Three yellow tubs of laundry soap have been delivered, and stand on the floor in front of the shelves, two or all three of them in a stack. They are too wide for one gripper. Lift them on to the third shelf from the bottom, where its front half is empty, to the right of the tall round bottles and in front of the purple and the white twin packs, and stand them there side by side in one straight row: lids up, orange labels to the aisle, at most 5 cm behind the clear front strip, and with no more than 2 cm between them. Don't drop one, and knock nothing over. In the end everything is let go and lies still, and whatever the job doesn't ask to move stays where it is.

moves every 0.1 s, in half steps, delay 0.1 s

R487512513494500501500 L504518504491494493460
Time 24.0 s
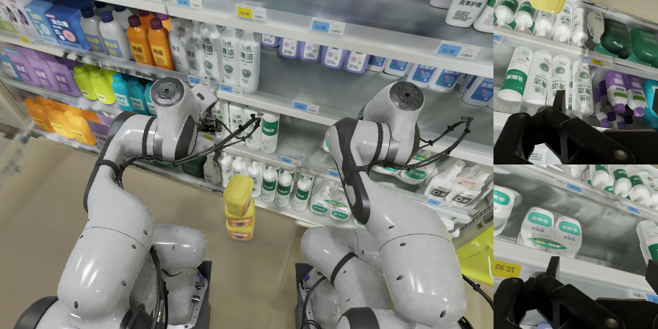C553 R582684413502588547400501502089e562639265 L462681416502587548400500504088e437639268

R475524523488502501500 L507536507481488486460
R460538536484504502500 L511554509472480477460
R449544547482504502500 L513564511465476472460
R442548552479504504500 L515568512461472470460
R440552554479504504500 L515566512459470469460
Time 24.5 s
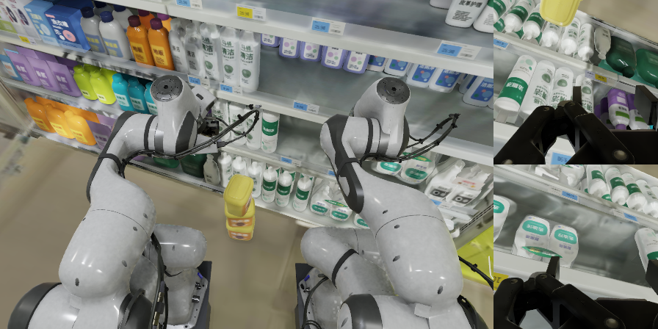C553 R577689416502592540400501504089e563633271 L463689417507592539401509496054e438633274

R436554551479504504500 L517564510459468469460
R434556551479504504500 L517562510459468469460
R430558549479504506500 L519564508459468469469
R428560548479506506500 L519564508459466469478
R426562546481506506500 L519566506459466471487
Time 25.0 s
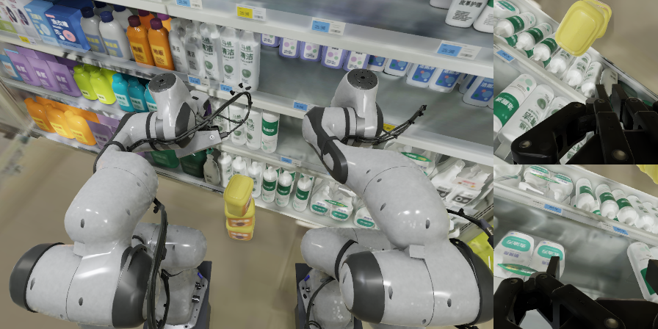C553 R566700424502596528400500505089e564622286 L466704418519596519406524475008e439623287

R424564546481506504500 L519564506459466471500
R444546534485504504500 L515542506468476478500
R442546532487504505500 L513542506470476481500
R440548532487504505500 L515544506468472478500
R449536527490504503500 L514532504474476483500
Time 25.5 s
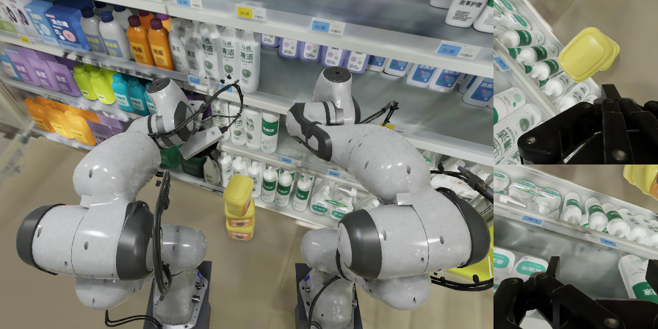C553 R555710429501598518400499508089e563615302 L469716417531595504416529455000e439616301

R441544526490504503500 L514540502472476481500
R435550527487506505500 L516544502470472479500
R445540522491506505500 L516534504474476483500
R439548523489506505500 L514542502472474481500
R435552525489506505500 L518546502470472481500
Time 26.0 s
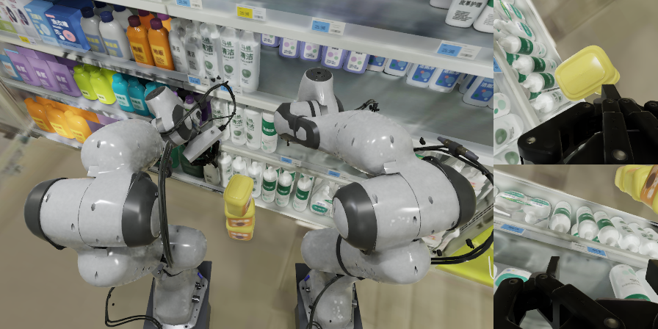C553 R546719433500599511400499510089e562612315 L471726416541591494427529438000e439613312

R443542522492504503500 L516536502476476483500
R437548523490504503500 L516542502474474483500
R433552523489506505500 L516546500472472481500
R443542520492506503500 L514534504478476483500
R439548519492506503500 L514542500476474483500
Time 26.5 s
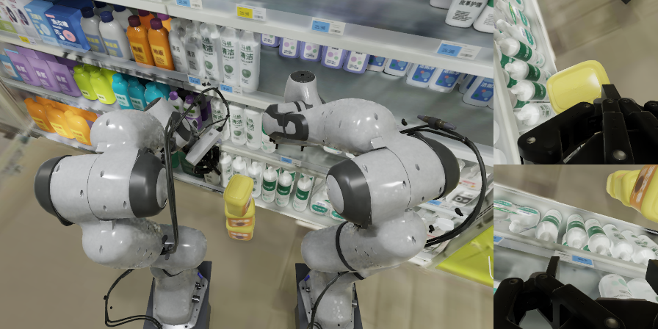C553 R536728436499600505401498512089e561611327 L473736414551585487440525424000e439611324

R434552519492506503500 L516548498474470481500
R446540516494504503500 L516536500478476483500
R440546517492504503500 L515544496476472483500
R437552519492506503500 L517548492474470481500
R450540517494506501500 L515534496479476486500
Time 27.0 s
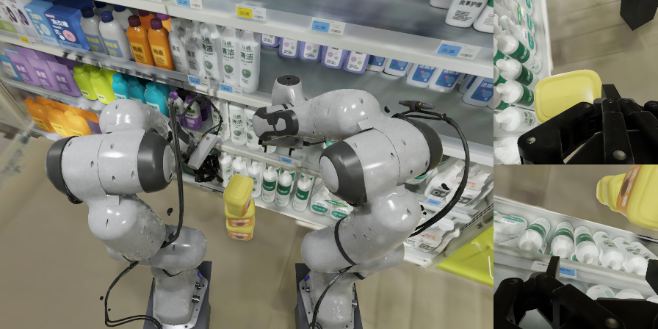C553 R527735438497600500401497514089e560612338 L475744412560579484453518414000e440611334

R444548516494506501500 L515542490478472483500
R440552517492506499500 L518544486476470481500
R434558519492506499500 L518550482474464479500
R427564520492506499500 L517556476472462477500
R427566520492506499500 L517556474474460477500
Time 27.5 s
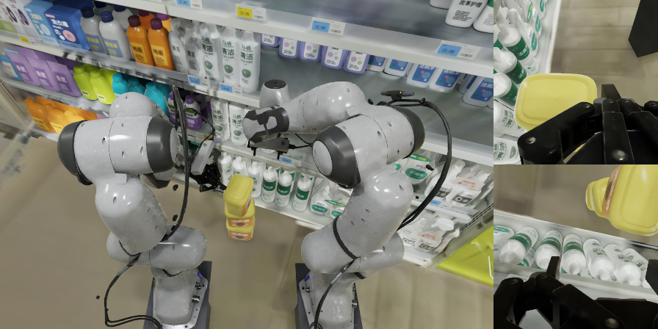C553 R516745440496600494402497517089e558616351 L478754409571569486475506403000e440613347

R431566521492506499500 L515556473476460477500
R433564523492506499500 L515552472478460477500
R439558521494506497500 L513546473482462478500
R456542519 L508530483488472483500
R462536518 L506522485492474485500
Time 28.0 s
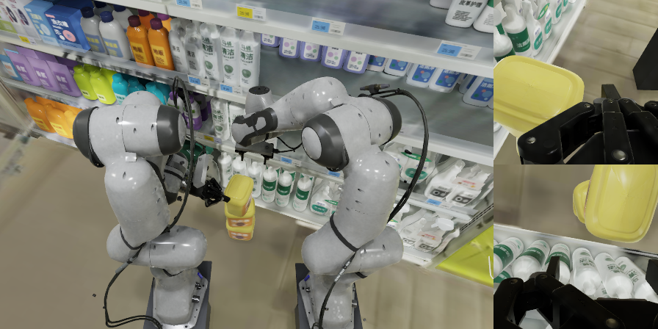C553 R504756442495599489402498521089e554622365 L481765403580559494499491400000e441617360

R468530515498502498500 L505516489493476487500
R472528513 L508512487495476487500
R479522512498502498500 L505508489499482490500
R483520510 L505506491501484490500
R487518511498502496500 L505504492501486490500
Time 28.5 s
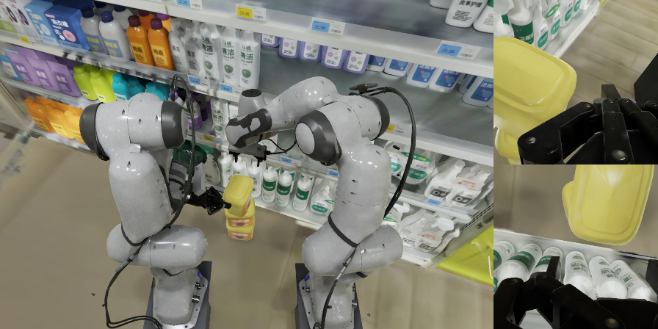C553 R498762444495599487402498521089e552626371 L482770400583555501512484402000e441620366

R487516509 L505502492503486490500
R489516507 L503502492503486492500
R489516507498502496500 L503502492503486492500
R491516507499502494500 L503502492503486492500
R495510506 L502498496503490494500
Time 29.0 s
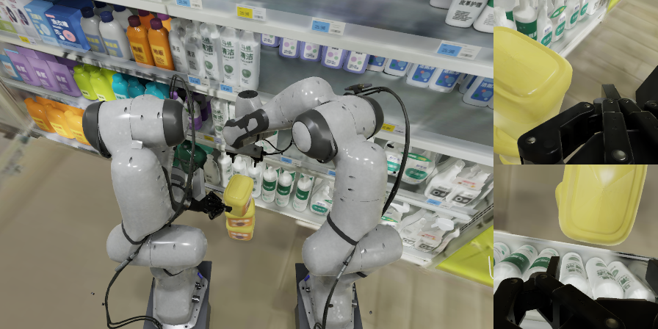C553 R495765445495599487402498522089e551628374 L482773397585553506518481403000e440622369

R500506504 L502496500505494494500
R504502500 L502492504507496495500
R508500501 L501490506507496495500
R508500499 L501490506506496497500
R508500499 L501490506506496497500
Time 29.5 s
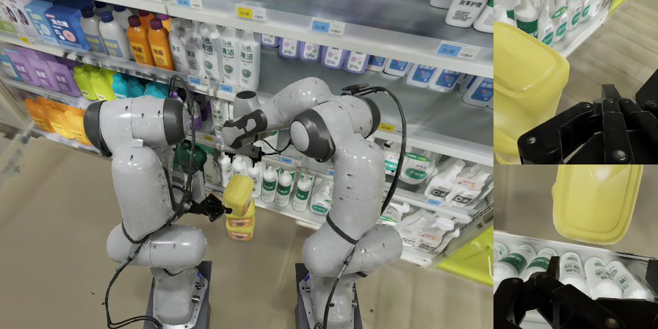C553 R493766446495599487403498522089e550630376 L483773396585552507520481404000e440623371

R508500497 L501490506506496497500
R508500497 L501490506506496497500
R508500497 L501490506506496497500
R508500497 L502490504506498497500
R508500497 L502490504504498496500
R506498497 L502490504504498496500
R504498496 L502490504504498496500
R504496498 L502490504504498496500
R504496498 L502490504504498496500
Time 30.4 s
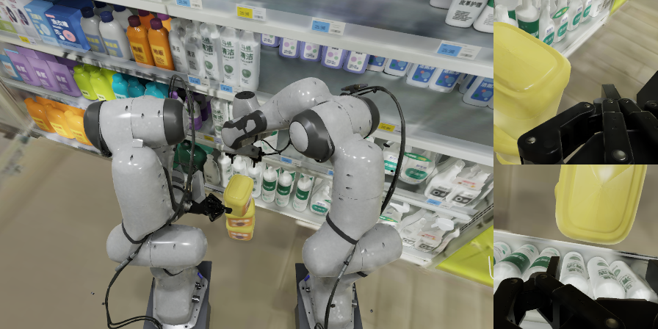C553 R494766445497599487403500523089e549630376 L482773397585552508520481404000e440623371

R504496498 L502490504504498496500
R502498498 L502492502
L502494502
L502496500
L502496500
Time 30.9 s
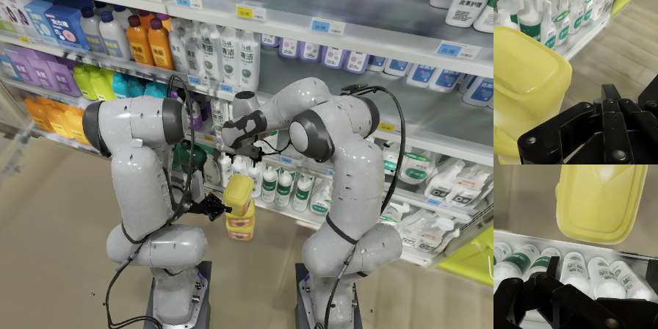C553 R494766445497599486403500523089e549630376 L483773397586551509521482404000e440623371

L502496500
hold
hold
hold
hold
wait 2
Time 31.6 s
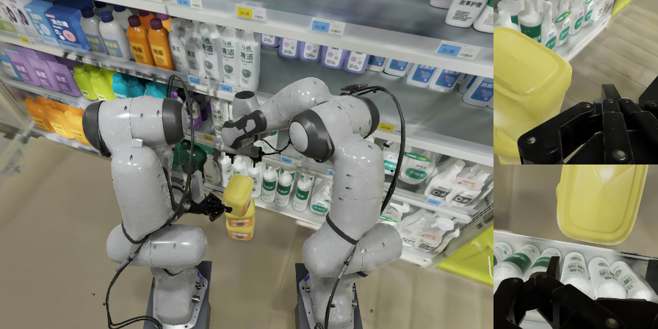C553 R494766445497599486403500523089e549630376 L483773397586551509521482404000e440623371

hold
R504528500502506500500 L497514510504500500500
R506558503502512500500 L494530519
R508586503504516500500 L491548527506500501500
R506606503506516501500 L488564533506500501500
R502586502506512503500 L491558525
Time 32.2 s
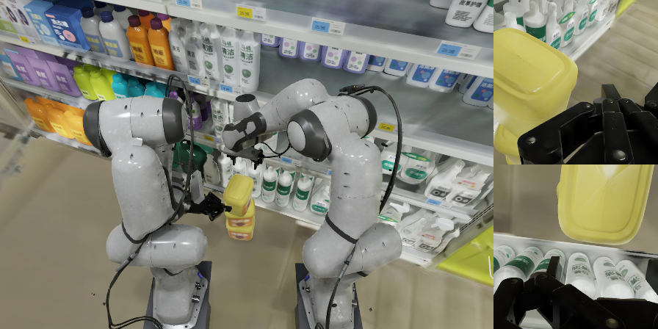C553 R496772446498599487404502528089e548632378 L482774399585551512522486404000e439624372

R498580498506512503500 L493562527502500500500
R496568498506512503500 L495560530502500500500
R496550498506510503500 L497552528
R493534489506506503500 L503544530504498502500
R490522481506504503500 L508536535504498502500
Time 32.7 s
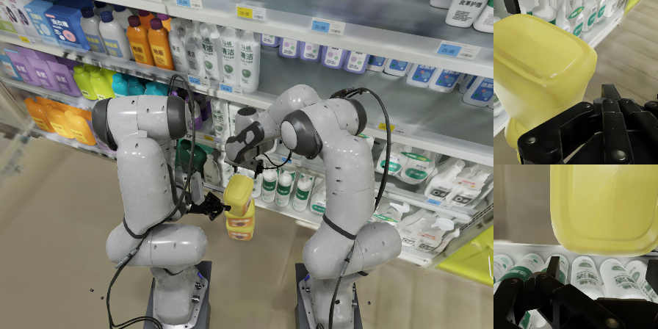C553 R496784445498599488406502535089e546638383 L481780404585551515524489403000e439629380

R492512483 L507528527
R491508477504500502500 L507522527502500502500
R492506477 L503520525
R494506477502500502500 L503518525500500500500
R495504475 L501518524
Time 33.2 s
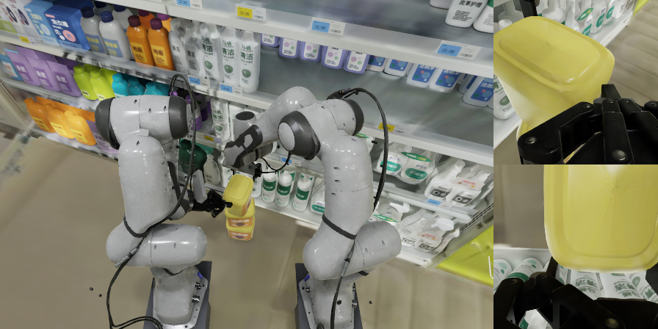C553 R495787442498599488406502535089e544638383 L482781408585550518526491404000e439631382

R491504471500500502500 L503516528500498500500
R490504467 L502514534
R488504462498500502500 L504512539502498498500
R488504462 L504512539
R488504462 L504512539
R488504462 L504512539
R488504462 L504512539
R488504462 L504512539
R488504462 L504512541
R488504462 L504512541
R488504462 L504512541
R488504462 L504512541
R488504462 L504512541
R488504462 L504512541
R488504462 L504512541
R488504462 L504512541
R488504462 L504512541
R500500500500500500500 L500500500500500500500
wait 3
R501504506 L497510494
R505506511502502502500 L495520487498502502500
R505506511 L495520487
R505508513 L495530487
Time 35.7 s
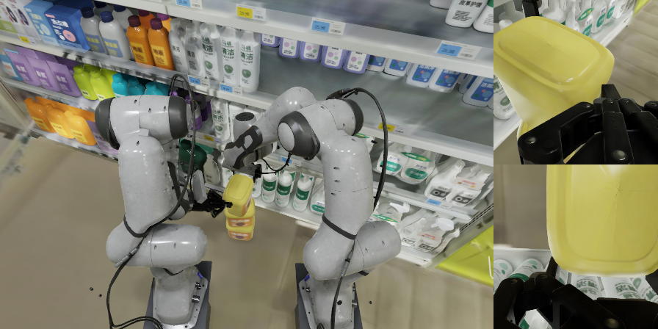C553 R495787442498599488406502535089e544638383 L482782408585550518526492404000e439631382

R505508513 L495536489
R503510512 L495540491
R503510512504502504500 L496542496
R503510512 L498542500
R502510514504502504500 L498542504
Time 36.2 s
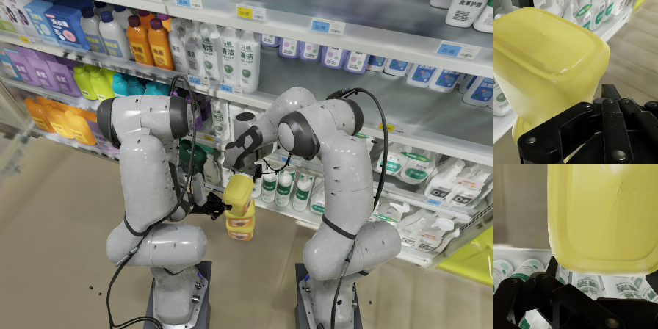C553 R495787442498599488406503535089e544638383 L482784406584551518526492404000e439633384

R502512514504502504500 L500542504
R502510514504502504500 L500536504
R503510512504502504500 L500530502
R501508512504502504500 L500526502
R501508512504502504500 L498522502
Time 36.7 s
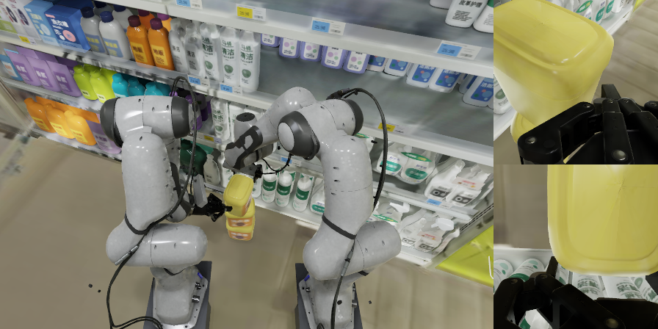C553 R496788442498599488406502535089e544639383 L482787406584551518525491404000e439635387

R501508512 L498520502
R501508512 L498520502
R501508512 L500520502
R503506510 L500520502
R503504506 L500518500
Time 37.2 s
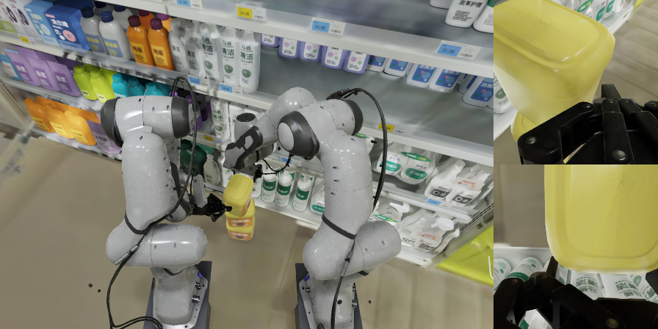C553 R495788443497599489406501535089e544639384 L481787406584551518526491404000e439636387

R502502504 L500516500
L500514500
L500512500
L500512500
L500512500
L500512500
L500512500
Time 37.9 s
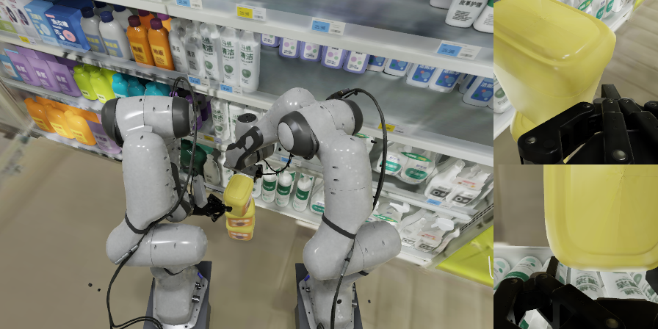C553 R496789444497599490407501536089e544639384 L481788407584551518525491404000e439637388

L500512500
L500510500
R496498498 L500506500
hold
hold
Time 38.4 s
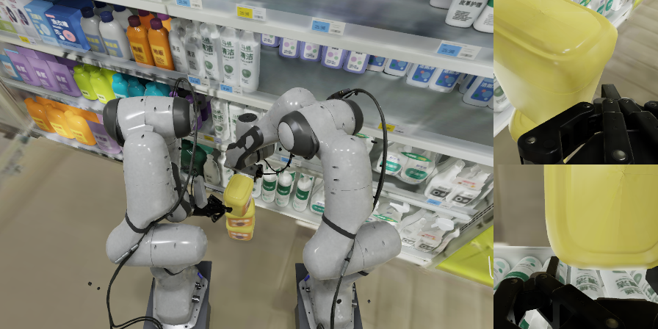C553 R496789444496599490407500536089e544639384 L482790407584551517525491404000e439638389

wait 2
R499498494 L501498506
R497500488 L504498515
R496500483 L506498521
R494500479 L506496523
R496500479498500498500 L506496521
R498498484 L504496519
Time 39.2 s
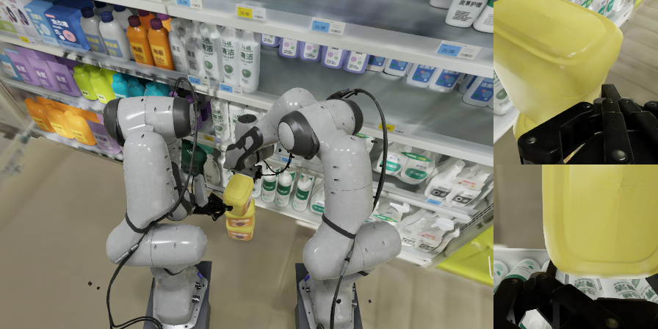C553 R495789442496599490406500535089e544639384 L482790408585551517524492403000e439638389

R494500479 L505496525498496500500
R493500473496500498500 L507494531
R493500471 L506492533500496498500
R493500471 L506492533
R493500471 L506492533
R491500473 L506492533
R491500473 L506492533
R491500473 L506492533
R491500473 L506492533
R491500473 L506492533
R491500473 L506492533
R491500473 L506492533
R491500473 L506492533
R491500473 L506492533
R491500473 L506492533
R491500473 L506492533
R494502467496504498500 L504490535498498502500
R494504463496510498500 L502488538498502504500
R496504459494520497500 L498488540495508509500
R501504456494528497500 L493486542492514515500
R503504454494538497500 L489484543491520523500
R506502450494544497500 L487482543491526527500
R508500447494550499500 L489480543492528531500
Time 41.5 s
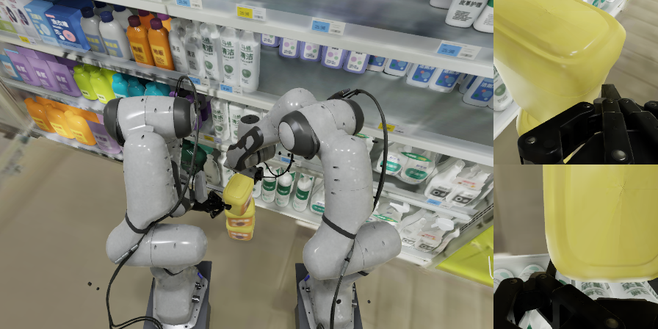C553 R496789442494599490411499547089e545639384 L480790410583556510518490402000e440637388

R508500445494552499500 L489478543492528531500
R506500442494552499500 L491478541496526532500
R503498440492552499500 L494476540499526530500
R499498437492552501500 L496476538501524528500
R497496437492552501500 L498476538503524528500
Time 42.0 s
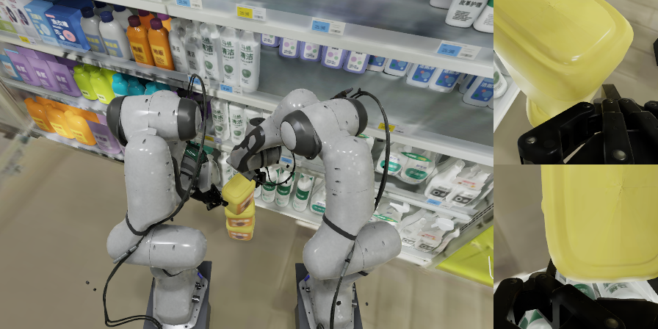C553 R500790440489599491429498571089e546637382 L476790414572570494502489401000e445633384

R495496437492552503500 L500476538507522527500
R491496437492550503500 L502478536509522525500
R487494438491550505500 L504478535509522523500
R483494438491550507500 L506478535512522521500
R479492439491550509500 L508478535514522520500
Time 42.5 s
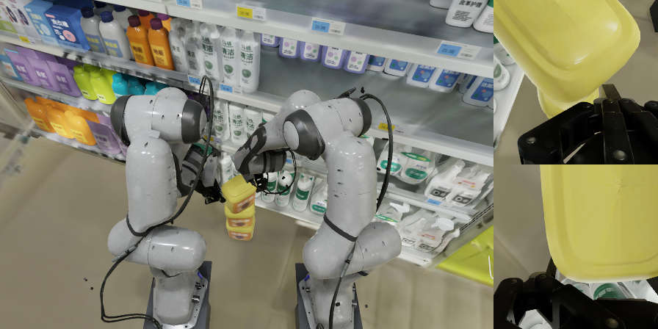C553 R504790437485599493452498587089e547635381 L473790417560579488491493401000e448630381

R476492441491550509500 L510480533514520518500
R472490443491550509500 L514480534516520516500
R470490442491550511500 L515480532519522514500
R466488444492550513500 L519480530521524510500
R464488446492548515500 L521480528521524506500
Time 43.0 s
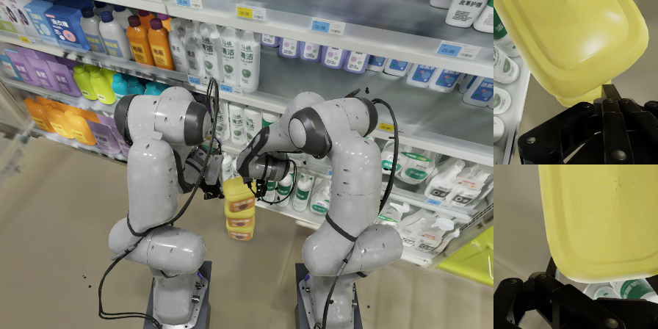C553 R506790432477597498485498599089e551633380 L471790422549586489479500402000e451629380

R461486451494544513500 L523482527520524504500
R458486459494538513500 L525482525518520502500
R455486469497530512500 L526484521516516500500
R455486475497524512500 L528484517514514500500
R464488482497516510500 L518486516512510501500
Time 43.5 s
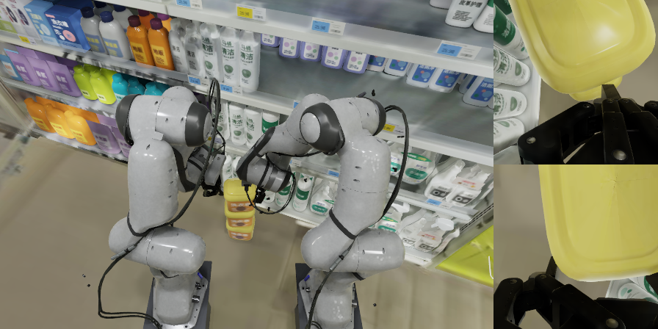C553 R506790426471596504510498599089e557634382 L471790426546588492468508406000e452629379

R473490487497510506500 L508488517510506503500
R487492492497498508500 L493490511506492505500
R501494494497492510500 L477492508503480506500
R513494493498490516500 L468490502505482507500
R523494494500492520500 L460486500506488505500
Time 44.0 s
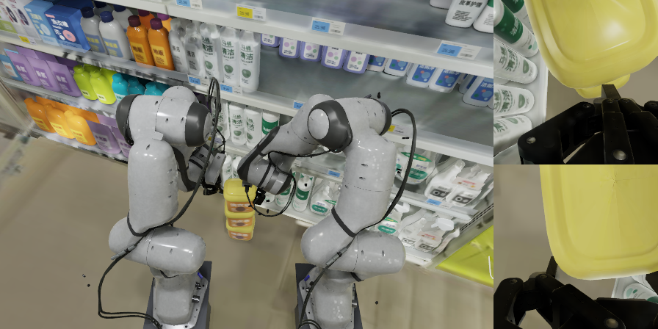C553 R507790425468595505514499599089e563635384 L471790428546589496470511405000e452629379

R529498495501496526500 L454482495506494505500
R528504497503498528500 L451476492506498505500
R521508496502498534500 L453472491505500507500
R510512497504498539500 L457470487507502507500
R498508500503498530500 L468472482505502507500
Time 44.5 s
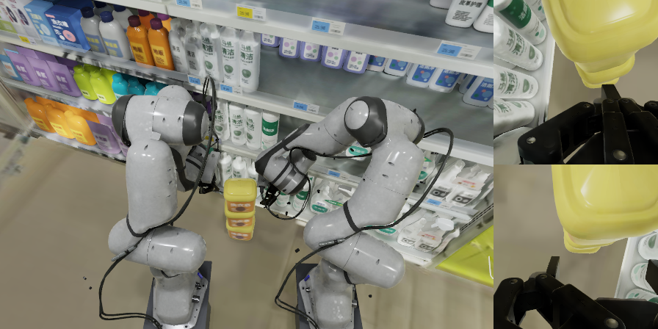C553 R514789423455589505512500599089e587641386 L465788431546589500475513404000e450629379

R490508503504500533500 L470474481505504507500
R483508504504500537500 L470476481503504506500
R479506504505500545500 L470478481505504509500
R481508504506500551500 L470480481507504511500
R477508506506500557500 L474480481505504511500
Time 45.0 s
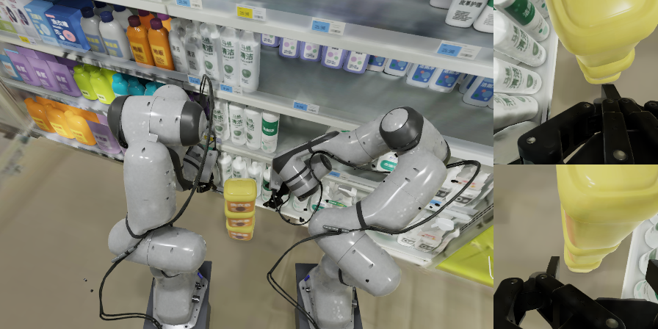C553 R516791423438578507511500599089e611657383 L463786431545589502476515404000e449627377

R473506507505500561500 L478482481503504508500
R473508511506500557500 L484484482503504506500
R474510513504500553500 L484486482501504506500
R477510511502500538500 L484488480501504506500
R481510508499500524500 L484488480501504506500
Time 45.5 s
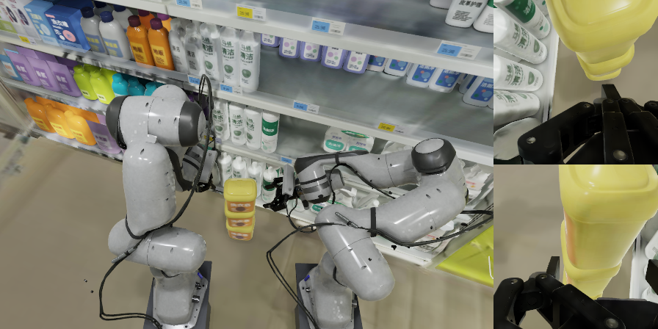C553 R514792423418557510511499599089e631677373 L462785431544590503475516404000e449626376

R483508504499498512500 L484488480501504506500
R488506499499496506500 L484488482501504506500
R492506497498494502500 L484488482501504506500
R496508496498494502500 L486488484501504506500
R496508498498494502500 L487490487501502506500
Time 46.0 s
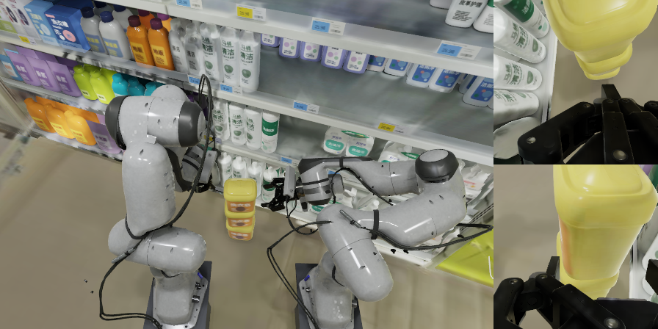C553 R512792424414549512514499599089e635686370 L462785430543590503475516404000e449626375

R496508496498494502500 L487492487
R496508496498494502500 L489492487
R496508496498494502500 L489492489
R496508496496494502500 L491492489
R496508496496494502500 L491492489
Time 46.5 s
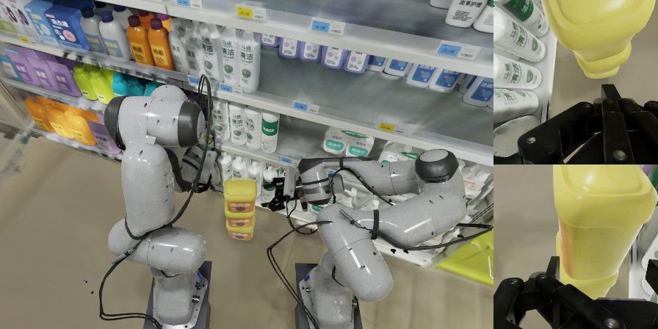C553 R512792424413549512513499599089e635686370 L461785430543590504475516404000e449625374

R498508496 L491492489
R499510494 L491494489
R499510494 L491494489
R499510494 L493494489
R499510494 L493494491
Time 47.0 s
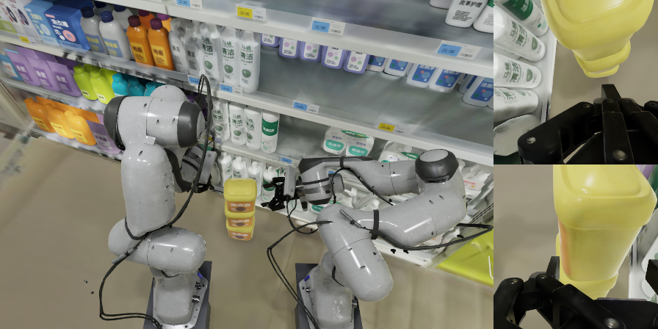C553 R512792425413548512513499599089e635686370 L461785430542591504475516404000e449625374

R499510494 L495494491
R499510494 L495496493
R498508496 L496496496
R500504498 L496498496
L496498496
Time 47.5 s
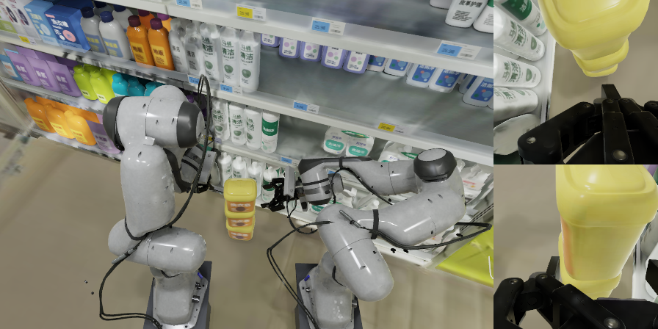C553 R512793424413548510511500599089e635686370 L460784429542591504474516405000e448625373

L496498496
R502500496 L496498496
R502500496 L496498496
R502500496 L498498496
R502500496
R502500496
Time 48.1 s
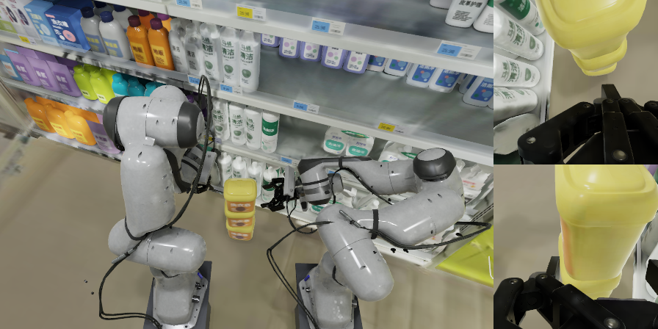C553 R511793424413548510511500599089e634686371 L460784429541591504474516405000e449624373

hold
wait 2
R490520503501492494500 L517520494511496493500
R479540508501486492500 L534538488524492487500
R479538510501488492500 L534538488524494487500
R470542513499486492500 L536548484521496488500
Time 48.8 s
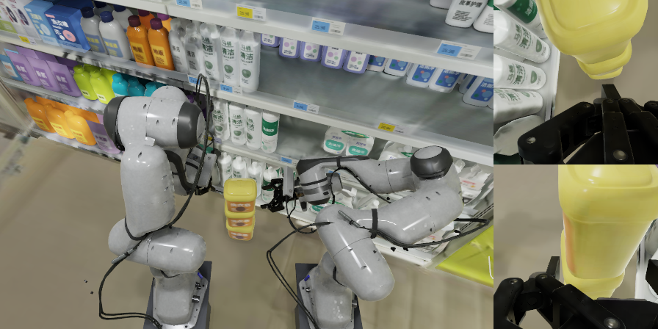C553 R511794424413549508509500600089e633686372 L462784428544590508476520405000e449624373

R468538515499488494500 L533548494519496488500
R473534511498490496500 L532544500519496488500
R473526509500494498500 L536534504513498489500
R473516507 L535526510509498491500
R475510503 L534518516507498493500
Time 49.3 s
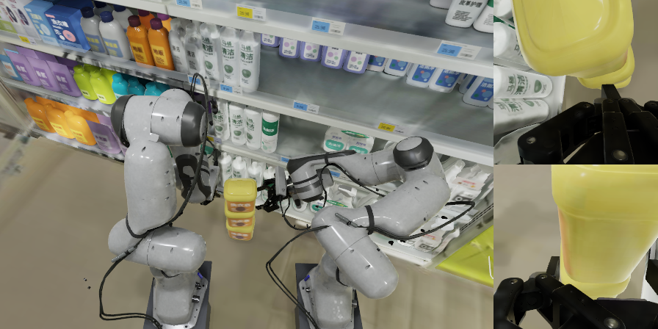C553 R505801425415553500500500600089e625686382 L467791423547586518479531407000e450628377

R476506501 L534512520507498493500
R476504501 L534510520507498491500
R476502501500502504500 L532510520505500491500
R472500501 L534510518505500491500
R468498498499502506500 L534510518505500491500
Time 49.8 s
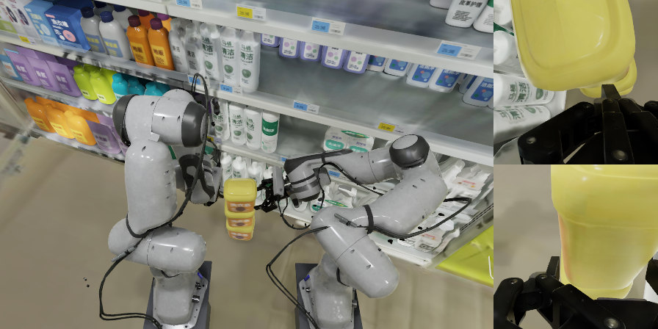C553 R503801425415553499499500600089e623686384 L471791423549585519479533408000e451628378

R468498498499502506500 L530510517505500492500
R470498497499502506471 L530510517505500492500
R470498497499502506471 L530510517505500492500
R471498493497502508474 L530510517505500492500
R469498491497502508477 L532510518505500491500
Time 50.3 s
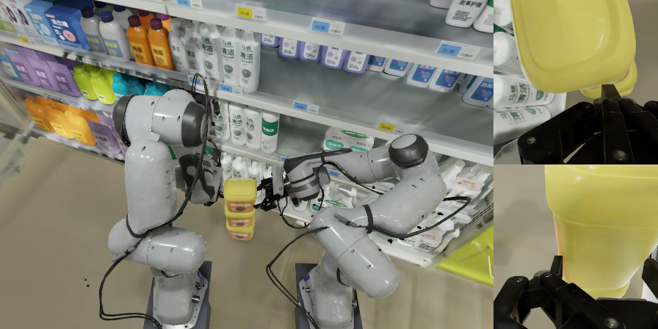C553 R503801426416554499499500600083e623686385 L471791423549585519479533408000e451628378

R469498491497502508477 L532510518503500490500
R469498489497502508477 L530508515503500492500
R467496488499502508490 L531506513503500492500
R467496488499502508490 L531504511503502492500
R467496488499502508490 L531502511501502492500
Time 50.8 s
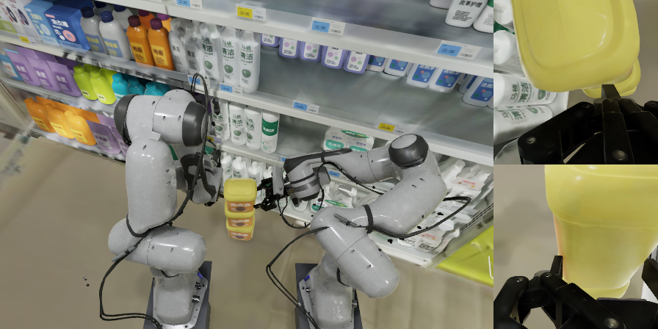C553 R503801426416554499499500600083e623686385 L471792424549585521480534408000e451629379

R467496488499502508490 L529502509501502492500
R467496488499502508490 L529502509501502492500
R467496488499502508490 L529502509501502492500
R467496488499502508490 L529502509501502492500
R467496488499502508490 L529502509501502492500
R467496488499502508490 L529502509501502492500
R467496488499502508490 L529502509501502492500
R467496488499502508490 L529502509501502492500
R467496488499502508490 L529502509501502492500
R467496488499502508490 L529502509501502492500
R467496488499502508490 L529502509501502492500
R467496488499502508490 L529502509501502492500
R467496488499502508490 L529502509501502492500
R467496488499502508490 L529502509501502492500
R481498494499502506514 L517502506501500494500
R492500497500504504506 L510502503
R496502498500504504506 L506502501500500496500
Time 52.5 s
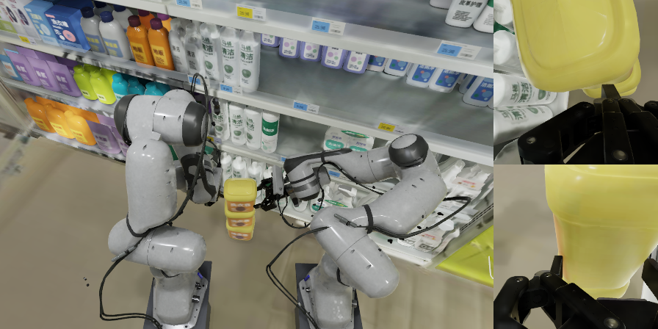C553 R503801426416554499499500600086e623686385 L471792424549585521480534408000e451629379

R496504500 L502502500
R496506500 L498502502500498498500
R490504499 L502502500
R484504498 L506502501500500496500
R482504498 L506502501
R476502497499502506500 L512500501
R472500497499502506500 L518500500501500494500
R476500497499502506500 L518500500501500494500
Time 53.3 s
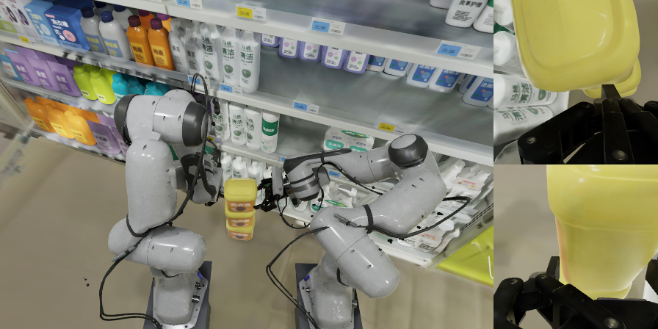C553 R503802426416554499499500600089e623686385 L472792424549584521480534408000e451629379

R472498497499502506500 L522498500501502494500
R470496495499502508500 L526498499501502492500
R470496495499502508471 L526498499501502492500
R470496495499502508471 L526498499501502492500
R469496492499502508474 L526498499501502492500
R469498492499502508474 L526498499501502492500
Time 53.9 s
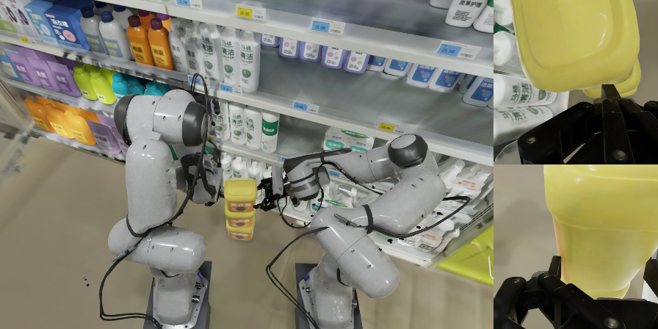C553 R503802426416554499499500600086e623686385 L472792424549584521480534408000e451629379

R469498492499502508474 L526498499501502492500
R469498492499502508490 L526498499501502492500
R469498492499502508490 L526498499501502492500
R469498492499502508490 L526498499501502494500
R469498492499502508490 L526498499501502494500
R469498492499502508490 L526498499501502494500
R469498492499502508490 L526498499501502494500
R469498492499502508490 L526498499501502494500
R469498492499502508490 L526498499501502494500
R469498492499502508490 L526498499501502494500
R469498492499502508490 L526498499501502494500
R469496492499502508490 L526498499501502494500
R469496492499502508490 L526498499501502494500
R469498492499502508490 L526498499501502494500
R469498492499502508490 L526498499501502494500
R469498492499502508490 L526498499501502494500
R469498492499502508490 L526498499501502494500
R469498492499502508490 L526498499501502494500
R469494491499502508490 L532496500501502492500
R471490491499502508490 L536494498501502492500
R461476490499500512490 L544492499501504490500
R451460489498500514490 L551490498501504488500
R449450490498500516490 L550482502503504488500
R447440490498500518490 L550472506505504489500
R447426492498502518490 L549458509509508487500
R444414494498506520490 L549444515513510487500
R444396498498508522490 L548428521518512486500
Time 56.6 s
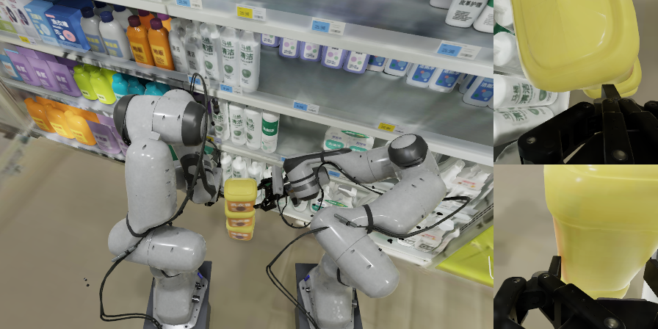C553 R503801427416553499499500600086e623686385 L472791424550584521479535409000e451628378

R441380502500512522490 L546414523522514484500
R439364501499512524490 L542400525524516485500
R439354501499512524490 L540392521526518483500
R439346501501512526490 L540384519526520483500
R442366496501508524490 L541406509520516484500
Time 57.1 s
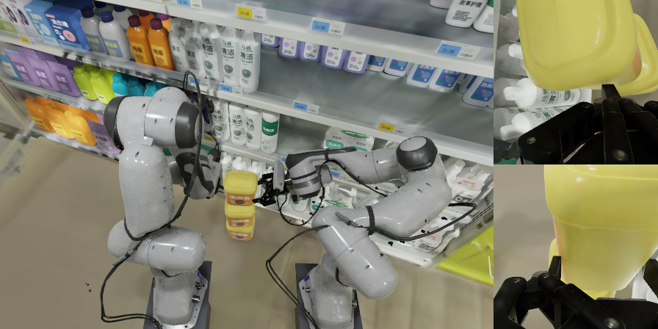C553 R502793430414551506507500600086e626685381 L472782431552581528475546415000e448624372

R442362496501508524490 L542406505520518484500
R444354500501508524490 L544402507522520484500
R446370498502506522490 L542418501518518486500
R447356502502506522490 L542408505520518486500
R449344504503506525490 L544398503524518487500
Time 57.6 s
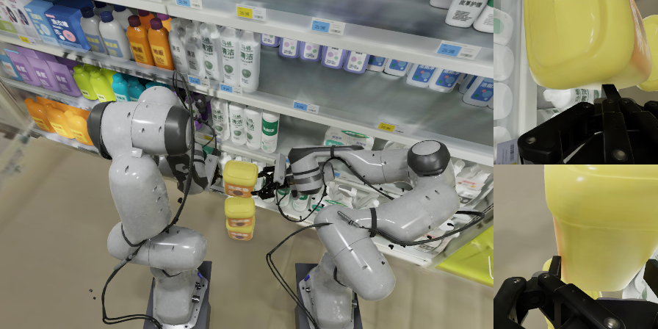C553 R502781433412547512514500599086e630683376 L472769436556575535472556422000e445618362

R450360500504504523490 L543416497518516486500
R451346503503504525490 L545406497522518484500
R453334503503506527490 L545396497524520485500
R454352501503504525490 L543414493518518486500
R457338505505504525490 L545404493522520486500
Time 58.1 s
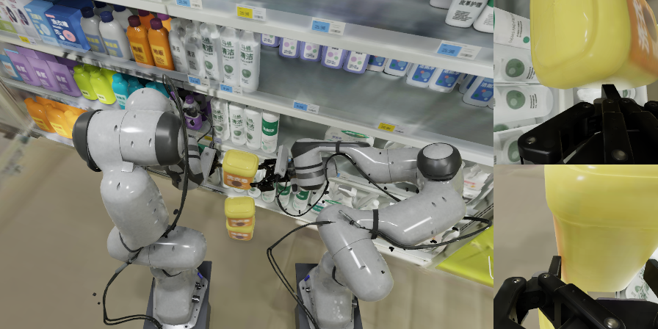C553 R501768436411542518520501598086e633681371 L472755441560568542470567432000e443615352

R461328506507504525490 L547392493524520487500
R461348504508502523490 L546414487519518488500
R463334506507504525490 L547402489522520486500
R462362500506502523490 L547430479513518487500
R465344504507502525490 L548416483517518488500
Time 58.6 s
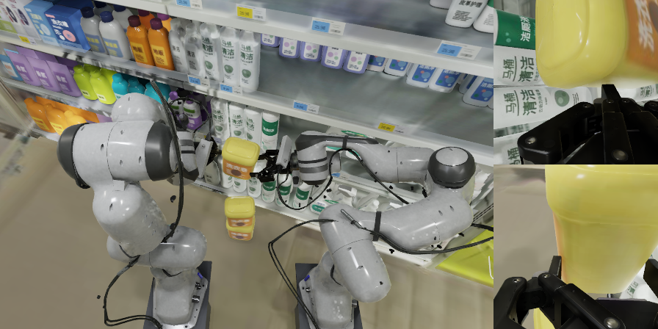C553 R502754438410537522525501597085e636677366 L473740446564560548470577443000e441612341

R469324509509504527490 L548400487522520486500
R469340507509502525490 L546418483517518488500
R475324509509502525490 L550404483521520488500
R473354505509500523490 L547434477513518489500
R477336508509500523490 L549420479517518490500
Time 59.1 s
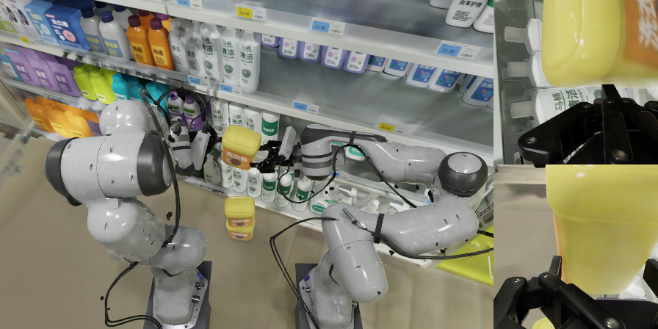C553 R502740440409532527529502596085e638675361 L475725450568551553471585455000e440611332

R475358505509498523490 L545444475511518491500
R481336510509500525490 L549424479517518490500
R479356508509498523490 L547444475511518491500
R485332510511500525490 L551424479515518490500
R483350510509498523490 L547444477511518493500
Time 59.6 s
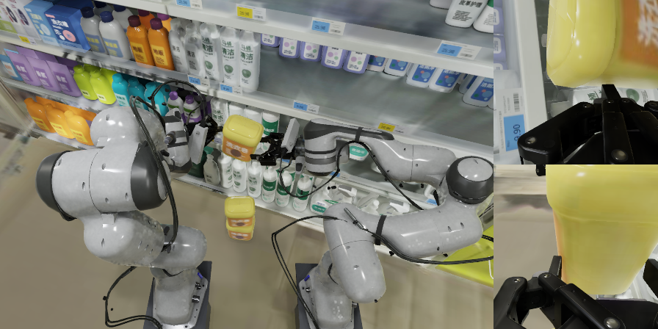C553 R503730441409529529531502595085e639672356 L476714451571544555473589464000e439611326

R491330513511498527490 L550424481515518492500
R489350511511498525490 L547448477511518493500
R494328513511498525490 L552428482515518492500
R491348511511498523490e509500469 L547452479511516495500
R498328514511500525490 L552432484515518494500
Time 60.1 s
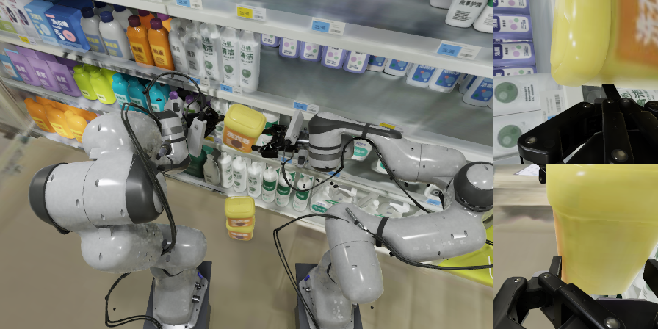C553 R504717442408524531533502594085e640669351 L479700453574535558475594475000e438612319

R495350511511498523490 L549454479509516495500
R502330514511498525490 L554434484513518491500
R498348514511498523490 L550456481509516493500
R506330517513500526490 L558436484513516491500
R502348514511498523490 L552456482509514495500
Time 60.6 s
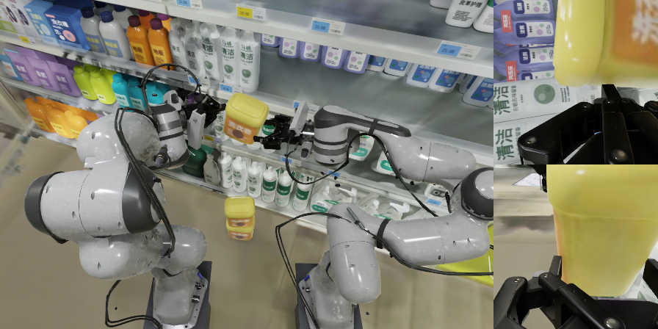C553 R506707443408520533534502594085e641666347 L481690455576528558477596484000e438612315

R510330517511500523490e506496464 L560438487513516493500
R506348515511498523490 L556456484509514493500
R516332520513500524490 L564440489511514491500
R512350517514500522490 L560460487509514493500
R518334520513500524490 L565442491511514493500
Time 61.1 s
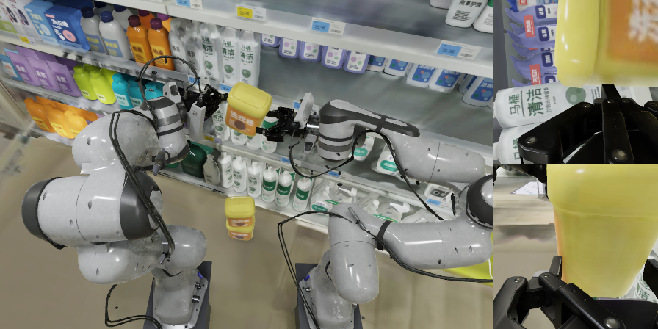C553 R508695444408516535536502593085e641663341 L484678457579521558480598493000e438613313

R514350518512500521490 L560460487509514495500
R522336523514500522490e501492470 L567446491511514493500
R516354520512500519490 L562464489507514495500
R526340523514500522490 L569452492509514493500
R518356520512500519490 L564468489507512495500
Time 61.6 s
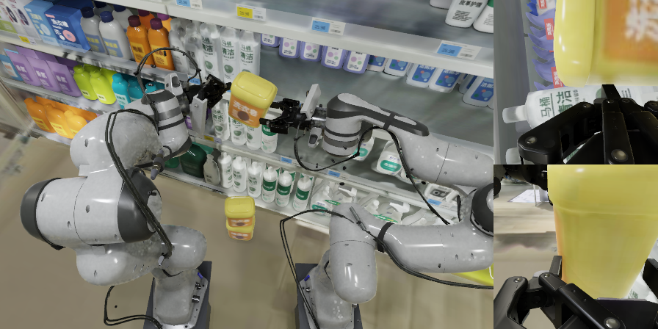C553 R511687445408513536537502593085e641662337 L487669458580515558482598500000e437613312

R530348523514502520490 L573460496507514495500
R537342528514502520490 L582454501509514495500
R531352526512502519490 L577466498507514495500
R541354531512504519490 L586470506505514494500
R548360536512506517490 L593476512505514494500
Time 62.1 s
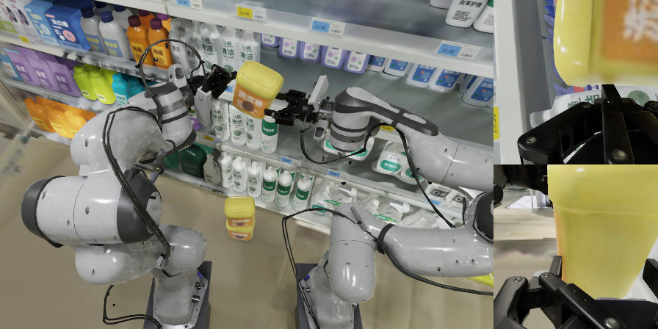C553 R515677447408510538539502592084e640659332 L492659461582508557486599507000e437613313

R558364543512508517490 L604482522503514494500
R565368547512510515490 L612488528500512496500
R571378550512510515490 L619498533498512496500
R574384555513512513490 L621506538498510498500
R576390557513512513490 L624514540496510498500
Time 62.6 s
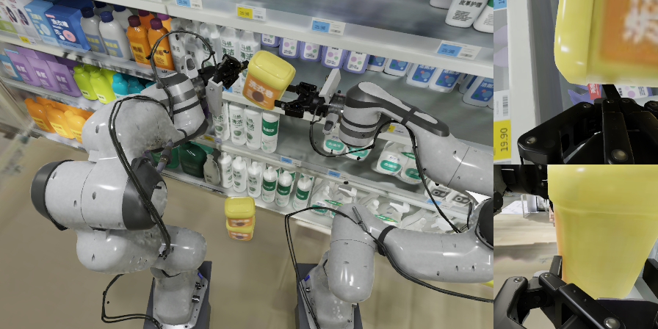C553 R524672452410508543544502590084e640658328 L502653467583502556490599511000e439612320

R578396559513512511490 L626518542496508500500
R580398561513510511490 L628522542494508499500
R582398561513510511490 L628522542494506499500
R582398561515510512490 L630522543494506499500
R580398561515512512490 L628522540496506500500
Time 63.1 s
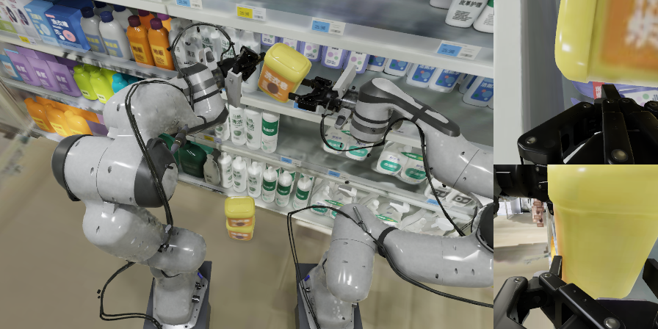C553 R537671460414508551551502586084e639657324 L516652476583499555494599511000e443611332

R578400559513512509490 L627522538496506500500
R576402559513512509490e496492504 L625526536494506499500
R572408554511512507490 L621530532494506499500
R569414552511512505490 L620534527494506501500
R563424549510512501490 L614540523494506503500
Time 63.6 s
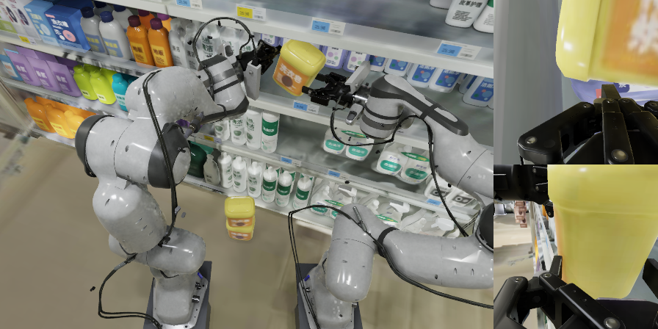C553 R550672468418508557558503582084e639656323 L530652485583497556497599510000e447613344

R559432547508512499490 L609546516492506503500
R554440542506512497490 L603550511491506505500
R548446540504512496490 L600552505491506505500
R542452537505512494490 L595554500493506507500
R538456536503512494490 L589552496493506507500
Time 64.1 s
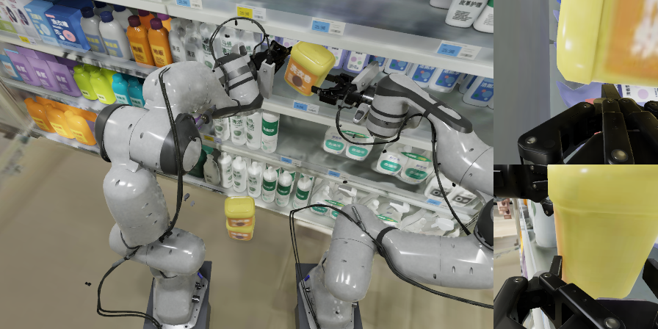C553 R559676472423513563564503577084e637652322 L540658492582499557497600506000e451616354

R532456536503512494490 L583552493493508507500
R528456535501512494490 L580550491493508507500
R524454535503512494490 L574548486495508508500
R520452534503510494490 L570544482495508509500
R519448532505510494490 L569540479495510508500
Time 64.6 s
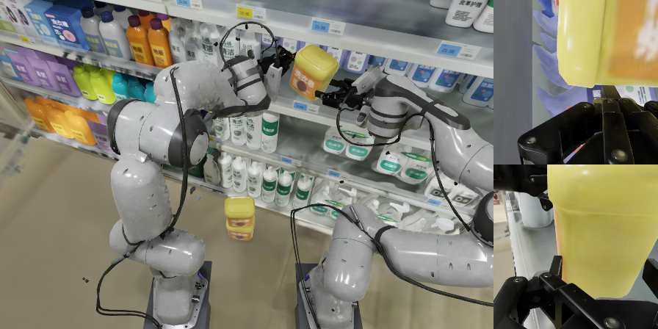C553 R564683473427521565567503574084e634648322 L545666495582503557494600503000e454618360

R517444532504510496490 L567536475495510508500
R515440530506508499490 L563532473497510508500
R515442530506508499490 L564534469497510508500
R515446528508508499490 L562536469495510508500
R515450526508508499490 L560540466495510509500
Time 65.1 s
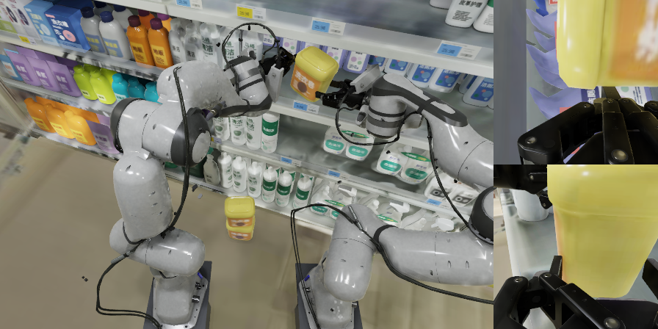C553 R565685474429524566569503573084e632645322 L545668496582504557493600503000e455619361

R517458524506508497490 L556546470495510509500
R520464522506508497490 L551552472495508511500
R522470523505508494490 L547554475495508511500
R522476521505508494490 L545556477493508511500
R524482519503508494490 L543558479493506511500
R524482519503508494490 L543556479493506511500
R526488517503510494490 L540554480495506511500
R528494517501510494490 L538552482495506509500
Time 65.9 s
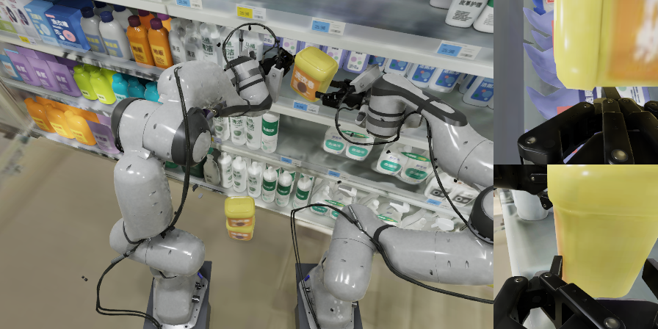C553 R565685474429525566569503573084e632645323 L545669497582505557492600502000e455619362

R530498515501510492490 L536550484495506509500
R530498515501510492490 L536548482495506509500
R530498515501510494490 L534548482495506509500
R530498515501510494490 L534546482495506509500
R530498515501510494490 L534546482495506509500
R530498515501510494490 L534546482495506509500
R530498515501510494490 L534546482495506509500
R530498515501510494490 L534546482495506509500
R530498515501510494490 L534546482495506509500
R530498515501510494490 L534546482495506509500
R530498515501510494490 L534546482495506509500
R530498515501510494490 L534546482495506509500
R530498515501510494490 L534546482495506509500
R530498515501510494490 L534546482495506509500
R500500500500500500490 L500500500500500500500
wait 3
L506500497
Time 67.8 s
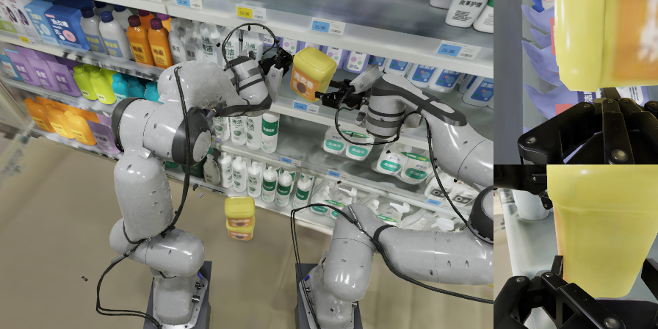C553 R564685474429525566568503573082e632645323 L544670498581505558492600502000e455620362

L507500495
L507500495
Re516524500 L507500495
Re532548500 L507502495
Re546574501 L509500495
Re558598502 L509500495
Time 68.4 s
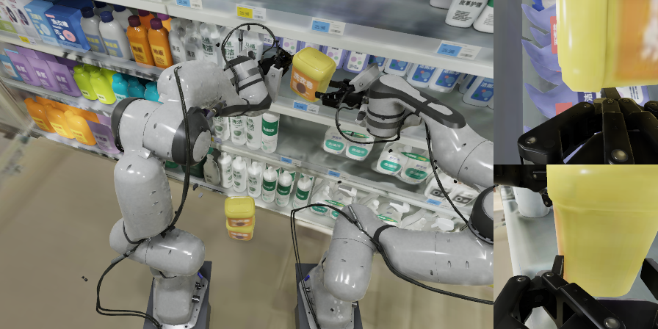C553 R564685474429528565568502573081e633647323 L544670498581505558492600502000e455620362

R500498502503502506490e558604504 L509500495
R500498502505504509490 L509500495
R500498502507504511490 L509500495
R500498504505504509490 L509500495
R500498504503504506490 L509500495
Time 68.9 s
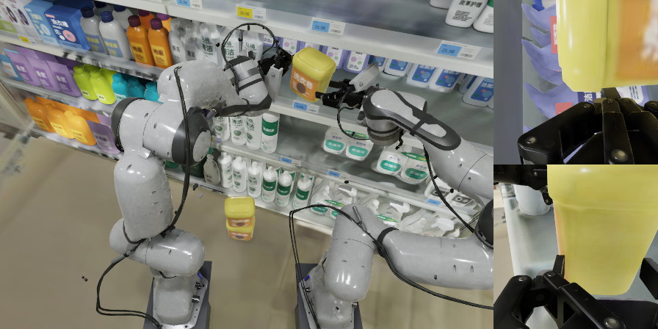C553 R565685474429528565568502574080e639657322 L544670498581505558492600502000e455620362

R500498504504504504490 L509500495
R500498504502504504490 L509500495
R500498504502504504490 L509500495
R500498504502504504490 L509500495
R500498504502504504490 L509502495
R500498504502504504490 L509500495
R500498504502504504490 L509500495
R500498504502504504490 L509500495
R500498504502504504490 L509500495
R491494509504502502514 L515500490
R480492516506502501510 L522500482500506500500
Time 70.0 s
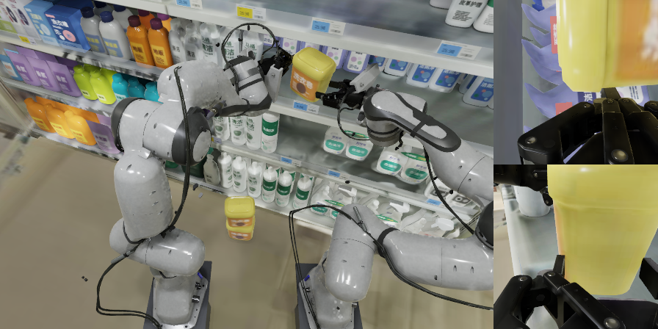C553 R565685474429527565568502574079e640658323 L544670498581505558492600502000e455620362

R480492518506502501510 L529500477500506500500
R488488521506504501500 L531502473500508500500
R500500500500500500500 L500500500500500500500
L500500500
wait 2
R500490502500502498500
R502482502502506498500
R498480504 L507500495
R494480503502504498500 L513500489500504500500
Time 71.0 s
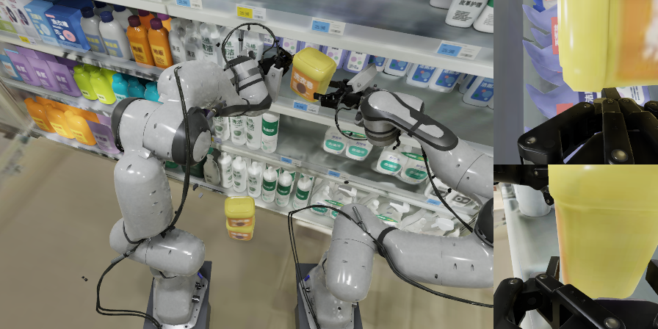C553 R563686474429528565568502574089e640658324 L544669498581505558493600502000e455620362

R493480505 L520500484
R493478507 L525500479500506500500
R495478511504494500500 L522502468500508500500
R494476513504484500500 L519502458500508500500
R494476513504474500500 L515502451500508500500
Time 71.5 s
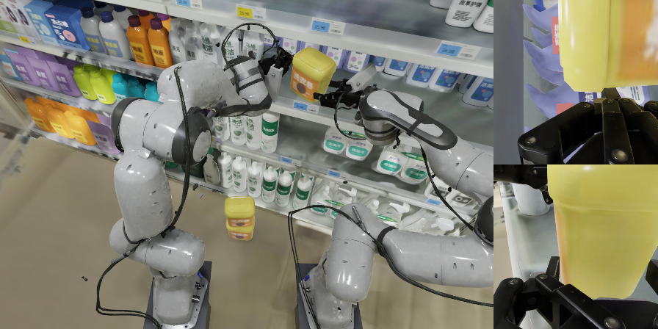C553 R563686475429529565568501573089e640657324 L544669498581505558493600502000e455619362

R492476515506468501500 L510502447500508500500
R488478515508468503500 L504504444500508500500
R490478515509468505500 L498506445500508502500
R500500500500500500500 L500500500500500500500
R500500500500500500500 L500500500
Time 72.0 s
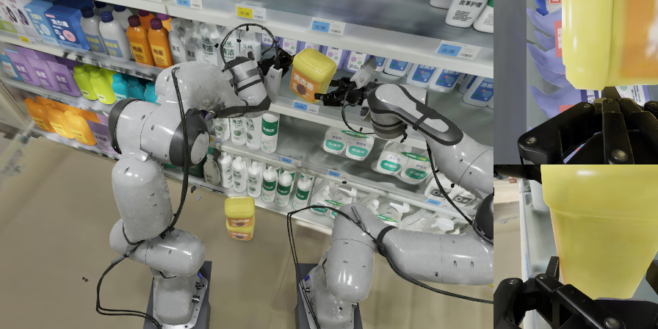C553 R562686474422531555558503581089e640657326 L544668495582504557493600502000e454618360

R512500499 L504500502
R512498499 L504502502
R523496492 L489502505
R532492485 L477502508
R546490481504502500500 L463500488
R561486477508498501500 L451498468
R569482477512496501493 L442498445
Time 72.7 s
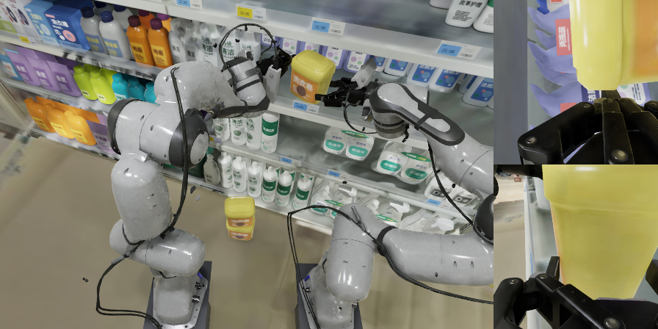C553 R563686472421532553557504582089e640658325 L543668495582504558494600503000e454618359

R572476482514494504493 L432500426
R568474487515490508480 L424502409
R563476491515488510485 L421504399
R555480498515490508488 L433508414
R554486502515492508489 L425508417496502504500
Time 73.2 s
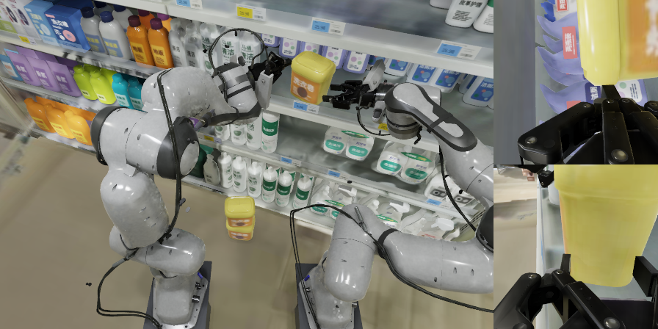C553 R568685468417531547550504586067e641661321 L536666485582503557494600503000e450614349

R556494504515490508490 L414510422496502504500
R553498510513494506493 L420510443496502504500
R555500514513496506500 L407510445489504505500
R552504518515496506500 L400510445485508506500
R552508520516498504500 L410510456487508505500
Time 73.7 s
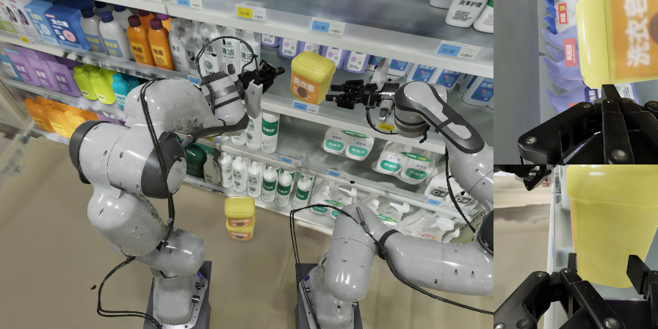C553 R569683465413528541544505590057e642664321 L529665473584505554492600503000e446612337

R552510524514498504500 L404510455485508504500
R550512524514498504500 L410512456485510504500
R550514524514498504500 L412512458483510506500
R549516526514500504500 L427510470485506504500
R544514521514500504500 L432510474488504503500
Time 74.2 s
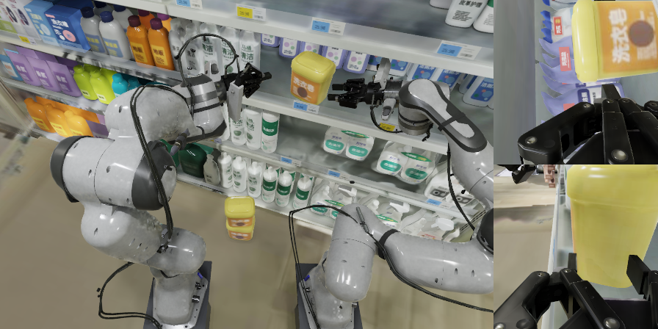C553 R571683466412528538540504591057e643665322 L517665466588510547489599499000e442611330

R535504514511500505500 L440512477488504503500
R531498508511500505500 L442514477488504503500
R530496505509502505500 L442512481488502503500
R530496505510502503500 L445510484490500503500
R530496505510502503500 L447510484490500503500
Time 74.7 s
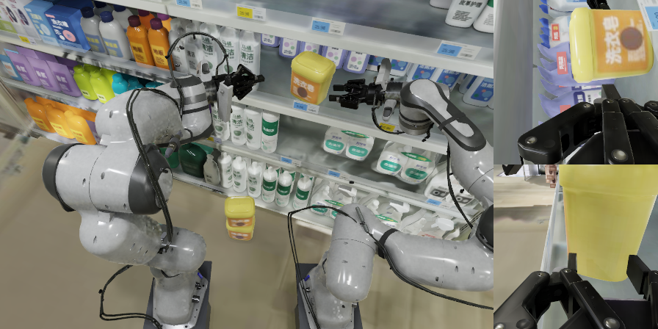C553 R572684467411527537539503592057e643666324 L512665463590512543488599497000e440611326

R530496505510500503500 L449510484489500505500
R532496506509500505500 L449510484489500505500
R531496508509502505500 L453510489490500503500
R531494509509502505500 L457510491492500503500
R531494509509502505500 L460512494492498501500
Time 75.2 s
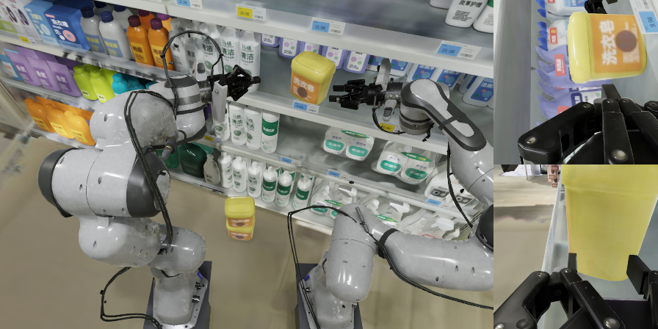C553 R572685466411527536538503592057e643667324 L509665461590514541487599495000e440611325

R531494509510502503500 L464512496492498501500
R531494509510504503500 L466512496492496501500
R531494509510504503500 L466510498492496503500
R531492509509504505500 L466510498494496503500
R531492509509504505500 L466510498494496503500
R531492509509504505500 L466510498494496503500
R531492509509504505500 L466510498494496503500
R531492509509504505500 L466512498494496503500
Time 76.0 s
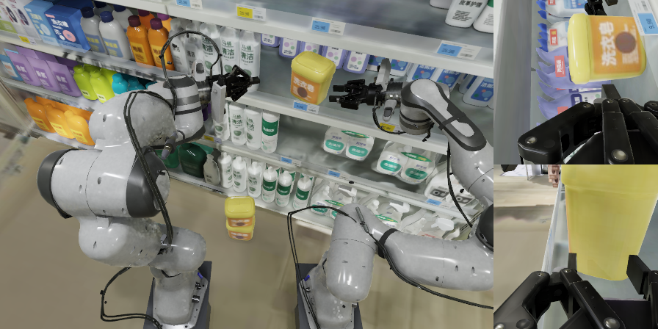C553 R572685467411527536538503593057e644667324 L509665460591514540487599495000e439611324

R527492507509504505500 L470508499494496501500
R518494504506502503500 L480506498
R510496499 L488504499
R504498498 L490504499
L492504499
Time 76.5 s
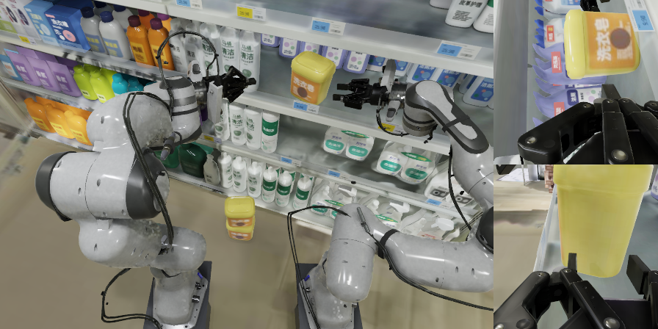C553 R576684468410523538539500592057e644670324 L506666460590515541487599493000e439611323

L492502499
L492502499
L492502499
L492502499
L492504499
L492502499
L492502499
L494502499
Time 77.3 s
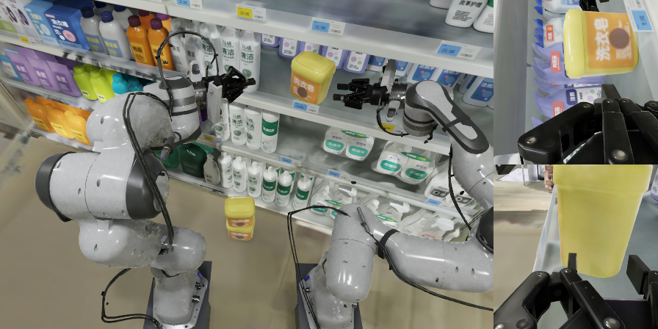C553 R576684468410523538539500592057e644670324 L505666460590515541487599492000e439611323

L496502500
hold
hold
hold
hold
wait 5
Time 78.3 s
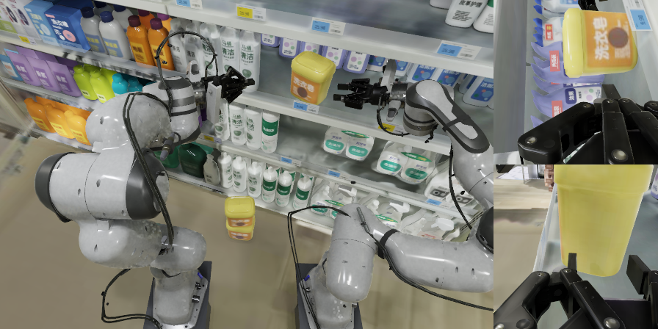C553 R576684468411524538539500592057e644669324 L505667460590516541486599492000e439611323

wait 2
R482504498498500496500
R466512496495498491500
R456512501495498491500
R453510509495500491500
R443508520494500495500
R434504529
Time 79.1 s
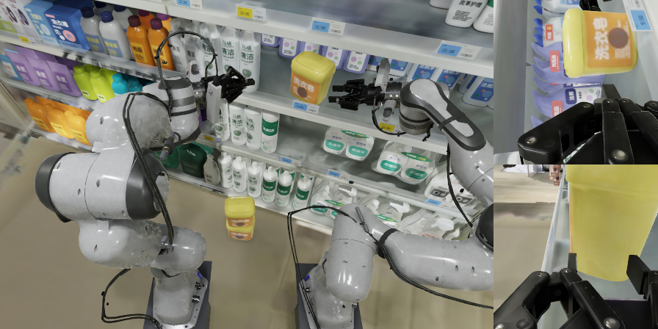C553 R571685466411528535536499593057e643666325 L505666460590516541487599492000e439611323

R429502538
R423500542
R418498545
R416498547
R420500547
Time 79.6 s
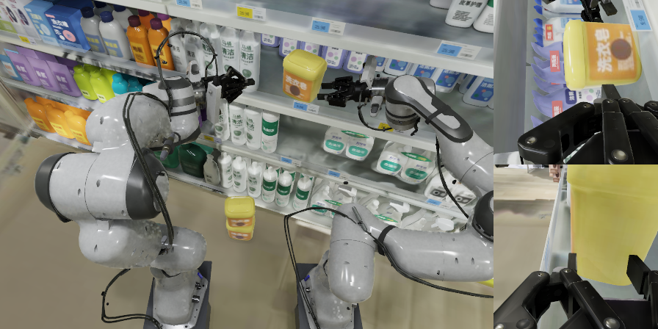C553 R561685471411530535536499593057e642664331 L505666460590516541487599492000e439611323

R424500546
R443500538
R448500536
R454500535
R456498533
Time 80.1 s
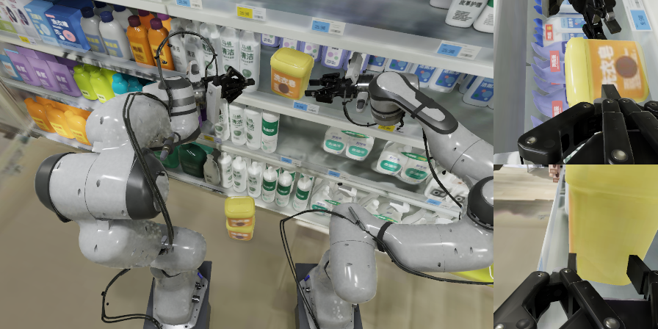C553 R552686475411530535536499593057e641663338 L505666460590516541487599492000e439611323

R460498530
R463498528
R463498528
R463498528
R461498528
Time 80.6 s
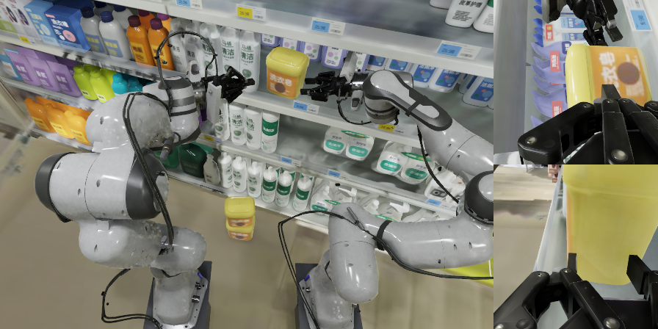C553 R548686477411530535536499593057e640662342 L505666460590516541487599492000e439611323

R461498528
R461498526
R467498523
R472498521497502506500
R476498517497502506500
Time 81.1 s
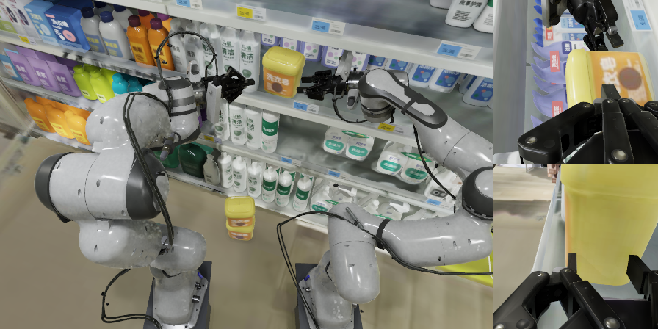C553 R545686479411530535536498593057e640662344 L505666460590516541487599492000e439611323

R478498518497502506500
R478498518497502506500
R478498518497502506500
R478498518497502506500
R478498518497502506500
R480498516
R485498510
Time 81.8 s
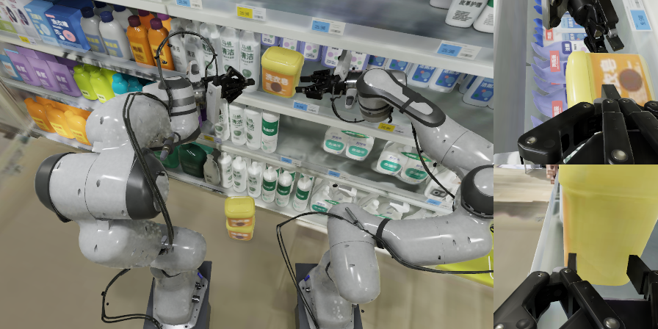C553 R544686480411530536537499593057e639662345 L505666460590516541487599492000e439611323

R491498505
R496498504
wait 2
R506498497
R513496493
R517488488500502504500 L498508502
R522478482503504506500 L496514502498500502500
R521468472507506509500 L494528501494498503500
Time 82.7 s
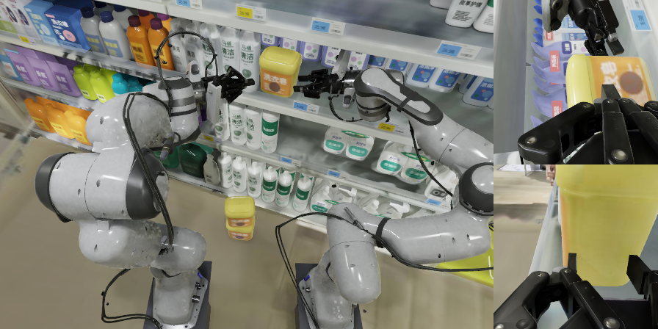C553 R543686481411529535537500593057e639662347 L505667460590516541487599492000e439611323

R521460460511506509500 L492540501492498503500
R516458447513506509500 L490552503490496503500
R511458439515506510500 L487562507487496505500
R502462430517504510500 L485574508487494507500
R496464425519500508500 L485580510485494506500
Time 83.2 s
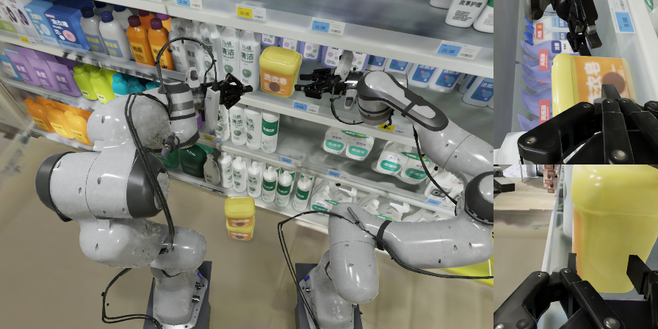C553 R543680476411525539539497592057e641663342 L503674458589519541485598487000e439611324

R489470420521498506500 L483588510485492508500
R500500500500500500500 L500500500500500500500
R500500500 L500500500500500500500
R512500515 L502486500
R513496513 L500494502
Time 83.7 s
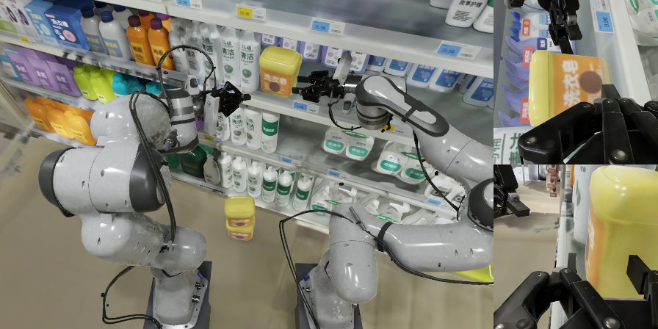C553 R540679472411523538538496592057e642664339 L501681458589522541485597481000e440611326

R515498510
R515498508
R515498508
R518492504 L502500502
R522486500 L502502502
R521478492 L502510502
R520472484 L500518502
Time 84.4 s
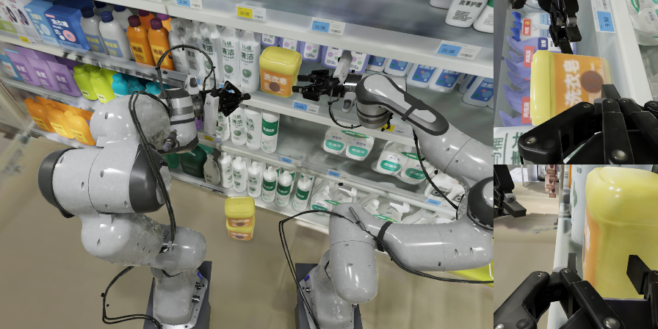C553 R540679473411523539539497592057e641664339 L501680458589521541485597482000e439611326

R518470468 L498532500
R517472458 L496544500
R510480443500498496500 L494556501
R505490434 L492562503502500500500
R498498429501496494500 L489568505500498502500
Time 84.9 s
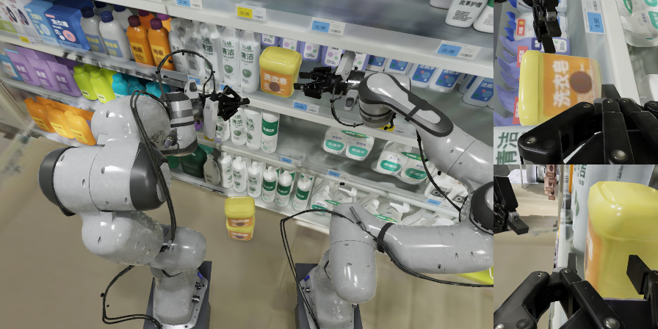C553 R541674471411523539539496592057e641663337 L500685456589522541485597480000e439611327

R492504427501494494500 L487570505498496502500
R484510426503492494500 L485572504496494502500
R478514425503492494500 L483576504496494502500
R472520426505490494500 L481578506496492502500
R468522426507490495500 L481582506494490503500
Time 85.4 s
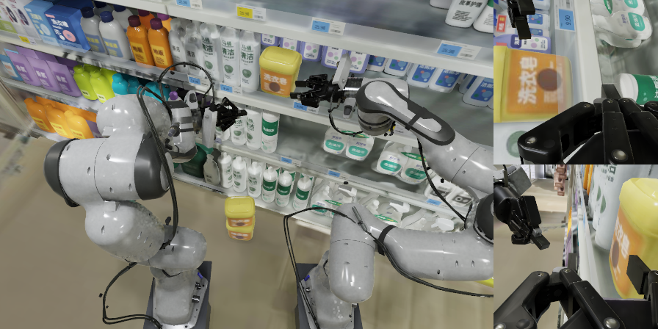C553 R536676460410525535535495593057e642662330 L497698455588527540482595475000e440611332

R466528428509488493500 L479584506494490503500
R464532430511488493500 L479586506491490505500
R463536436511490493500 L475590505491488507500
R464542440511490495500 L473594505491488507500
R468552446511492495500 L471596505489486509500
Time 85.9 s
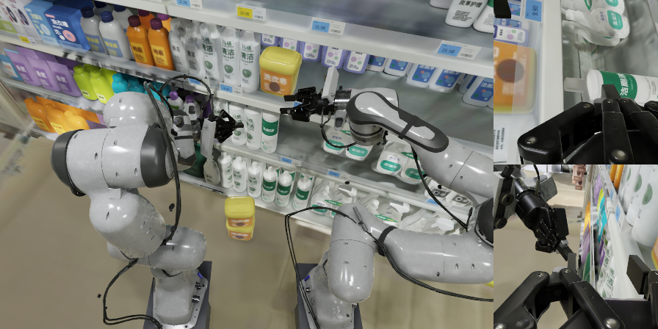C553 R527684449408528528527495596057e642662328 L494712453586531540482592466000e441612339

R469560450513492495500 L470600503489486511500
R471566456513492495505 L470600501487486511500
R470568460511492495505 L470600499487486511500
R469572468510492497511 L468600498487486513500
R469574472510492497507 L466602498487486513500
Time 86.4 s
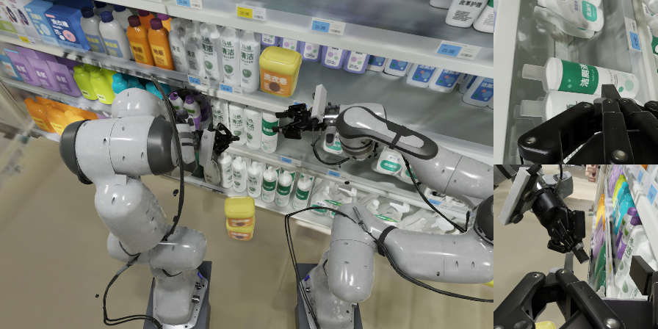C553 R521697441408531523522494597063e642664329 L490728450583539540480587455000e441613346

R472580477508492497511 L466600496487486513500
R474582479508492497506 L466600494487486513500
R482556484508494497505 L474578499491488511500
R481556486508496497507 L472576497491488513500
R481560486509496495507 L470578497491488513500
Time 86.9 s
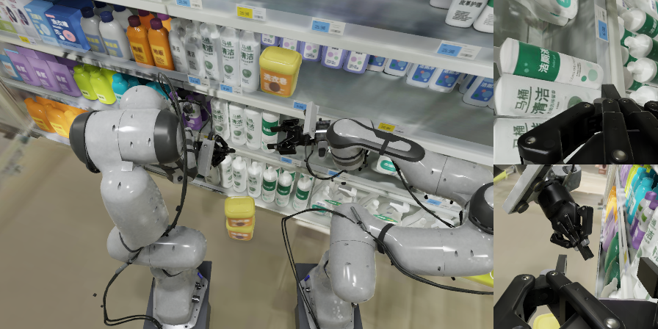C553 R517713438407533519518495598077e643667335 L485743447579547540479581445000e442615354

R485550486508496497505 L474564499493490511500
R484560484509496495506 L474570495493490511500
R484568484509496495506 L471576493491488513500
R484556484509496495505 L474568497492490513500
R482564484507494495500 L473572493491490513500
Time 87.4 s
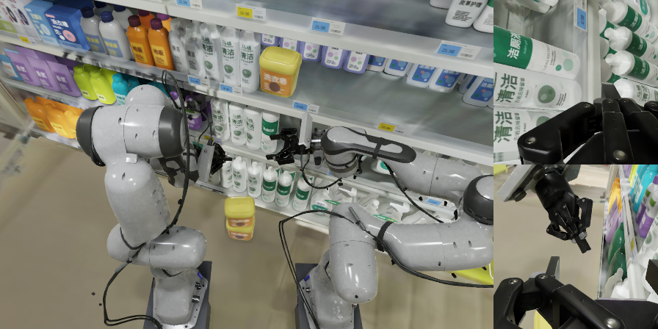C553 R515725437408534518518496598089e643669340 L482752445575553539479576438000e443617359

R482568484507494495500 L471576493491490513500
R483558486507494495500 L472566495492490513500
R485564488505496492500 L470572495491490513500
R485570488505496492500 L468574494490488515500
R485560488505494492500 L472566497491490513500
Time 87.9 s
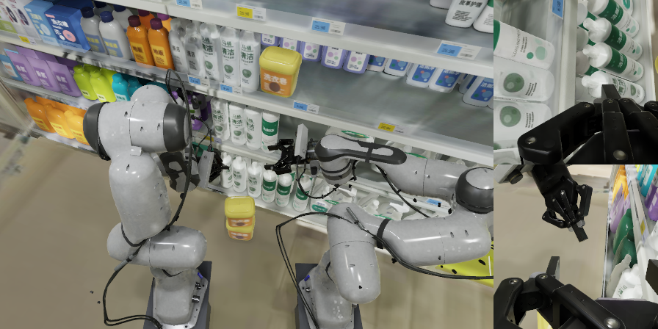C553 R514740436409538518518497598089e642672346 L478763441571560537479569431000e443620365

R483568486505494492500 L472570497491490513500
R483572486505494492500 L470574495489490513500
R483562486505494492500 L472566499491490513500
R482566484505494492500 L470570497491490513500
R480570484505494492500 L470572497488490515500
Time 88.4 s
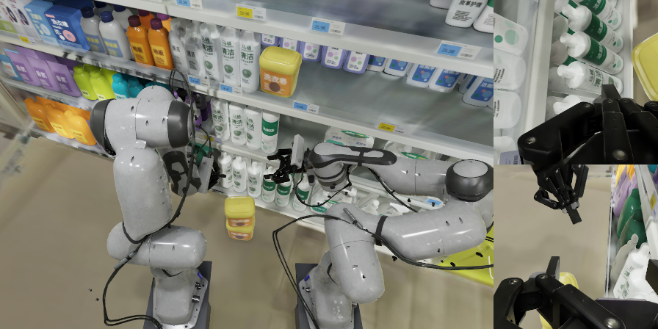C553 R514755435411543517518498598089e641674353 L474772437567565535479562425000e444623370

R480560484505492494500 L472566499491490513500
R478566481503492494500 L472568497488490515500
R476570481503492494500 L470570495488488515500
R476558483502494496500 L474562497489490513500
R472564481503494494500 L475566493489490513500
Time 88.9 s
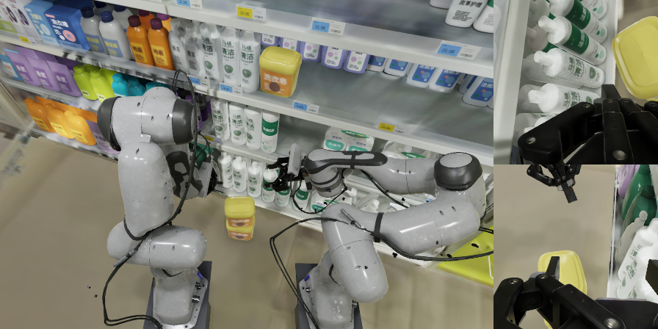C553 R516770434415549516517498598089e639676360 L470781434563571533480556419000e445626376

R470568481503494494500 L473570491486490515500
R468556478502494496500 L474562495489490513500
R466562478502492496500 L475564493489490513500
R466568476500492496500 L475566491486488515500
R466556478500492498500 L477558493489490513500
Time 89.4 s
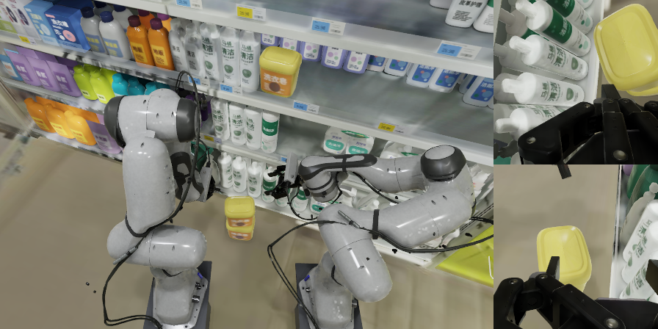C553 R517784433419556515518499598089e635679368 L466790431559575530481549415000e445630381

R462562476500494498500 L477562491489490513500
R461570473500494496500 L477566489486490515500
R461552473500494500500 L479556494489492513500
R459558471500492498500 L479558492489492513500
R459560471500492498500 L481558492489492513500
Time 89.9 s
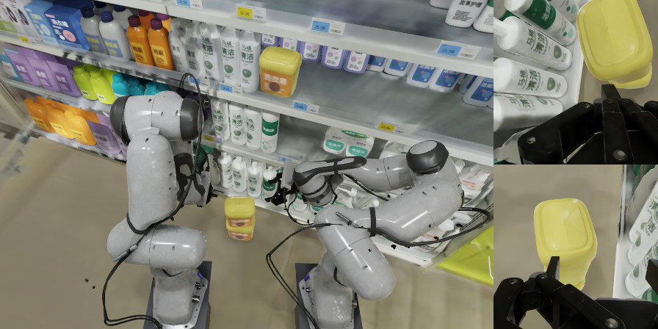C553 R518797433423562514518499598089e631683375 L463797428555579527482543411000e446635386

R459548471500492500500 L483550494491492513500
R457548469500492500500 L485550494491492513500
R455544469500492500500 L485548494493492511500
R455542467500492500500 L487546494493494511500
R455534467500492502500 L489542495493496511500
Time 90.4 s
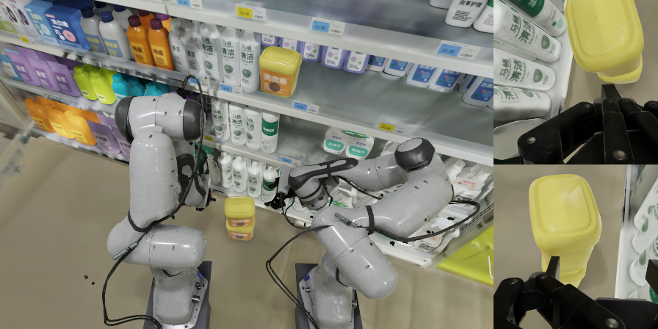C553 R518807433427567514518499598089e627686381 L461803426552582525484538409000e446638390

R453528467500492504500 L490538497495496511500
R454524465500492504500 L490534499495496511500
R456522465500494504500 L492532499495496511500
R454520463498494504500 L492530499495496511500
R454520463498492504500 L494530499495496509500
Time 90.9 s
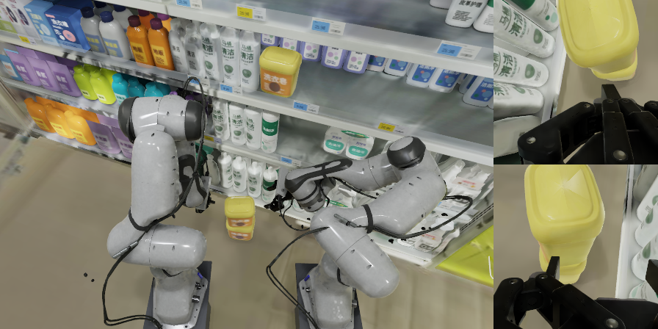C553 R518812433429569514517498598089e624688384 L460806425550583524485536408000e447641392

R454520463497492506500 L494530499495496509500
R454518463497494506500 L494530499495496509500
R456512461497494506500 L494526499497496510500
R454508461497494508500 L494522499497498510500
R454504459497494508500 L496520500497498510500
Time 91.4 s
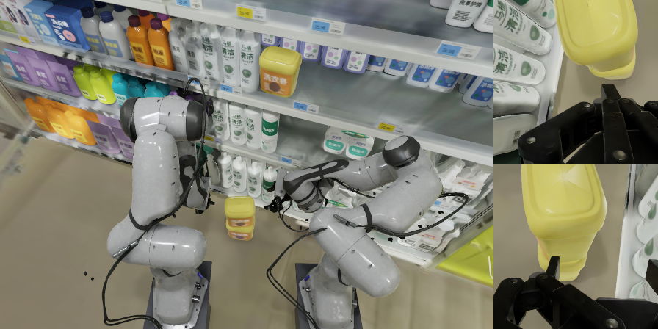C553 R517815433431571514517497599089e622689386 L459808425550584524486535407000e447642393

R456502461497494508500 L496518500497498510500
R456500459497494508500 L496518500497498510500
R456500459497494508500 L496518500497498508500
R456500459497494510500 L496518500497498508500
R456500459495494509500 L496518500499498508500
R456500459495494509500 L496518500499498508500
R456500459495494509500 L496518502499498508500
R455500457495494509500 L496518500499498508500
R455500457495494509500 L496516502499498508500
R458500459497494508500 L496516500499500508500
R466498466497494506500 L498516500499500508500
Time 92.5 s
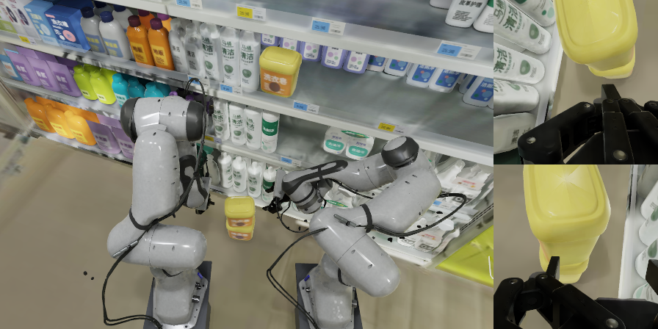C553 R516816432430570513517498599089e621691387 L459809425549584524486534407000e447643393

R471496469497494506500 L498516500499500508500
R473496471499494506500 L498516500499500508500
R473496471499494506500 L498516500499500508500
R473496471499494506500 L496516500499500508500
R473496471499494506500 L498516500499500508500
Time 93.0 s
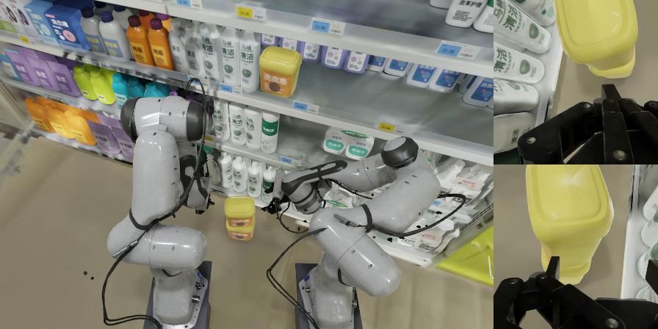C553 R515816432430570513517498599089e621691387 L459809425549584524486534407000e447643393

R473496471499494506500 L498514500499500506500
R477496473498494504500 L496510500
R484498480 L494508501
R493498489 L494506501
R497498494 L494506501
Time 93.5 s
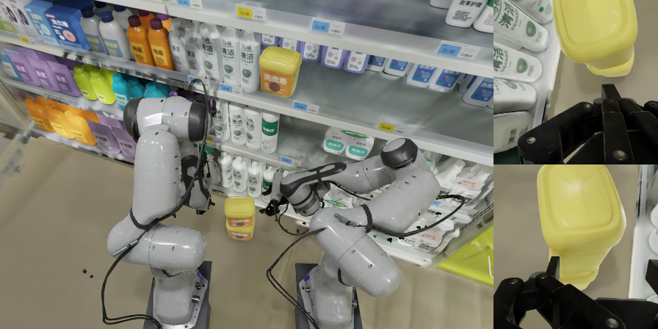C553 R512816429428569511515499599089e621693387 L459810425547585523486533407000e448644394

R498498496 L496506500
R498498496 L496506500
R498498496 L496506500
R498498496 L498504500
R498498496 L498504500
R498498496 L498504500
R500498496 L498504500
R500498496 L498504500
hold
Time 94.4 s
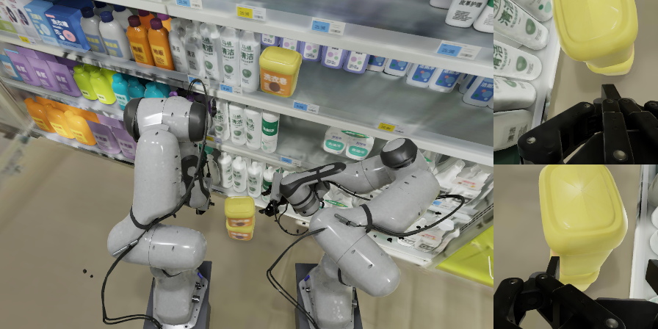C553 R512816429428569511514499599089e621693387 L459810425547585523486533407000e448644394

hold
hold
hold
hold
hold
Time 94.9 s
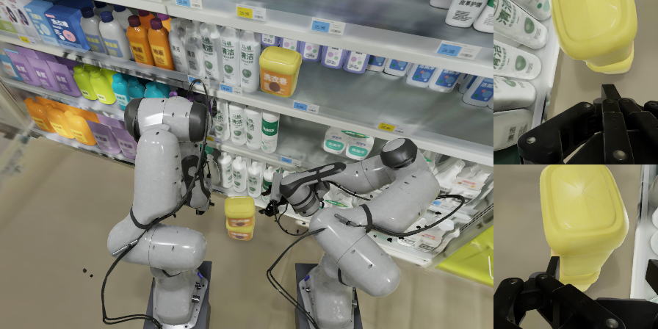C553 R511816428428569511514499599089e621693387 L459811425546586523485533407000e449644394

R500522498500498498500 L506518501500500504500
R496546498500494498500 L512536501499498508500
R492574499498490496500 L520560500499498512500
R483594504498488496500 L526576499498498514500
R481580510500492498500 L520564498497500510500
R477584509502492498500 L518566500497500510500
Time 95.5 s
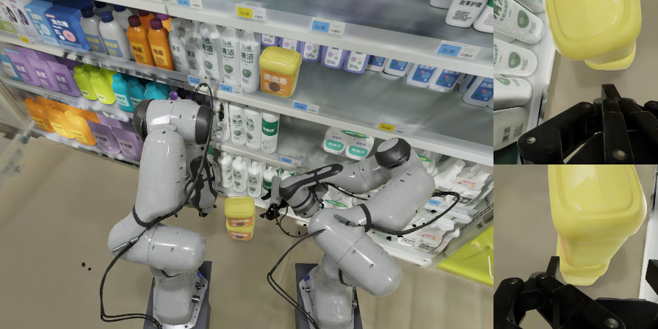C553 R512824426430571506509501600089e618695389 L461817425541588524485533407000e453649397

R475586507502492500500 L514564504499498512500
R477584506502492500500 L511560505499498512500
R479582506502492500500 L514558504499498510500
R475564505502492502500 L516544504499500506500
R471548505502490502500 L518530504
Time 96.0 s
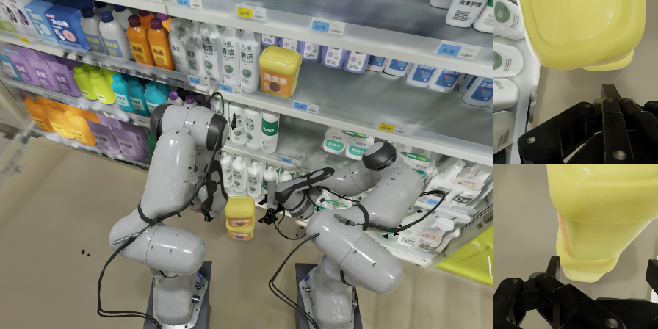C553 R510836426431573501503501600089e612703393 L464828424535591524484531406000e460658401

R467532506502490502500 L515516506
R467522504502490502500 L515506506
R467516504502494502500 L517502506
R468512502 L518500504
R470510503 L516500504
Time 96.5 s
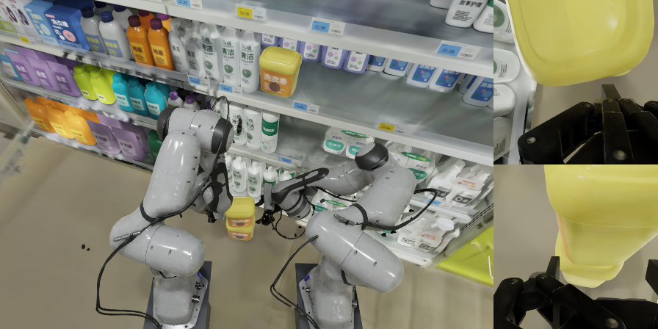C553 R506840426432573498497500600089e608706395 L468831425534591524483531406000e463662401

R470510503 L514500502
R468506502499502506500 L518500502
R464504500499502506500 L522498502500500498500
R463502504499502506500 L528498503
R465502506499504506500 L534496504501502494500
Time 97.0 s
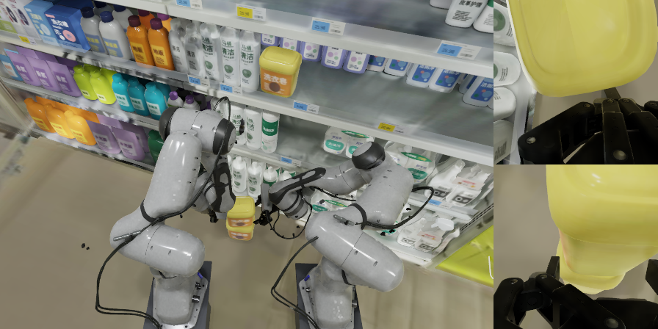C553 R503839426431573496495500600089e606706396 L469831425533591524484530406000e465662401

R471504507499504506500 L534496504501502494500
R472506499497504506500 L534496504501502492500
R475508489495502506500 L534496504501502492500
R475508487495502506500 L532496504501502492500
R477508491495502506500 L532496504501502492500
R477508493497504506500 L532496504501502492500
R477508493497504506471 L532496504501502492500
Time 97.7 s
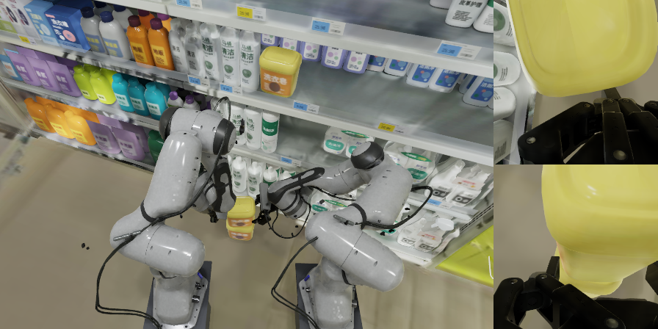C553 R502839427431572497494499600089e606707397 L469831425533591524484530406000e465662401

R477508493497504506471e492518501 L532496504501502492500
R477508493497504506473e492518501 L532496504501502492500
R475506493497502506473 L532496504501502492500
R473506493497502506475 L532496504501502492500
R473506493498502504475 L532496504501502492500
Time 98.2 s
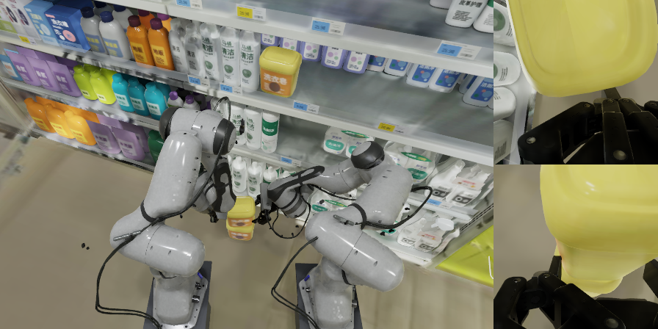C553 R502839427431572497495500600085e606706397 L470831425533591524484530406000e465662401

R473506493498502504475 L532496504501502492500
R473506493 L532496504501502492500
R473506493 L532496504501502492500
R473506493 L532496504501502492500
R473506493 L532496504501502492500
R473506493 L532496504501502492500
R473506493 L532496504501502492500
R473506493 L532496504501502492500
R473506493 L532496504501502492500
R473506493 L532496504501502492500
R473506493 L532496504501502492500
R473506493 L532496504501502492500
R473506493 L532496504501502492500
R473506493 L532496504501502492500
R473506493 L532496504501502492500
R473506493 L532496504501502492500
R473506493 L532496504501502492500
R473506493 L532496504501502492500
R469496491497500506490 L540494504501504492500
R465486490497500506490 L548494503501504490500
R455474489497500510490 L558492504503504488500
R445462490497500512490 L566490505504506486500
R445450490498500514490 L568478508504506486500
R443440490498500516490 L567468510506506487500
R443424488498502518490 L567452511507508489500
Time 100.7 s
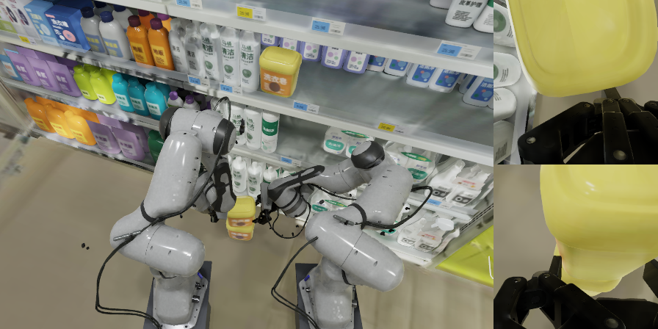C553 R503839427431572497495500600085e606706396 L470831425533591524483530406000e465661401

R441406487498504522490 L567436513509510489500
R441386487497508526490 L565416515511512491500
R439368485499510530490 L563398515513512493500
R439352485498510532490 L563382515515514494500
R435368485499506530490 L559398509513510493500
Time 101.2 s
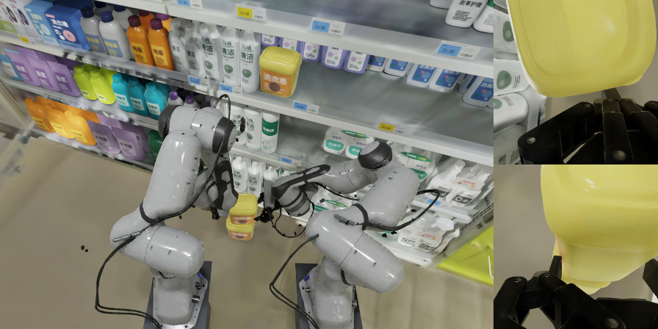C553 R505834428429570499499500600085e611704394 L473826427533591525480533408000e465657398

R435362487501506530490 L561392509515510494500
R437352489500506532490 L561384511515510494500
R433368489501504528490 L557402508513510493500
R436356493500504532490 L559390511515510492500
R440342495502504534490 L563378513519510492500
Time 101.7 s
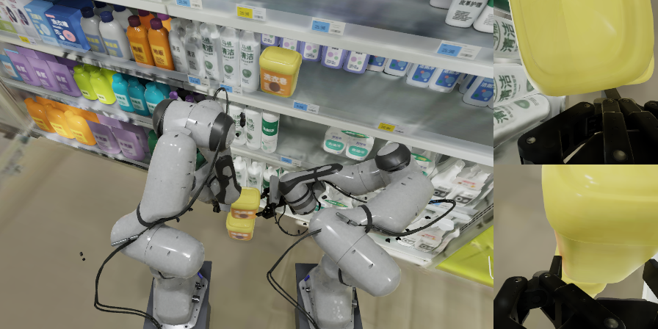C553 R507822428424565504505500600085e620700387 L475813430533590528475537410000e465646392

R436358493501502530490 L557396508515508492500
R442344496502504532490 L561382509517508492500
R438366493503500528490 L558408504513508491500
R442348496502500532490 L560392507517508492500
R438366493503498530490 L556412502515508492500
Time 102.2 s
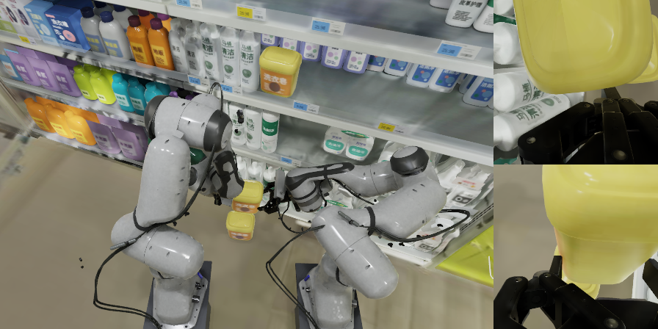C553 R509810429420559508510500599084e627696380 L478800432532589533472542414000e464637384

R444344498502500532490 L560392507517508490500
R440362495503500530490 L558410504515508490500
R446340498504502533490 L562388507517508490500
R442358496503500530490 L558408502515508490500
R450336498504500533490 L564386505519508490500
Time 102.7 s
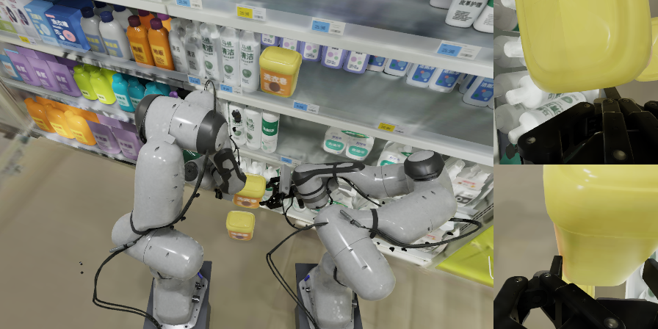C553 R511801430417554511513500599084e632693374 L480790434533587537470546417000e462630377

R446356498503498530490 L560406501515506490500
R452334501504500533490 L566384505519508488500
R448354498503500528490 L560406501517508488500
R454332499504502533490 L566384503519508488500
R450352496503500530490 L561406497517508488500
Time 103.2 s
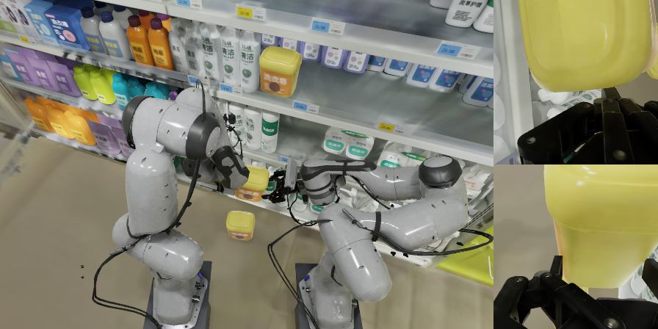C553 R514788431413548514515500599083e637690366 L483777437533585542469552420000e459623368

R458328499504500533490e527484437 L566382499519508488500
R454350499505498529490e521488452 L563404495517508488500
R462326502506500533490 L569382498520510486500
R458350499509498529490 L563406493515510488500
R466326500509500531490 L569384492520510486500
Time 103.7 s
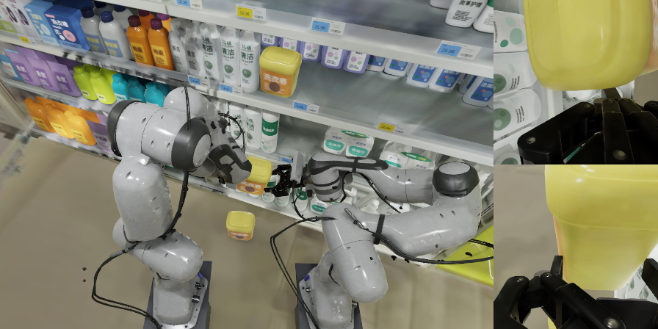C553 R516774432410541517519501598083e641685357 L486762439534580549468559426000e455617357

R462348500507498529490 L566408489515510488500
R470324501509500531490 L572384490520510486500
R464348500507498529490 L568408487516510486500
R472326501509498531490 L574386488520510484500
R468348500509498527490 L568410483516510486500
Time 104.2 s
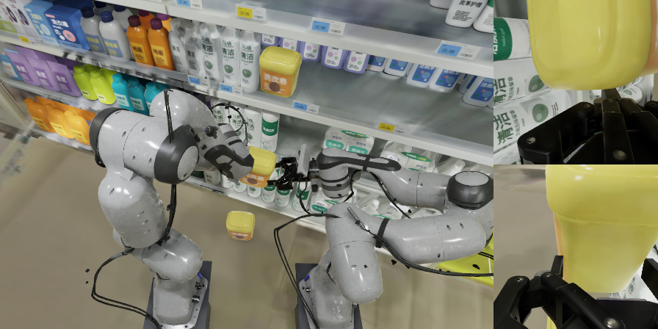C553 R519762433408535519521501598082e644682348 L489749441536576553468564430000e450614348

R476324501509498531490 L574388484520510484500
R470346501509498527490 L568410481516510486500
R478322502511498529490 L575388480518512484500
R474346501509498527490 L569414477514512485500
R482322500511498529490 L575392478518512484500
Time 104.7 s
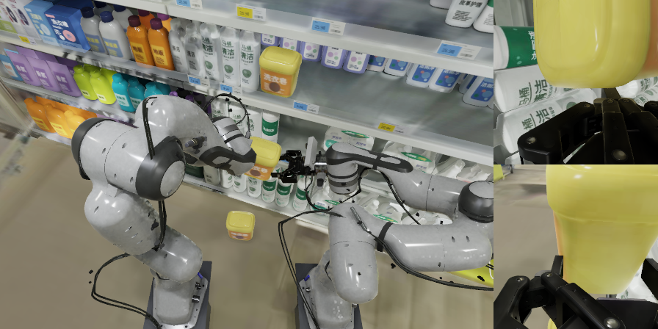C553 R522747433407529521522502598082e646679338 L493734443539570560469571437000e445612338

R478344500511498527490 L569416475514512485500
R488322501511498529490 L577396476516512484500
R482344500511498527490 L569420474512510485500
R490320501513500530490 L577398474516512484500
R486342502511500525490 L571420474512510485500
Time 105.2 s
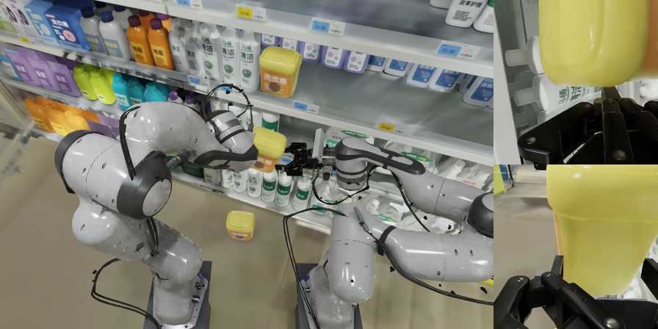C553 R525736433405524521522503597082e646677330 L497721443542564564469576443000e441611330

R496318504513500528490e503518440 L579400475514510483500
R491338505511500525490 L573422476510510485500
R485358506511498525490 L567444475506508485500
R495340506513500526490 L575426474510510483500
R491354507513500526490 L571442476506510485500
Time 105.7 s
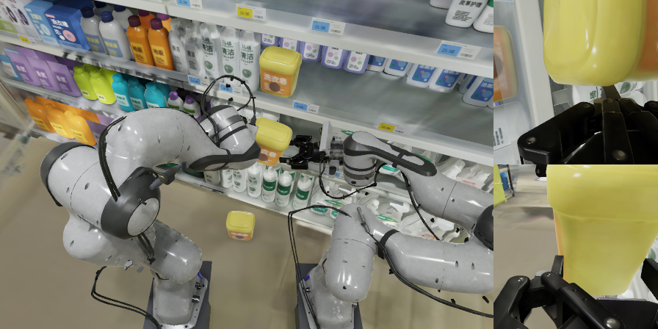C553 R528723432405521522523503597082e645674322 L500708443545558568470582451000e437612321

R505322507513500528490 L583410475512512483500
R499338506513500526490 L577426474508512485500e490506465
R495354506513500526490 L571444474506510487500
R504334504515500528490 L580426473510512485500
R499348506513500528490 L573440476508512485500
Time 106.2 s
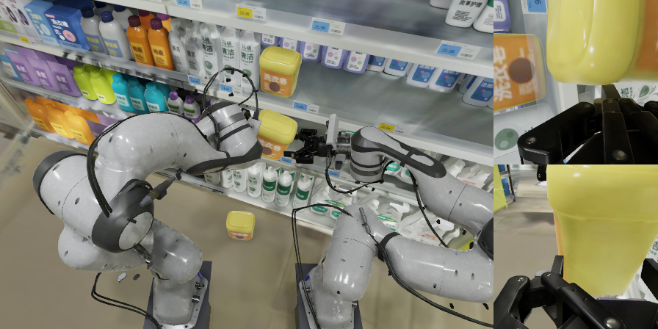C553 R531714432404519522523503597082e644672316 L504698443548552571472585455000e436612317

R495356509513502528490e504536478 L569448477506512487500
R507332509515502528490e504536468 L581426479510514483500
R503344508515502528490 L577440478508514485500
R501356508515500524490 L573454476506512487500
R513334506515500526490 L585434473508514485500
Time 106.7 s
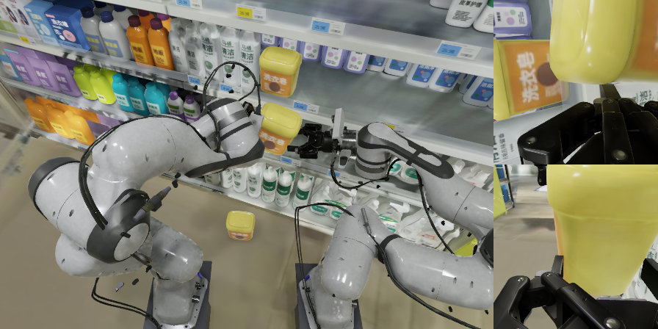C553 R533706432404517523524504597082e643670312 L507689443550547573474588461000e435613313

R507344507515500526490 L579444475506514487500
R503352508515500526490 L575452476504512486500
R515334508515500528490 L587436475506514485500
R511346507515500528490e506536483 L581448475506514487500
R507354507515500528490e506536485 L579456475504514486500
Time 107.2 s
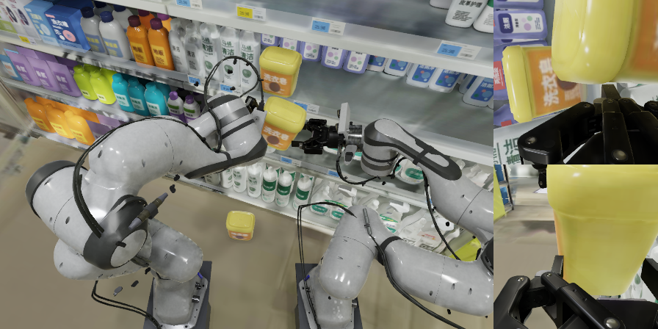C553 R536699431404516524525504597082e642669308 L510682443552543574475590465000e434614311

R519334506517502526490 L589438474506516485500
R513346506517500524490 L582452473504514486500
R509354507517500524490 L578462472502514486500
R521344506517500524490 L591452474504516484500
R515354506515500524490 L585462473504516486500
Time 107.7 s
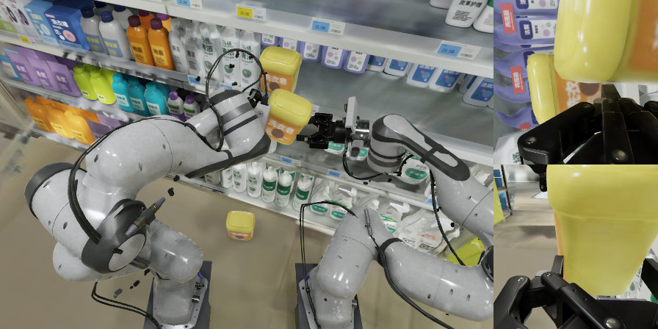C553 R540692432404514525526504597082e641668304 L514674443554538575477592470000e434614310

R531332508517502526490 L601442475506518485500
R525342507517502526490 L593452476504518484500
R517354506517502526490e507532489 L587462475504516486500
R529350509517504524490e504530484 L599460479504518484500e515496508
R523360509515504524490 L593472478502518486500
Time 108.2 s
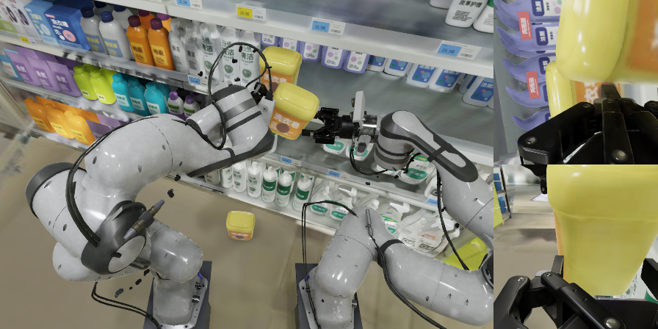C553 R543686432404513526526504596082e640667302 L518668444556534575478594473000e434614310

R539348512518506522490 L609462482504520484500
R531356511516504522490 L600472483502518486500
R542354517516506522490 L614468491502520484500
R532362516516506522490 L602478487500520486500
R542358521518508522490 L614474492502522484500
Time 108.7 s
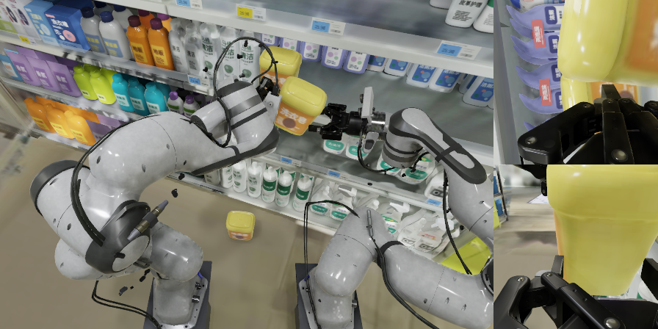C553 R549681432405512528529504596082e638667298 L524662445559530575480595477000e436613311

R553358526518510522490 L627474498502522482500
R544362521518508522490 L617478495502522484500
R551362526518510522490 L627478498502522484500
R557364532518514522490 L634482507504524484500
R545368527516510522490 L621486499504522486500
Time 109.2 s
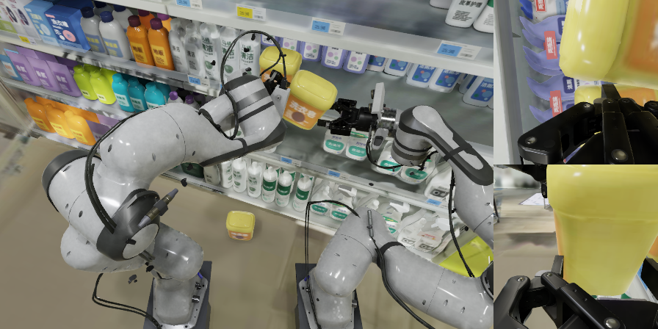C553 R556678435406511533533503594082e637666297 L532659449564526573483596480000e440612316

R553368532518512522490 L628488506504524486500
R558370541518516522490 L633492515506524487500
R565370549518518520490 L644492524508526485500e554498576
R552376542518516520490 L629498516508524487500
R553378548518516520490 L631504521508524487500
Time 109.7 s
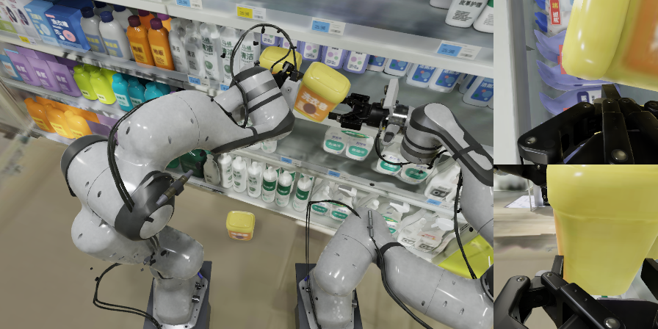C553 R566675440409510540540503591082e637666296 L543655455569520569486598485000e445612324

R555382552518518518490 L632506525508524487500
R541382545518514518490 L617506515507522489500
R546384553518516516490 L622508522509524489500
R550384558518518516490 L626510526509524489500
R553388564519520514490 L629512530511524489500
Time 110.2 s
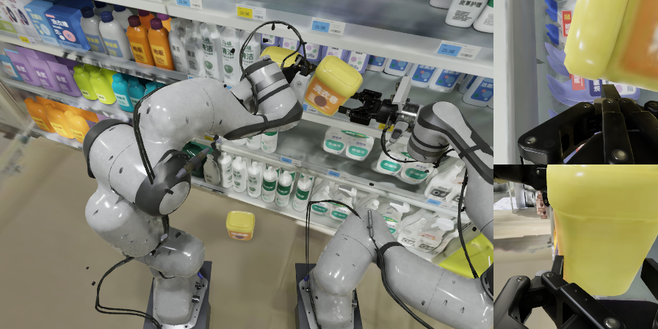C553 R576674446413510549549503587082e637666296 L554654464575513565490599491000e451612335

R555394566517522512490 L631516531513524489500
R553402564515520510490 L628522526513524489500
R550406560513520506490 L623526520513522489500
R544414555512518503490 L616530511511520491500
R541422551510516501490 L608534504511518493500
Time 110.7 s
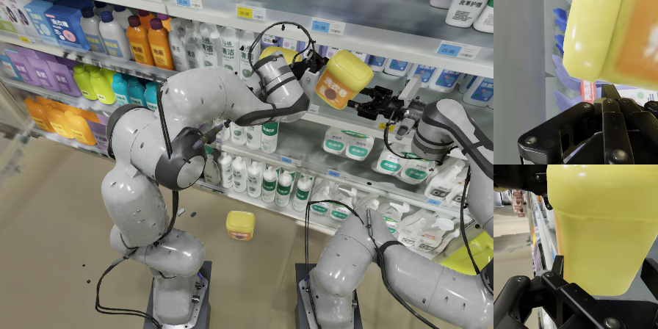C553 R585675453419512558558503581082e637664297 L565655473579505561494600499000e456615348

R533428546508514499490 L599538493511518495500
R530432542508514497490 L596536487508516497500
R524436537507512495490 L589538478508516499500
R521440532507512495490 L584540471506514501500
R517444526507510495490 L579542462504514502500
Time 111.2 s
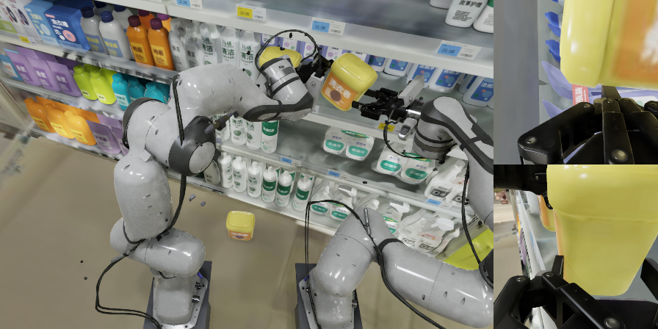C553 R592681457425520563565503576082e635659299 L573663480581503558494600504000e460619359

R513446524507510495490 L575542456502514502500
R510442521508508497490 L570540453502512504500
R508448521508508497490 L566544449499512506500
R506452519508508497490 L564548445499512506500
R506454517508508497490 L564552445497512508500
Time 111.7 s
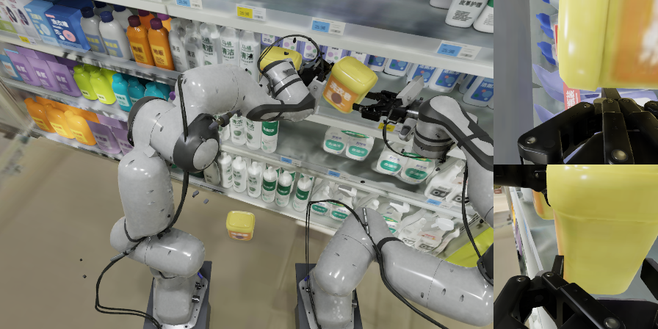C553 R594684458427525564567504574081e633655299 L575667481581503559492600505000e461621362

R506458517508508497490 L563556445495512508500
R506460515508508497490 L563560445495512508500
R508466515507508495490 L556566448493512509500
R513472513507508495490 L554572450493512509500
R513472513507508495490 L552570449493512509500
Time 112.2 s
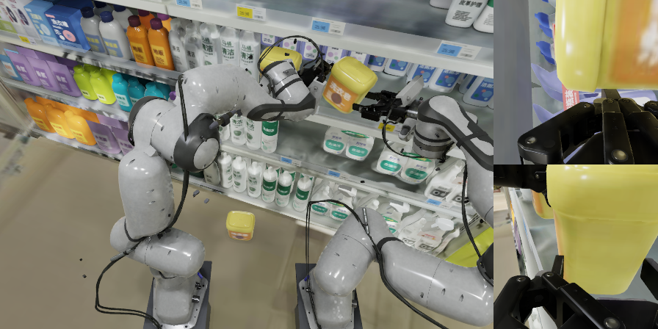C553 R594684458428526564567504574081e633655299 L575667481581503559492600506000e461621362

R515478512505508494490 L550570451493510509500
R517482510505508494490 L546568453495510511500
R519486510505508494490 L543564455495510511500
R500500500500500500490 L500500500500500500500
L500500500
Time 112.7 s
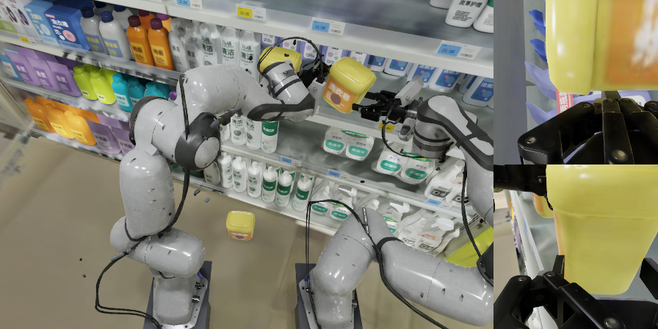C553 R593684458428526564567503574080e633655299 L574670482580504560492600504000e461621363

hold
R502498500500500500481 L504498496
R504496498502500500484 L509498493
R502480498502502498491 L513498489
R500476502 L515498488
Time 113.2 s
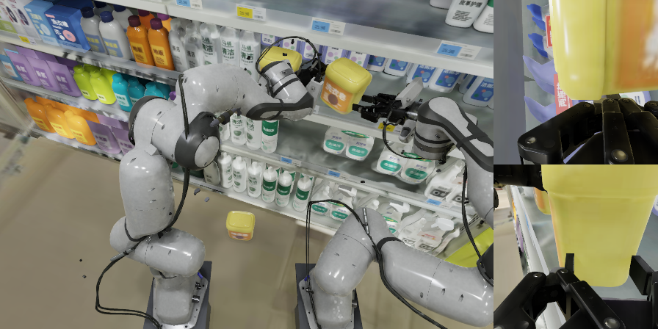C553 R594686457427527563567505574061e633655299 L572670484579505561491600504000e461622364

R500474502 L516498486
R500474502 L516498486
R504472500502502496500 L501496474
R506470497501502494500 L488496462
R507468495499502492500 L468492446
R509466493497504490500 L449488432
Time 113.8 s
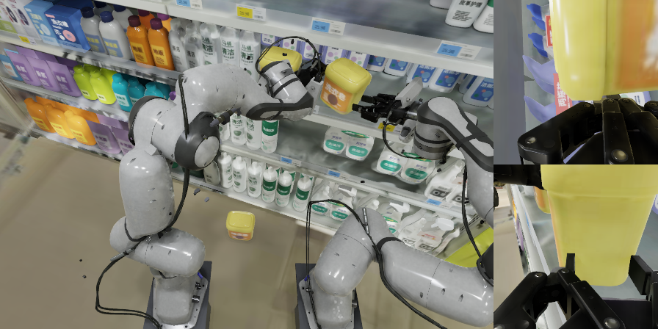C553 R593686456427528563566505575060e632654299 L572670484579505561491600504000e460621363

R513466495497504490500 L433484416
R518466498499506490500 L420480405
R526464503501508492500 L435482416
R531462508503510492500 L431484414
R533462508503510492500 L427484411498506496500
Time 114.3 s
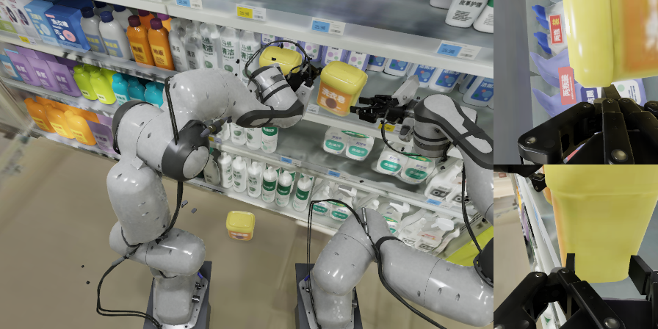C553 R591686454428534560565506576060e630650298 L563668476579505561490599505000e456616352

R533460508505510492500 L438492423498506498500
R533460508505510492500 L426496421
R533460508505512492500 L414498424
R533460508505512494500 L414500440
R535460510505512492500 L402500443
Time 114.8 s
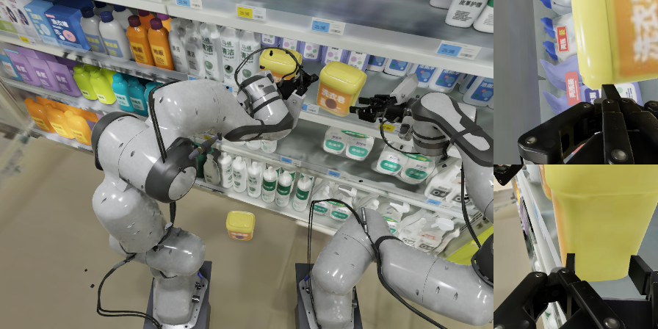C553 R591686454429538559566505575060e628648298 L556666464580505559490599505000e452613339

R537460510505512492500 L392500444
R537460510507512495500 L401502453
R537460510507512495500 L392502456494504497500
R537460512507512495500 L386502457494506497500
R537458512507510495500 L401502469494506497500
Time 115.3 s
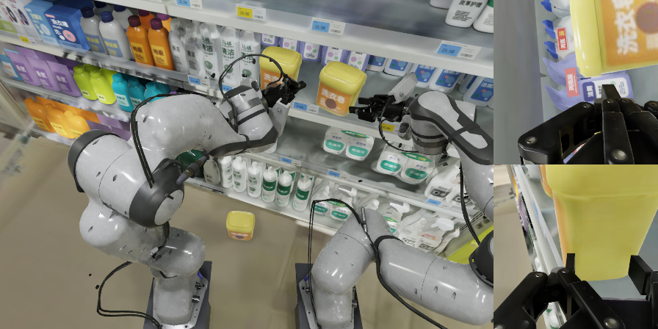C553 R590687454430540559566506575060e626646298 L544666455581506558489599505000e447612327

R537458512509510495500 L402504477492508497500
R537458512509510495500 L409506482492510499500
R537458512508510497500 L413508488490510499500
R539458512508510497500 L428508492490508497500
R539458512508510497500 L434506493490506497500
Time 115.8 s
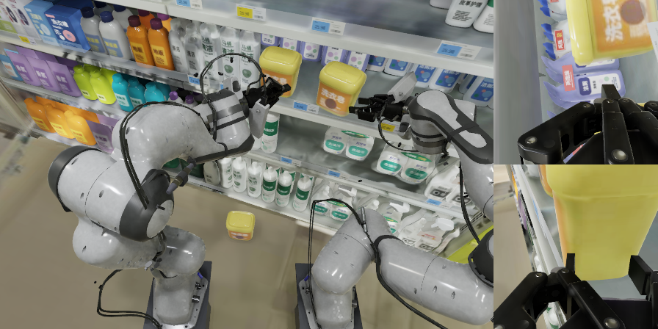C553 R590687454431541559567505574060e626645298 L532666453584508554488599504000e443612320

R539458512508510497500 L443506492492506497500
R539458512508510497500 L442506494492506499500
R539458512508510497500 L444506494492506499500
R537462512508510497500 L446506494492504497500
R533472510506508499500 L448504494492504497500
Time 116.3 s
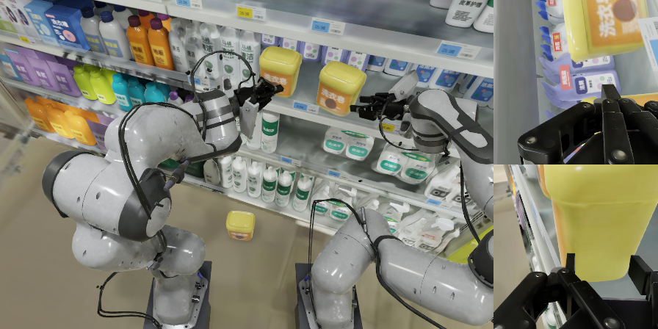C553 R592684454432541560568504574060e625645298 L527667452586510550487599503000e441612319

R521484506504506500500 L448506494492504497500
R513492506 L451504492492504497500
R509494505 L455504493492504497500
R509494505 L461504492492502497500
R509494505 L465504492492500497500
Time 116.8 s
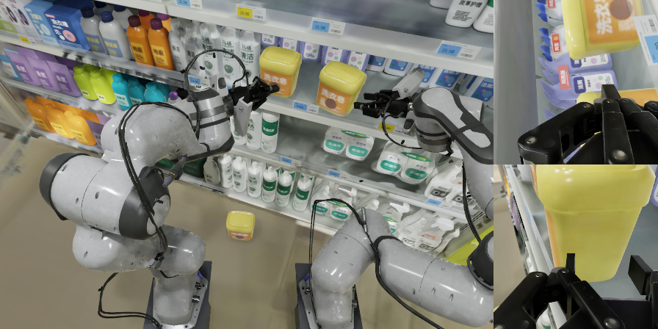C553 R594682454433541562569502572060e625644297 L524667453587510548487599503000e441612319

R508494505 L469504492492500497500
R506496503 L469502492494500497500
R504496502 L469502492494500497500
L469502492494500497500
L469504492494500497500
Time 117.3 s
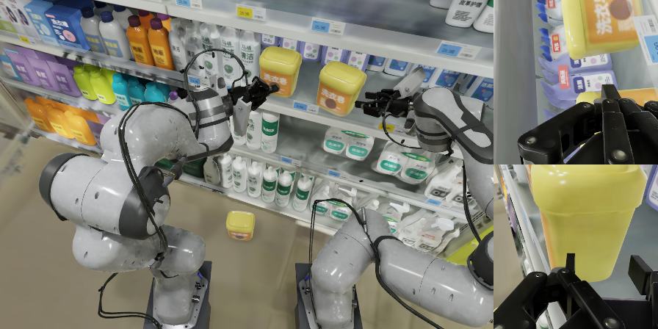C553 R595681455434540563570502571060e625644297 L524667453587510548487599503000e441612319

L469504492494500497500
L469504492494500497500
L469504492494500497500
L469504492494500497500
L473502493494500497500
L481500494
L490498497
hold
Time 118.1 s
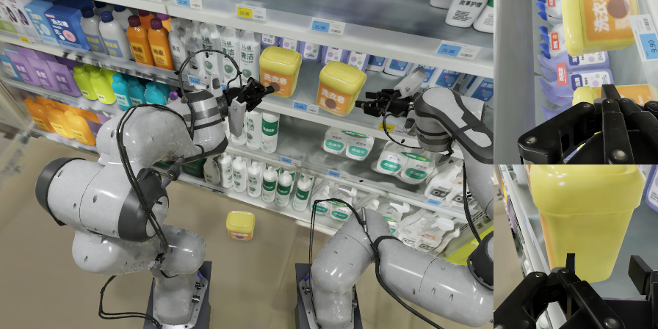C553 R595681455434540564570502571060e625644297 L520668452587510547488599500000e440612317

hold
hold
hold
Re519526496
Re535550494
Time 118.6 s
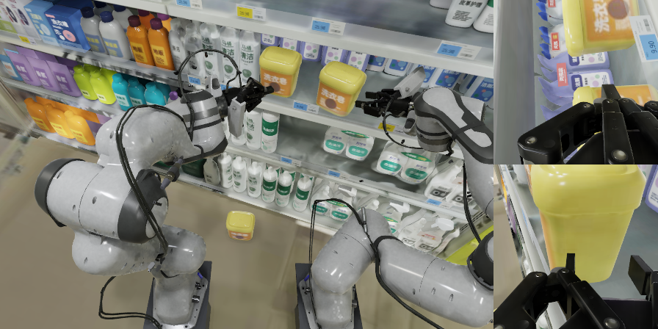C553 R595681455434540564570502571060e625645297 L520668452588511547488599500000e440612317

Re549576491
R496496500e563600491
R492492501503500508500e571618494
R490490501505498511500e571628496
R488488503505498513500e568634500
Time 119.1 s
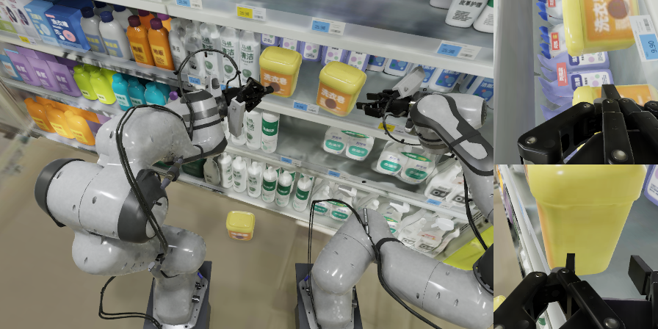C553 R597683455437545563570500571060e630652296 L520668452588511547488599500000e440612317

R488488503505498513500e564636505
R488490501505498513500e551618508
R488492499503498512500
R488494499501496510500
R490498499499496508500
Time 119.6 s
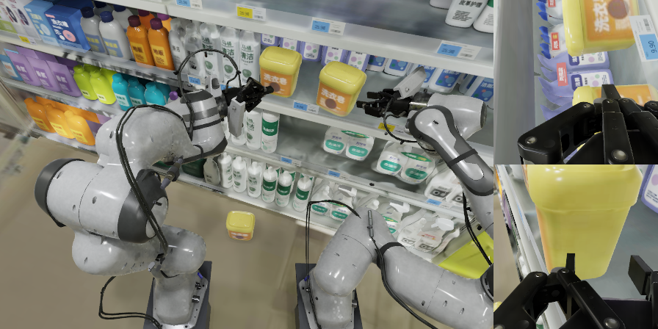C553 R596682455436542565571499571060e637666296 L520668452588511547488599500000e440612317

R490502499
R490504501
R490506501
R492506501
R492506501
R492506501
R492506501
R492506501
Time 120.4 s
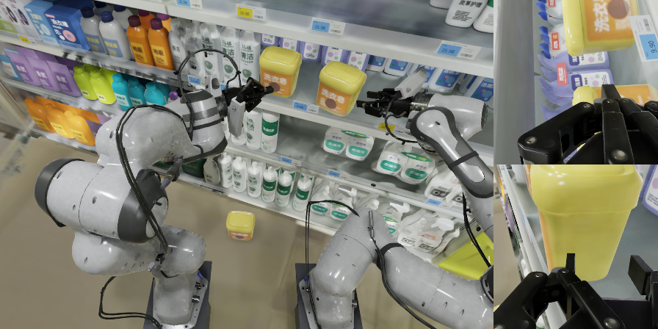C553 R596681455435540564570500571060e638669296 L520668452588511547488599500000e440612317

R492502501
R494500501
hold
hold
hold
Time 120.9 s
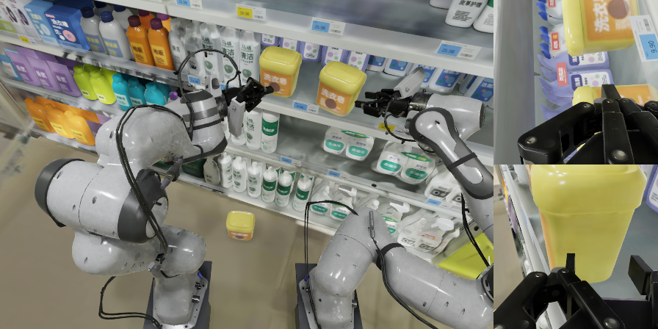C553 R595681455433540563570502572060e639672297 L520668452588511547488599500000e440612317

hold
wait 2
R500504496500496498495
R498506496498492496495
R497506494500488496495
R496506496500486496500
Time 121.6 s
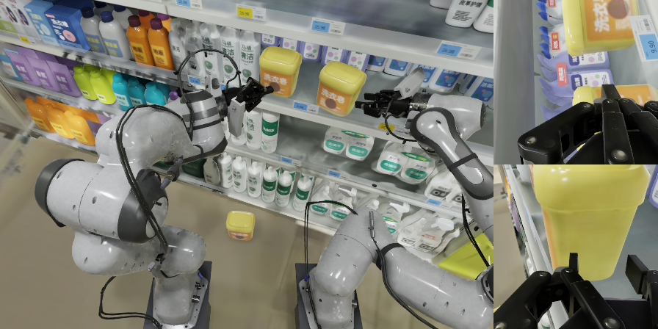C553 R595682455433540562569503573055e639672297 L520668452588511547488599500000e440612317

R494506497502484496500
R494506497504482496500
R494506497504482496500
R494506497506482497500
R492504503506486499500
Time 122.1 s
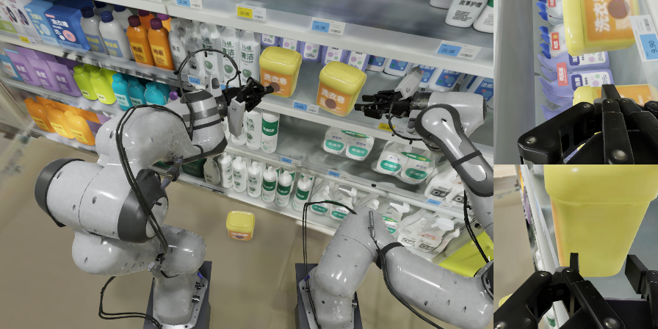C553 R594684453428543555562502579053e641674299 L520668452588510547488599500000e440612317

R487504509506490499500e502490516
R480502514506492499500e502486518
R476500515506490497500
R472498521508488497500
R471498527511488495500
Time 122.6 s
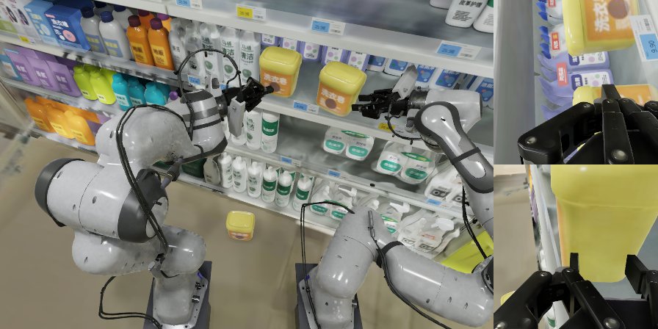C553 R591684454426543552557500582054e642675303 L520668452588511547488599500000e440612317

R462500530513486493500
R458500534513486493500
R454500537515486492500
R451500541515486490500
R451500541517486490500
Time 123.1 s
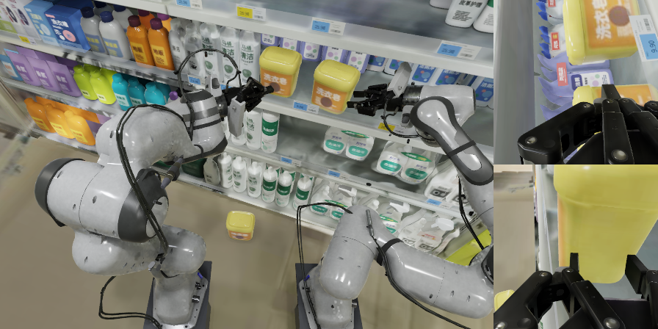C553 R587684459424542549551494586054e644675309 L520668452588511547488599500000e440612317

R453500543517486490500
R464500534513490491500e502478538
R466500532513492493500e500480536
R471502529513492493500
R475502527513492493500
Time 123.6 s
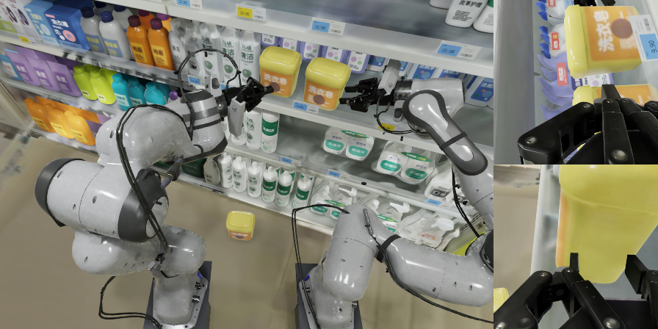C553 R581684463422542546544486589054e645675316 L520668452588511547488599500000e440612317

R475502527513492493500
R475502527511492493500
R475502527511492493500
R479502522509494493500
R479502522509494493500
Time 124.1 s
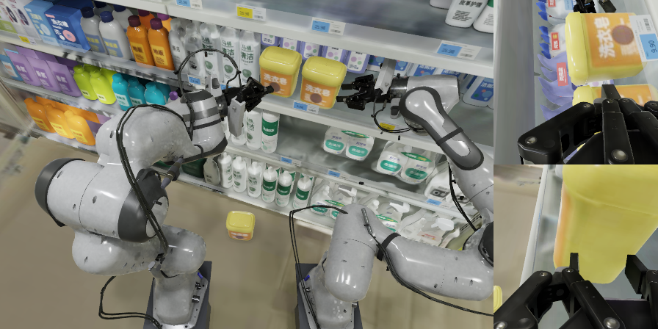C553 R579684466421542544540481590054e646675320 L520668452588511547488599500000e440612317

R481504522509492493500
R484504518509494495500
R486504515507496495500
R489504511504496496500
R491504509504498496500
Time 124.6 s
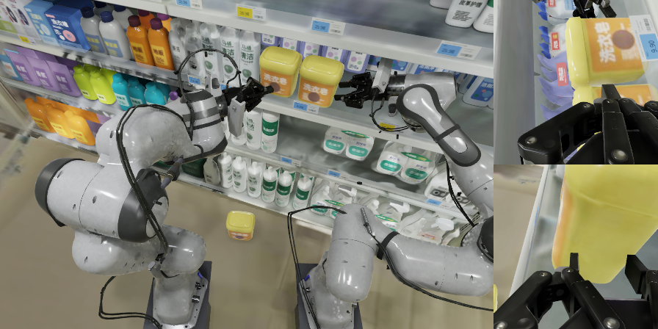C553 R578684468420542543537478590054e646675323 L520668452588511547488599500000e440612317

R491504509
R491504509
R491504509
R491504509
R491504507
R491504507
R493502505
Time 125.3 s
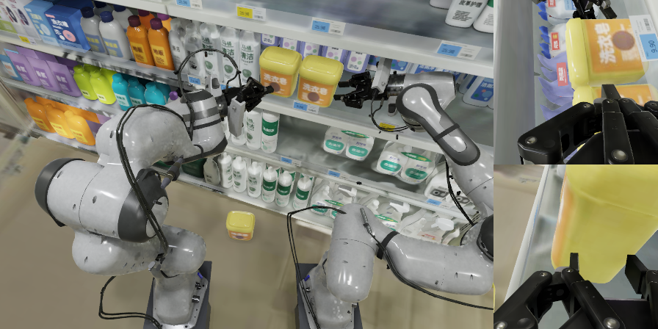C553 R577684469420542543536476590054e646675324 L520668452588511547488599500000e440612317

R496502504
R496502502
R496502502
R496502502
R496502502
R498502502
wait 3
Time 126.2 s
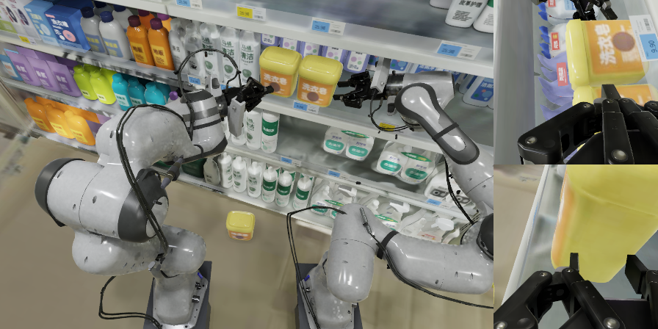C553 R577685469420542543536476590054e646675324 L520668452588511547488599500000e440612317

hold
hold
hold
hold
hold
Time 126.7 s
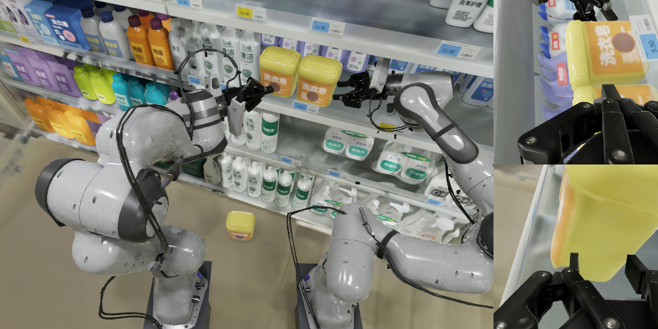C553 R577685470420542543536476590054e646674325 L520668452588511547488599500000e440612317

hold
hold
R507496493 L500504498
R515494490500500502500 L500506498
R523486478501498506500 L498514498
R532480469503498508500 L498520498
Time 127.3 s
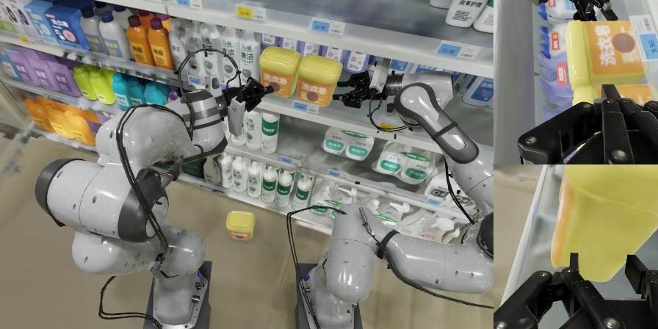C553 R577685470420542543536476590054e645674324 L520668452588511547488599500000e440612317

R532472451505496511500 L494532497
R527466435507494513500e501526436 L491540495
R510464413507492513500e497526419 L485550494
R497464397507492513500 L479556492
R478474389505492509500 L473562491
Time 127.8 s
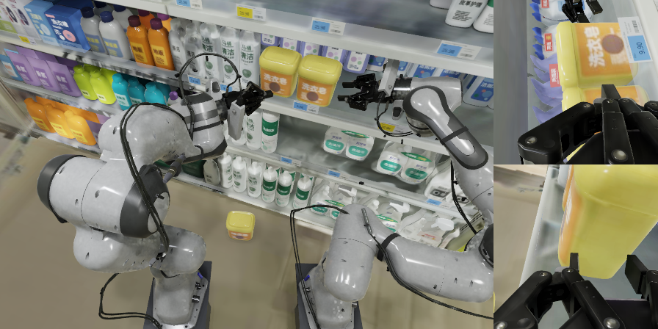C553 R580682464418536544538476589054e645674317 L519673452588512546487599498000e440612319

R462480387503494506500 L471564491
R466482406504494504500e485518418 L475550493
R457488415504494504500e482512428 L472552495502496498500
R450494422504494502500 L468556494
R460494439504496500500 L472546495
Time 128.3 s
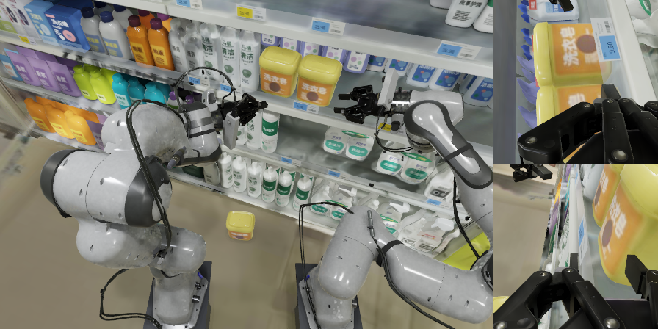C553 R573682448416534542536478591054e643675304 L515684450588514546486599498000e441612323

R452502444504494500500 L468554496500494498500
R448508446502494500500 L464560498496494500500
R457504455504494500500e487498468 L468552498498494498500
R450510458502494500500e489496475 L464558498496496500500
R446520460500492500500 L462564498494496501500
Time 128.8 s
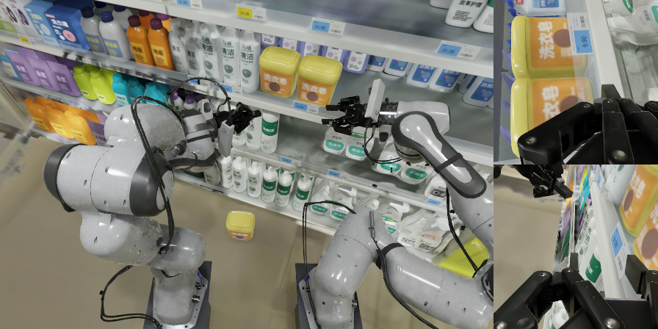C553 R563685441414535539533480592054e641675299 L510693450587516547485599494000e441611326

R455520467500492498500 L466556498496496502500
R449528470500492498500 L462564496494496503500
R447532472500490498500 L458568495494498503500
R452526477502490498500 L462562494494498503500
R446532480502488498500 L458566495492498503500
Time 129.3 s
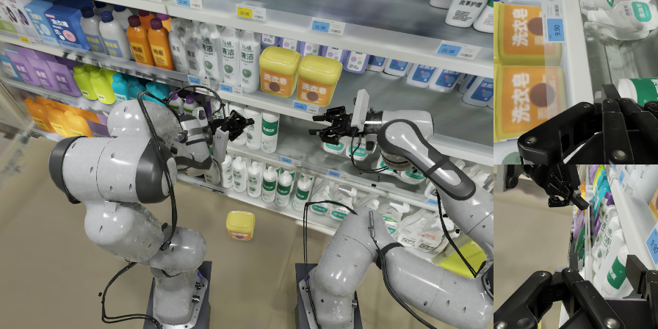C553 R551693434413535533530484594054e640673299 L503705451585520548484598487000e441611332

R439534483502488498500 L456570495489498505500
R443530488502488498500 L460562494491498505500
R439536489500486498500 L458566493489498505500
R437540491500486498500 L456568493489496505500
R445536492502488496500 L460562494489498505500
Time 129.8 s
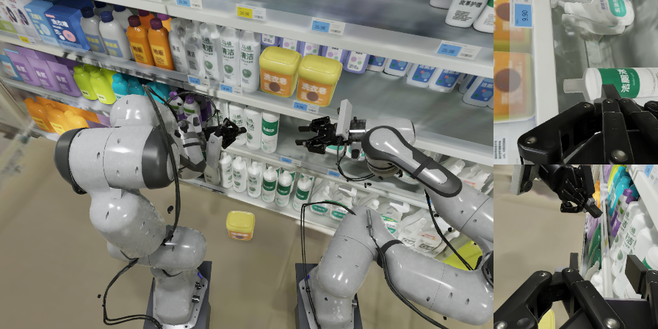C553 R540703431411536527525489596054e642672304 L496716451583527548481596479000e442612339

R440540493502486496512 L456566495487496505500
R439544491500486496512 L454568495487496505500
R444540494502486496509 L458562497487496505500
R440546493502486496508 L456564499485498504500
R436548493503486494507 L454566501485498506500
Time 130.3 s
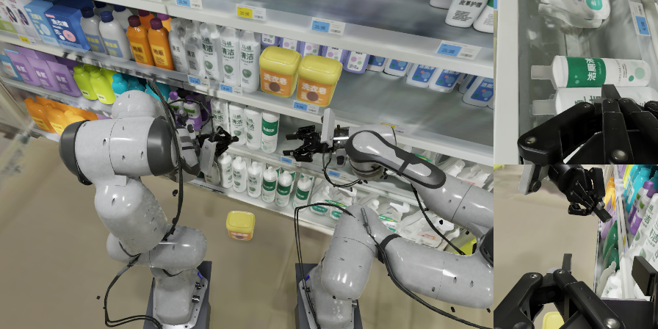C553 R530713429409537521520493598067e643670314 L488728450581534548479593471000e441613346

R440542493503488494506 L457560503485496504500
R437546491501486494507 L455562505483496504500
R433550490501486494508 L453564505483496504500
R439544491503488494505 L457558505483496504500
R435548491503488494508 L455562505483496506500
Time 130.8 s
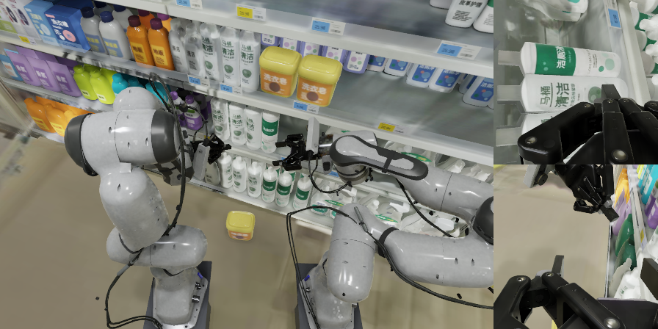C553 R520725428409539516516497599081e644668327 L481739449579540546476590463000e440615353

R433550490501488494508 L453564505483496506500
R439542489503488494506 L457558505485496506500
R433546489501486494500 L453560505483496506500
R431550490501486492500 L451564505483496508500
R439540491503488494500 L457556505485496506500
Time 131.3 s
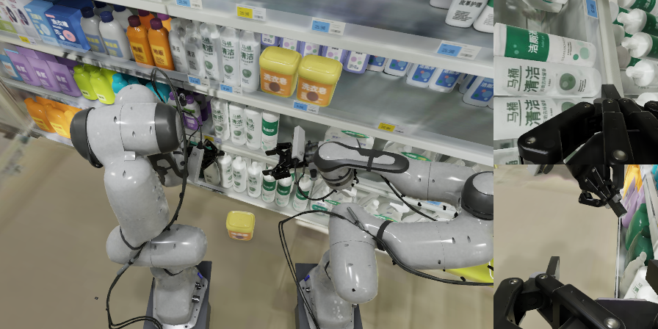C553 R511737426411543513515500599089e642667342 L473749449578546544475586455000e439618361

R433544490503488492500 L455558507483496508500
R429548490501488492500 L455560505483496508500
R437536489501488494500 L461550506485496506500
R435536489501488494500 L463548506487498507500
R437530489503490494500 L465546506487498505500
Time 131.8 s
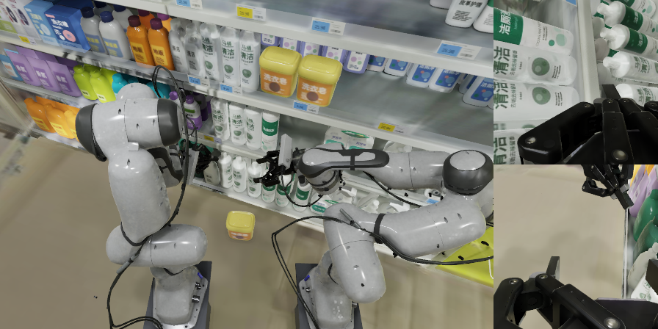C553 R503748426413548512514501599089e637667356 L467758449576551541474581447000e438621368

R441528487500490496500 L467542506489498505500
R445518486500490498500 L473534505491498505500
R449512486500490498500 L477530506492498503500
R451508487500490498500 L481524504494500503500
R453506485500492500500 L481520504494500503500
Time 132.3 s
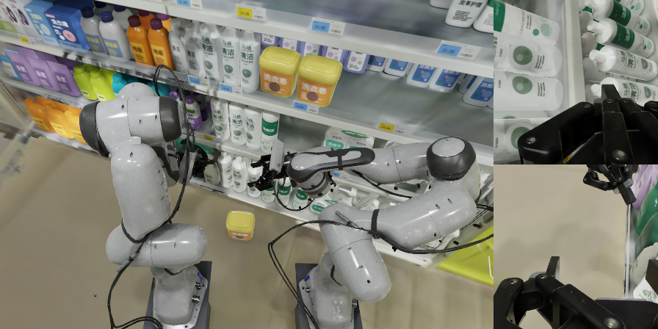C553 R498754425415551512514500599089e633667366 L463763449575554539473578443000e437624372

R453504485498492500500 L483518504494500503500
R452504483498490500500 L485516504
R452502483498490502500 L485516504
R452502483496492502500 L485516504
R454498483496492502500 L486514502
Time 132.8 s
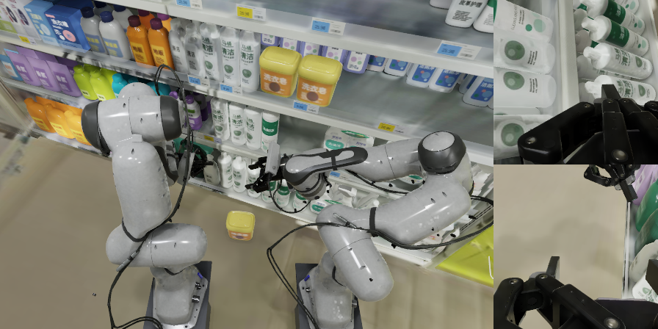C553 R496758426417554513515498599089e629666371 L461766450575555537472576441000e437625375

R456494481496492504500 L488510503
R460490481496490504500 L492506501
R462488482496490504500 L494504501
R464488482494492503500 L494502501
R464488480494490503500 L494502501
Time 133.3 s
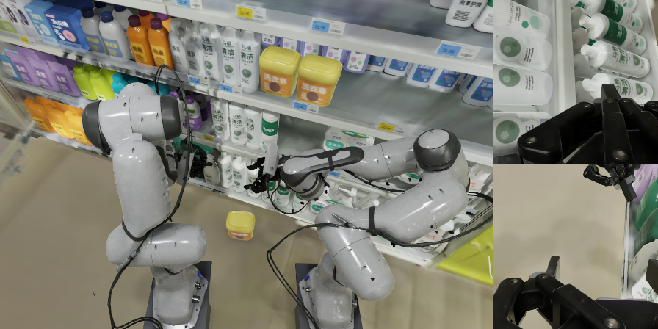C553 R495759426417554514515498599089e628667373 L460768450574556537472576441000e436626376

R462488478493490505500 L494502501
R462486478493490505500 L494502501
R462486478493490505500 L494502501
R462486478493490505500 L496502502
R462486478493490505500
R462486478493490505500
R464486480495490506500
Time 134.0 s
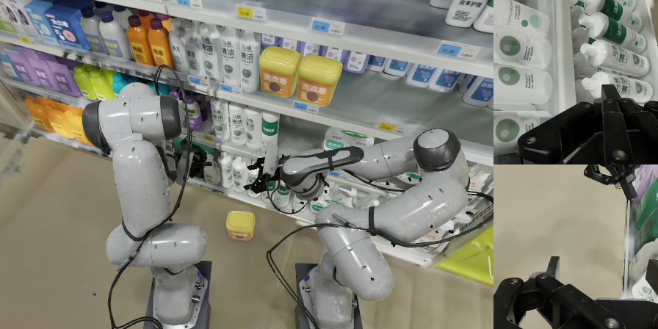C553 R494760425417555513514498599089e627666374 L459768450574556537472576441000e436626376

R471486487498492504500
R482488496
R490490499
R494492499
R494492499
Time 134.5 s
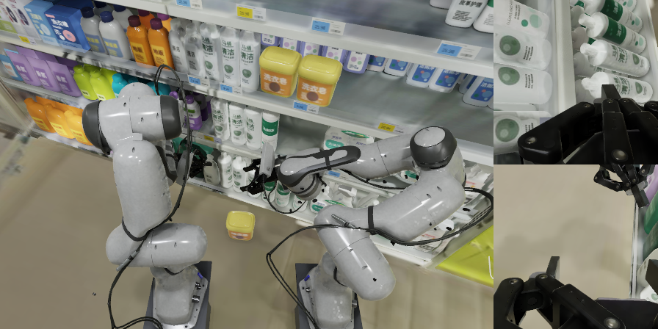C553 R491759423417554510512500599089e626666375 L459768450574556537472576441000e436626376

R494492499
R494492499
R494492499
R494492499
R496492500
R496492500
R498494500
R498496500
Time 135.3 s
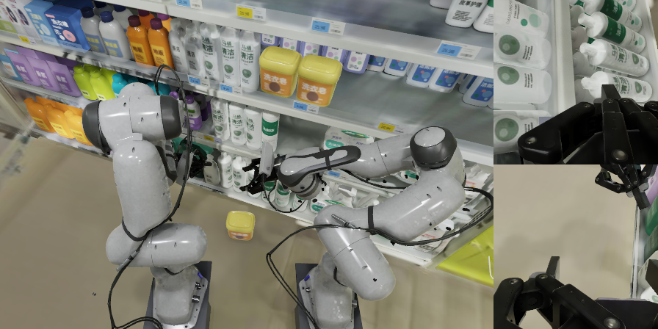C553 R491758423416554509510500599089e626666375 L459768450574556537472575441000e436626376

R500496500
R500496500
R500496500
R500496500
R500496500
R500496500
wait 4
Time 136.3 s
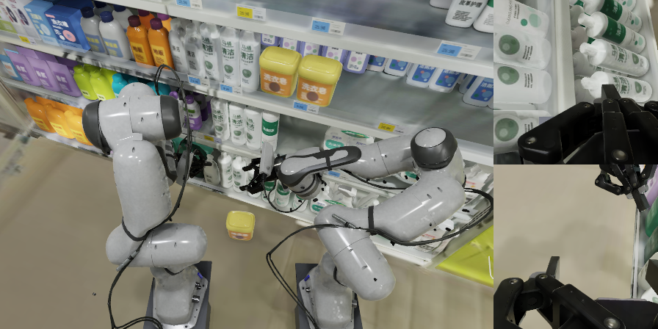C553 R490758423416553509510500599089e626667375 L459768450574556537472575441000e436626376

hold
hold
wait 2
Re496492502
Re489484505
Re483474506
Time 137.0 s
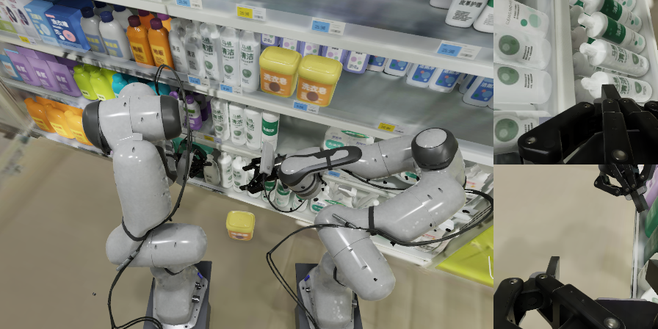C553 R490758424416553509511500599089e627667375 L459768450574556537472575441000e436626376

Re477466509
R501502494e468458513
R502504496e458446515
R502506500e444430518
R500506504e428412516
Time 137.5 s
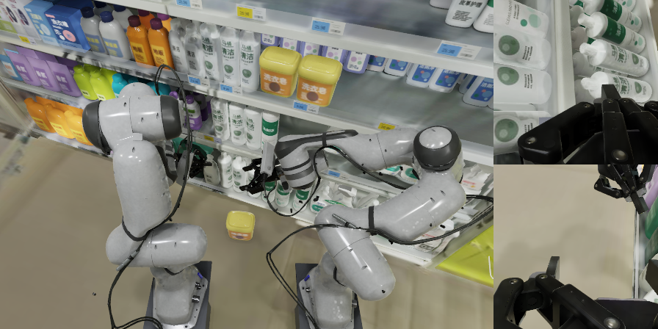C553 R491757423415551509512502599089e624663376 L459768450574556537472575441000e436626376

R499506506503498494500e414396515
R499506510505498492500e404388509
R501506510505496491500e399384503
R505510507503496488500e396384496
R508514505503496488500e392388490
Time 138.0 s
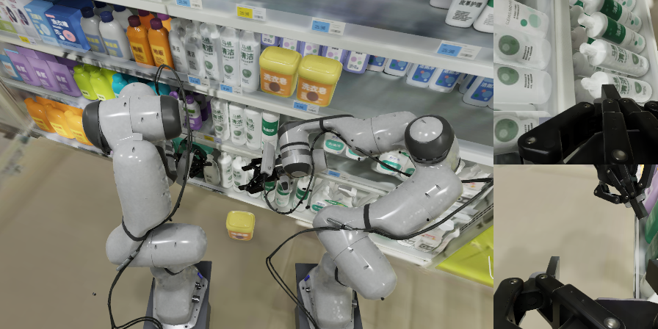C553 R489756423413549509512502599089e616652377 L459768450574556537472575441000e436626376

R510516503503498488500e387392485
R510516503503498488500e383396483
R511514505503500488500e380402479
R511510507503500490500e378406474
R509508507505500491500e375412470
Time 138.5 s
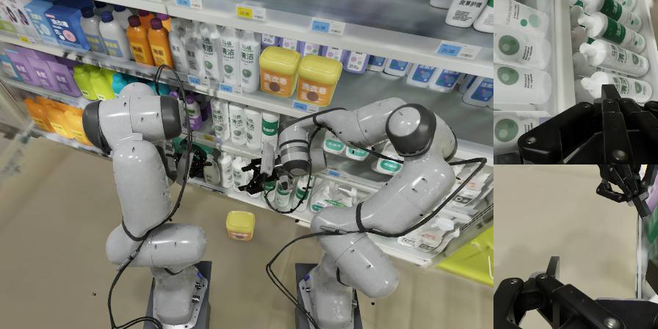C553 R489757422413549508511503599089e602639375 L459768450574556537472575441000e436626376

R509506507505500491500e373418466
R509504507505500489500e371424464
R509502509505500491500e370430459
R507498509505500491500e368436455
R507496509505502491500e369442451
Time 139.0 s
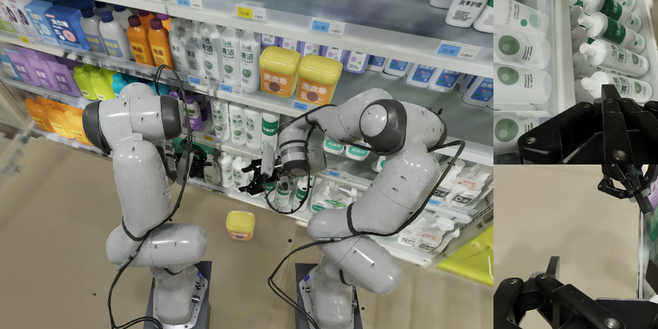C553 R490758422414550507510503599089e588630373 L459768450574556537472575441000e436626376

R505492509505502492500e371448447
R503488508505504492500e373454444
R501486508505504494500
R499482508505504494500
R500482504
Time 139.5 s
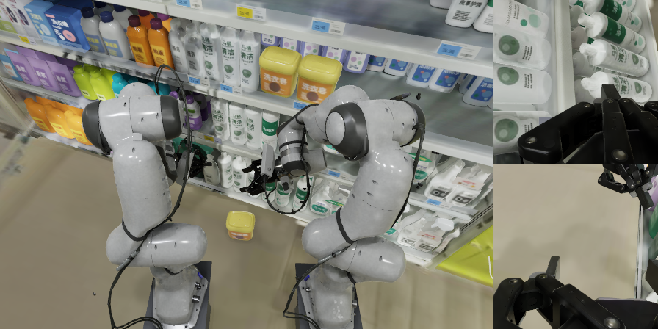C553 R490760423415552507509502600089e569623369 L459768450574556537472575441000e436626376

R506488503
R508494501
R508498499
R506498497
R504498496
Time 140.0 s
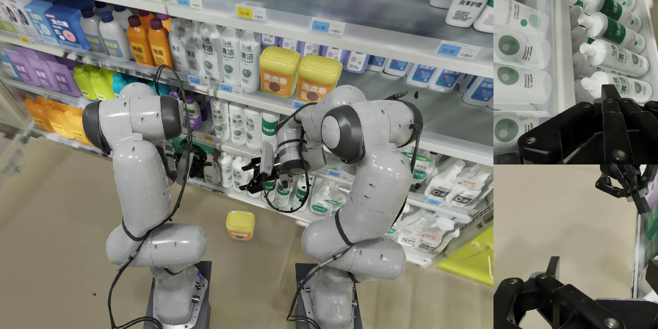C553 R490758424415552508509500600089e566622366 L459768450574556537472575441000e436626376

R504498496
R504498496
R504498496
R504498496
R504498496
R505498494
R503498494
R503498494
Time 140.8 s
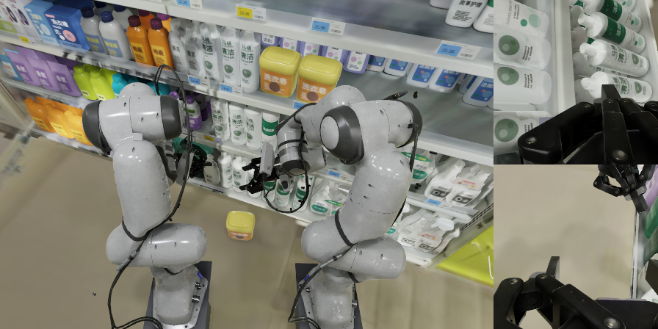C553 R490758424415553509511500599089e565621366 L459768450574556537472575441000e436626376

R502498496
hold
hold
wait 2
R496528504493506489500 L500518498496500502500
R489556507486512478500 L500538496492500501500
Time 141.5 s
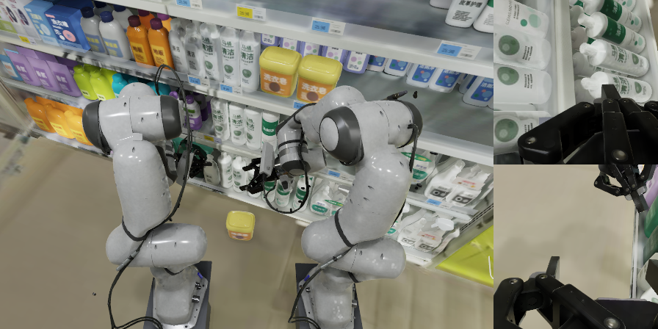C553 R490758424416553509511500599089e564621365 L459768450574557537472575441000e436627377

R487584511481518468500 L501558494488500503500
R483600512478520463500 L501576492485502504500
R485610512478524461500 L501588492485502504500
R489614513476526461500 L501594492483502504500
R495616508476526463500 L501596492483502506500
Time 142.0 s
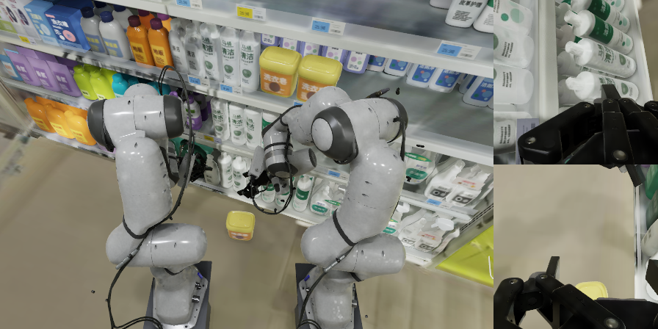C553 R490770423429569513524507597089e560624370 L459776448573560533471571436000e437630381

R499616506476526463500 L499598492483502506500
R508618503478526465500 L501600490483502506500
R512618501478526465500 L499600488483500506500
R518620498479524468500 L500602486483500506500
R521620494481524470500 L500604484483500506500
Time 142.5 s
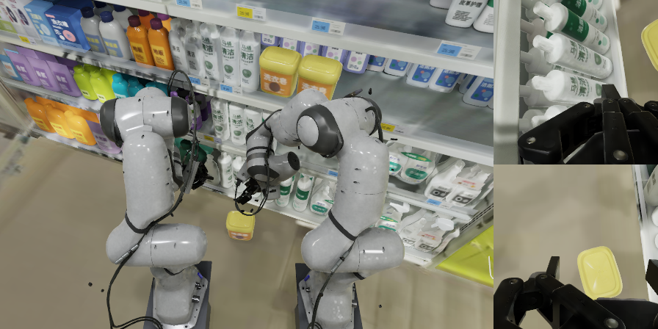C553 R491786422447584513542512590089e553633380 L459790446570566526468563429000e438638390

R525622495483522472500 L500604484483500506500
R527624493485518474500 L500604484483498506500
R531626493488514479500 L498604482483498508500
R535628492490510481500 L498604482483498508500
R539630492494506485500 L498604480485498508500
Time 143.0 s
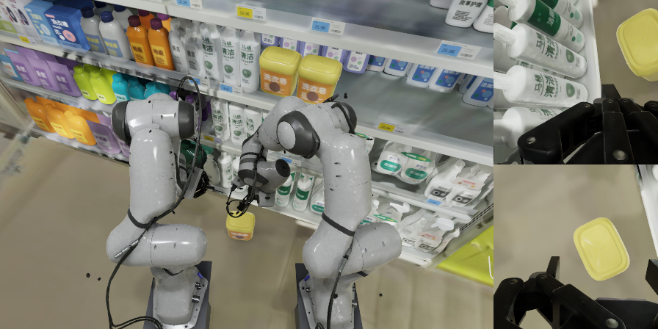C553 R494800421459591512556514582089e543643387 L459804442568571520465554424000e439647397

R537630494497504490500 L500602480485498506500
R527604495499500494500 L500580486489498505500
R529604495500498496500 L500578486489496505500
R531606495504496498500 L498580484489496507500
R527588495504496498500 L499566488491496505500
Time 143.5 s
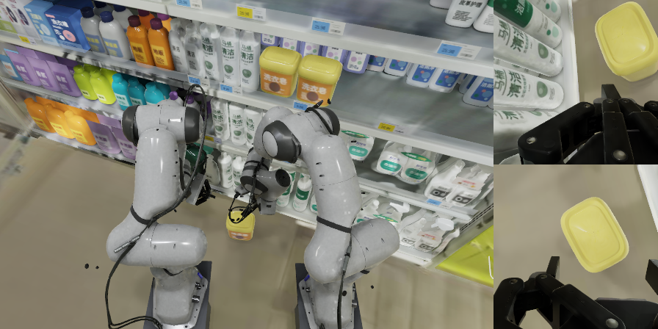C553 R499817421464592513561513578089e535655391 L459818438564576513463545419000e441658403

R531598491506492501500 L500572484491498505500
R531606489508488503500 L500578482491496505500
R535616490513486506500 L498586478489496507500
R542624489515484508500 L499592476489496507500
R542624487519480510500 L499592476489496507500
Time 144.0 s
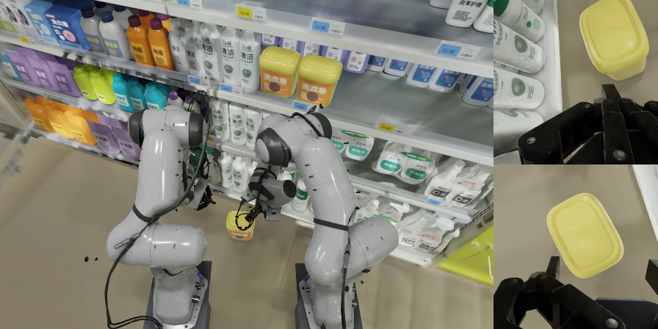C553 R503829424458589520559511580089e532663394 L458828435562578509462539416000e443665406

R538616486519478510500 L500586480489496507500
R530596483513480506500 L500572484491498505500
R524586481513482506500 L499564488493498505500
R520576480511482507500 L499558488496498504500
R520570480511482507500 L497552488496498504500
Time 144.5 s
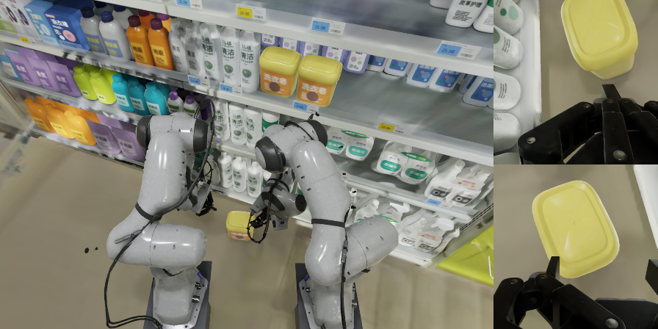C553 R507841425449582525552506585089e531675398 L459838433559581505462533414000e444674408

R523566476508484505500 L498548486
R521562472506484505500 L497544488496498502500
R519560470505484507500 L499542488
R518558468505484507500 L499542488496498502500
R518558466505484507500 L500542486
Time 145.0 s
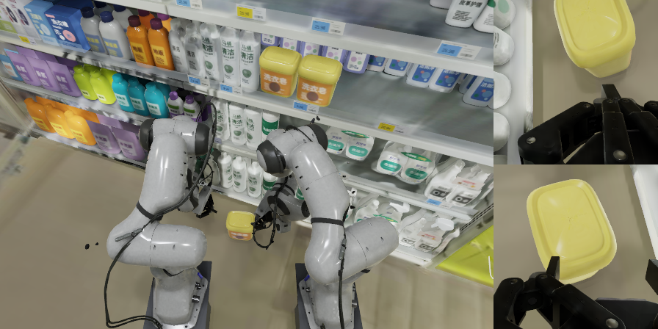C553 R507846427442576529546501589089e533681400 L458843432558581503462531413000e445678409

R518558464505486507500 L500540486496500504500
R516554464502488504500 L500534486
R516548464498490502500 L499528488e498524504
R514544463496490500500 L499524488e496520504
R514540463496492498500 L500522486
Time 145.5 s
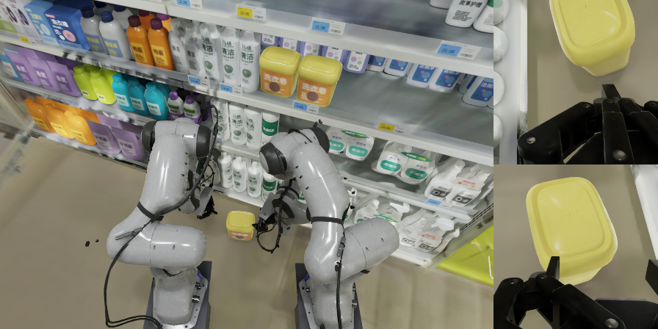C553 R508849427438572530543499590089e535686402 L459846432557582502462529412000e446681410

R514538463496492498500 L498520486
R514538461496492498500 L498520486
R514538461496492498500 L496518485
R515538459496492498500 L496518485
R515538459496492498500 L496518485
R515538459496492498500 L498518486
R515538459496492498500 L498518486
R517538460494494497500 L497516488
R514536465496496498500 L497512492
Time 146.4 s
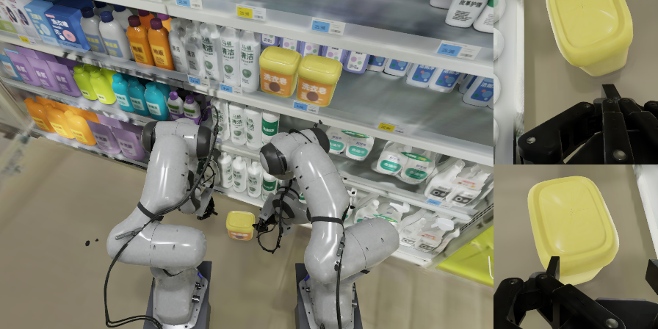C553 R508849427437572529541499591089e535686402 L459847432556583502462528412000e446682410

R508526479 L498506498
R501516488
R497510492
R497508492 L500496502
R499506492
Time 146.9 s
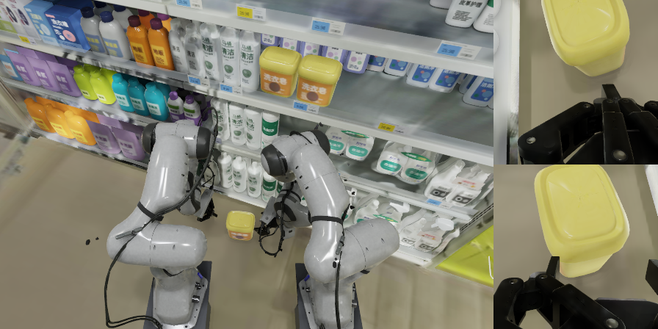C553 R509853424437573528540500592089e536689402 L459849430556582502462527412000e445683410

R501506492
R503506492
R503506492
R501506492
R501506492
R501506494
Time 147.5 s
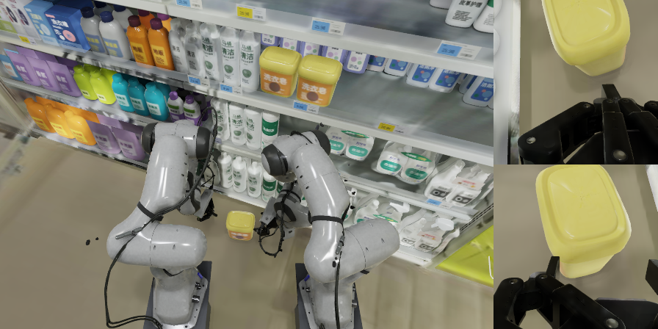C553 R509853423437573528540500592089e537690403 L458849431557582502462528412000e445683410

R502504496
R500504496
R500504496
R500504498
R500504498
R502504498
R502504496
R502504496
R502504496
R502504496
R500528496498492496500 L506516499500498502500
R498554498497486494500 L513534495502496504500
R498580500497482492500 L519556494501496508500
R496600502497480492500 L521576494503494512500
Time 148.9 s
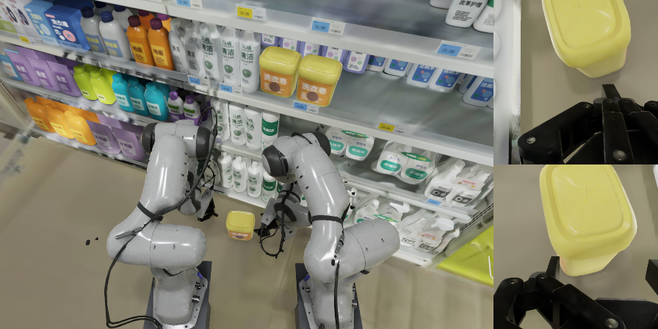C553 R509856423436573525536500593089e537692403 L460849430557582502462528412000e445684410

R498586502497484494500 L514574500503494510500
R496590502495484493500 L514582502503494512500
R496594502495482493500 L512586503502494514500
R496588504495482493500 L511586505502494514500
R498584504495484493500 L514582504502496514500
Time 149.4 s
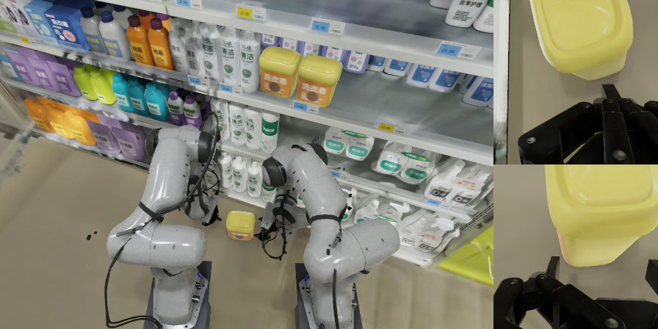C553 R508870423435574517525499597089e537706402 L463858429553585504463527411000e447690411

R492566503495484493500 L516570504503498510500
R485550504497486494500 L516556504503498508500
R479532504497488494500 L516544504503498508500
R477520504497490494500 L514536504501498508500
R478512502497492494500 L514530504501498506500
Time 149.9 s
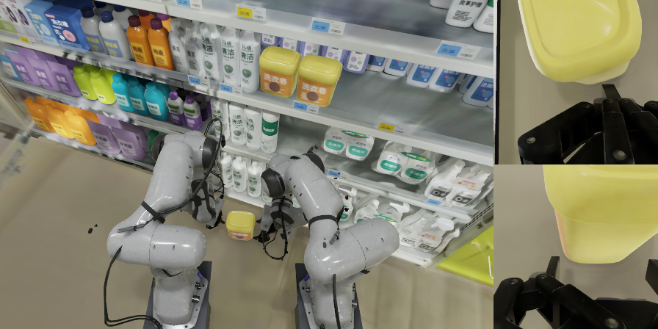C553 R506878424434575512517499599089e536715399 L467864428551586505463527411000e450696410

R480506502497494494500 L514528504501498506500
R484506500494496495500 L512528501501498506500
R486506498494498495500e487504492 L510528501501498506500
R482504498 L514528500
R476502497496500498500 L522526498502498502500
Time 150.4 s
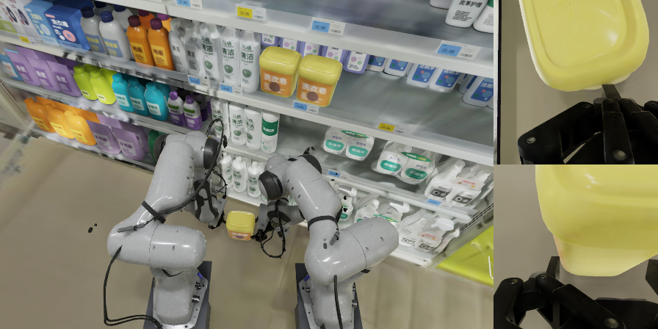C553 R502879425434575509513499599089e534716398 L469864428551586505463527411000e451697410

R480502496 L522526498
R480500500 L530524497
R477498506498502502500 L535524496500500500500
R477498508 L537524496
R478498502 L537524496
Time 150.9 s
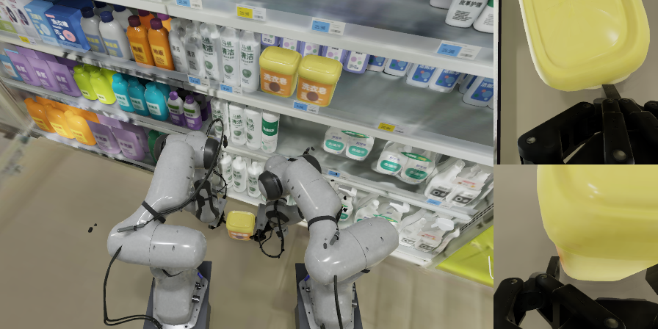C553 R501879425434575509513499599089e534716398 L469865428550586505463527411000e451697410

R476500495496500502500 L537524496
R477500493 L537524496
R476500495 L537524496
R478500500 L535522496
R476498499498500502471 L535520496
R476498499498502502471 L535518494
R476498499498502502471 L535518494
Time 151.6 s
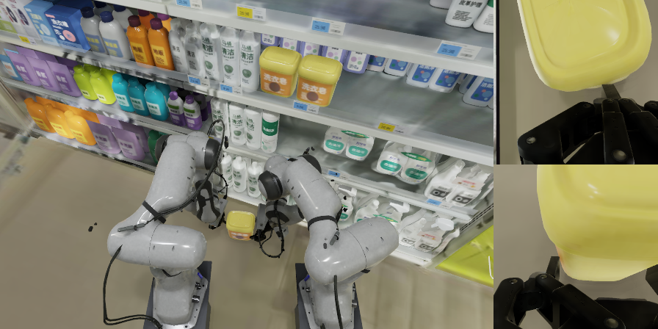C553 R501879425434575509512499599089e534716398 L469865428549587505463526411000e452697410

R476498499 L535518494
R476498499 L535518494
R476498499 L535516494
R476498499 L535516494
R478500500 L535516494
R478500500 L535516494
R478500500 L535516494
R478500500 L535516494
R478500500 L535516494
R478498500 L535516494
R478498500 L535516494
R478500500 L535516494
R478500500 L535516494
R478498500 L535516494
R478498500 L535516494
R478498500 L535516494
R478498500 L535516494
R478500500 L535516494
R478500500 L535516494
R470496501 L539504494501500494500
R462492502 L543492493499500494500
R451478509499500506490 L549492491499500492500
R438466515499500510490 L557492490499500492500
R436448511499502510490 L557478490499502490500
R434430511501504512490 L560464489501504490500
R438400499501510512490 L560436483503508490500
R439372487501516512490 L561410475503514490500
R446338482503520512490 L564380469505518489500
R447350490505514513490 L564396471503514488500
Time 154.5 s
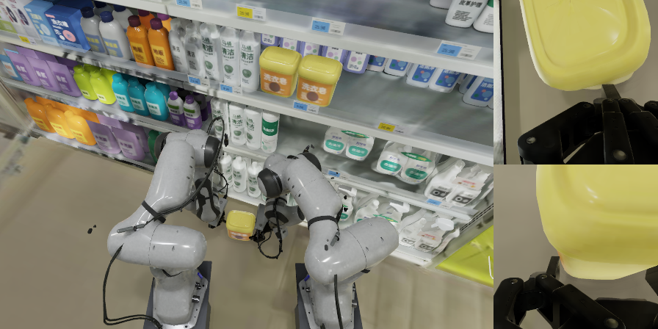C553 R501876422435576511517501598089e534712399 L470861428549587505460528413000e452693410

R453332489507516513490 L566384465505516489500
R452358497507510513490 L564412467503512488500
R458340495508514515490 L568396465505514489500
R455362503508510515490 L564418469503512488500
R459338504510514517490e529360507 L568396467505514489500
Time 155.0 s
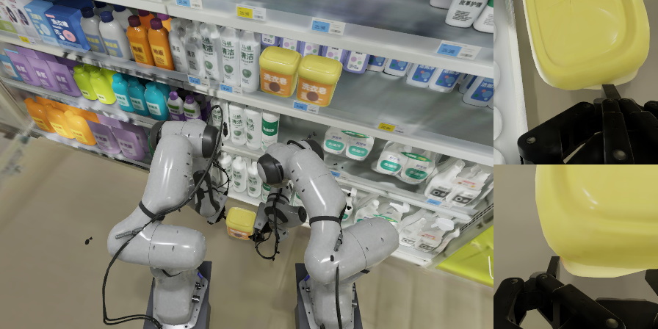C553 R502862418438577516526501597088e534698401 L471847426550587504453531417000e452679409

R456358511510510519490e528380505 L564416471503510488500
R462334514512510521490 L570392472508510487500
R460354520512508521490 L565412473505508489500
R465330522513510524490 L569392474508508487500
R459350524514508522490 L563414475505506489500
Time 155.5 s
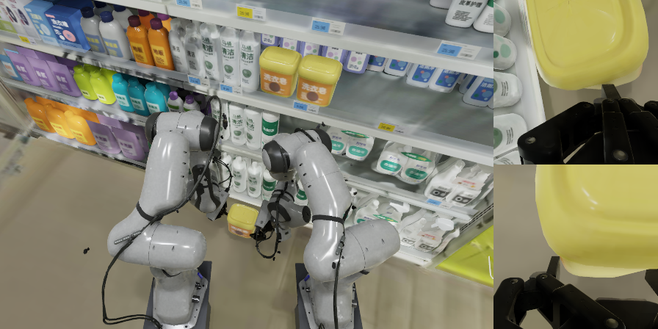C553 R504850415437576519531502595088e537686402 L474834425551586505449535421000e452667406

R467326527515506524490 L569392475509506487500
R463348528515504524490 L563414475508504487500
R459366528514504522490 L559436474505504489500
R465344528515504526490 L565416475508504487500
R463360528513502524490 L559434474505504489500
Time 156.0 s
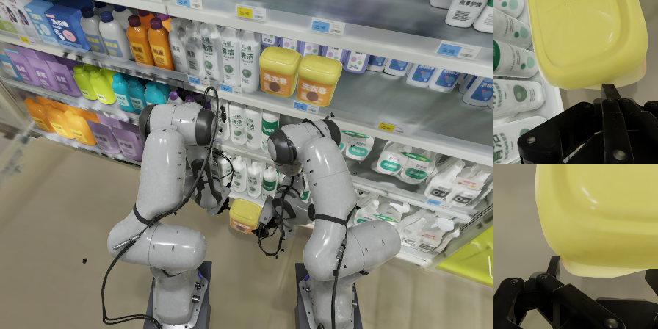C553 R506839415436574522534502594088e541674402 L477822426553585509448540425000e452655401

R472326531515500528490 L569402477512504485500
R470342533515500526490 L565418479509504487500
R464360532515500526490 L561434479506502487500
R472338531515500528490 L569412479510504485500
R467356528513500526490 L563430477508504485500
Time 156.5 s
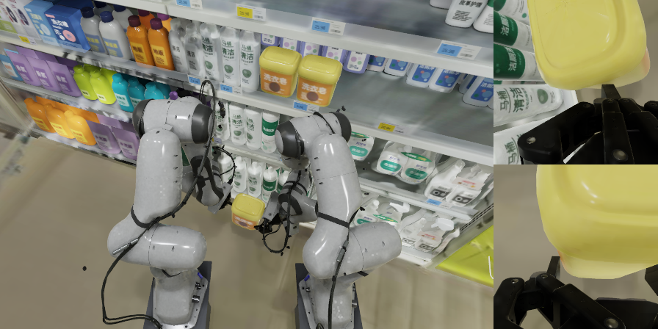C553 R509828415433571523534501594088e546665400 L480811426554583513447545428000e452646395

R479324530515500530490 L577400480514504483500
R473342529513502528490 L571416480512504483500
R467360528513502528490 L565434479508502485500
R475336527513502530490e543388440 L573412480512504483500
R469354527511500529490 L567430479510504485500
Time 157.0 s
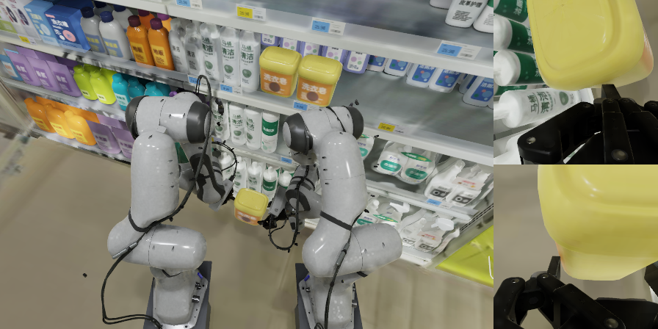C553 R512817416430567524533500594087e551656398 L484800426556581518448551431000e452637388

R483322528512500534490 L580398483518506482500
R477340528513502530490 L574414482514504483500
R469358527513504528490 L566432481510504485500
R475336523513504530490 L575410480516506482500
R469354523511502529490 L567428479512506483500
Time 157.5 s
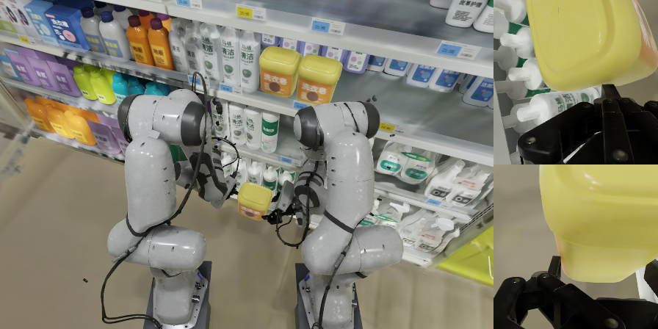C553 R516806417426563525533500595087e558647393 L488789427558578523448557437000e452630380

R483322524514502534490 L581398481520506480500
R477340526513502532490 L574414482516506482500
R471358523513502530490 L569432479512506483500
R479336522513502532490 L577410480518508482500
R472352521511502529490 L569428479514506483500
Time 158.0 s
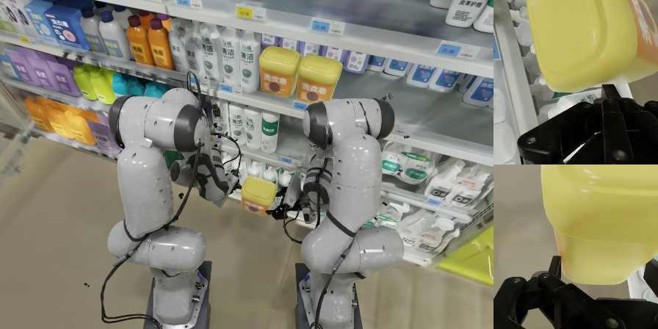C553 R520795417423558526532500595086e562640388 L491779428561574529449564443000e451624372

R485322523512502534490 L583396481522508480500
R479338522513504532490 L575414480516506482500
R472356519513504530490 L569432479512506483500
R480334518514504534490 L577410478518508482500
R474352517513502532490 L569428477514508483500
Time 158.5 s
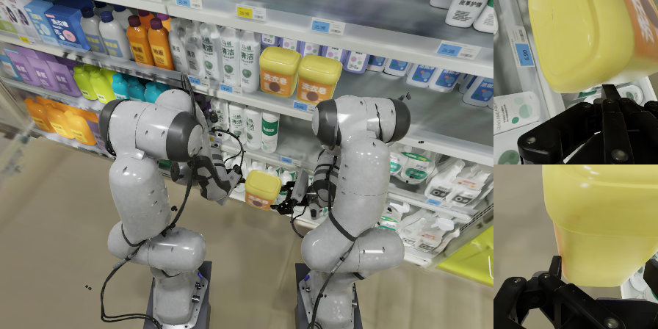C553 R524784418420553528533500594085e566632381 L496767429563569535450571451000e450618361

R488320519514502536490 L585396481523510478500
R482338520513502532490 L579412481518508480500
R474356519511502529490 L571430480512508481500
R482334516512502534490 L577410478518510482500
R476350515511502531490 L571426478514508483500
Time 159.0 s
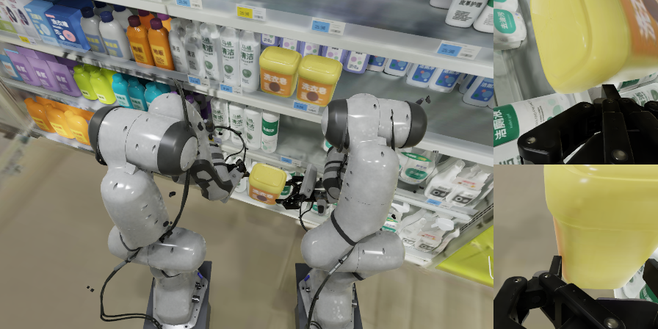C553 R528773418417548529533500594085e569626373 L500757429566563541452577459000e449615351

R490320517514502536490 L587396479523510478500
R484338514512502534490 L581412477518510480500
R476356513513502530490 L571430476512510481500
R483336512512502534490 L579410477518510480500
R477352511511500531490 L573426476514510481500
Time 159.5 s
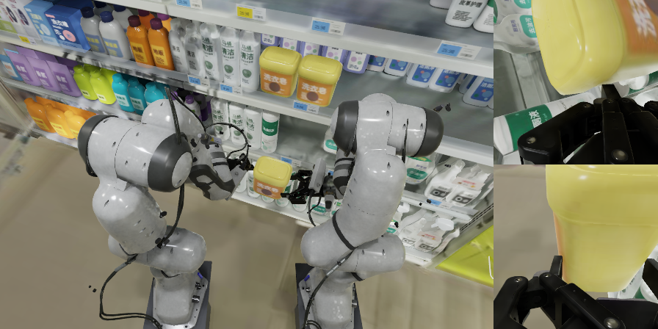C553 R533762419415542530533500594084e572621364 L504746430569556545454583468000e448612341

R492320513512500536490 L589394478523512478500
R487338513512500534490 L583410477516512480500
R477356509513500530490 L575428474512510481500
R485336508512500534490 L583408473516512480500
R479354506511500531490 L576426472512510479500
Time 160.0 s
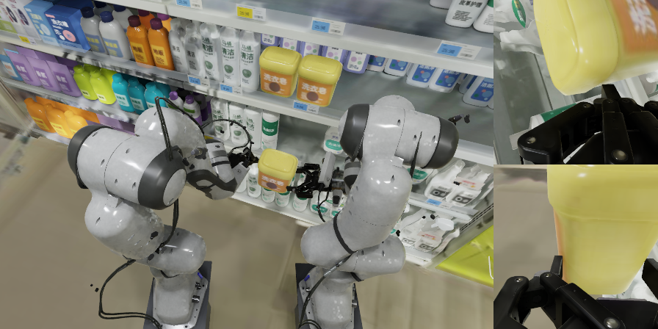C553 R537751420412536531533500594083e574617356 L509735431572549549456587477000e446612333

R495322508512500536490 L591394474521514476500
R487340507513500532490 L583410473517512478500
R479356506511500527490 L576428470512512481500
R488336503513498532490 L584408471516514480500
R482352502511498529490 L578424470512514481500
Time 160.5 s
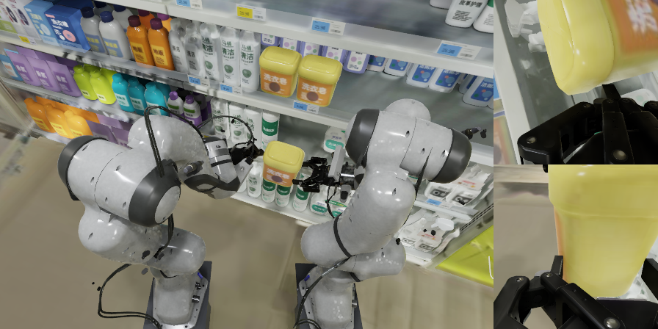C553 R542740420411531532534500594083e575614347 L513725432574541552460590486000e445611325

R498322502512498534490 L594394470519516478500
R490342501511496529490 L588410470514514479500
R502316500512496534490 L600384471519516476500
R492338501511496529490 L590406472514514479500
R484358502511496527490 L580426471510514481500
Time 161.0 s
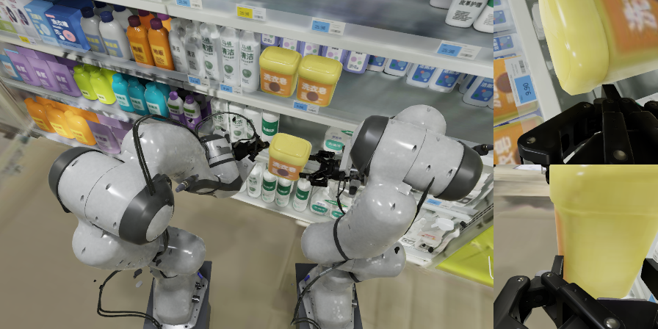C553 R546729420409525533534500594082e575613339 L518714432577534554463593494000e443612319

R496340502511496527490 L592408472512516479500
R490356503509496527490 L585424473510514481500
R506326501511496531490 L606394474515516477500
R498344502511496527490 L596410472512516481500
R512322499513496530490 L612390472514518479500
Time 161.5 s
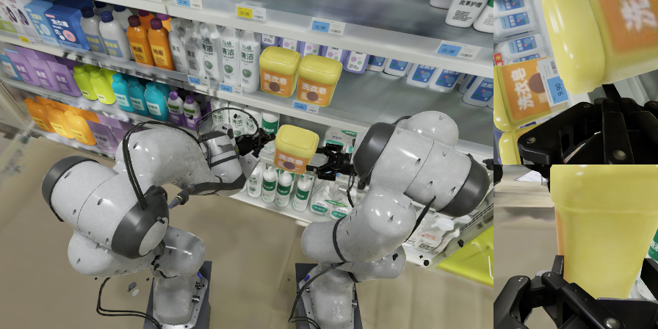C553 R552717420408520534535500594081e575612332 L523702433580525555468595503000e442613314

R500344498511494525490 L600412471510518481500
R515324496511494527490e474500427 L612392470514520479500
R500346496509494525490e475500437 L600416469510518481500
R515330496511494525490 L616398471512520481500
R501356494510494521490 L602420469508518483500
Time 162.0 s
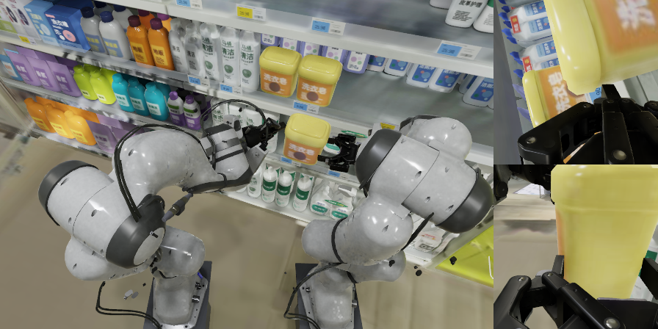C553 R560704421407514535536500593081e574612326 L531690433582517554473596511000e441613311

R515340494509494523490 L620400471512520483500
R531328493509496523490 L638390473512522481500
R521344492509496523490 L626406472510520485500
R533336494510498521490 L640402475510522485500
R545338495510500519490 L653406481508522487500
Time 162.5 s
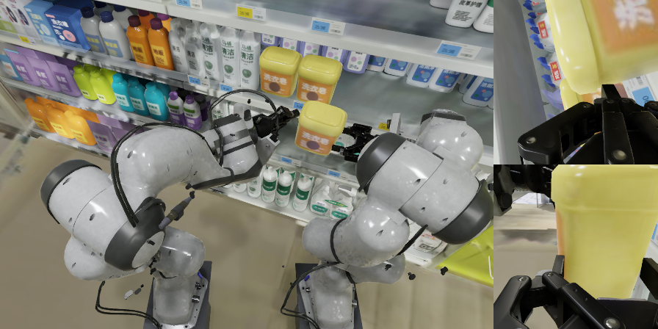C553 R569691421408509537537500593080e573612323 L541675434586509551478595520000e442613312

R528358497508500517490 L635428481505520489500
R542354499508502517490 L649426484503520488500
R542364501508502517490 L648436488503518488500
R548366505508502517490 L656438491501518490500
R548370505508502515490 L656442491501518490500
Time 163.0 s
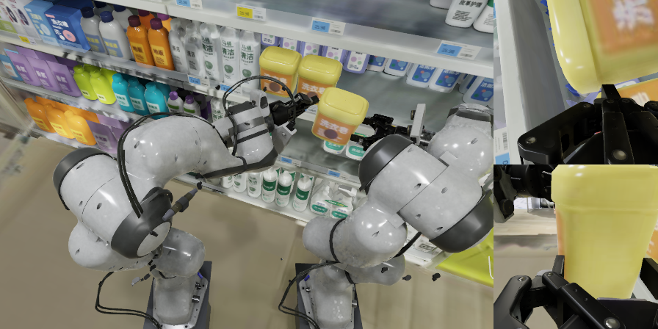C553 R582679422410508543543499590080e573612321 L555663436589502546483595527000e445612317

R547378511508504515490 L657452497499518490500
R546386517508504515490 L657458501497516490500
R544392521508504515490 L655464503497516488500
R545396527510506515490 L656468509495514487500
R545400533510506515490 L658470511494512485500
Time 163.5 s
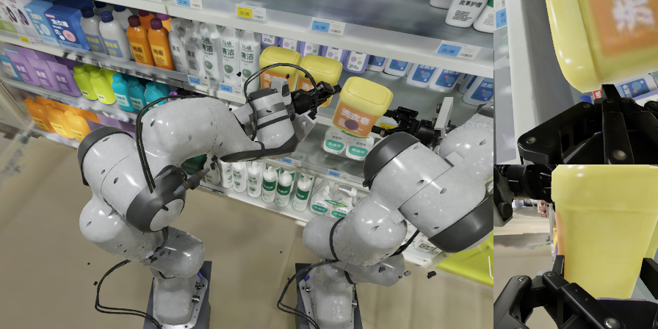C553 R597672423414509550551499586080e575612322 L571656440591499542487595529000e450612329

R542404535510506515490 L657474513492512485500
R544408539510508515490 L657478515492512485500
R544412541513508513490 L659482516492512483500
R540416543513508513490 L653484515490510485500
R541420545511510511490 L655488515490510485500
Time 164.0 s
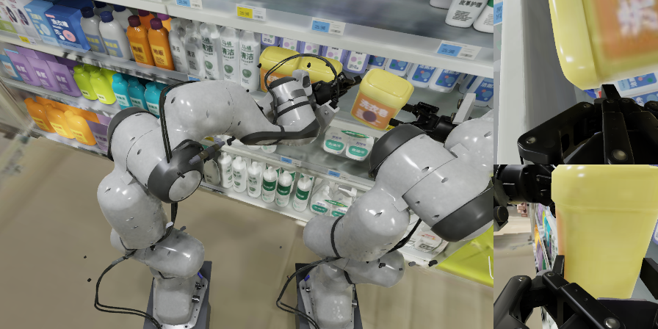C553 R612669428420509559559499580080e579612327 L588654447591495541493596527000e457614344

R543424547511512511490 L655492517490510485500
R533424546509510509490 L646492512490510485500
R537426546509512509490 L648494510490510485500
R539426547509512507490 L650494509491510487500
R526426541509508509490 L633494499493510489500
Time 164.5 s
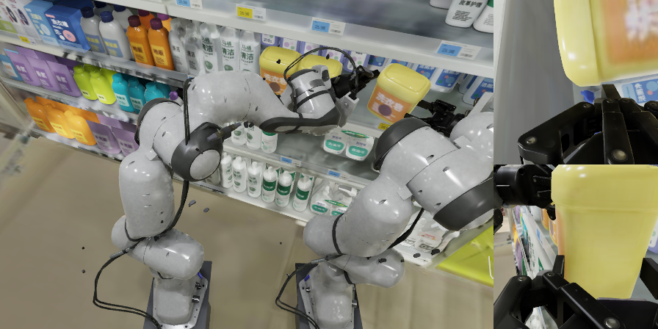C553 R626670433427510568568499573080e582613332 L604654454591491539499597523000e465621359

R530428540509510507490 L635494495493510491500
R532428540507510507490 L636498491495512493500
R536432536508512505490 L638500487496514496500
R538434534506512505490 L639504483498516498500
R533438532506512503490 L629514478494516499500
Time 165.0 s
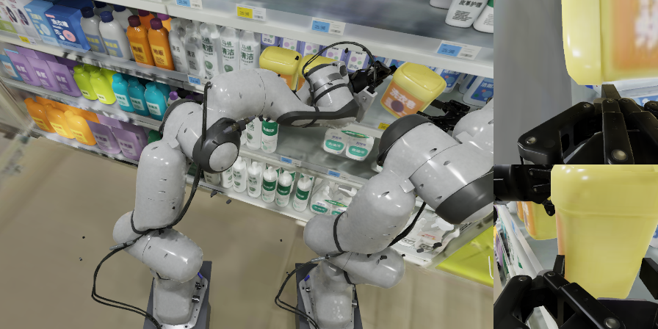C553 R637672435435514575575499566079e585614335 L618654459592490538502598521000e475630369

R527442529504512502490 L621522475492518503500
R517450528502510500490 L608534470487518505500
R511456527502508500490 L597542464483516506500
R501464526500506498490 L585552457481516508500
R495472524498504498490 L578558450479516510500
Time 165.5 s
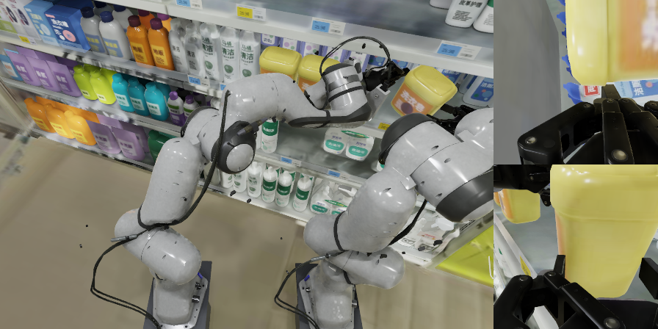C553 R646676436443521579581499559079e586614336 L629658461594495533499598519000e483639374

R489472525498502498490 L568558445479514512500
R483472526498502498490 L563556443479514510500
R477464528 L557544442483512508500
R473460529504500500490 L555538440485512506500
R473466527 L551542441489512505500
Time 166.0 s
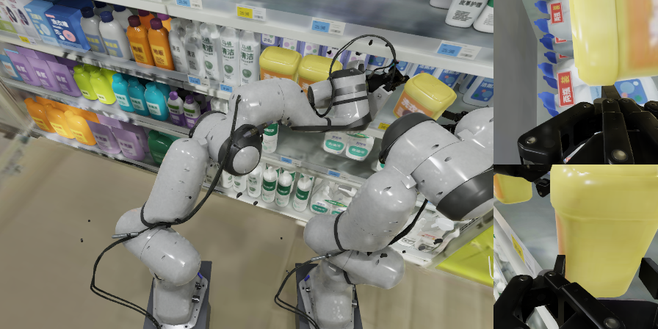C553 R650683435447529579583500556078e586614337 L632666462595506530491599511000e487644376

R475474527502500500490 L551546443491510505500
R477484524 L548550447492510503500
R480494520500500500490 L546552451491508505500
R480494520 L544552451491508505500
R482502518498500500490 L544550453491508505500
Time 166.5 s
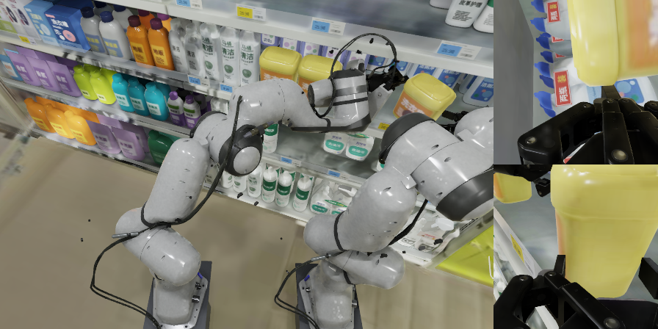C553 R650683435447530579583500556078e586614336 L632667462595507530490599509000e487644376

R484508514 L544548453492508503500
R487512513496502500490 L542546452494508503500
R487516513 L541546454494508503500
R489522511494502497490 L541544456494508503500
R489528509494502497490 L539544458494508503500
R489528509494502497490 L539542458494508503500
R489526509494502499490 L541542456494508503500
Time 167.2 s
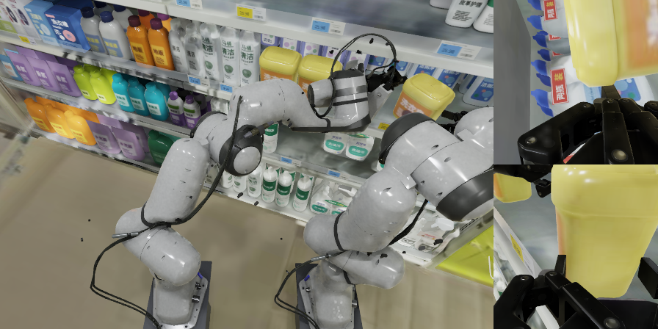C553 R650683435447530579583499556077e586614336 L632668463595508531489599509000e487645376

R489526509 L541540456494508501500
R489526509 L541540456494508501500
R489526509 L541540456494508501500
R489526509 L541540456494508501500
R489526509 L541540456494508501500
R489526509 L541540456494508501500
R489526509 L541540456494508501500
R489526509 L541540456494508501500
R489526509 L541540456494508501500
R489526509 L541540456494508501500
R489526509 L541540456494508501500
R500500500500500500490 L500500500500500500500
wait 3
R498500502500500500486 L500504500
R498500504500500500491 L502506498
R493500507 L505506494
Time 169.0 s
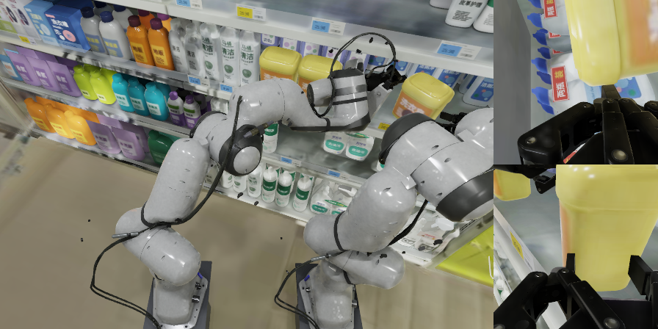C553 R651683434448531579583499555060e586614336 L631667464595508532488599509000e487644376

R493498507 L505506494
R498498500 L494506499500496500500
R503496494 L486506502500490500500
R506492483 L463504492500486500500
R511486469 L440504481500486502500
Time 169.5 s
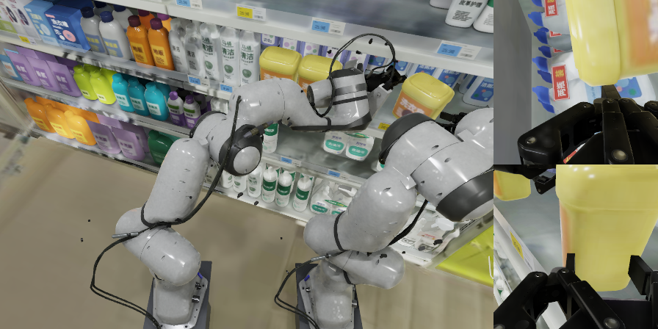C553 R651683434448531579583499555060e586614336 L631667463594507533490599509000e487643375

R507482458 L417504465500488504500
R502478450498500500500 L402504455499490506500
R495478451498502500500 L402502455500492504500
R487474450496502500500 L399504453500494502500
R482472448496504502500 L395504450
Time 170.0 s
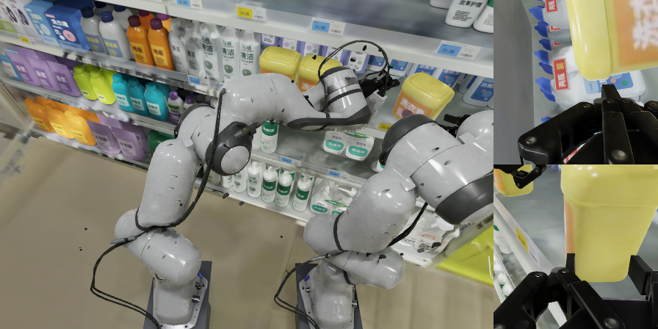C553 R652682430448533579583499556060e585614334 L621667457592508539488599508000e480633370

R481476452496506502500 L402506455500496500500
R481478450496508502500 L396506454500494500500
R481482452496508502500 L392502454502494500500
R481486456496508502500 L400500459502494500500
R481488456496508500500 L396498462500494498500
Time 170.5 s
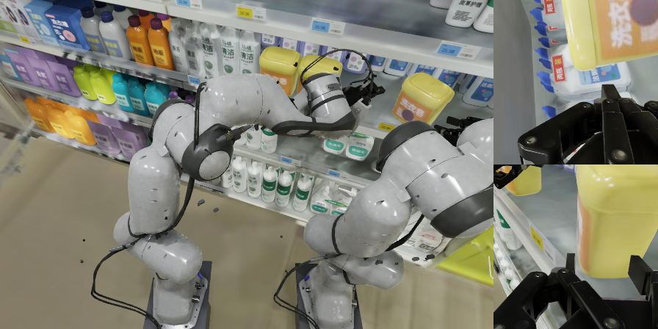C553 R650679424449536578583499555060e582613328 L607667449591510541486599508000e469623359

R479490455496510500500 L391496466500494498500
R480490460496508500500 L401496471500494496500
R478490459498508500500 L396496472498494496500
R476490461496508500500 L392494472496494496500
R478494463496510502500 L402494475494494495500
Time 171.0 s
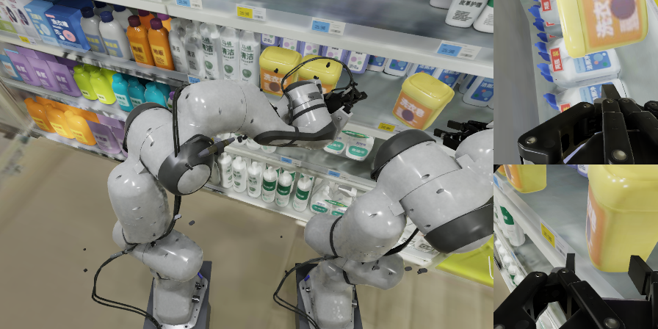C553 R648677418451539578584499554060e577612321 L592668444589511544483598510000e460616347

R476494465496510502500 L398492475494494495500
R474494463496510500500 L396490474494494495500
R476496465498508500500 L404492475496496496500
R476496465498508500500 L402490475496498496500
R476496465496508500500 L404492475496498496500
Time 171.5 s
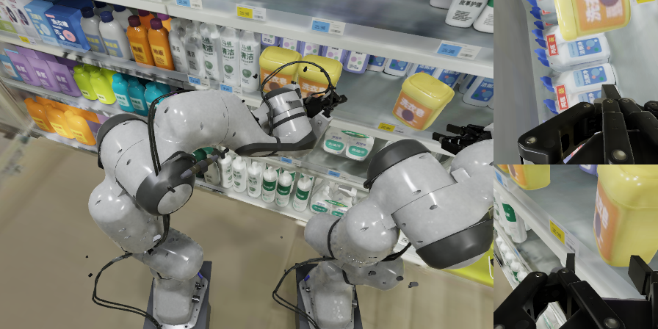C553 R645677414453541578586499552060e572612315 L575668440587512548482598508000e453612335

R477498467496508500500 L410492476496498496500
R481496474498508502500 L434492481496500496500
R483496476498508502500 L444490482496500496500
R484498478498508502500 L451490485496502496500
R486500478498508500500 L455492487496502496500
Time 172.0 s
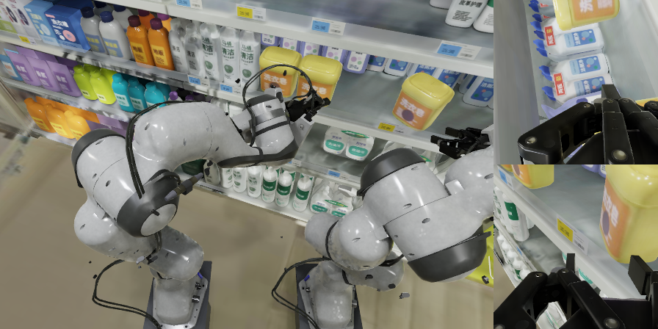C553 R643676410455542578586499550060e569613311 L562668437586513550481598507000e447612325

R488500481498506500500 L461492490497502494500
R488500481498506502500 L467492490497500494500
R490500483498506502500 L471490491
R492500483498506502500 L475490493
R492500483498506502500 L474488495
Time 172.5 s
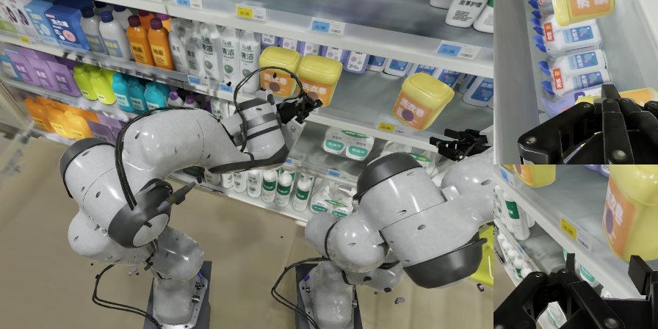C553 R641676409455543579587499550060e567613309 L557668436585513551481598507000e444612321

R492500483498506502500 L474490495
R492500485498506502500 L480490496
R493498487498506500500 L486490496
R493498487498506500500 L492490497
R493500487 L496490498
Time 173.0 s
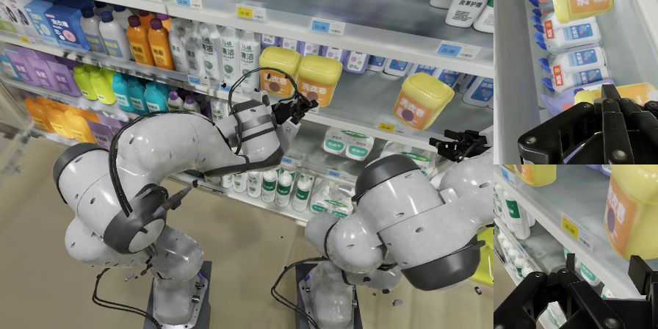C553 R641676408456544578587499549060e566613308 L553668435585513551481598507000e442612318

R495500487 L498490500
R495500487 L498492500
R495500489 L498492500
R495500489 L498492500
R495500489 L498490500
R495500489 L498490500
R495500489 L496492500
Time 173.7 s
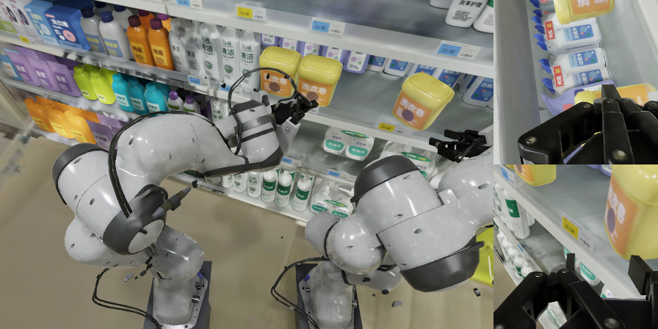C553 R641676408456544578587499549060e565613308 L553668435585512551482598506000e442612318

R495500489 L496492502
R495498491 L496494502
R496500496 L498494502
L498494502
L498494502
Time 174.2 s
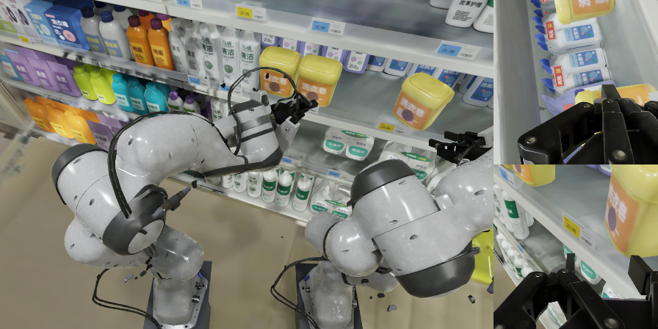C553 R640676407458544579588500547060e563614306 L553668435585512550482598506000e442612318

L498494502
L498494502
L498494502
L498494502
L498496500
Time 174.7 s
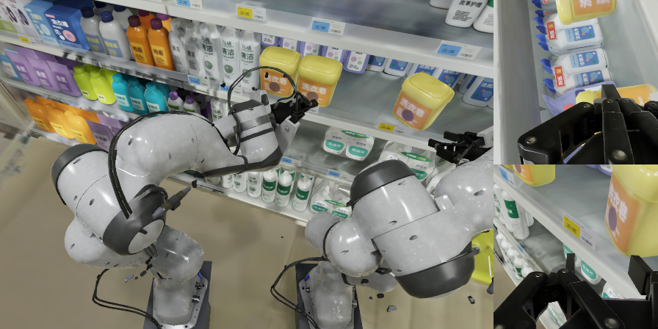C553 R640676407458544579588500547060e563614306 L553667435586512550483598506000e442612318

hold
hold
hold
Re513506475
Re524516448
Re535524423
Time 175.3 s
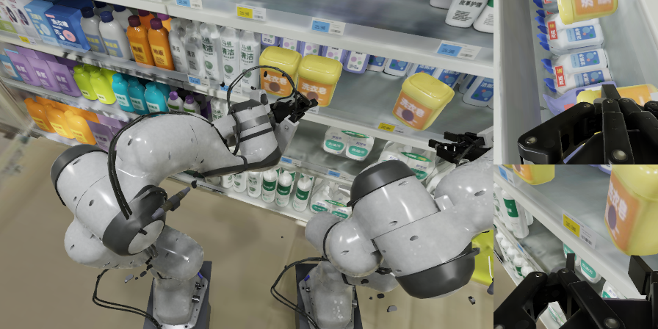C553 R641677406458545579588500547060e564614305 L553667435586511550484599506000e442612318

R496490502e538534408
R492486501506498503500e541542400
R490486501506498503500e544548398
R488488501508498505500e546554396
R488488503508500505500e547560399
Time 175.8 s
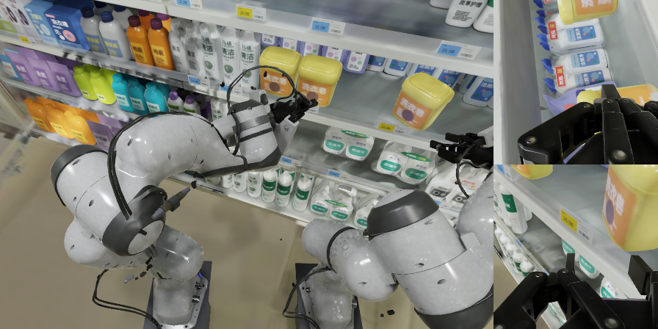C553 R642678406459547578588500547060e570619293 L553667435586511550484599506000e442612317

R488488503508500505500e549564401
R488488503508498505500e551570405
R490488503508498505500e554574409
R490488503508498505500e558580414
R492490503508498505500e559584418
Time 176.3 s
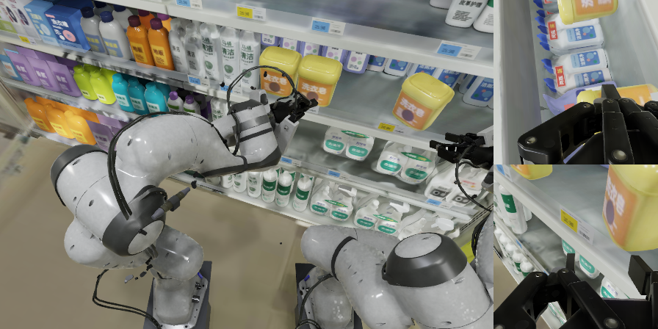C553 R641678406459547578589500546060e577628279 L553667435586511550484599506000e442612317

R490490503508498505500e561588422
R492490503508498505500e563592426
R491490505509498505500e564596433
R491490505509496505500e565600437
R491492505509496507500e567604443
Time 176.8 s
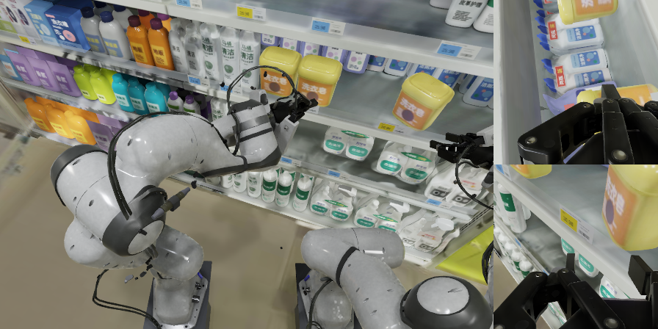C553 R641677406460548578589499546060e585640268 L553667435586511550484599506000e442612317

R491492505507496507500e566608449
R491492505507498507500e565610455
R491494507507498507500e565612461
R491494507509498507500e564614467
R491496507509496507500e565618473
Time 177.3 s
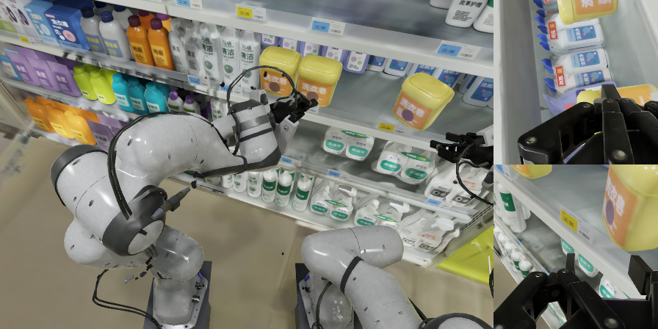C553 R641677406460548578589499546060e594655260 L553667435586511550484599506000e442612317

R493496507509496507500e565620479
R493496507507496509500e564620487
R491498507507494509500e563622493
R489500507507494509500e555606498
R490502503505492509500
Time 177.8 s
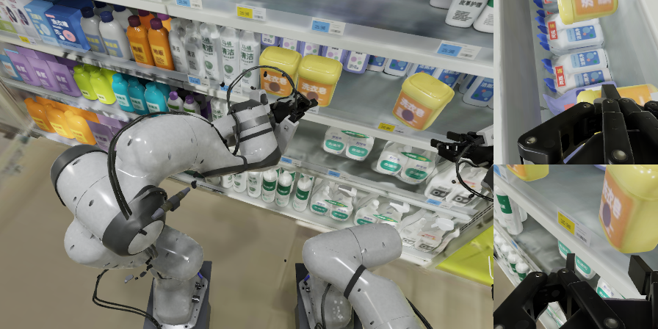C553 R642676406462546580590498544060e601670256 L553667435586511550484599506000e442612317

R488504501503492508500
R490508499501492506500
R492512499499494506500
R494514499497494506500
R492516501497494506500
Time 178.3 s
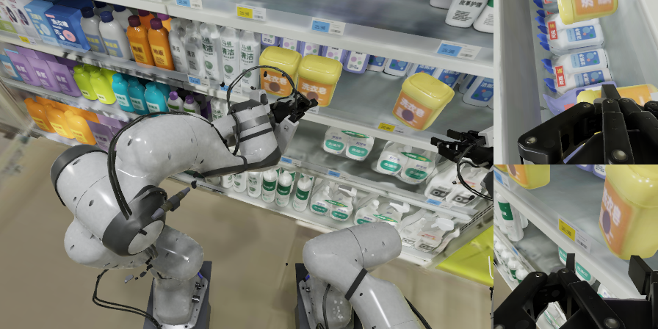C553 R641674407461543581590498545060e604678256 L553667435586511550484599506000e442612317

R494516501498494504500
R494516501498494504500
R494516501498494504500
R494516501498494504500
R494516501498494504500
R494512501498494504500
R496508502500494504500
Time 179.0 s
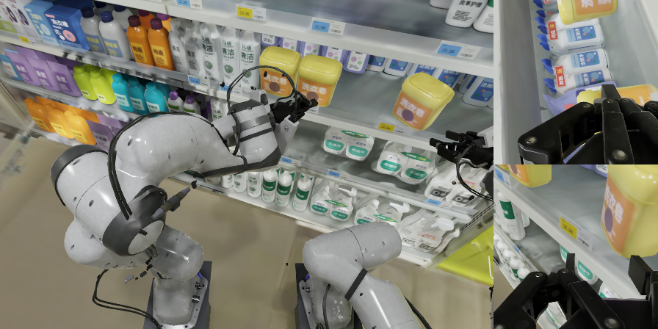C553 R641676407460544580589499545060e605678256 L553667435586511550484598506000e442612317

hold
hold
R506498497
R506498497
R506498497
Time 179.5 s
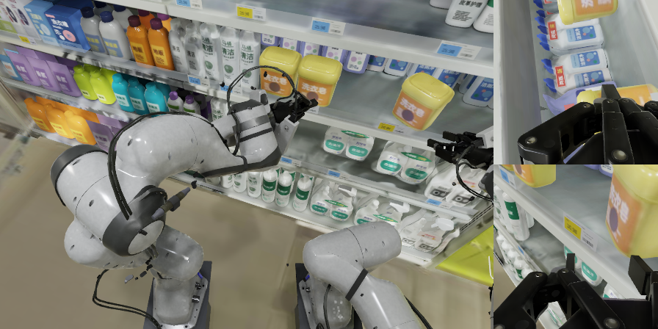C553 R640677407457543580588500547060e606679256 L553667435586511550484598506000e442612317

R504498498
R504498500
R504498500
R504498500
R504498500
R513500509500498500500
R522502519502494500500
R531506530504492500500
R536510538506490499500e544468535
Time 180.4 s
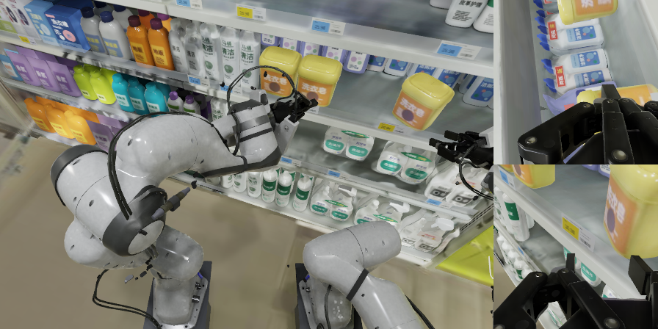C553 R641676408456542579588501548060e608680258 L553667435586511550484598506000e442612317

R539510545508488497500e546462541
R543510549509490495500
R545508551507492493500
R546506553507492493500
R544502555507494491500
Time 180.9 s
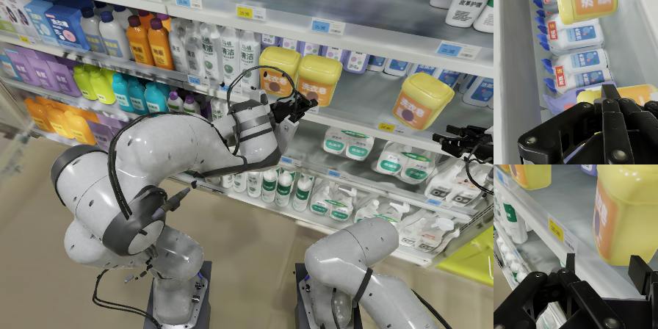C553 R647679415451539578584498554060e617680264 L553667435586511550484598506000e442612317

R542502557507494491500e539452551
R540500555505496489500e533450548
R538500555506496487500
R534500552504498484500
R529500549504498482500
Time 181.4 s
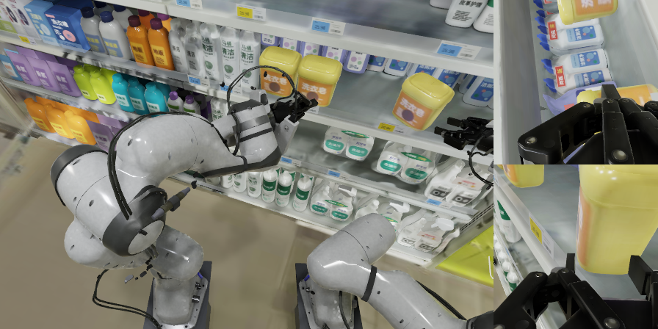C553 R652680425448538576581494559060e626678273 L553667435586511550484598506000e442612317

R523504545504498482500
R518508540502498482500
R512506536502502486500
R507502531501504488500
R504500539506496481500
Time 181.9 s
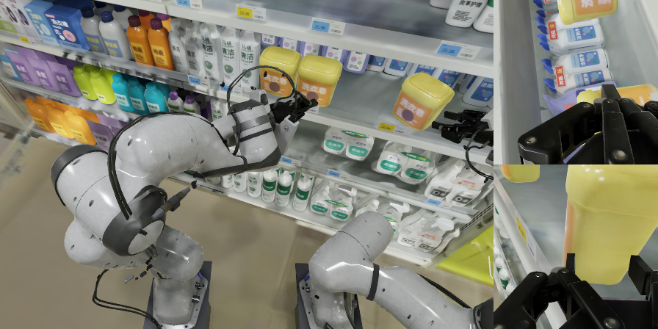C553 R652682432446539575578490561060e631676279 L553667435586511550484598506000e442612317

R505500547511488473500
R503500563515482470500
R494498574520474468500
R483498577522470466500
R480496574524468466500e538490577
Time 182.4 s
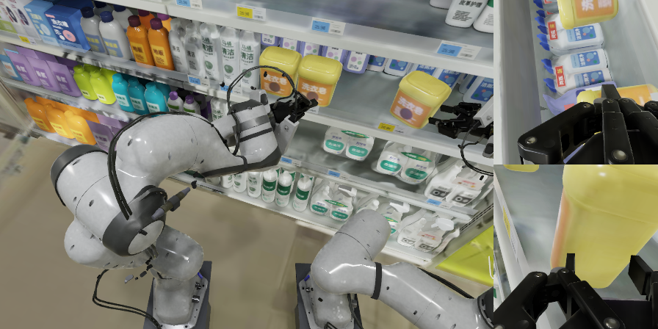C553 R652683440445540573570476567060e635676286 L553667435586511550484598506000e442612317

R475494564526468469500e531492568
R472492551525468471500
R467492541525470473500
R462490536525472473500
R454488531525474477500
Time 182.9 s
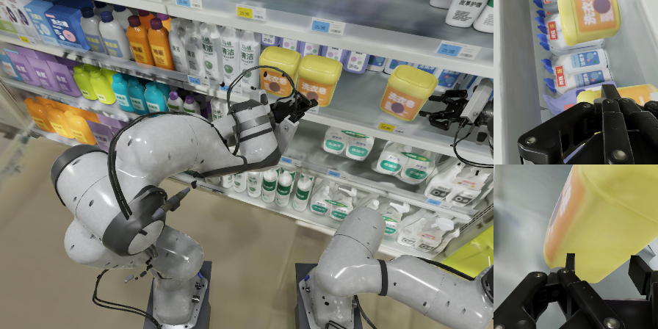C553 R648684451439541567552457574060e641677298 L553667435586511550484598506000e442612317

R449488527525474479500
R441486520522476482500e504492517
R438486515520478484500e501486512
R434484511518480486500
R429484506515482488500
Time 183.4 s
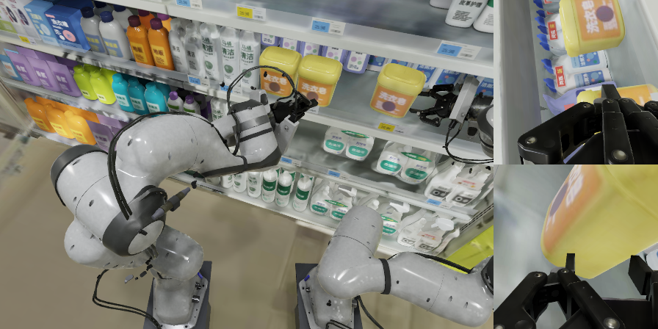C553 R641685456434541563537445574060e643679303 L553667435586511550484598506000e442612317

R423484504511486491500
R421482501511488493500
R420478499506490497500
R422476497506490499500e489462491
R422472497502492502500e489460493
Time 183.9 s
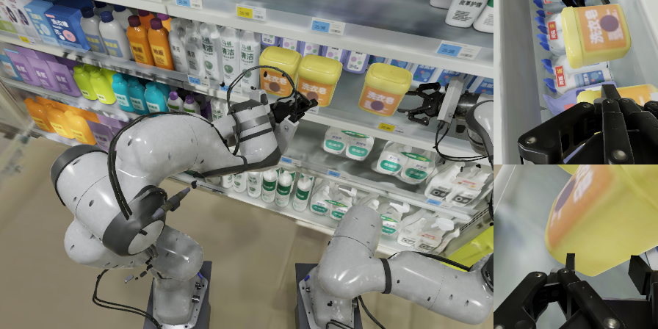C553 R631686457431541559530442576060e643679304 L553667435586511550484598506000e442612317

R422472495500492504500
R426474496496494504500
R430474498493496505500
R444476498494498503500
R450476498493500505500
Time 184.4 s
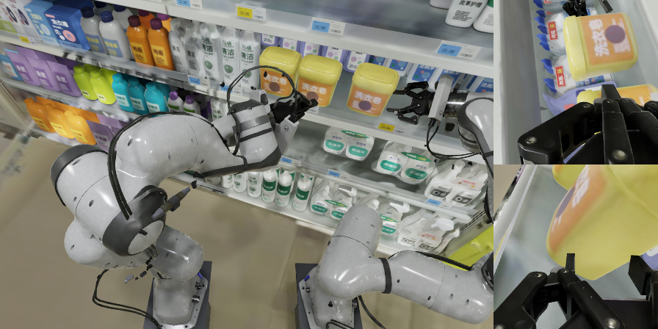C553 R620685457426540555529445579060e643677305 L553667435586511550484598506000e442612317

R454478499493500505500
R458478499493502505500
R458478499491502505500
R458478499491502505500
R458480499491502505500
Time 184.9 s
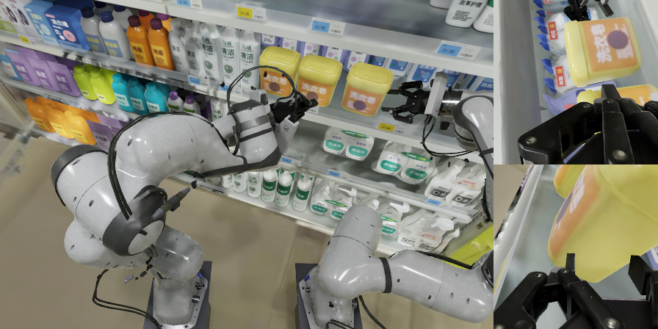C553 R616684456424539552531451581060e643676305 L553667435586511550484598506000e442612317

R458480499491504505500
R458482499489504505500
R464482500494504503500
R470484499
R476484499
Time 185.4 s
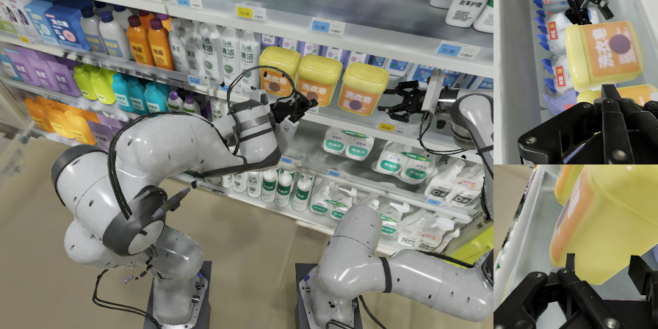C553 R613683456423539551534457584060e643674306 L553667435586511550484598506000e442612317

R478486500
R480486500
R480486500
R480486500
R480486500
R480486500
R482488498
R488490497
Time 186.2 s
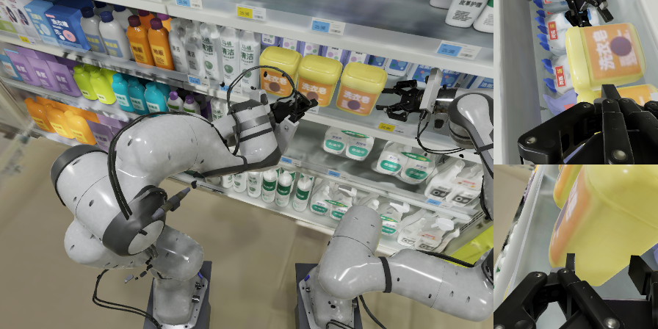C553 R611683457423538551534458584060e643673306 L553667435586511550484598506000e442612317

R496494496
R498496496
R498496496
R498496496
R498496496
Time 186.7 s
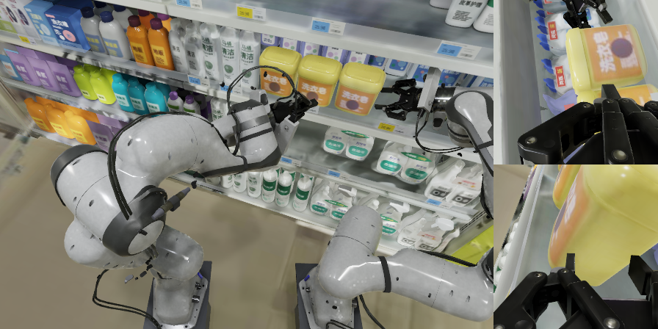C553 R610682457424540552535458584060e642670305 L553667435586511550484598506000e442612317

R498496496
R498496496
hold
hold
hold
hold
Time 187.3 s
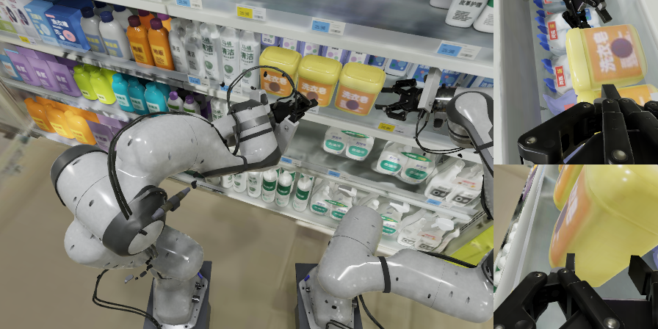C553 R610681456424539552535457583060e641670304 L553667435586511550484598506000e442612317

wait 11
R506500497
R515498494
R524492483502496504500
R531486473503496508500
R535480460503496510500
R538476448505498511500
R528476429505500511500
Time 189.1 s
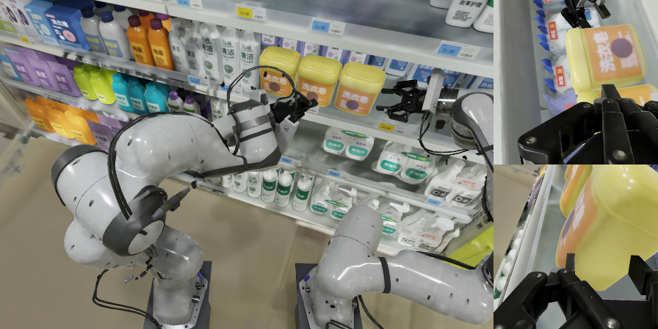C553 R610680453420536549533458584060e641672303 L553667435586511550484598506000e442612317

R517476415505500509500
R500484405503502506500
R489492400e453502398
R491498420e455490415
R485504422500506498500
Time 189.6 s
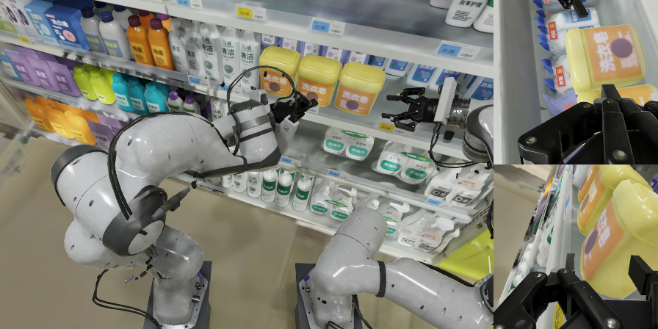C553 R609676439417530547532457584060e638676292 L553667435586511550484598506000e442612317

R482506424498506498500
R483508434496506498500
R487504438498506498500e447484432
R490504445498508500500e449484438
R493504451498508500500
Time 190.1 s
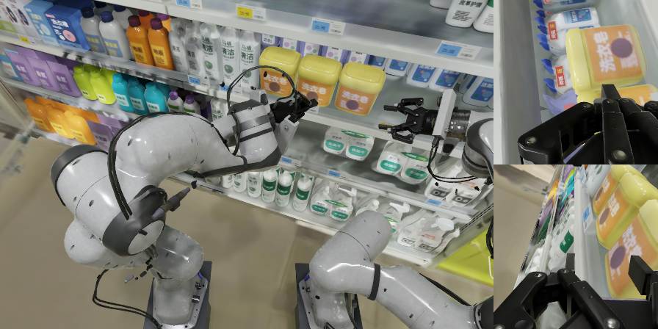C553 R603675427417530547532456584060e632676281 L553667435586511550484598506000e442612317

R498508460496508498500
R503508470496506498500
R507506475496506498500
R508504479496506500500e469476474
R508504479496506500500e467474474
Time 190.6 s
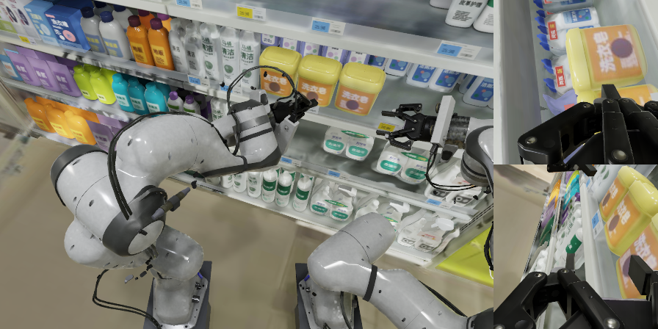C553 R600674421417530548532456584060e626675274 L553667435586511550484598506000e442612317

R508504479496506498500
R510510479496508498500
R512512483494508495500
R515514488494508497500e472470481
R517512492494508497500
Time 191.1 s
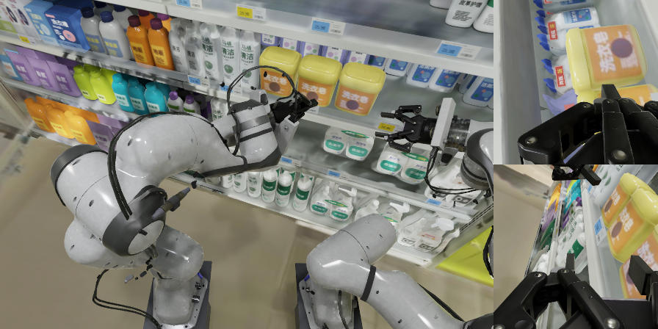C553 R597673417417529548532455583060e623675271 L553667435586511550484598506000e442612317

R521514496494506497500
R520516498494506495500
R522516498492506495500
R522516498492508497500
R522516500492508497500
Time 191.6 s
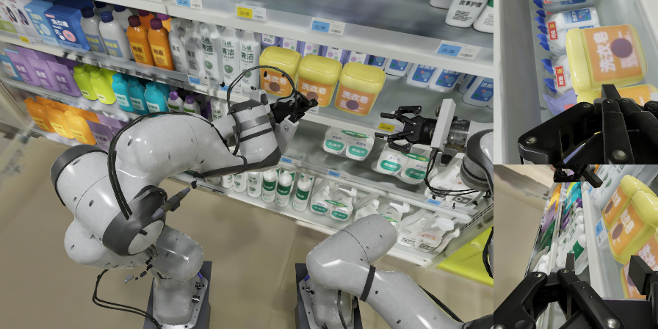C553 R597672416417528548532455583060e622674270 L553667435586511550484598506000e442612317

R522516500494508497500
R522516500494508497500
R522516500494508495500
R522516500494508497500
R522516500492508497500
R522516500492508497500
R522516500492508497528 L500500500500500502540
R524516501492508497528 L500500500500500502540
R524516499492508497525 L500500500500500502540
R522514500494508497515 L500500500500500502540
R518512500494506497505 L500500500500500502540
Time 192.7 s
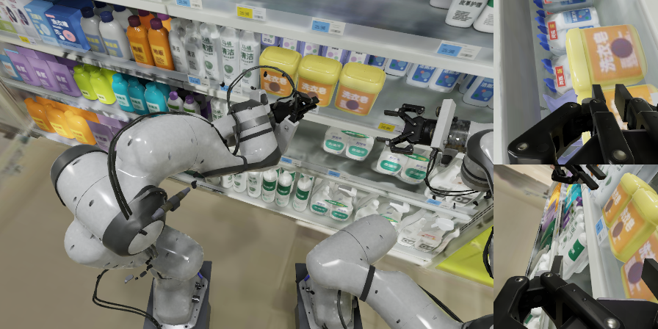C553 R598673416417529548533456583086e622673270 L553667435586511550484598506024e442612317

R516510500496506498500 L500500500500500502540
R516510502496504498500 L500500500500500502540
R516510502496504498500 L500500500500500502540
R516510502496504498500 L500500500500500500534
R516508502496504498500 L500500500500500500525
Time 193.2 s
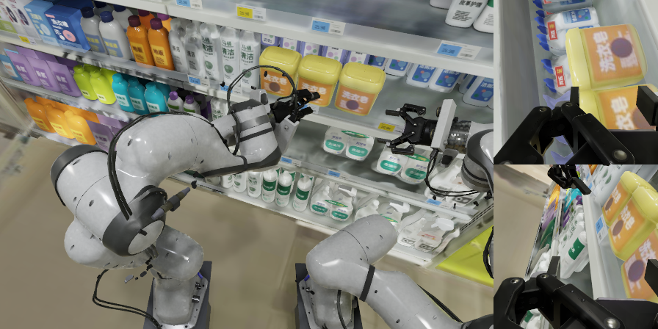C553 R598673416417529548533456583087e621673270 L553667435586512550483598506066e442612317

R516508502496504498500 L500502500500500500516
R516508500496504498500 L500502500500500500508
R514506500
R514506500
R514504500
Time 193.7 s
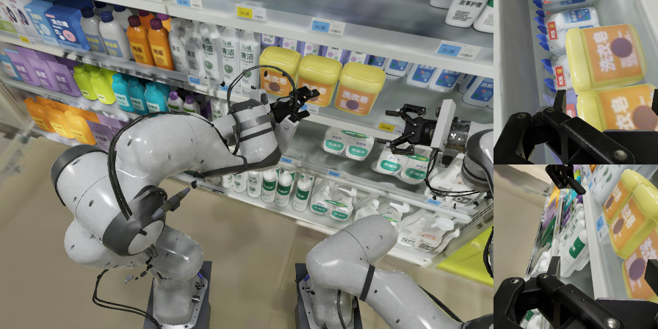C553 R598674416418530548533456584087e621672270 L553667435586512550483598506087e442612317

R514504502
R514504502
R514504502
R514504502
R514504500
R512504499
R510504499
R506502501
R504502500
hold
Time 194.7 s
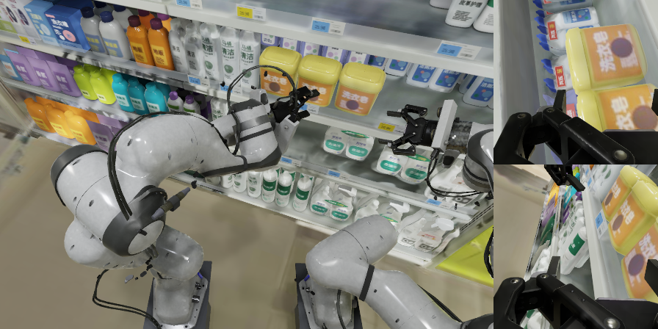C553 R599674416418531549534457584087e621671269 L553667435586512550483598506087e442612317

hold
R504500500
R504500500
hold
hold
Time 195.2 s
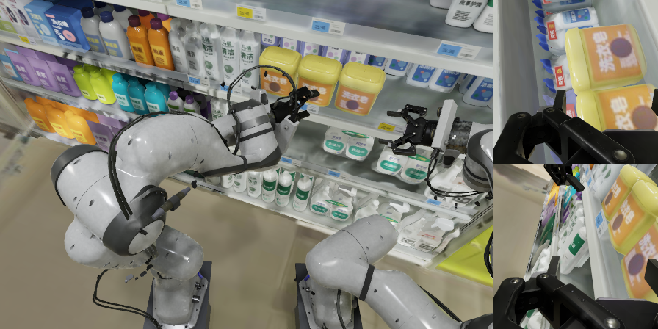C553 R599674416419531549534457584087e620671270 L553667435586512550483598506087e442612318

hold
hold
hold
hold
hold
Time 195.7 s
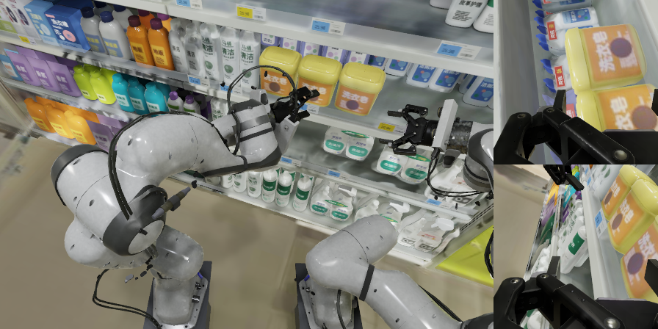C553 R600674416419531549534457584087e620671270 L553667435586512550483598506087e442612318

done
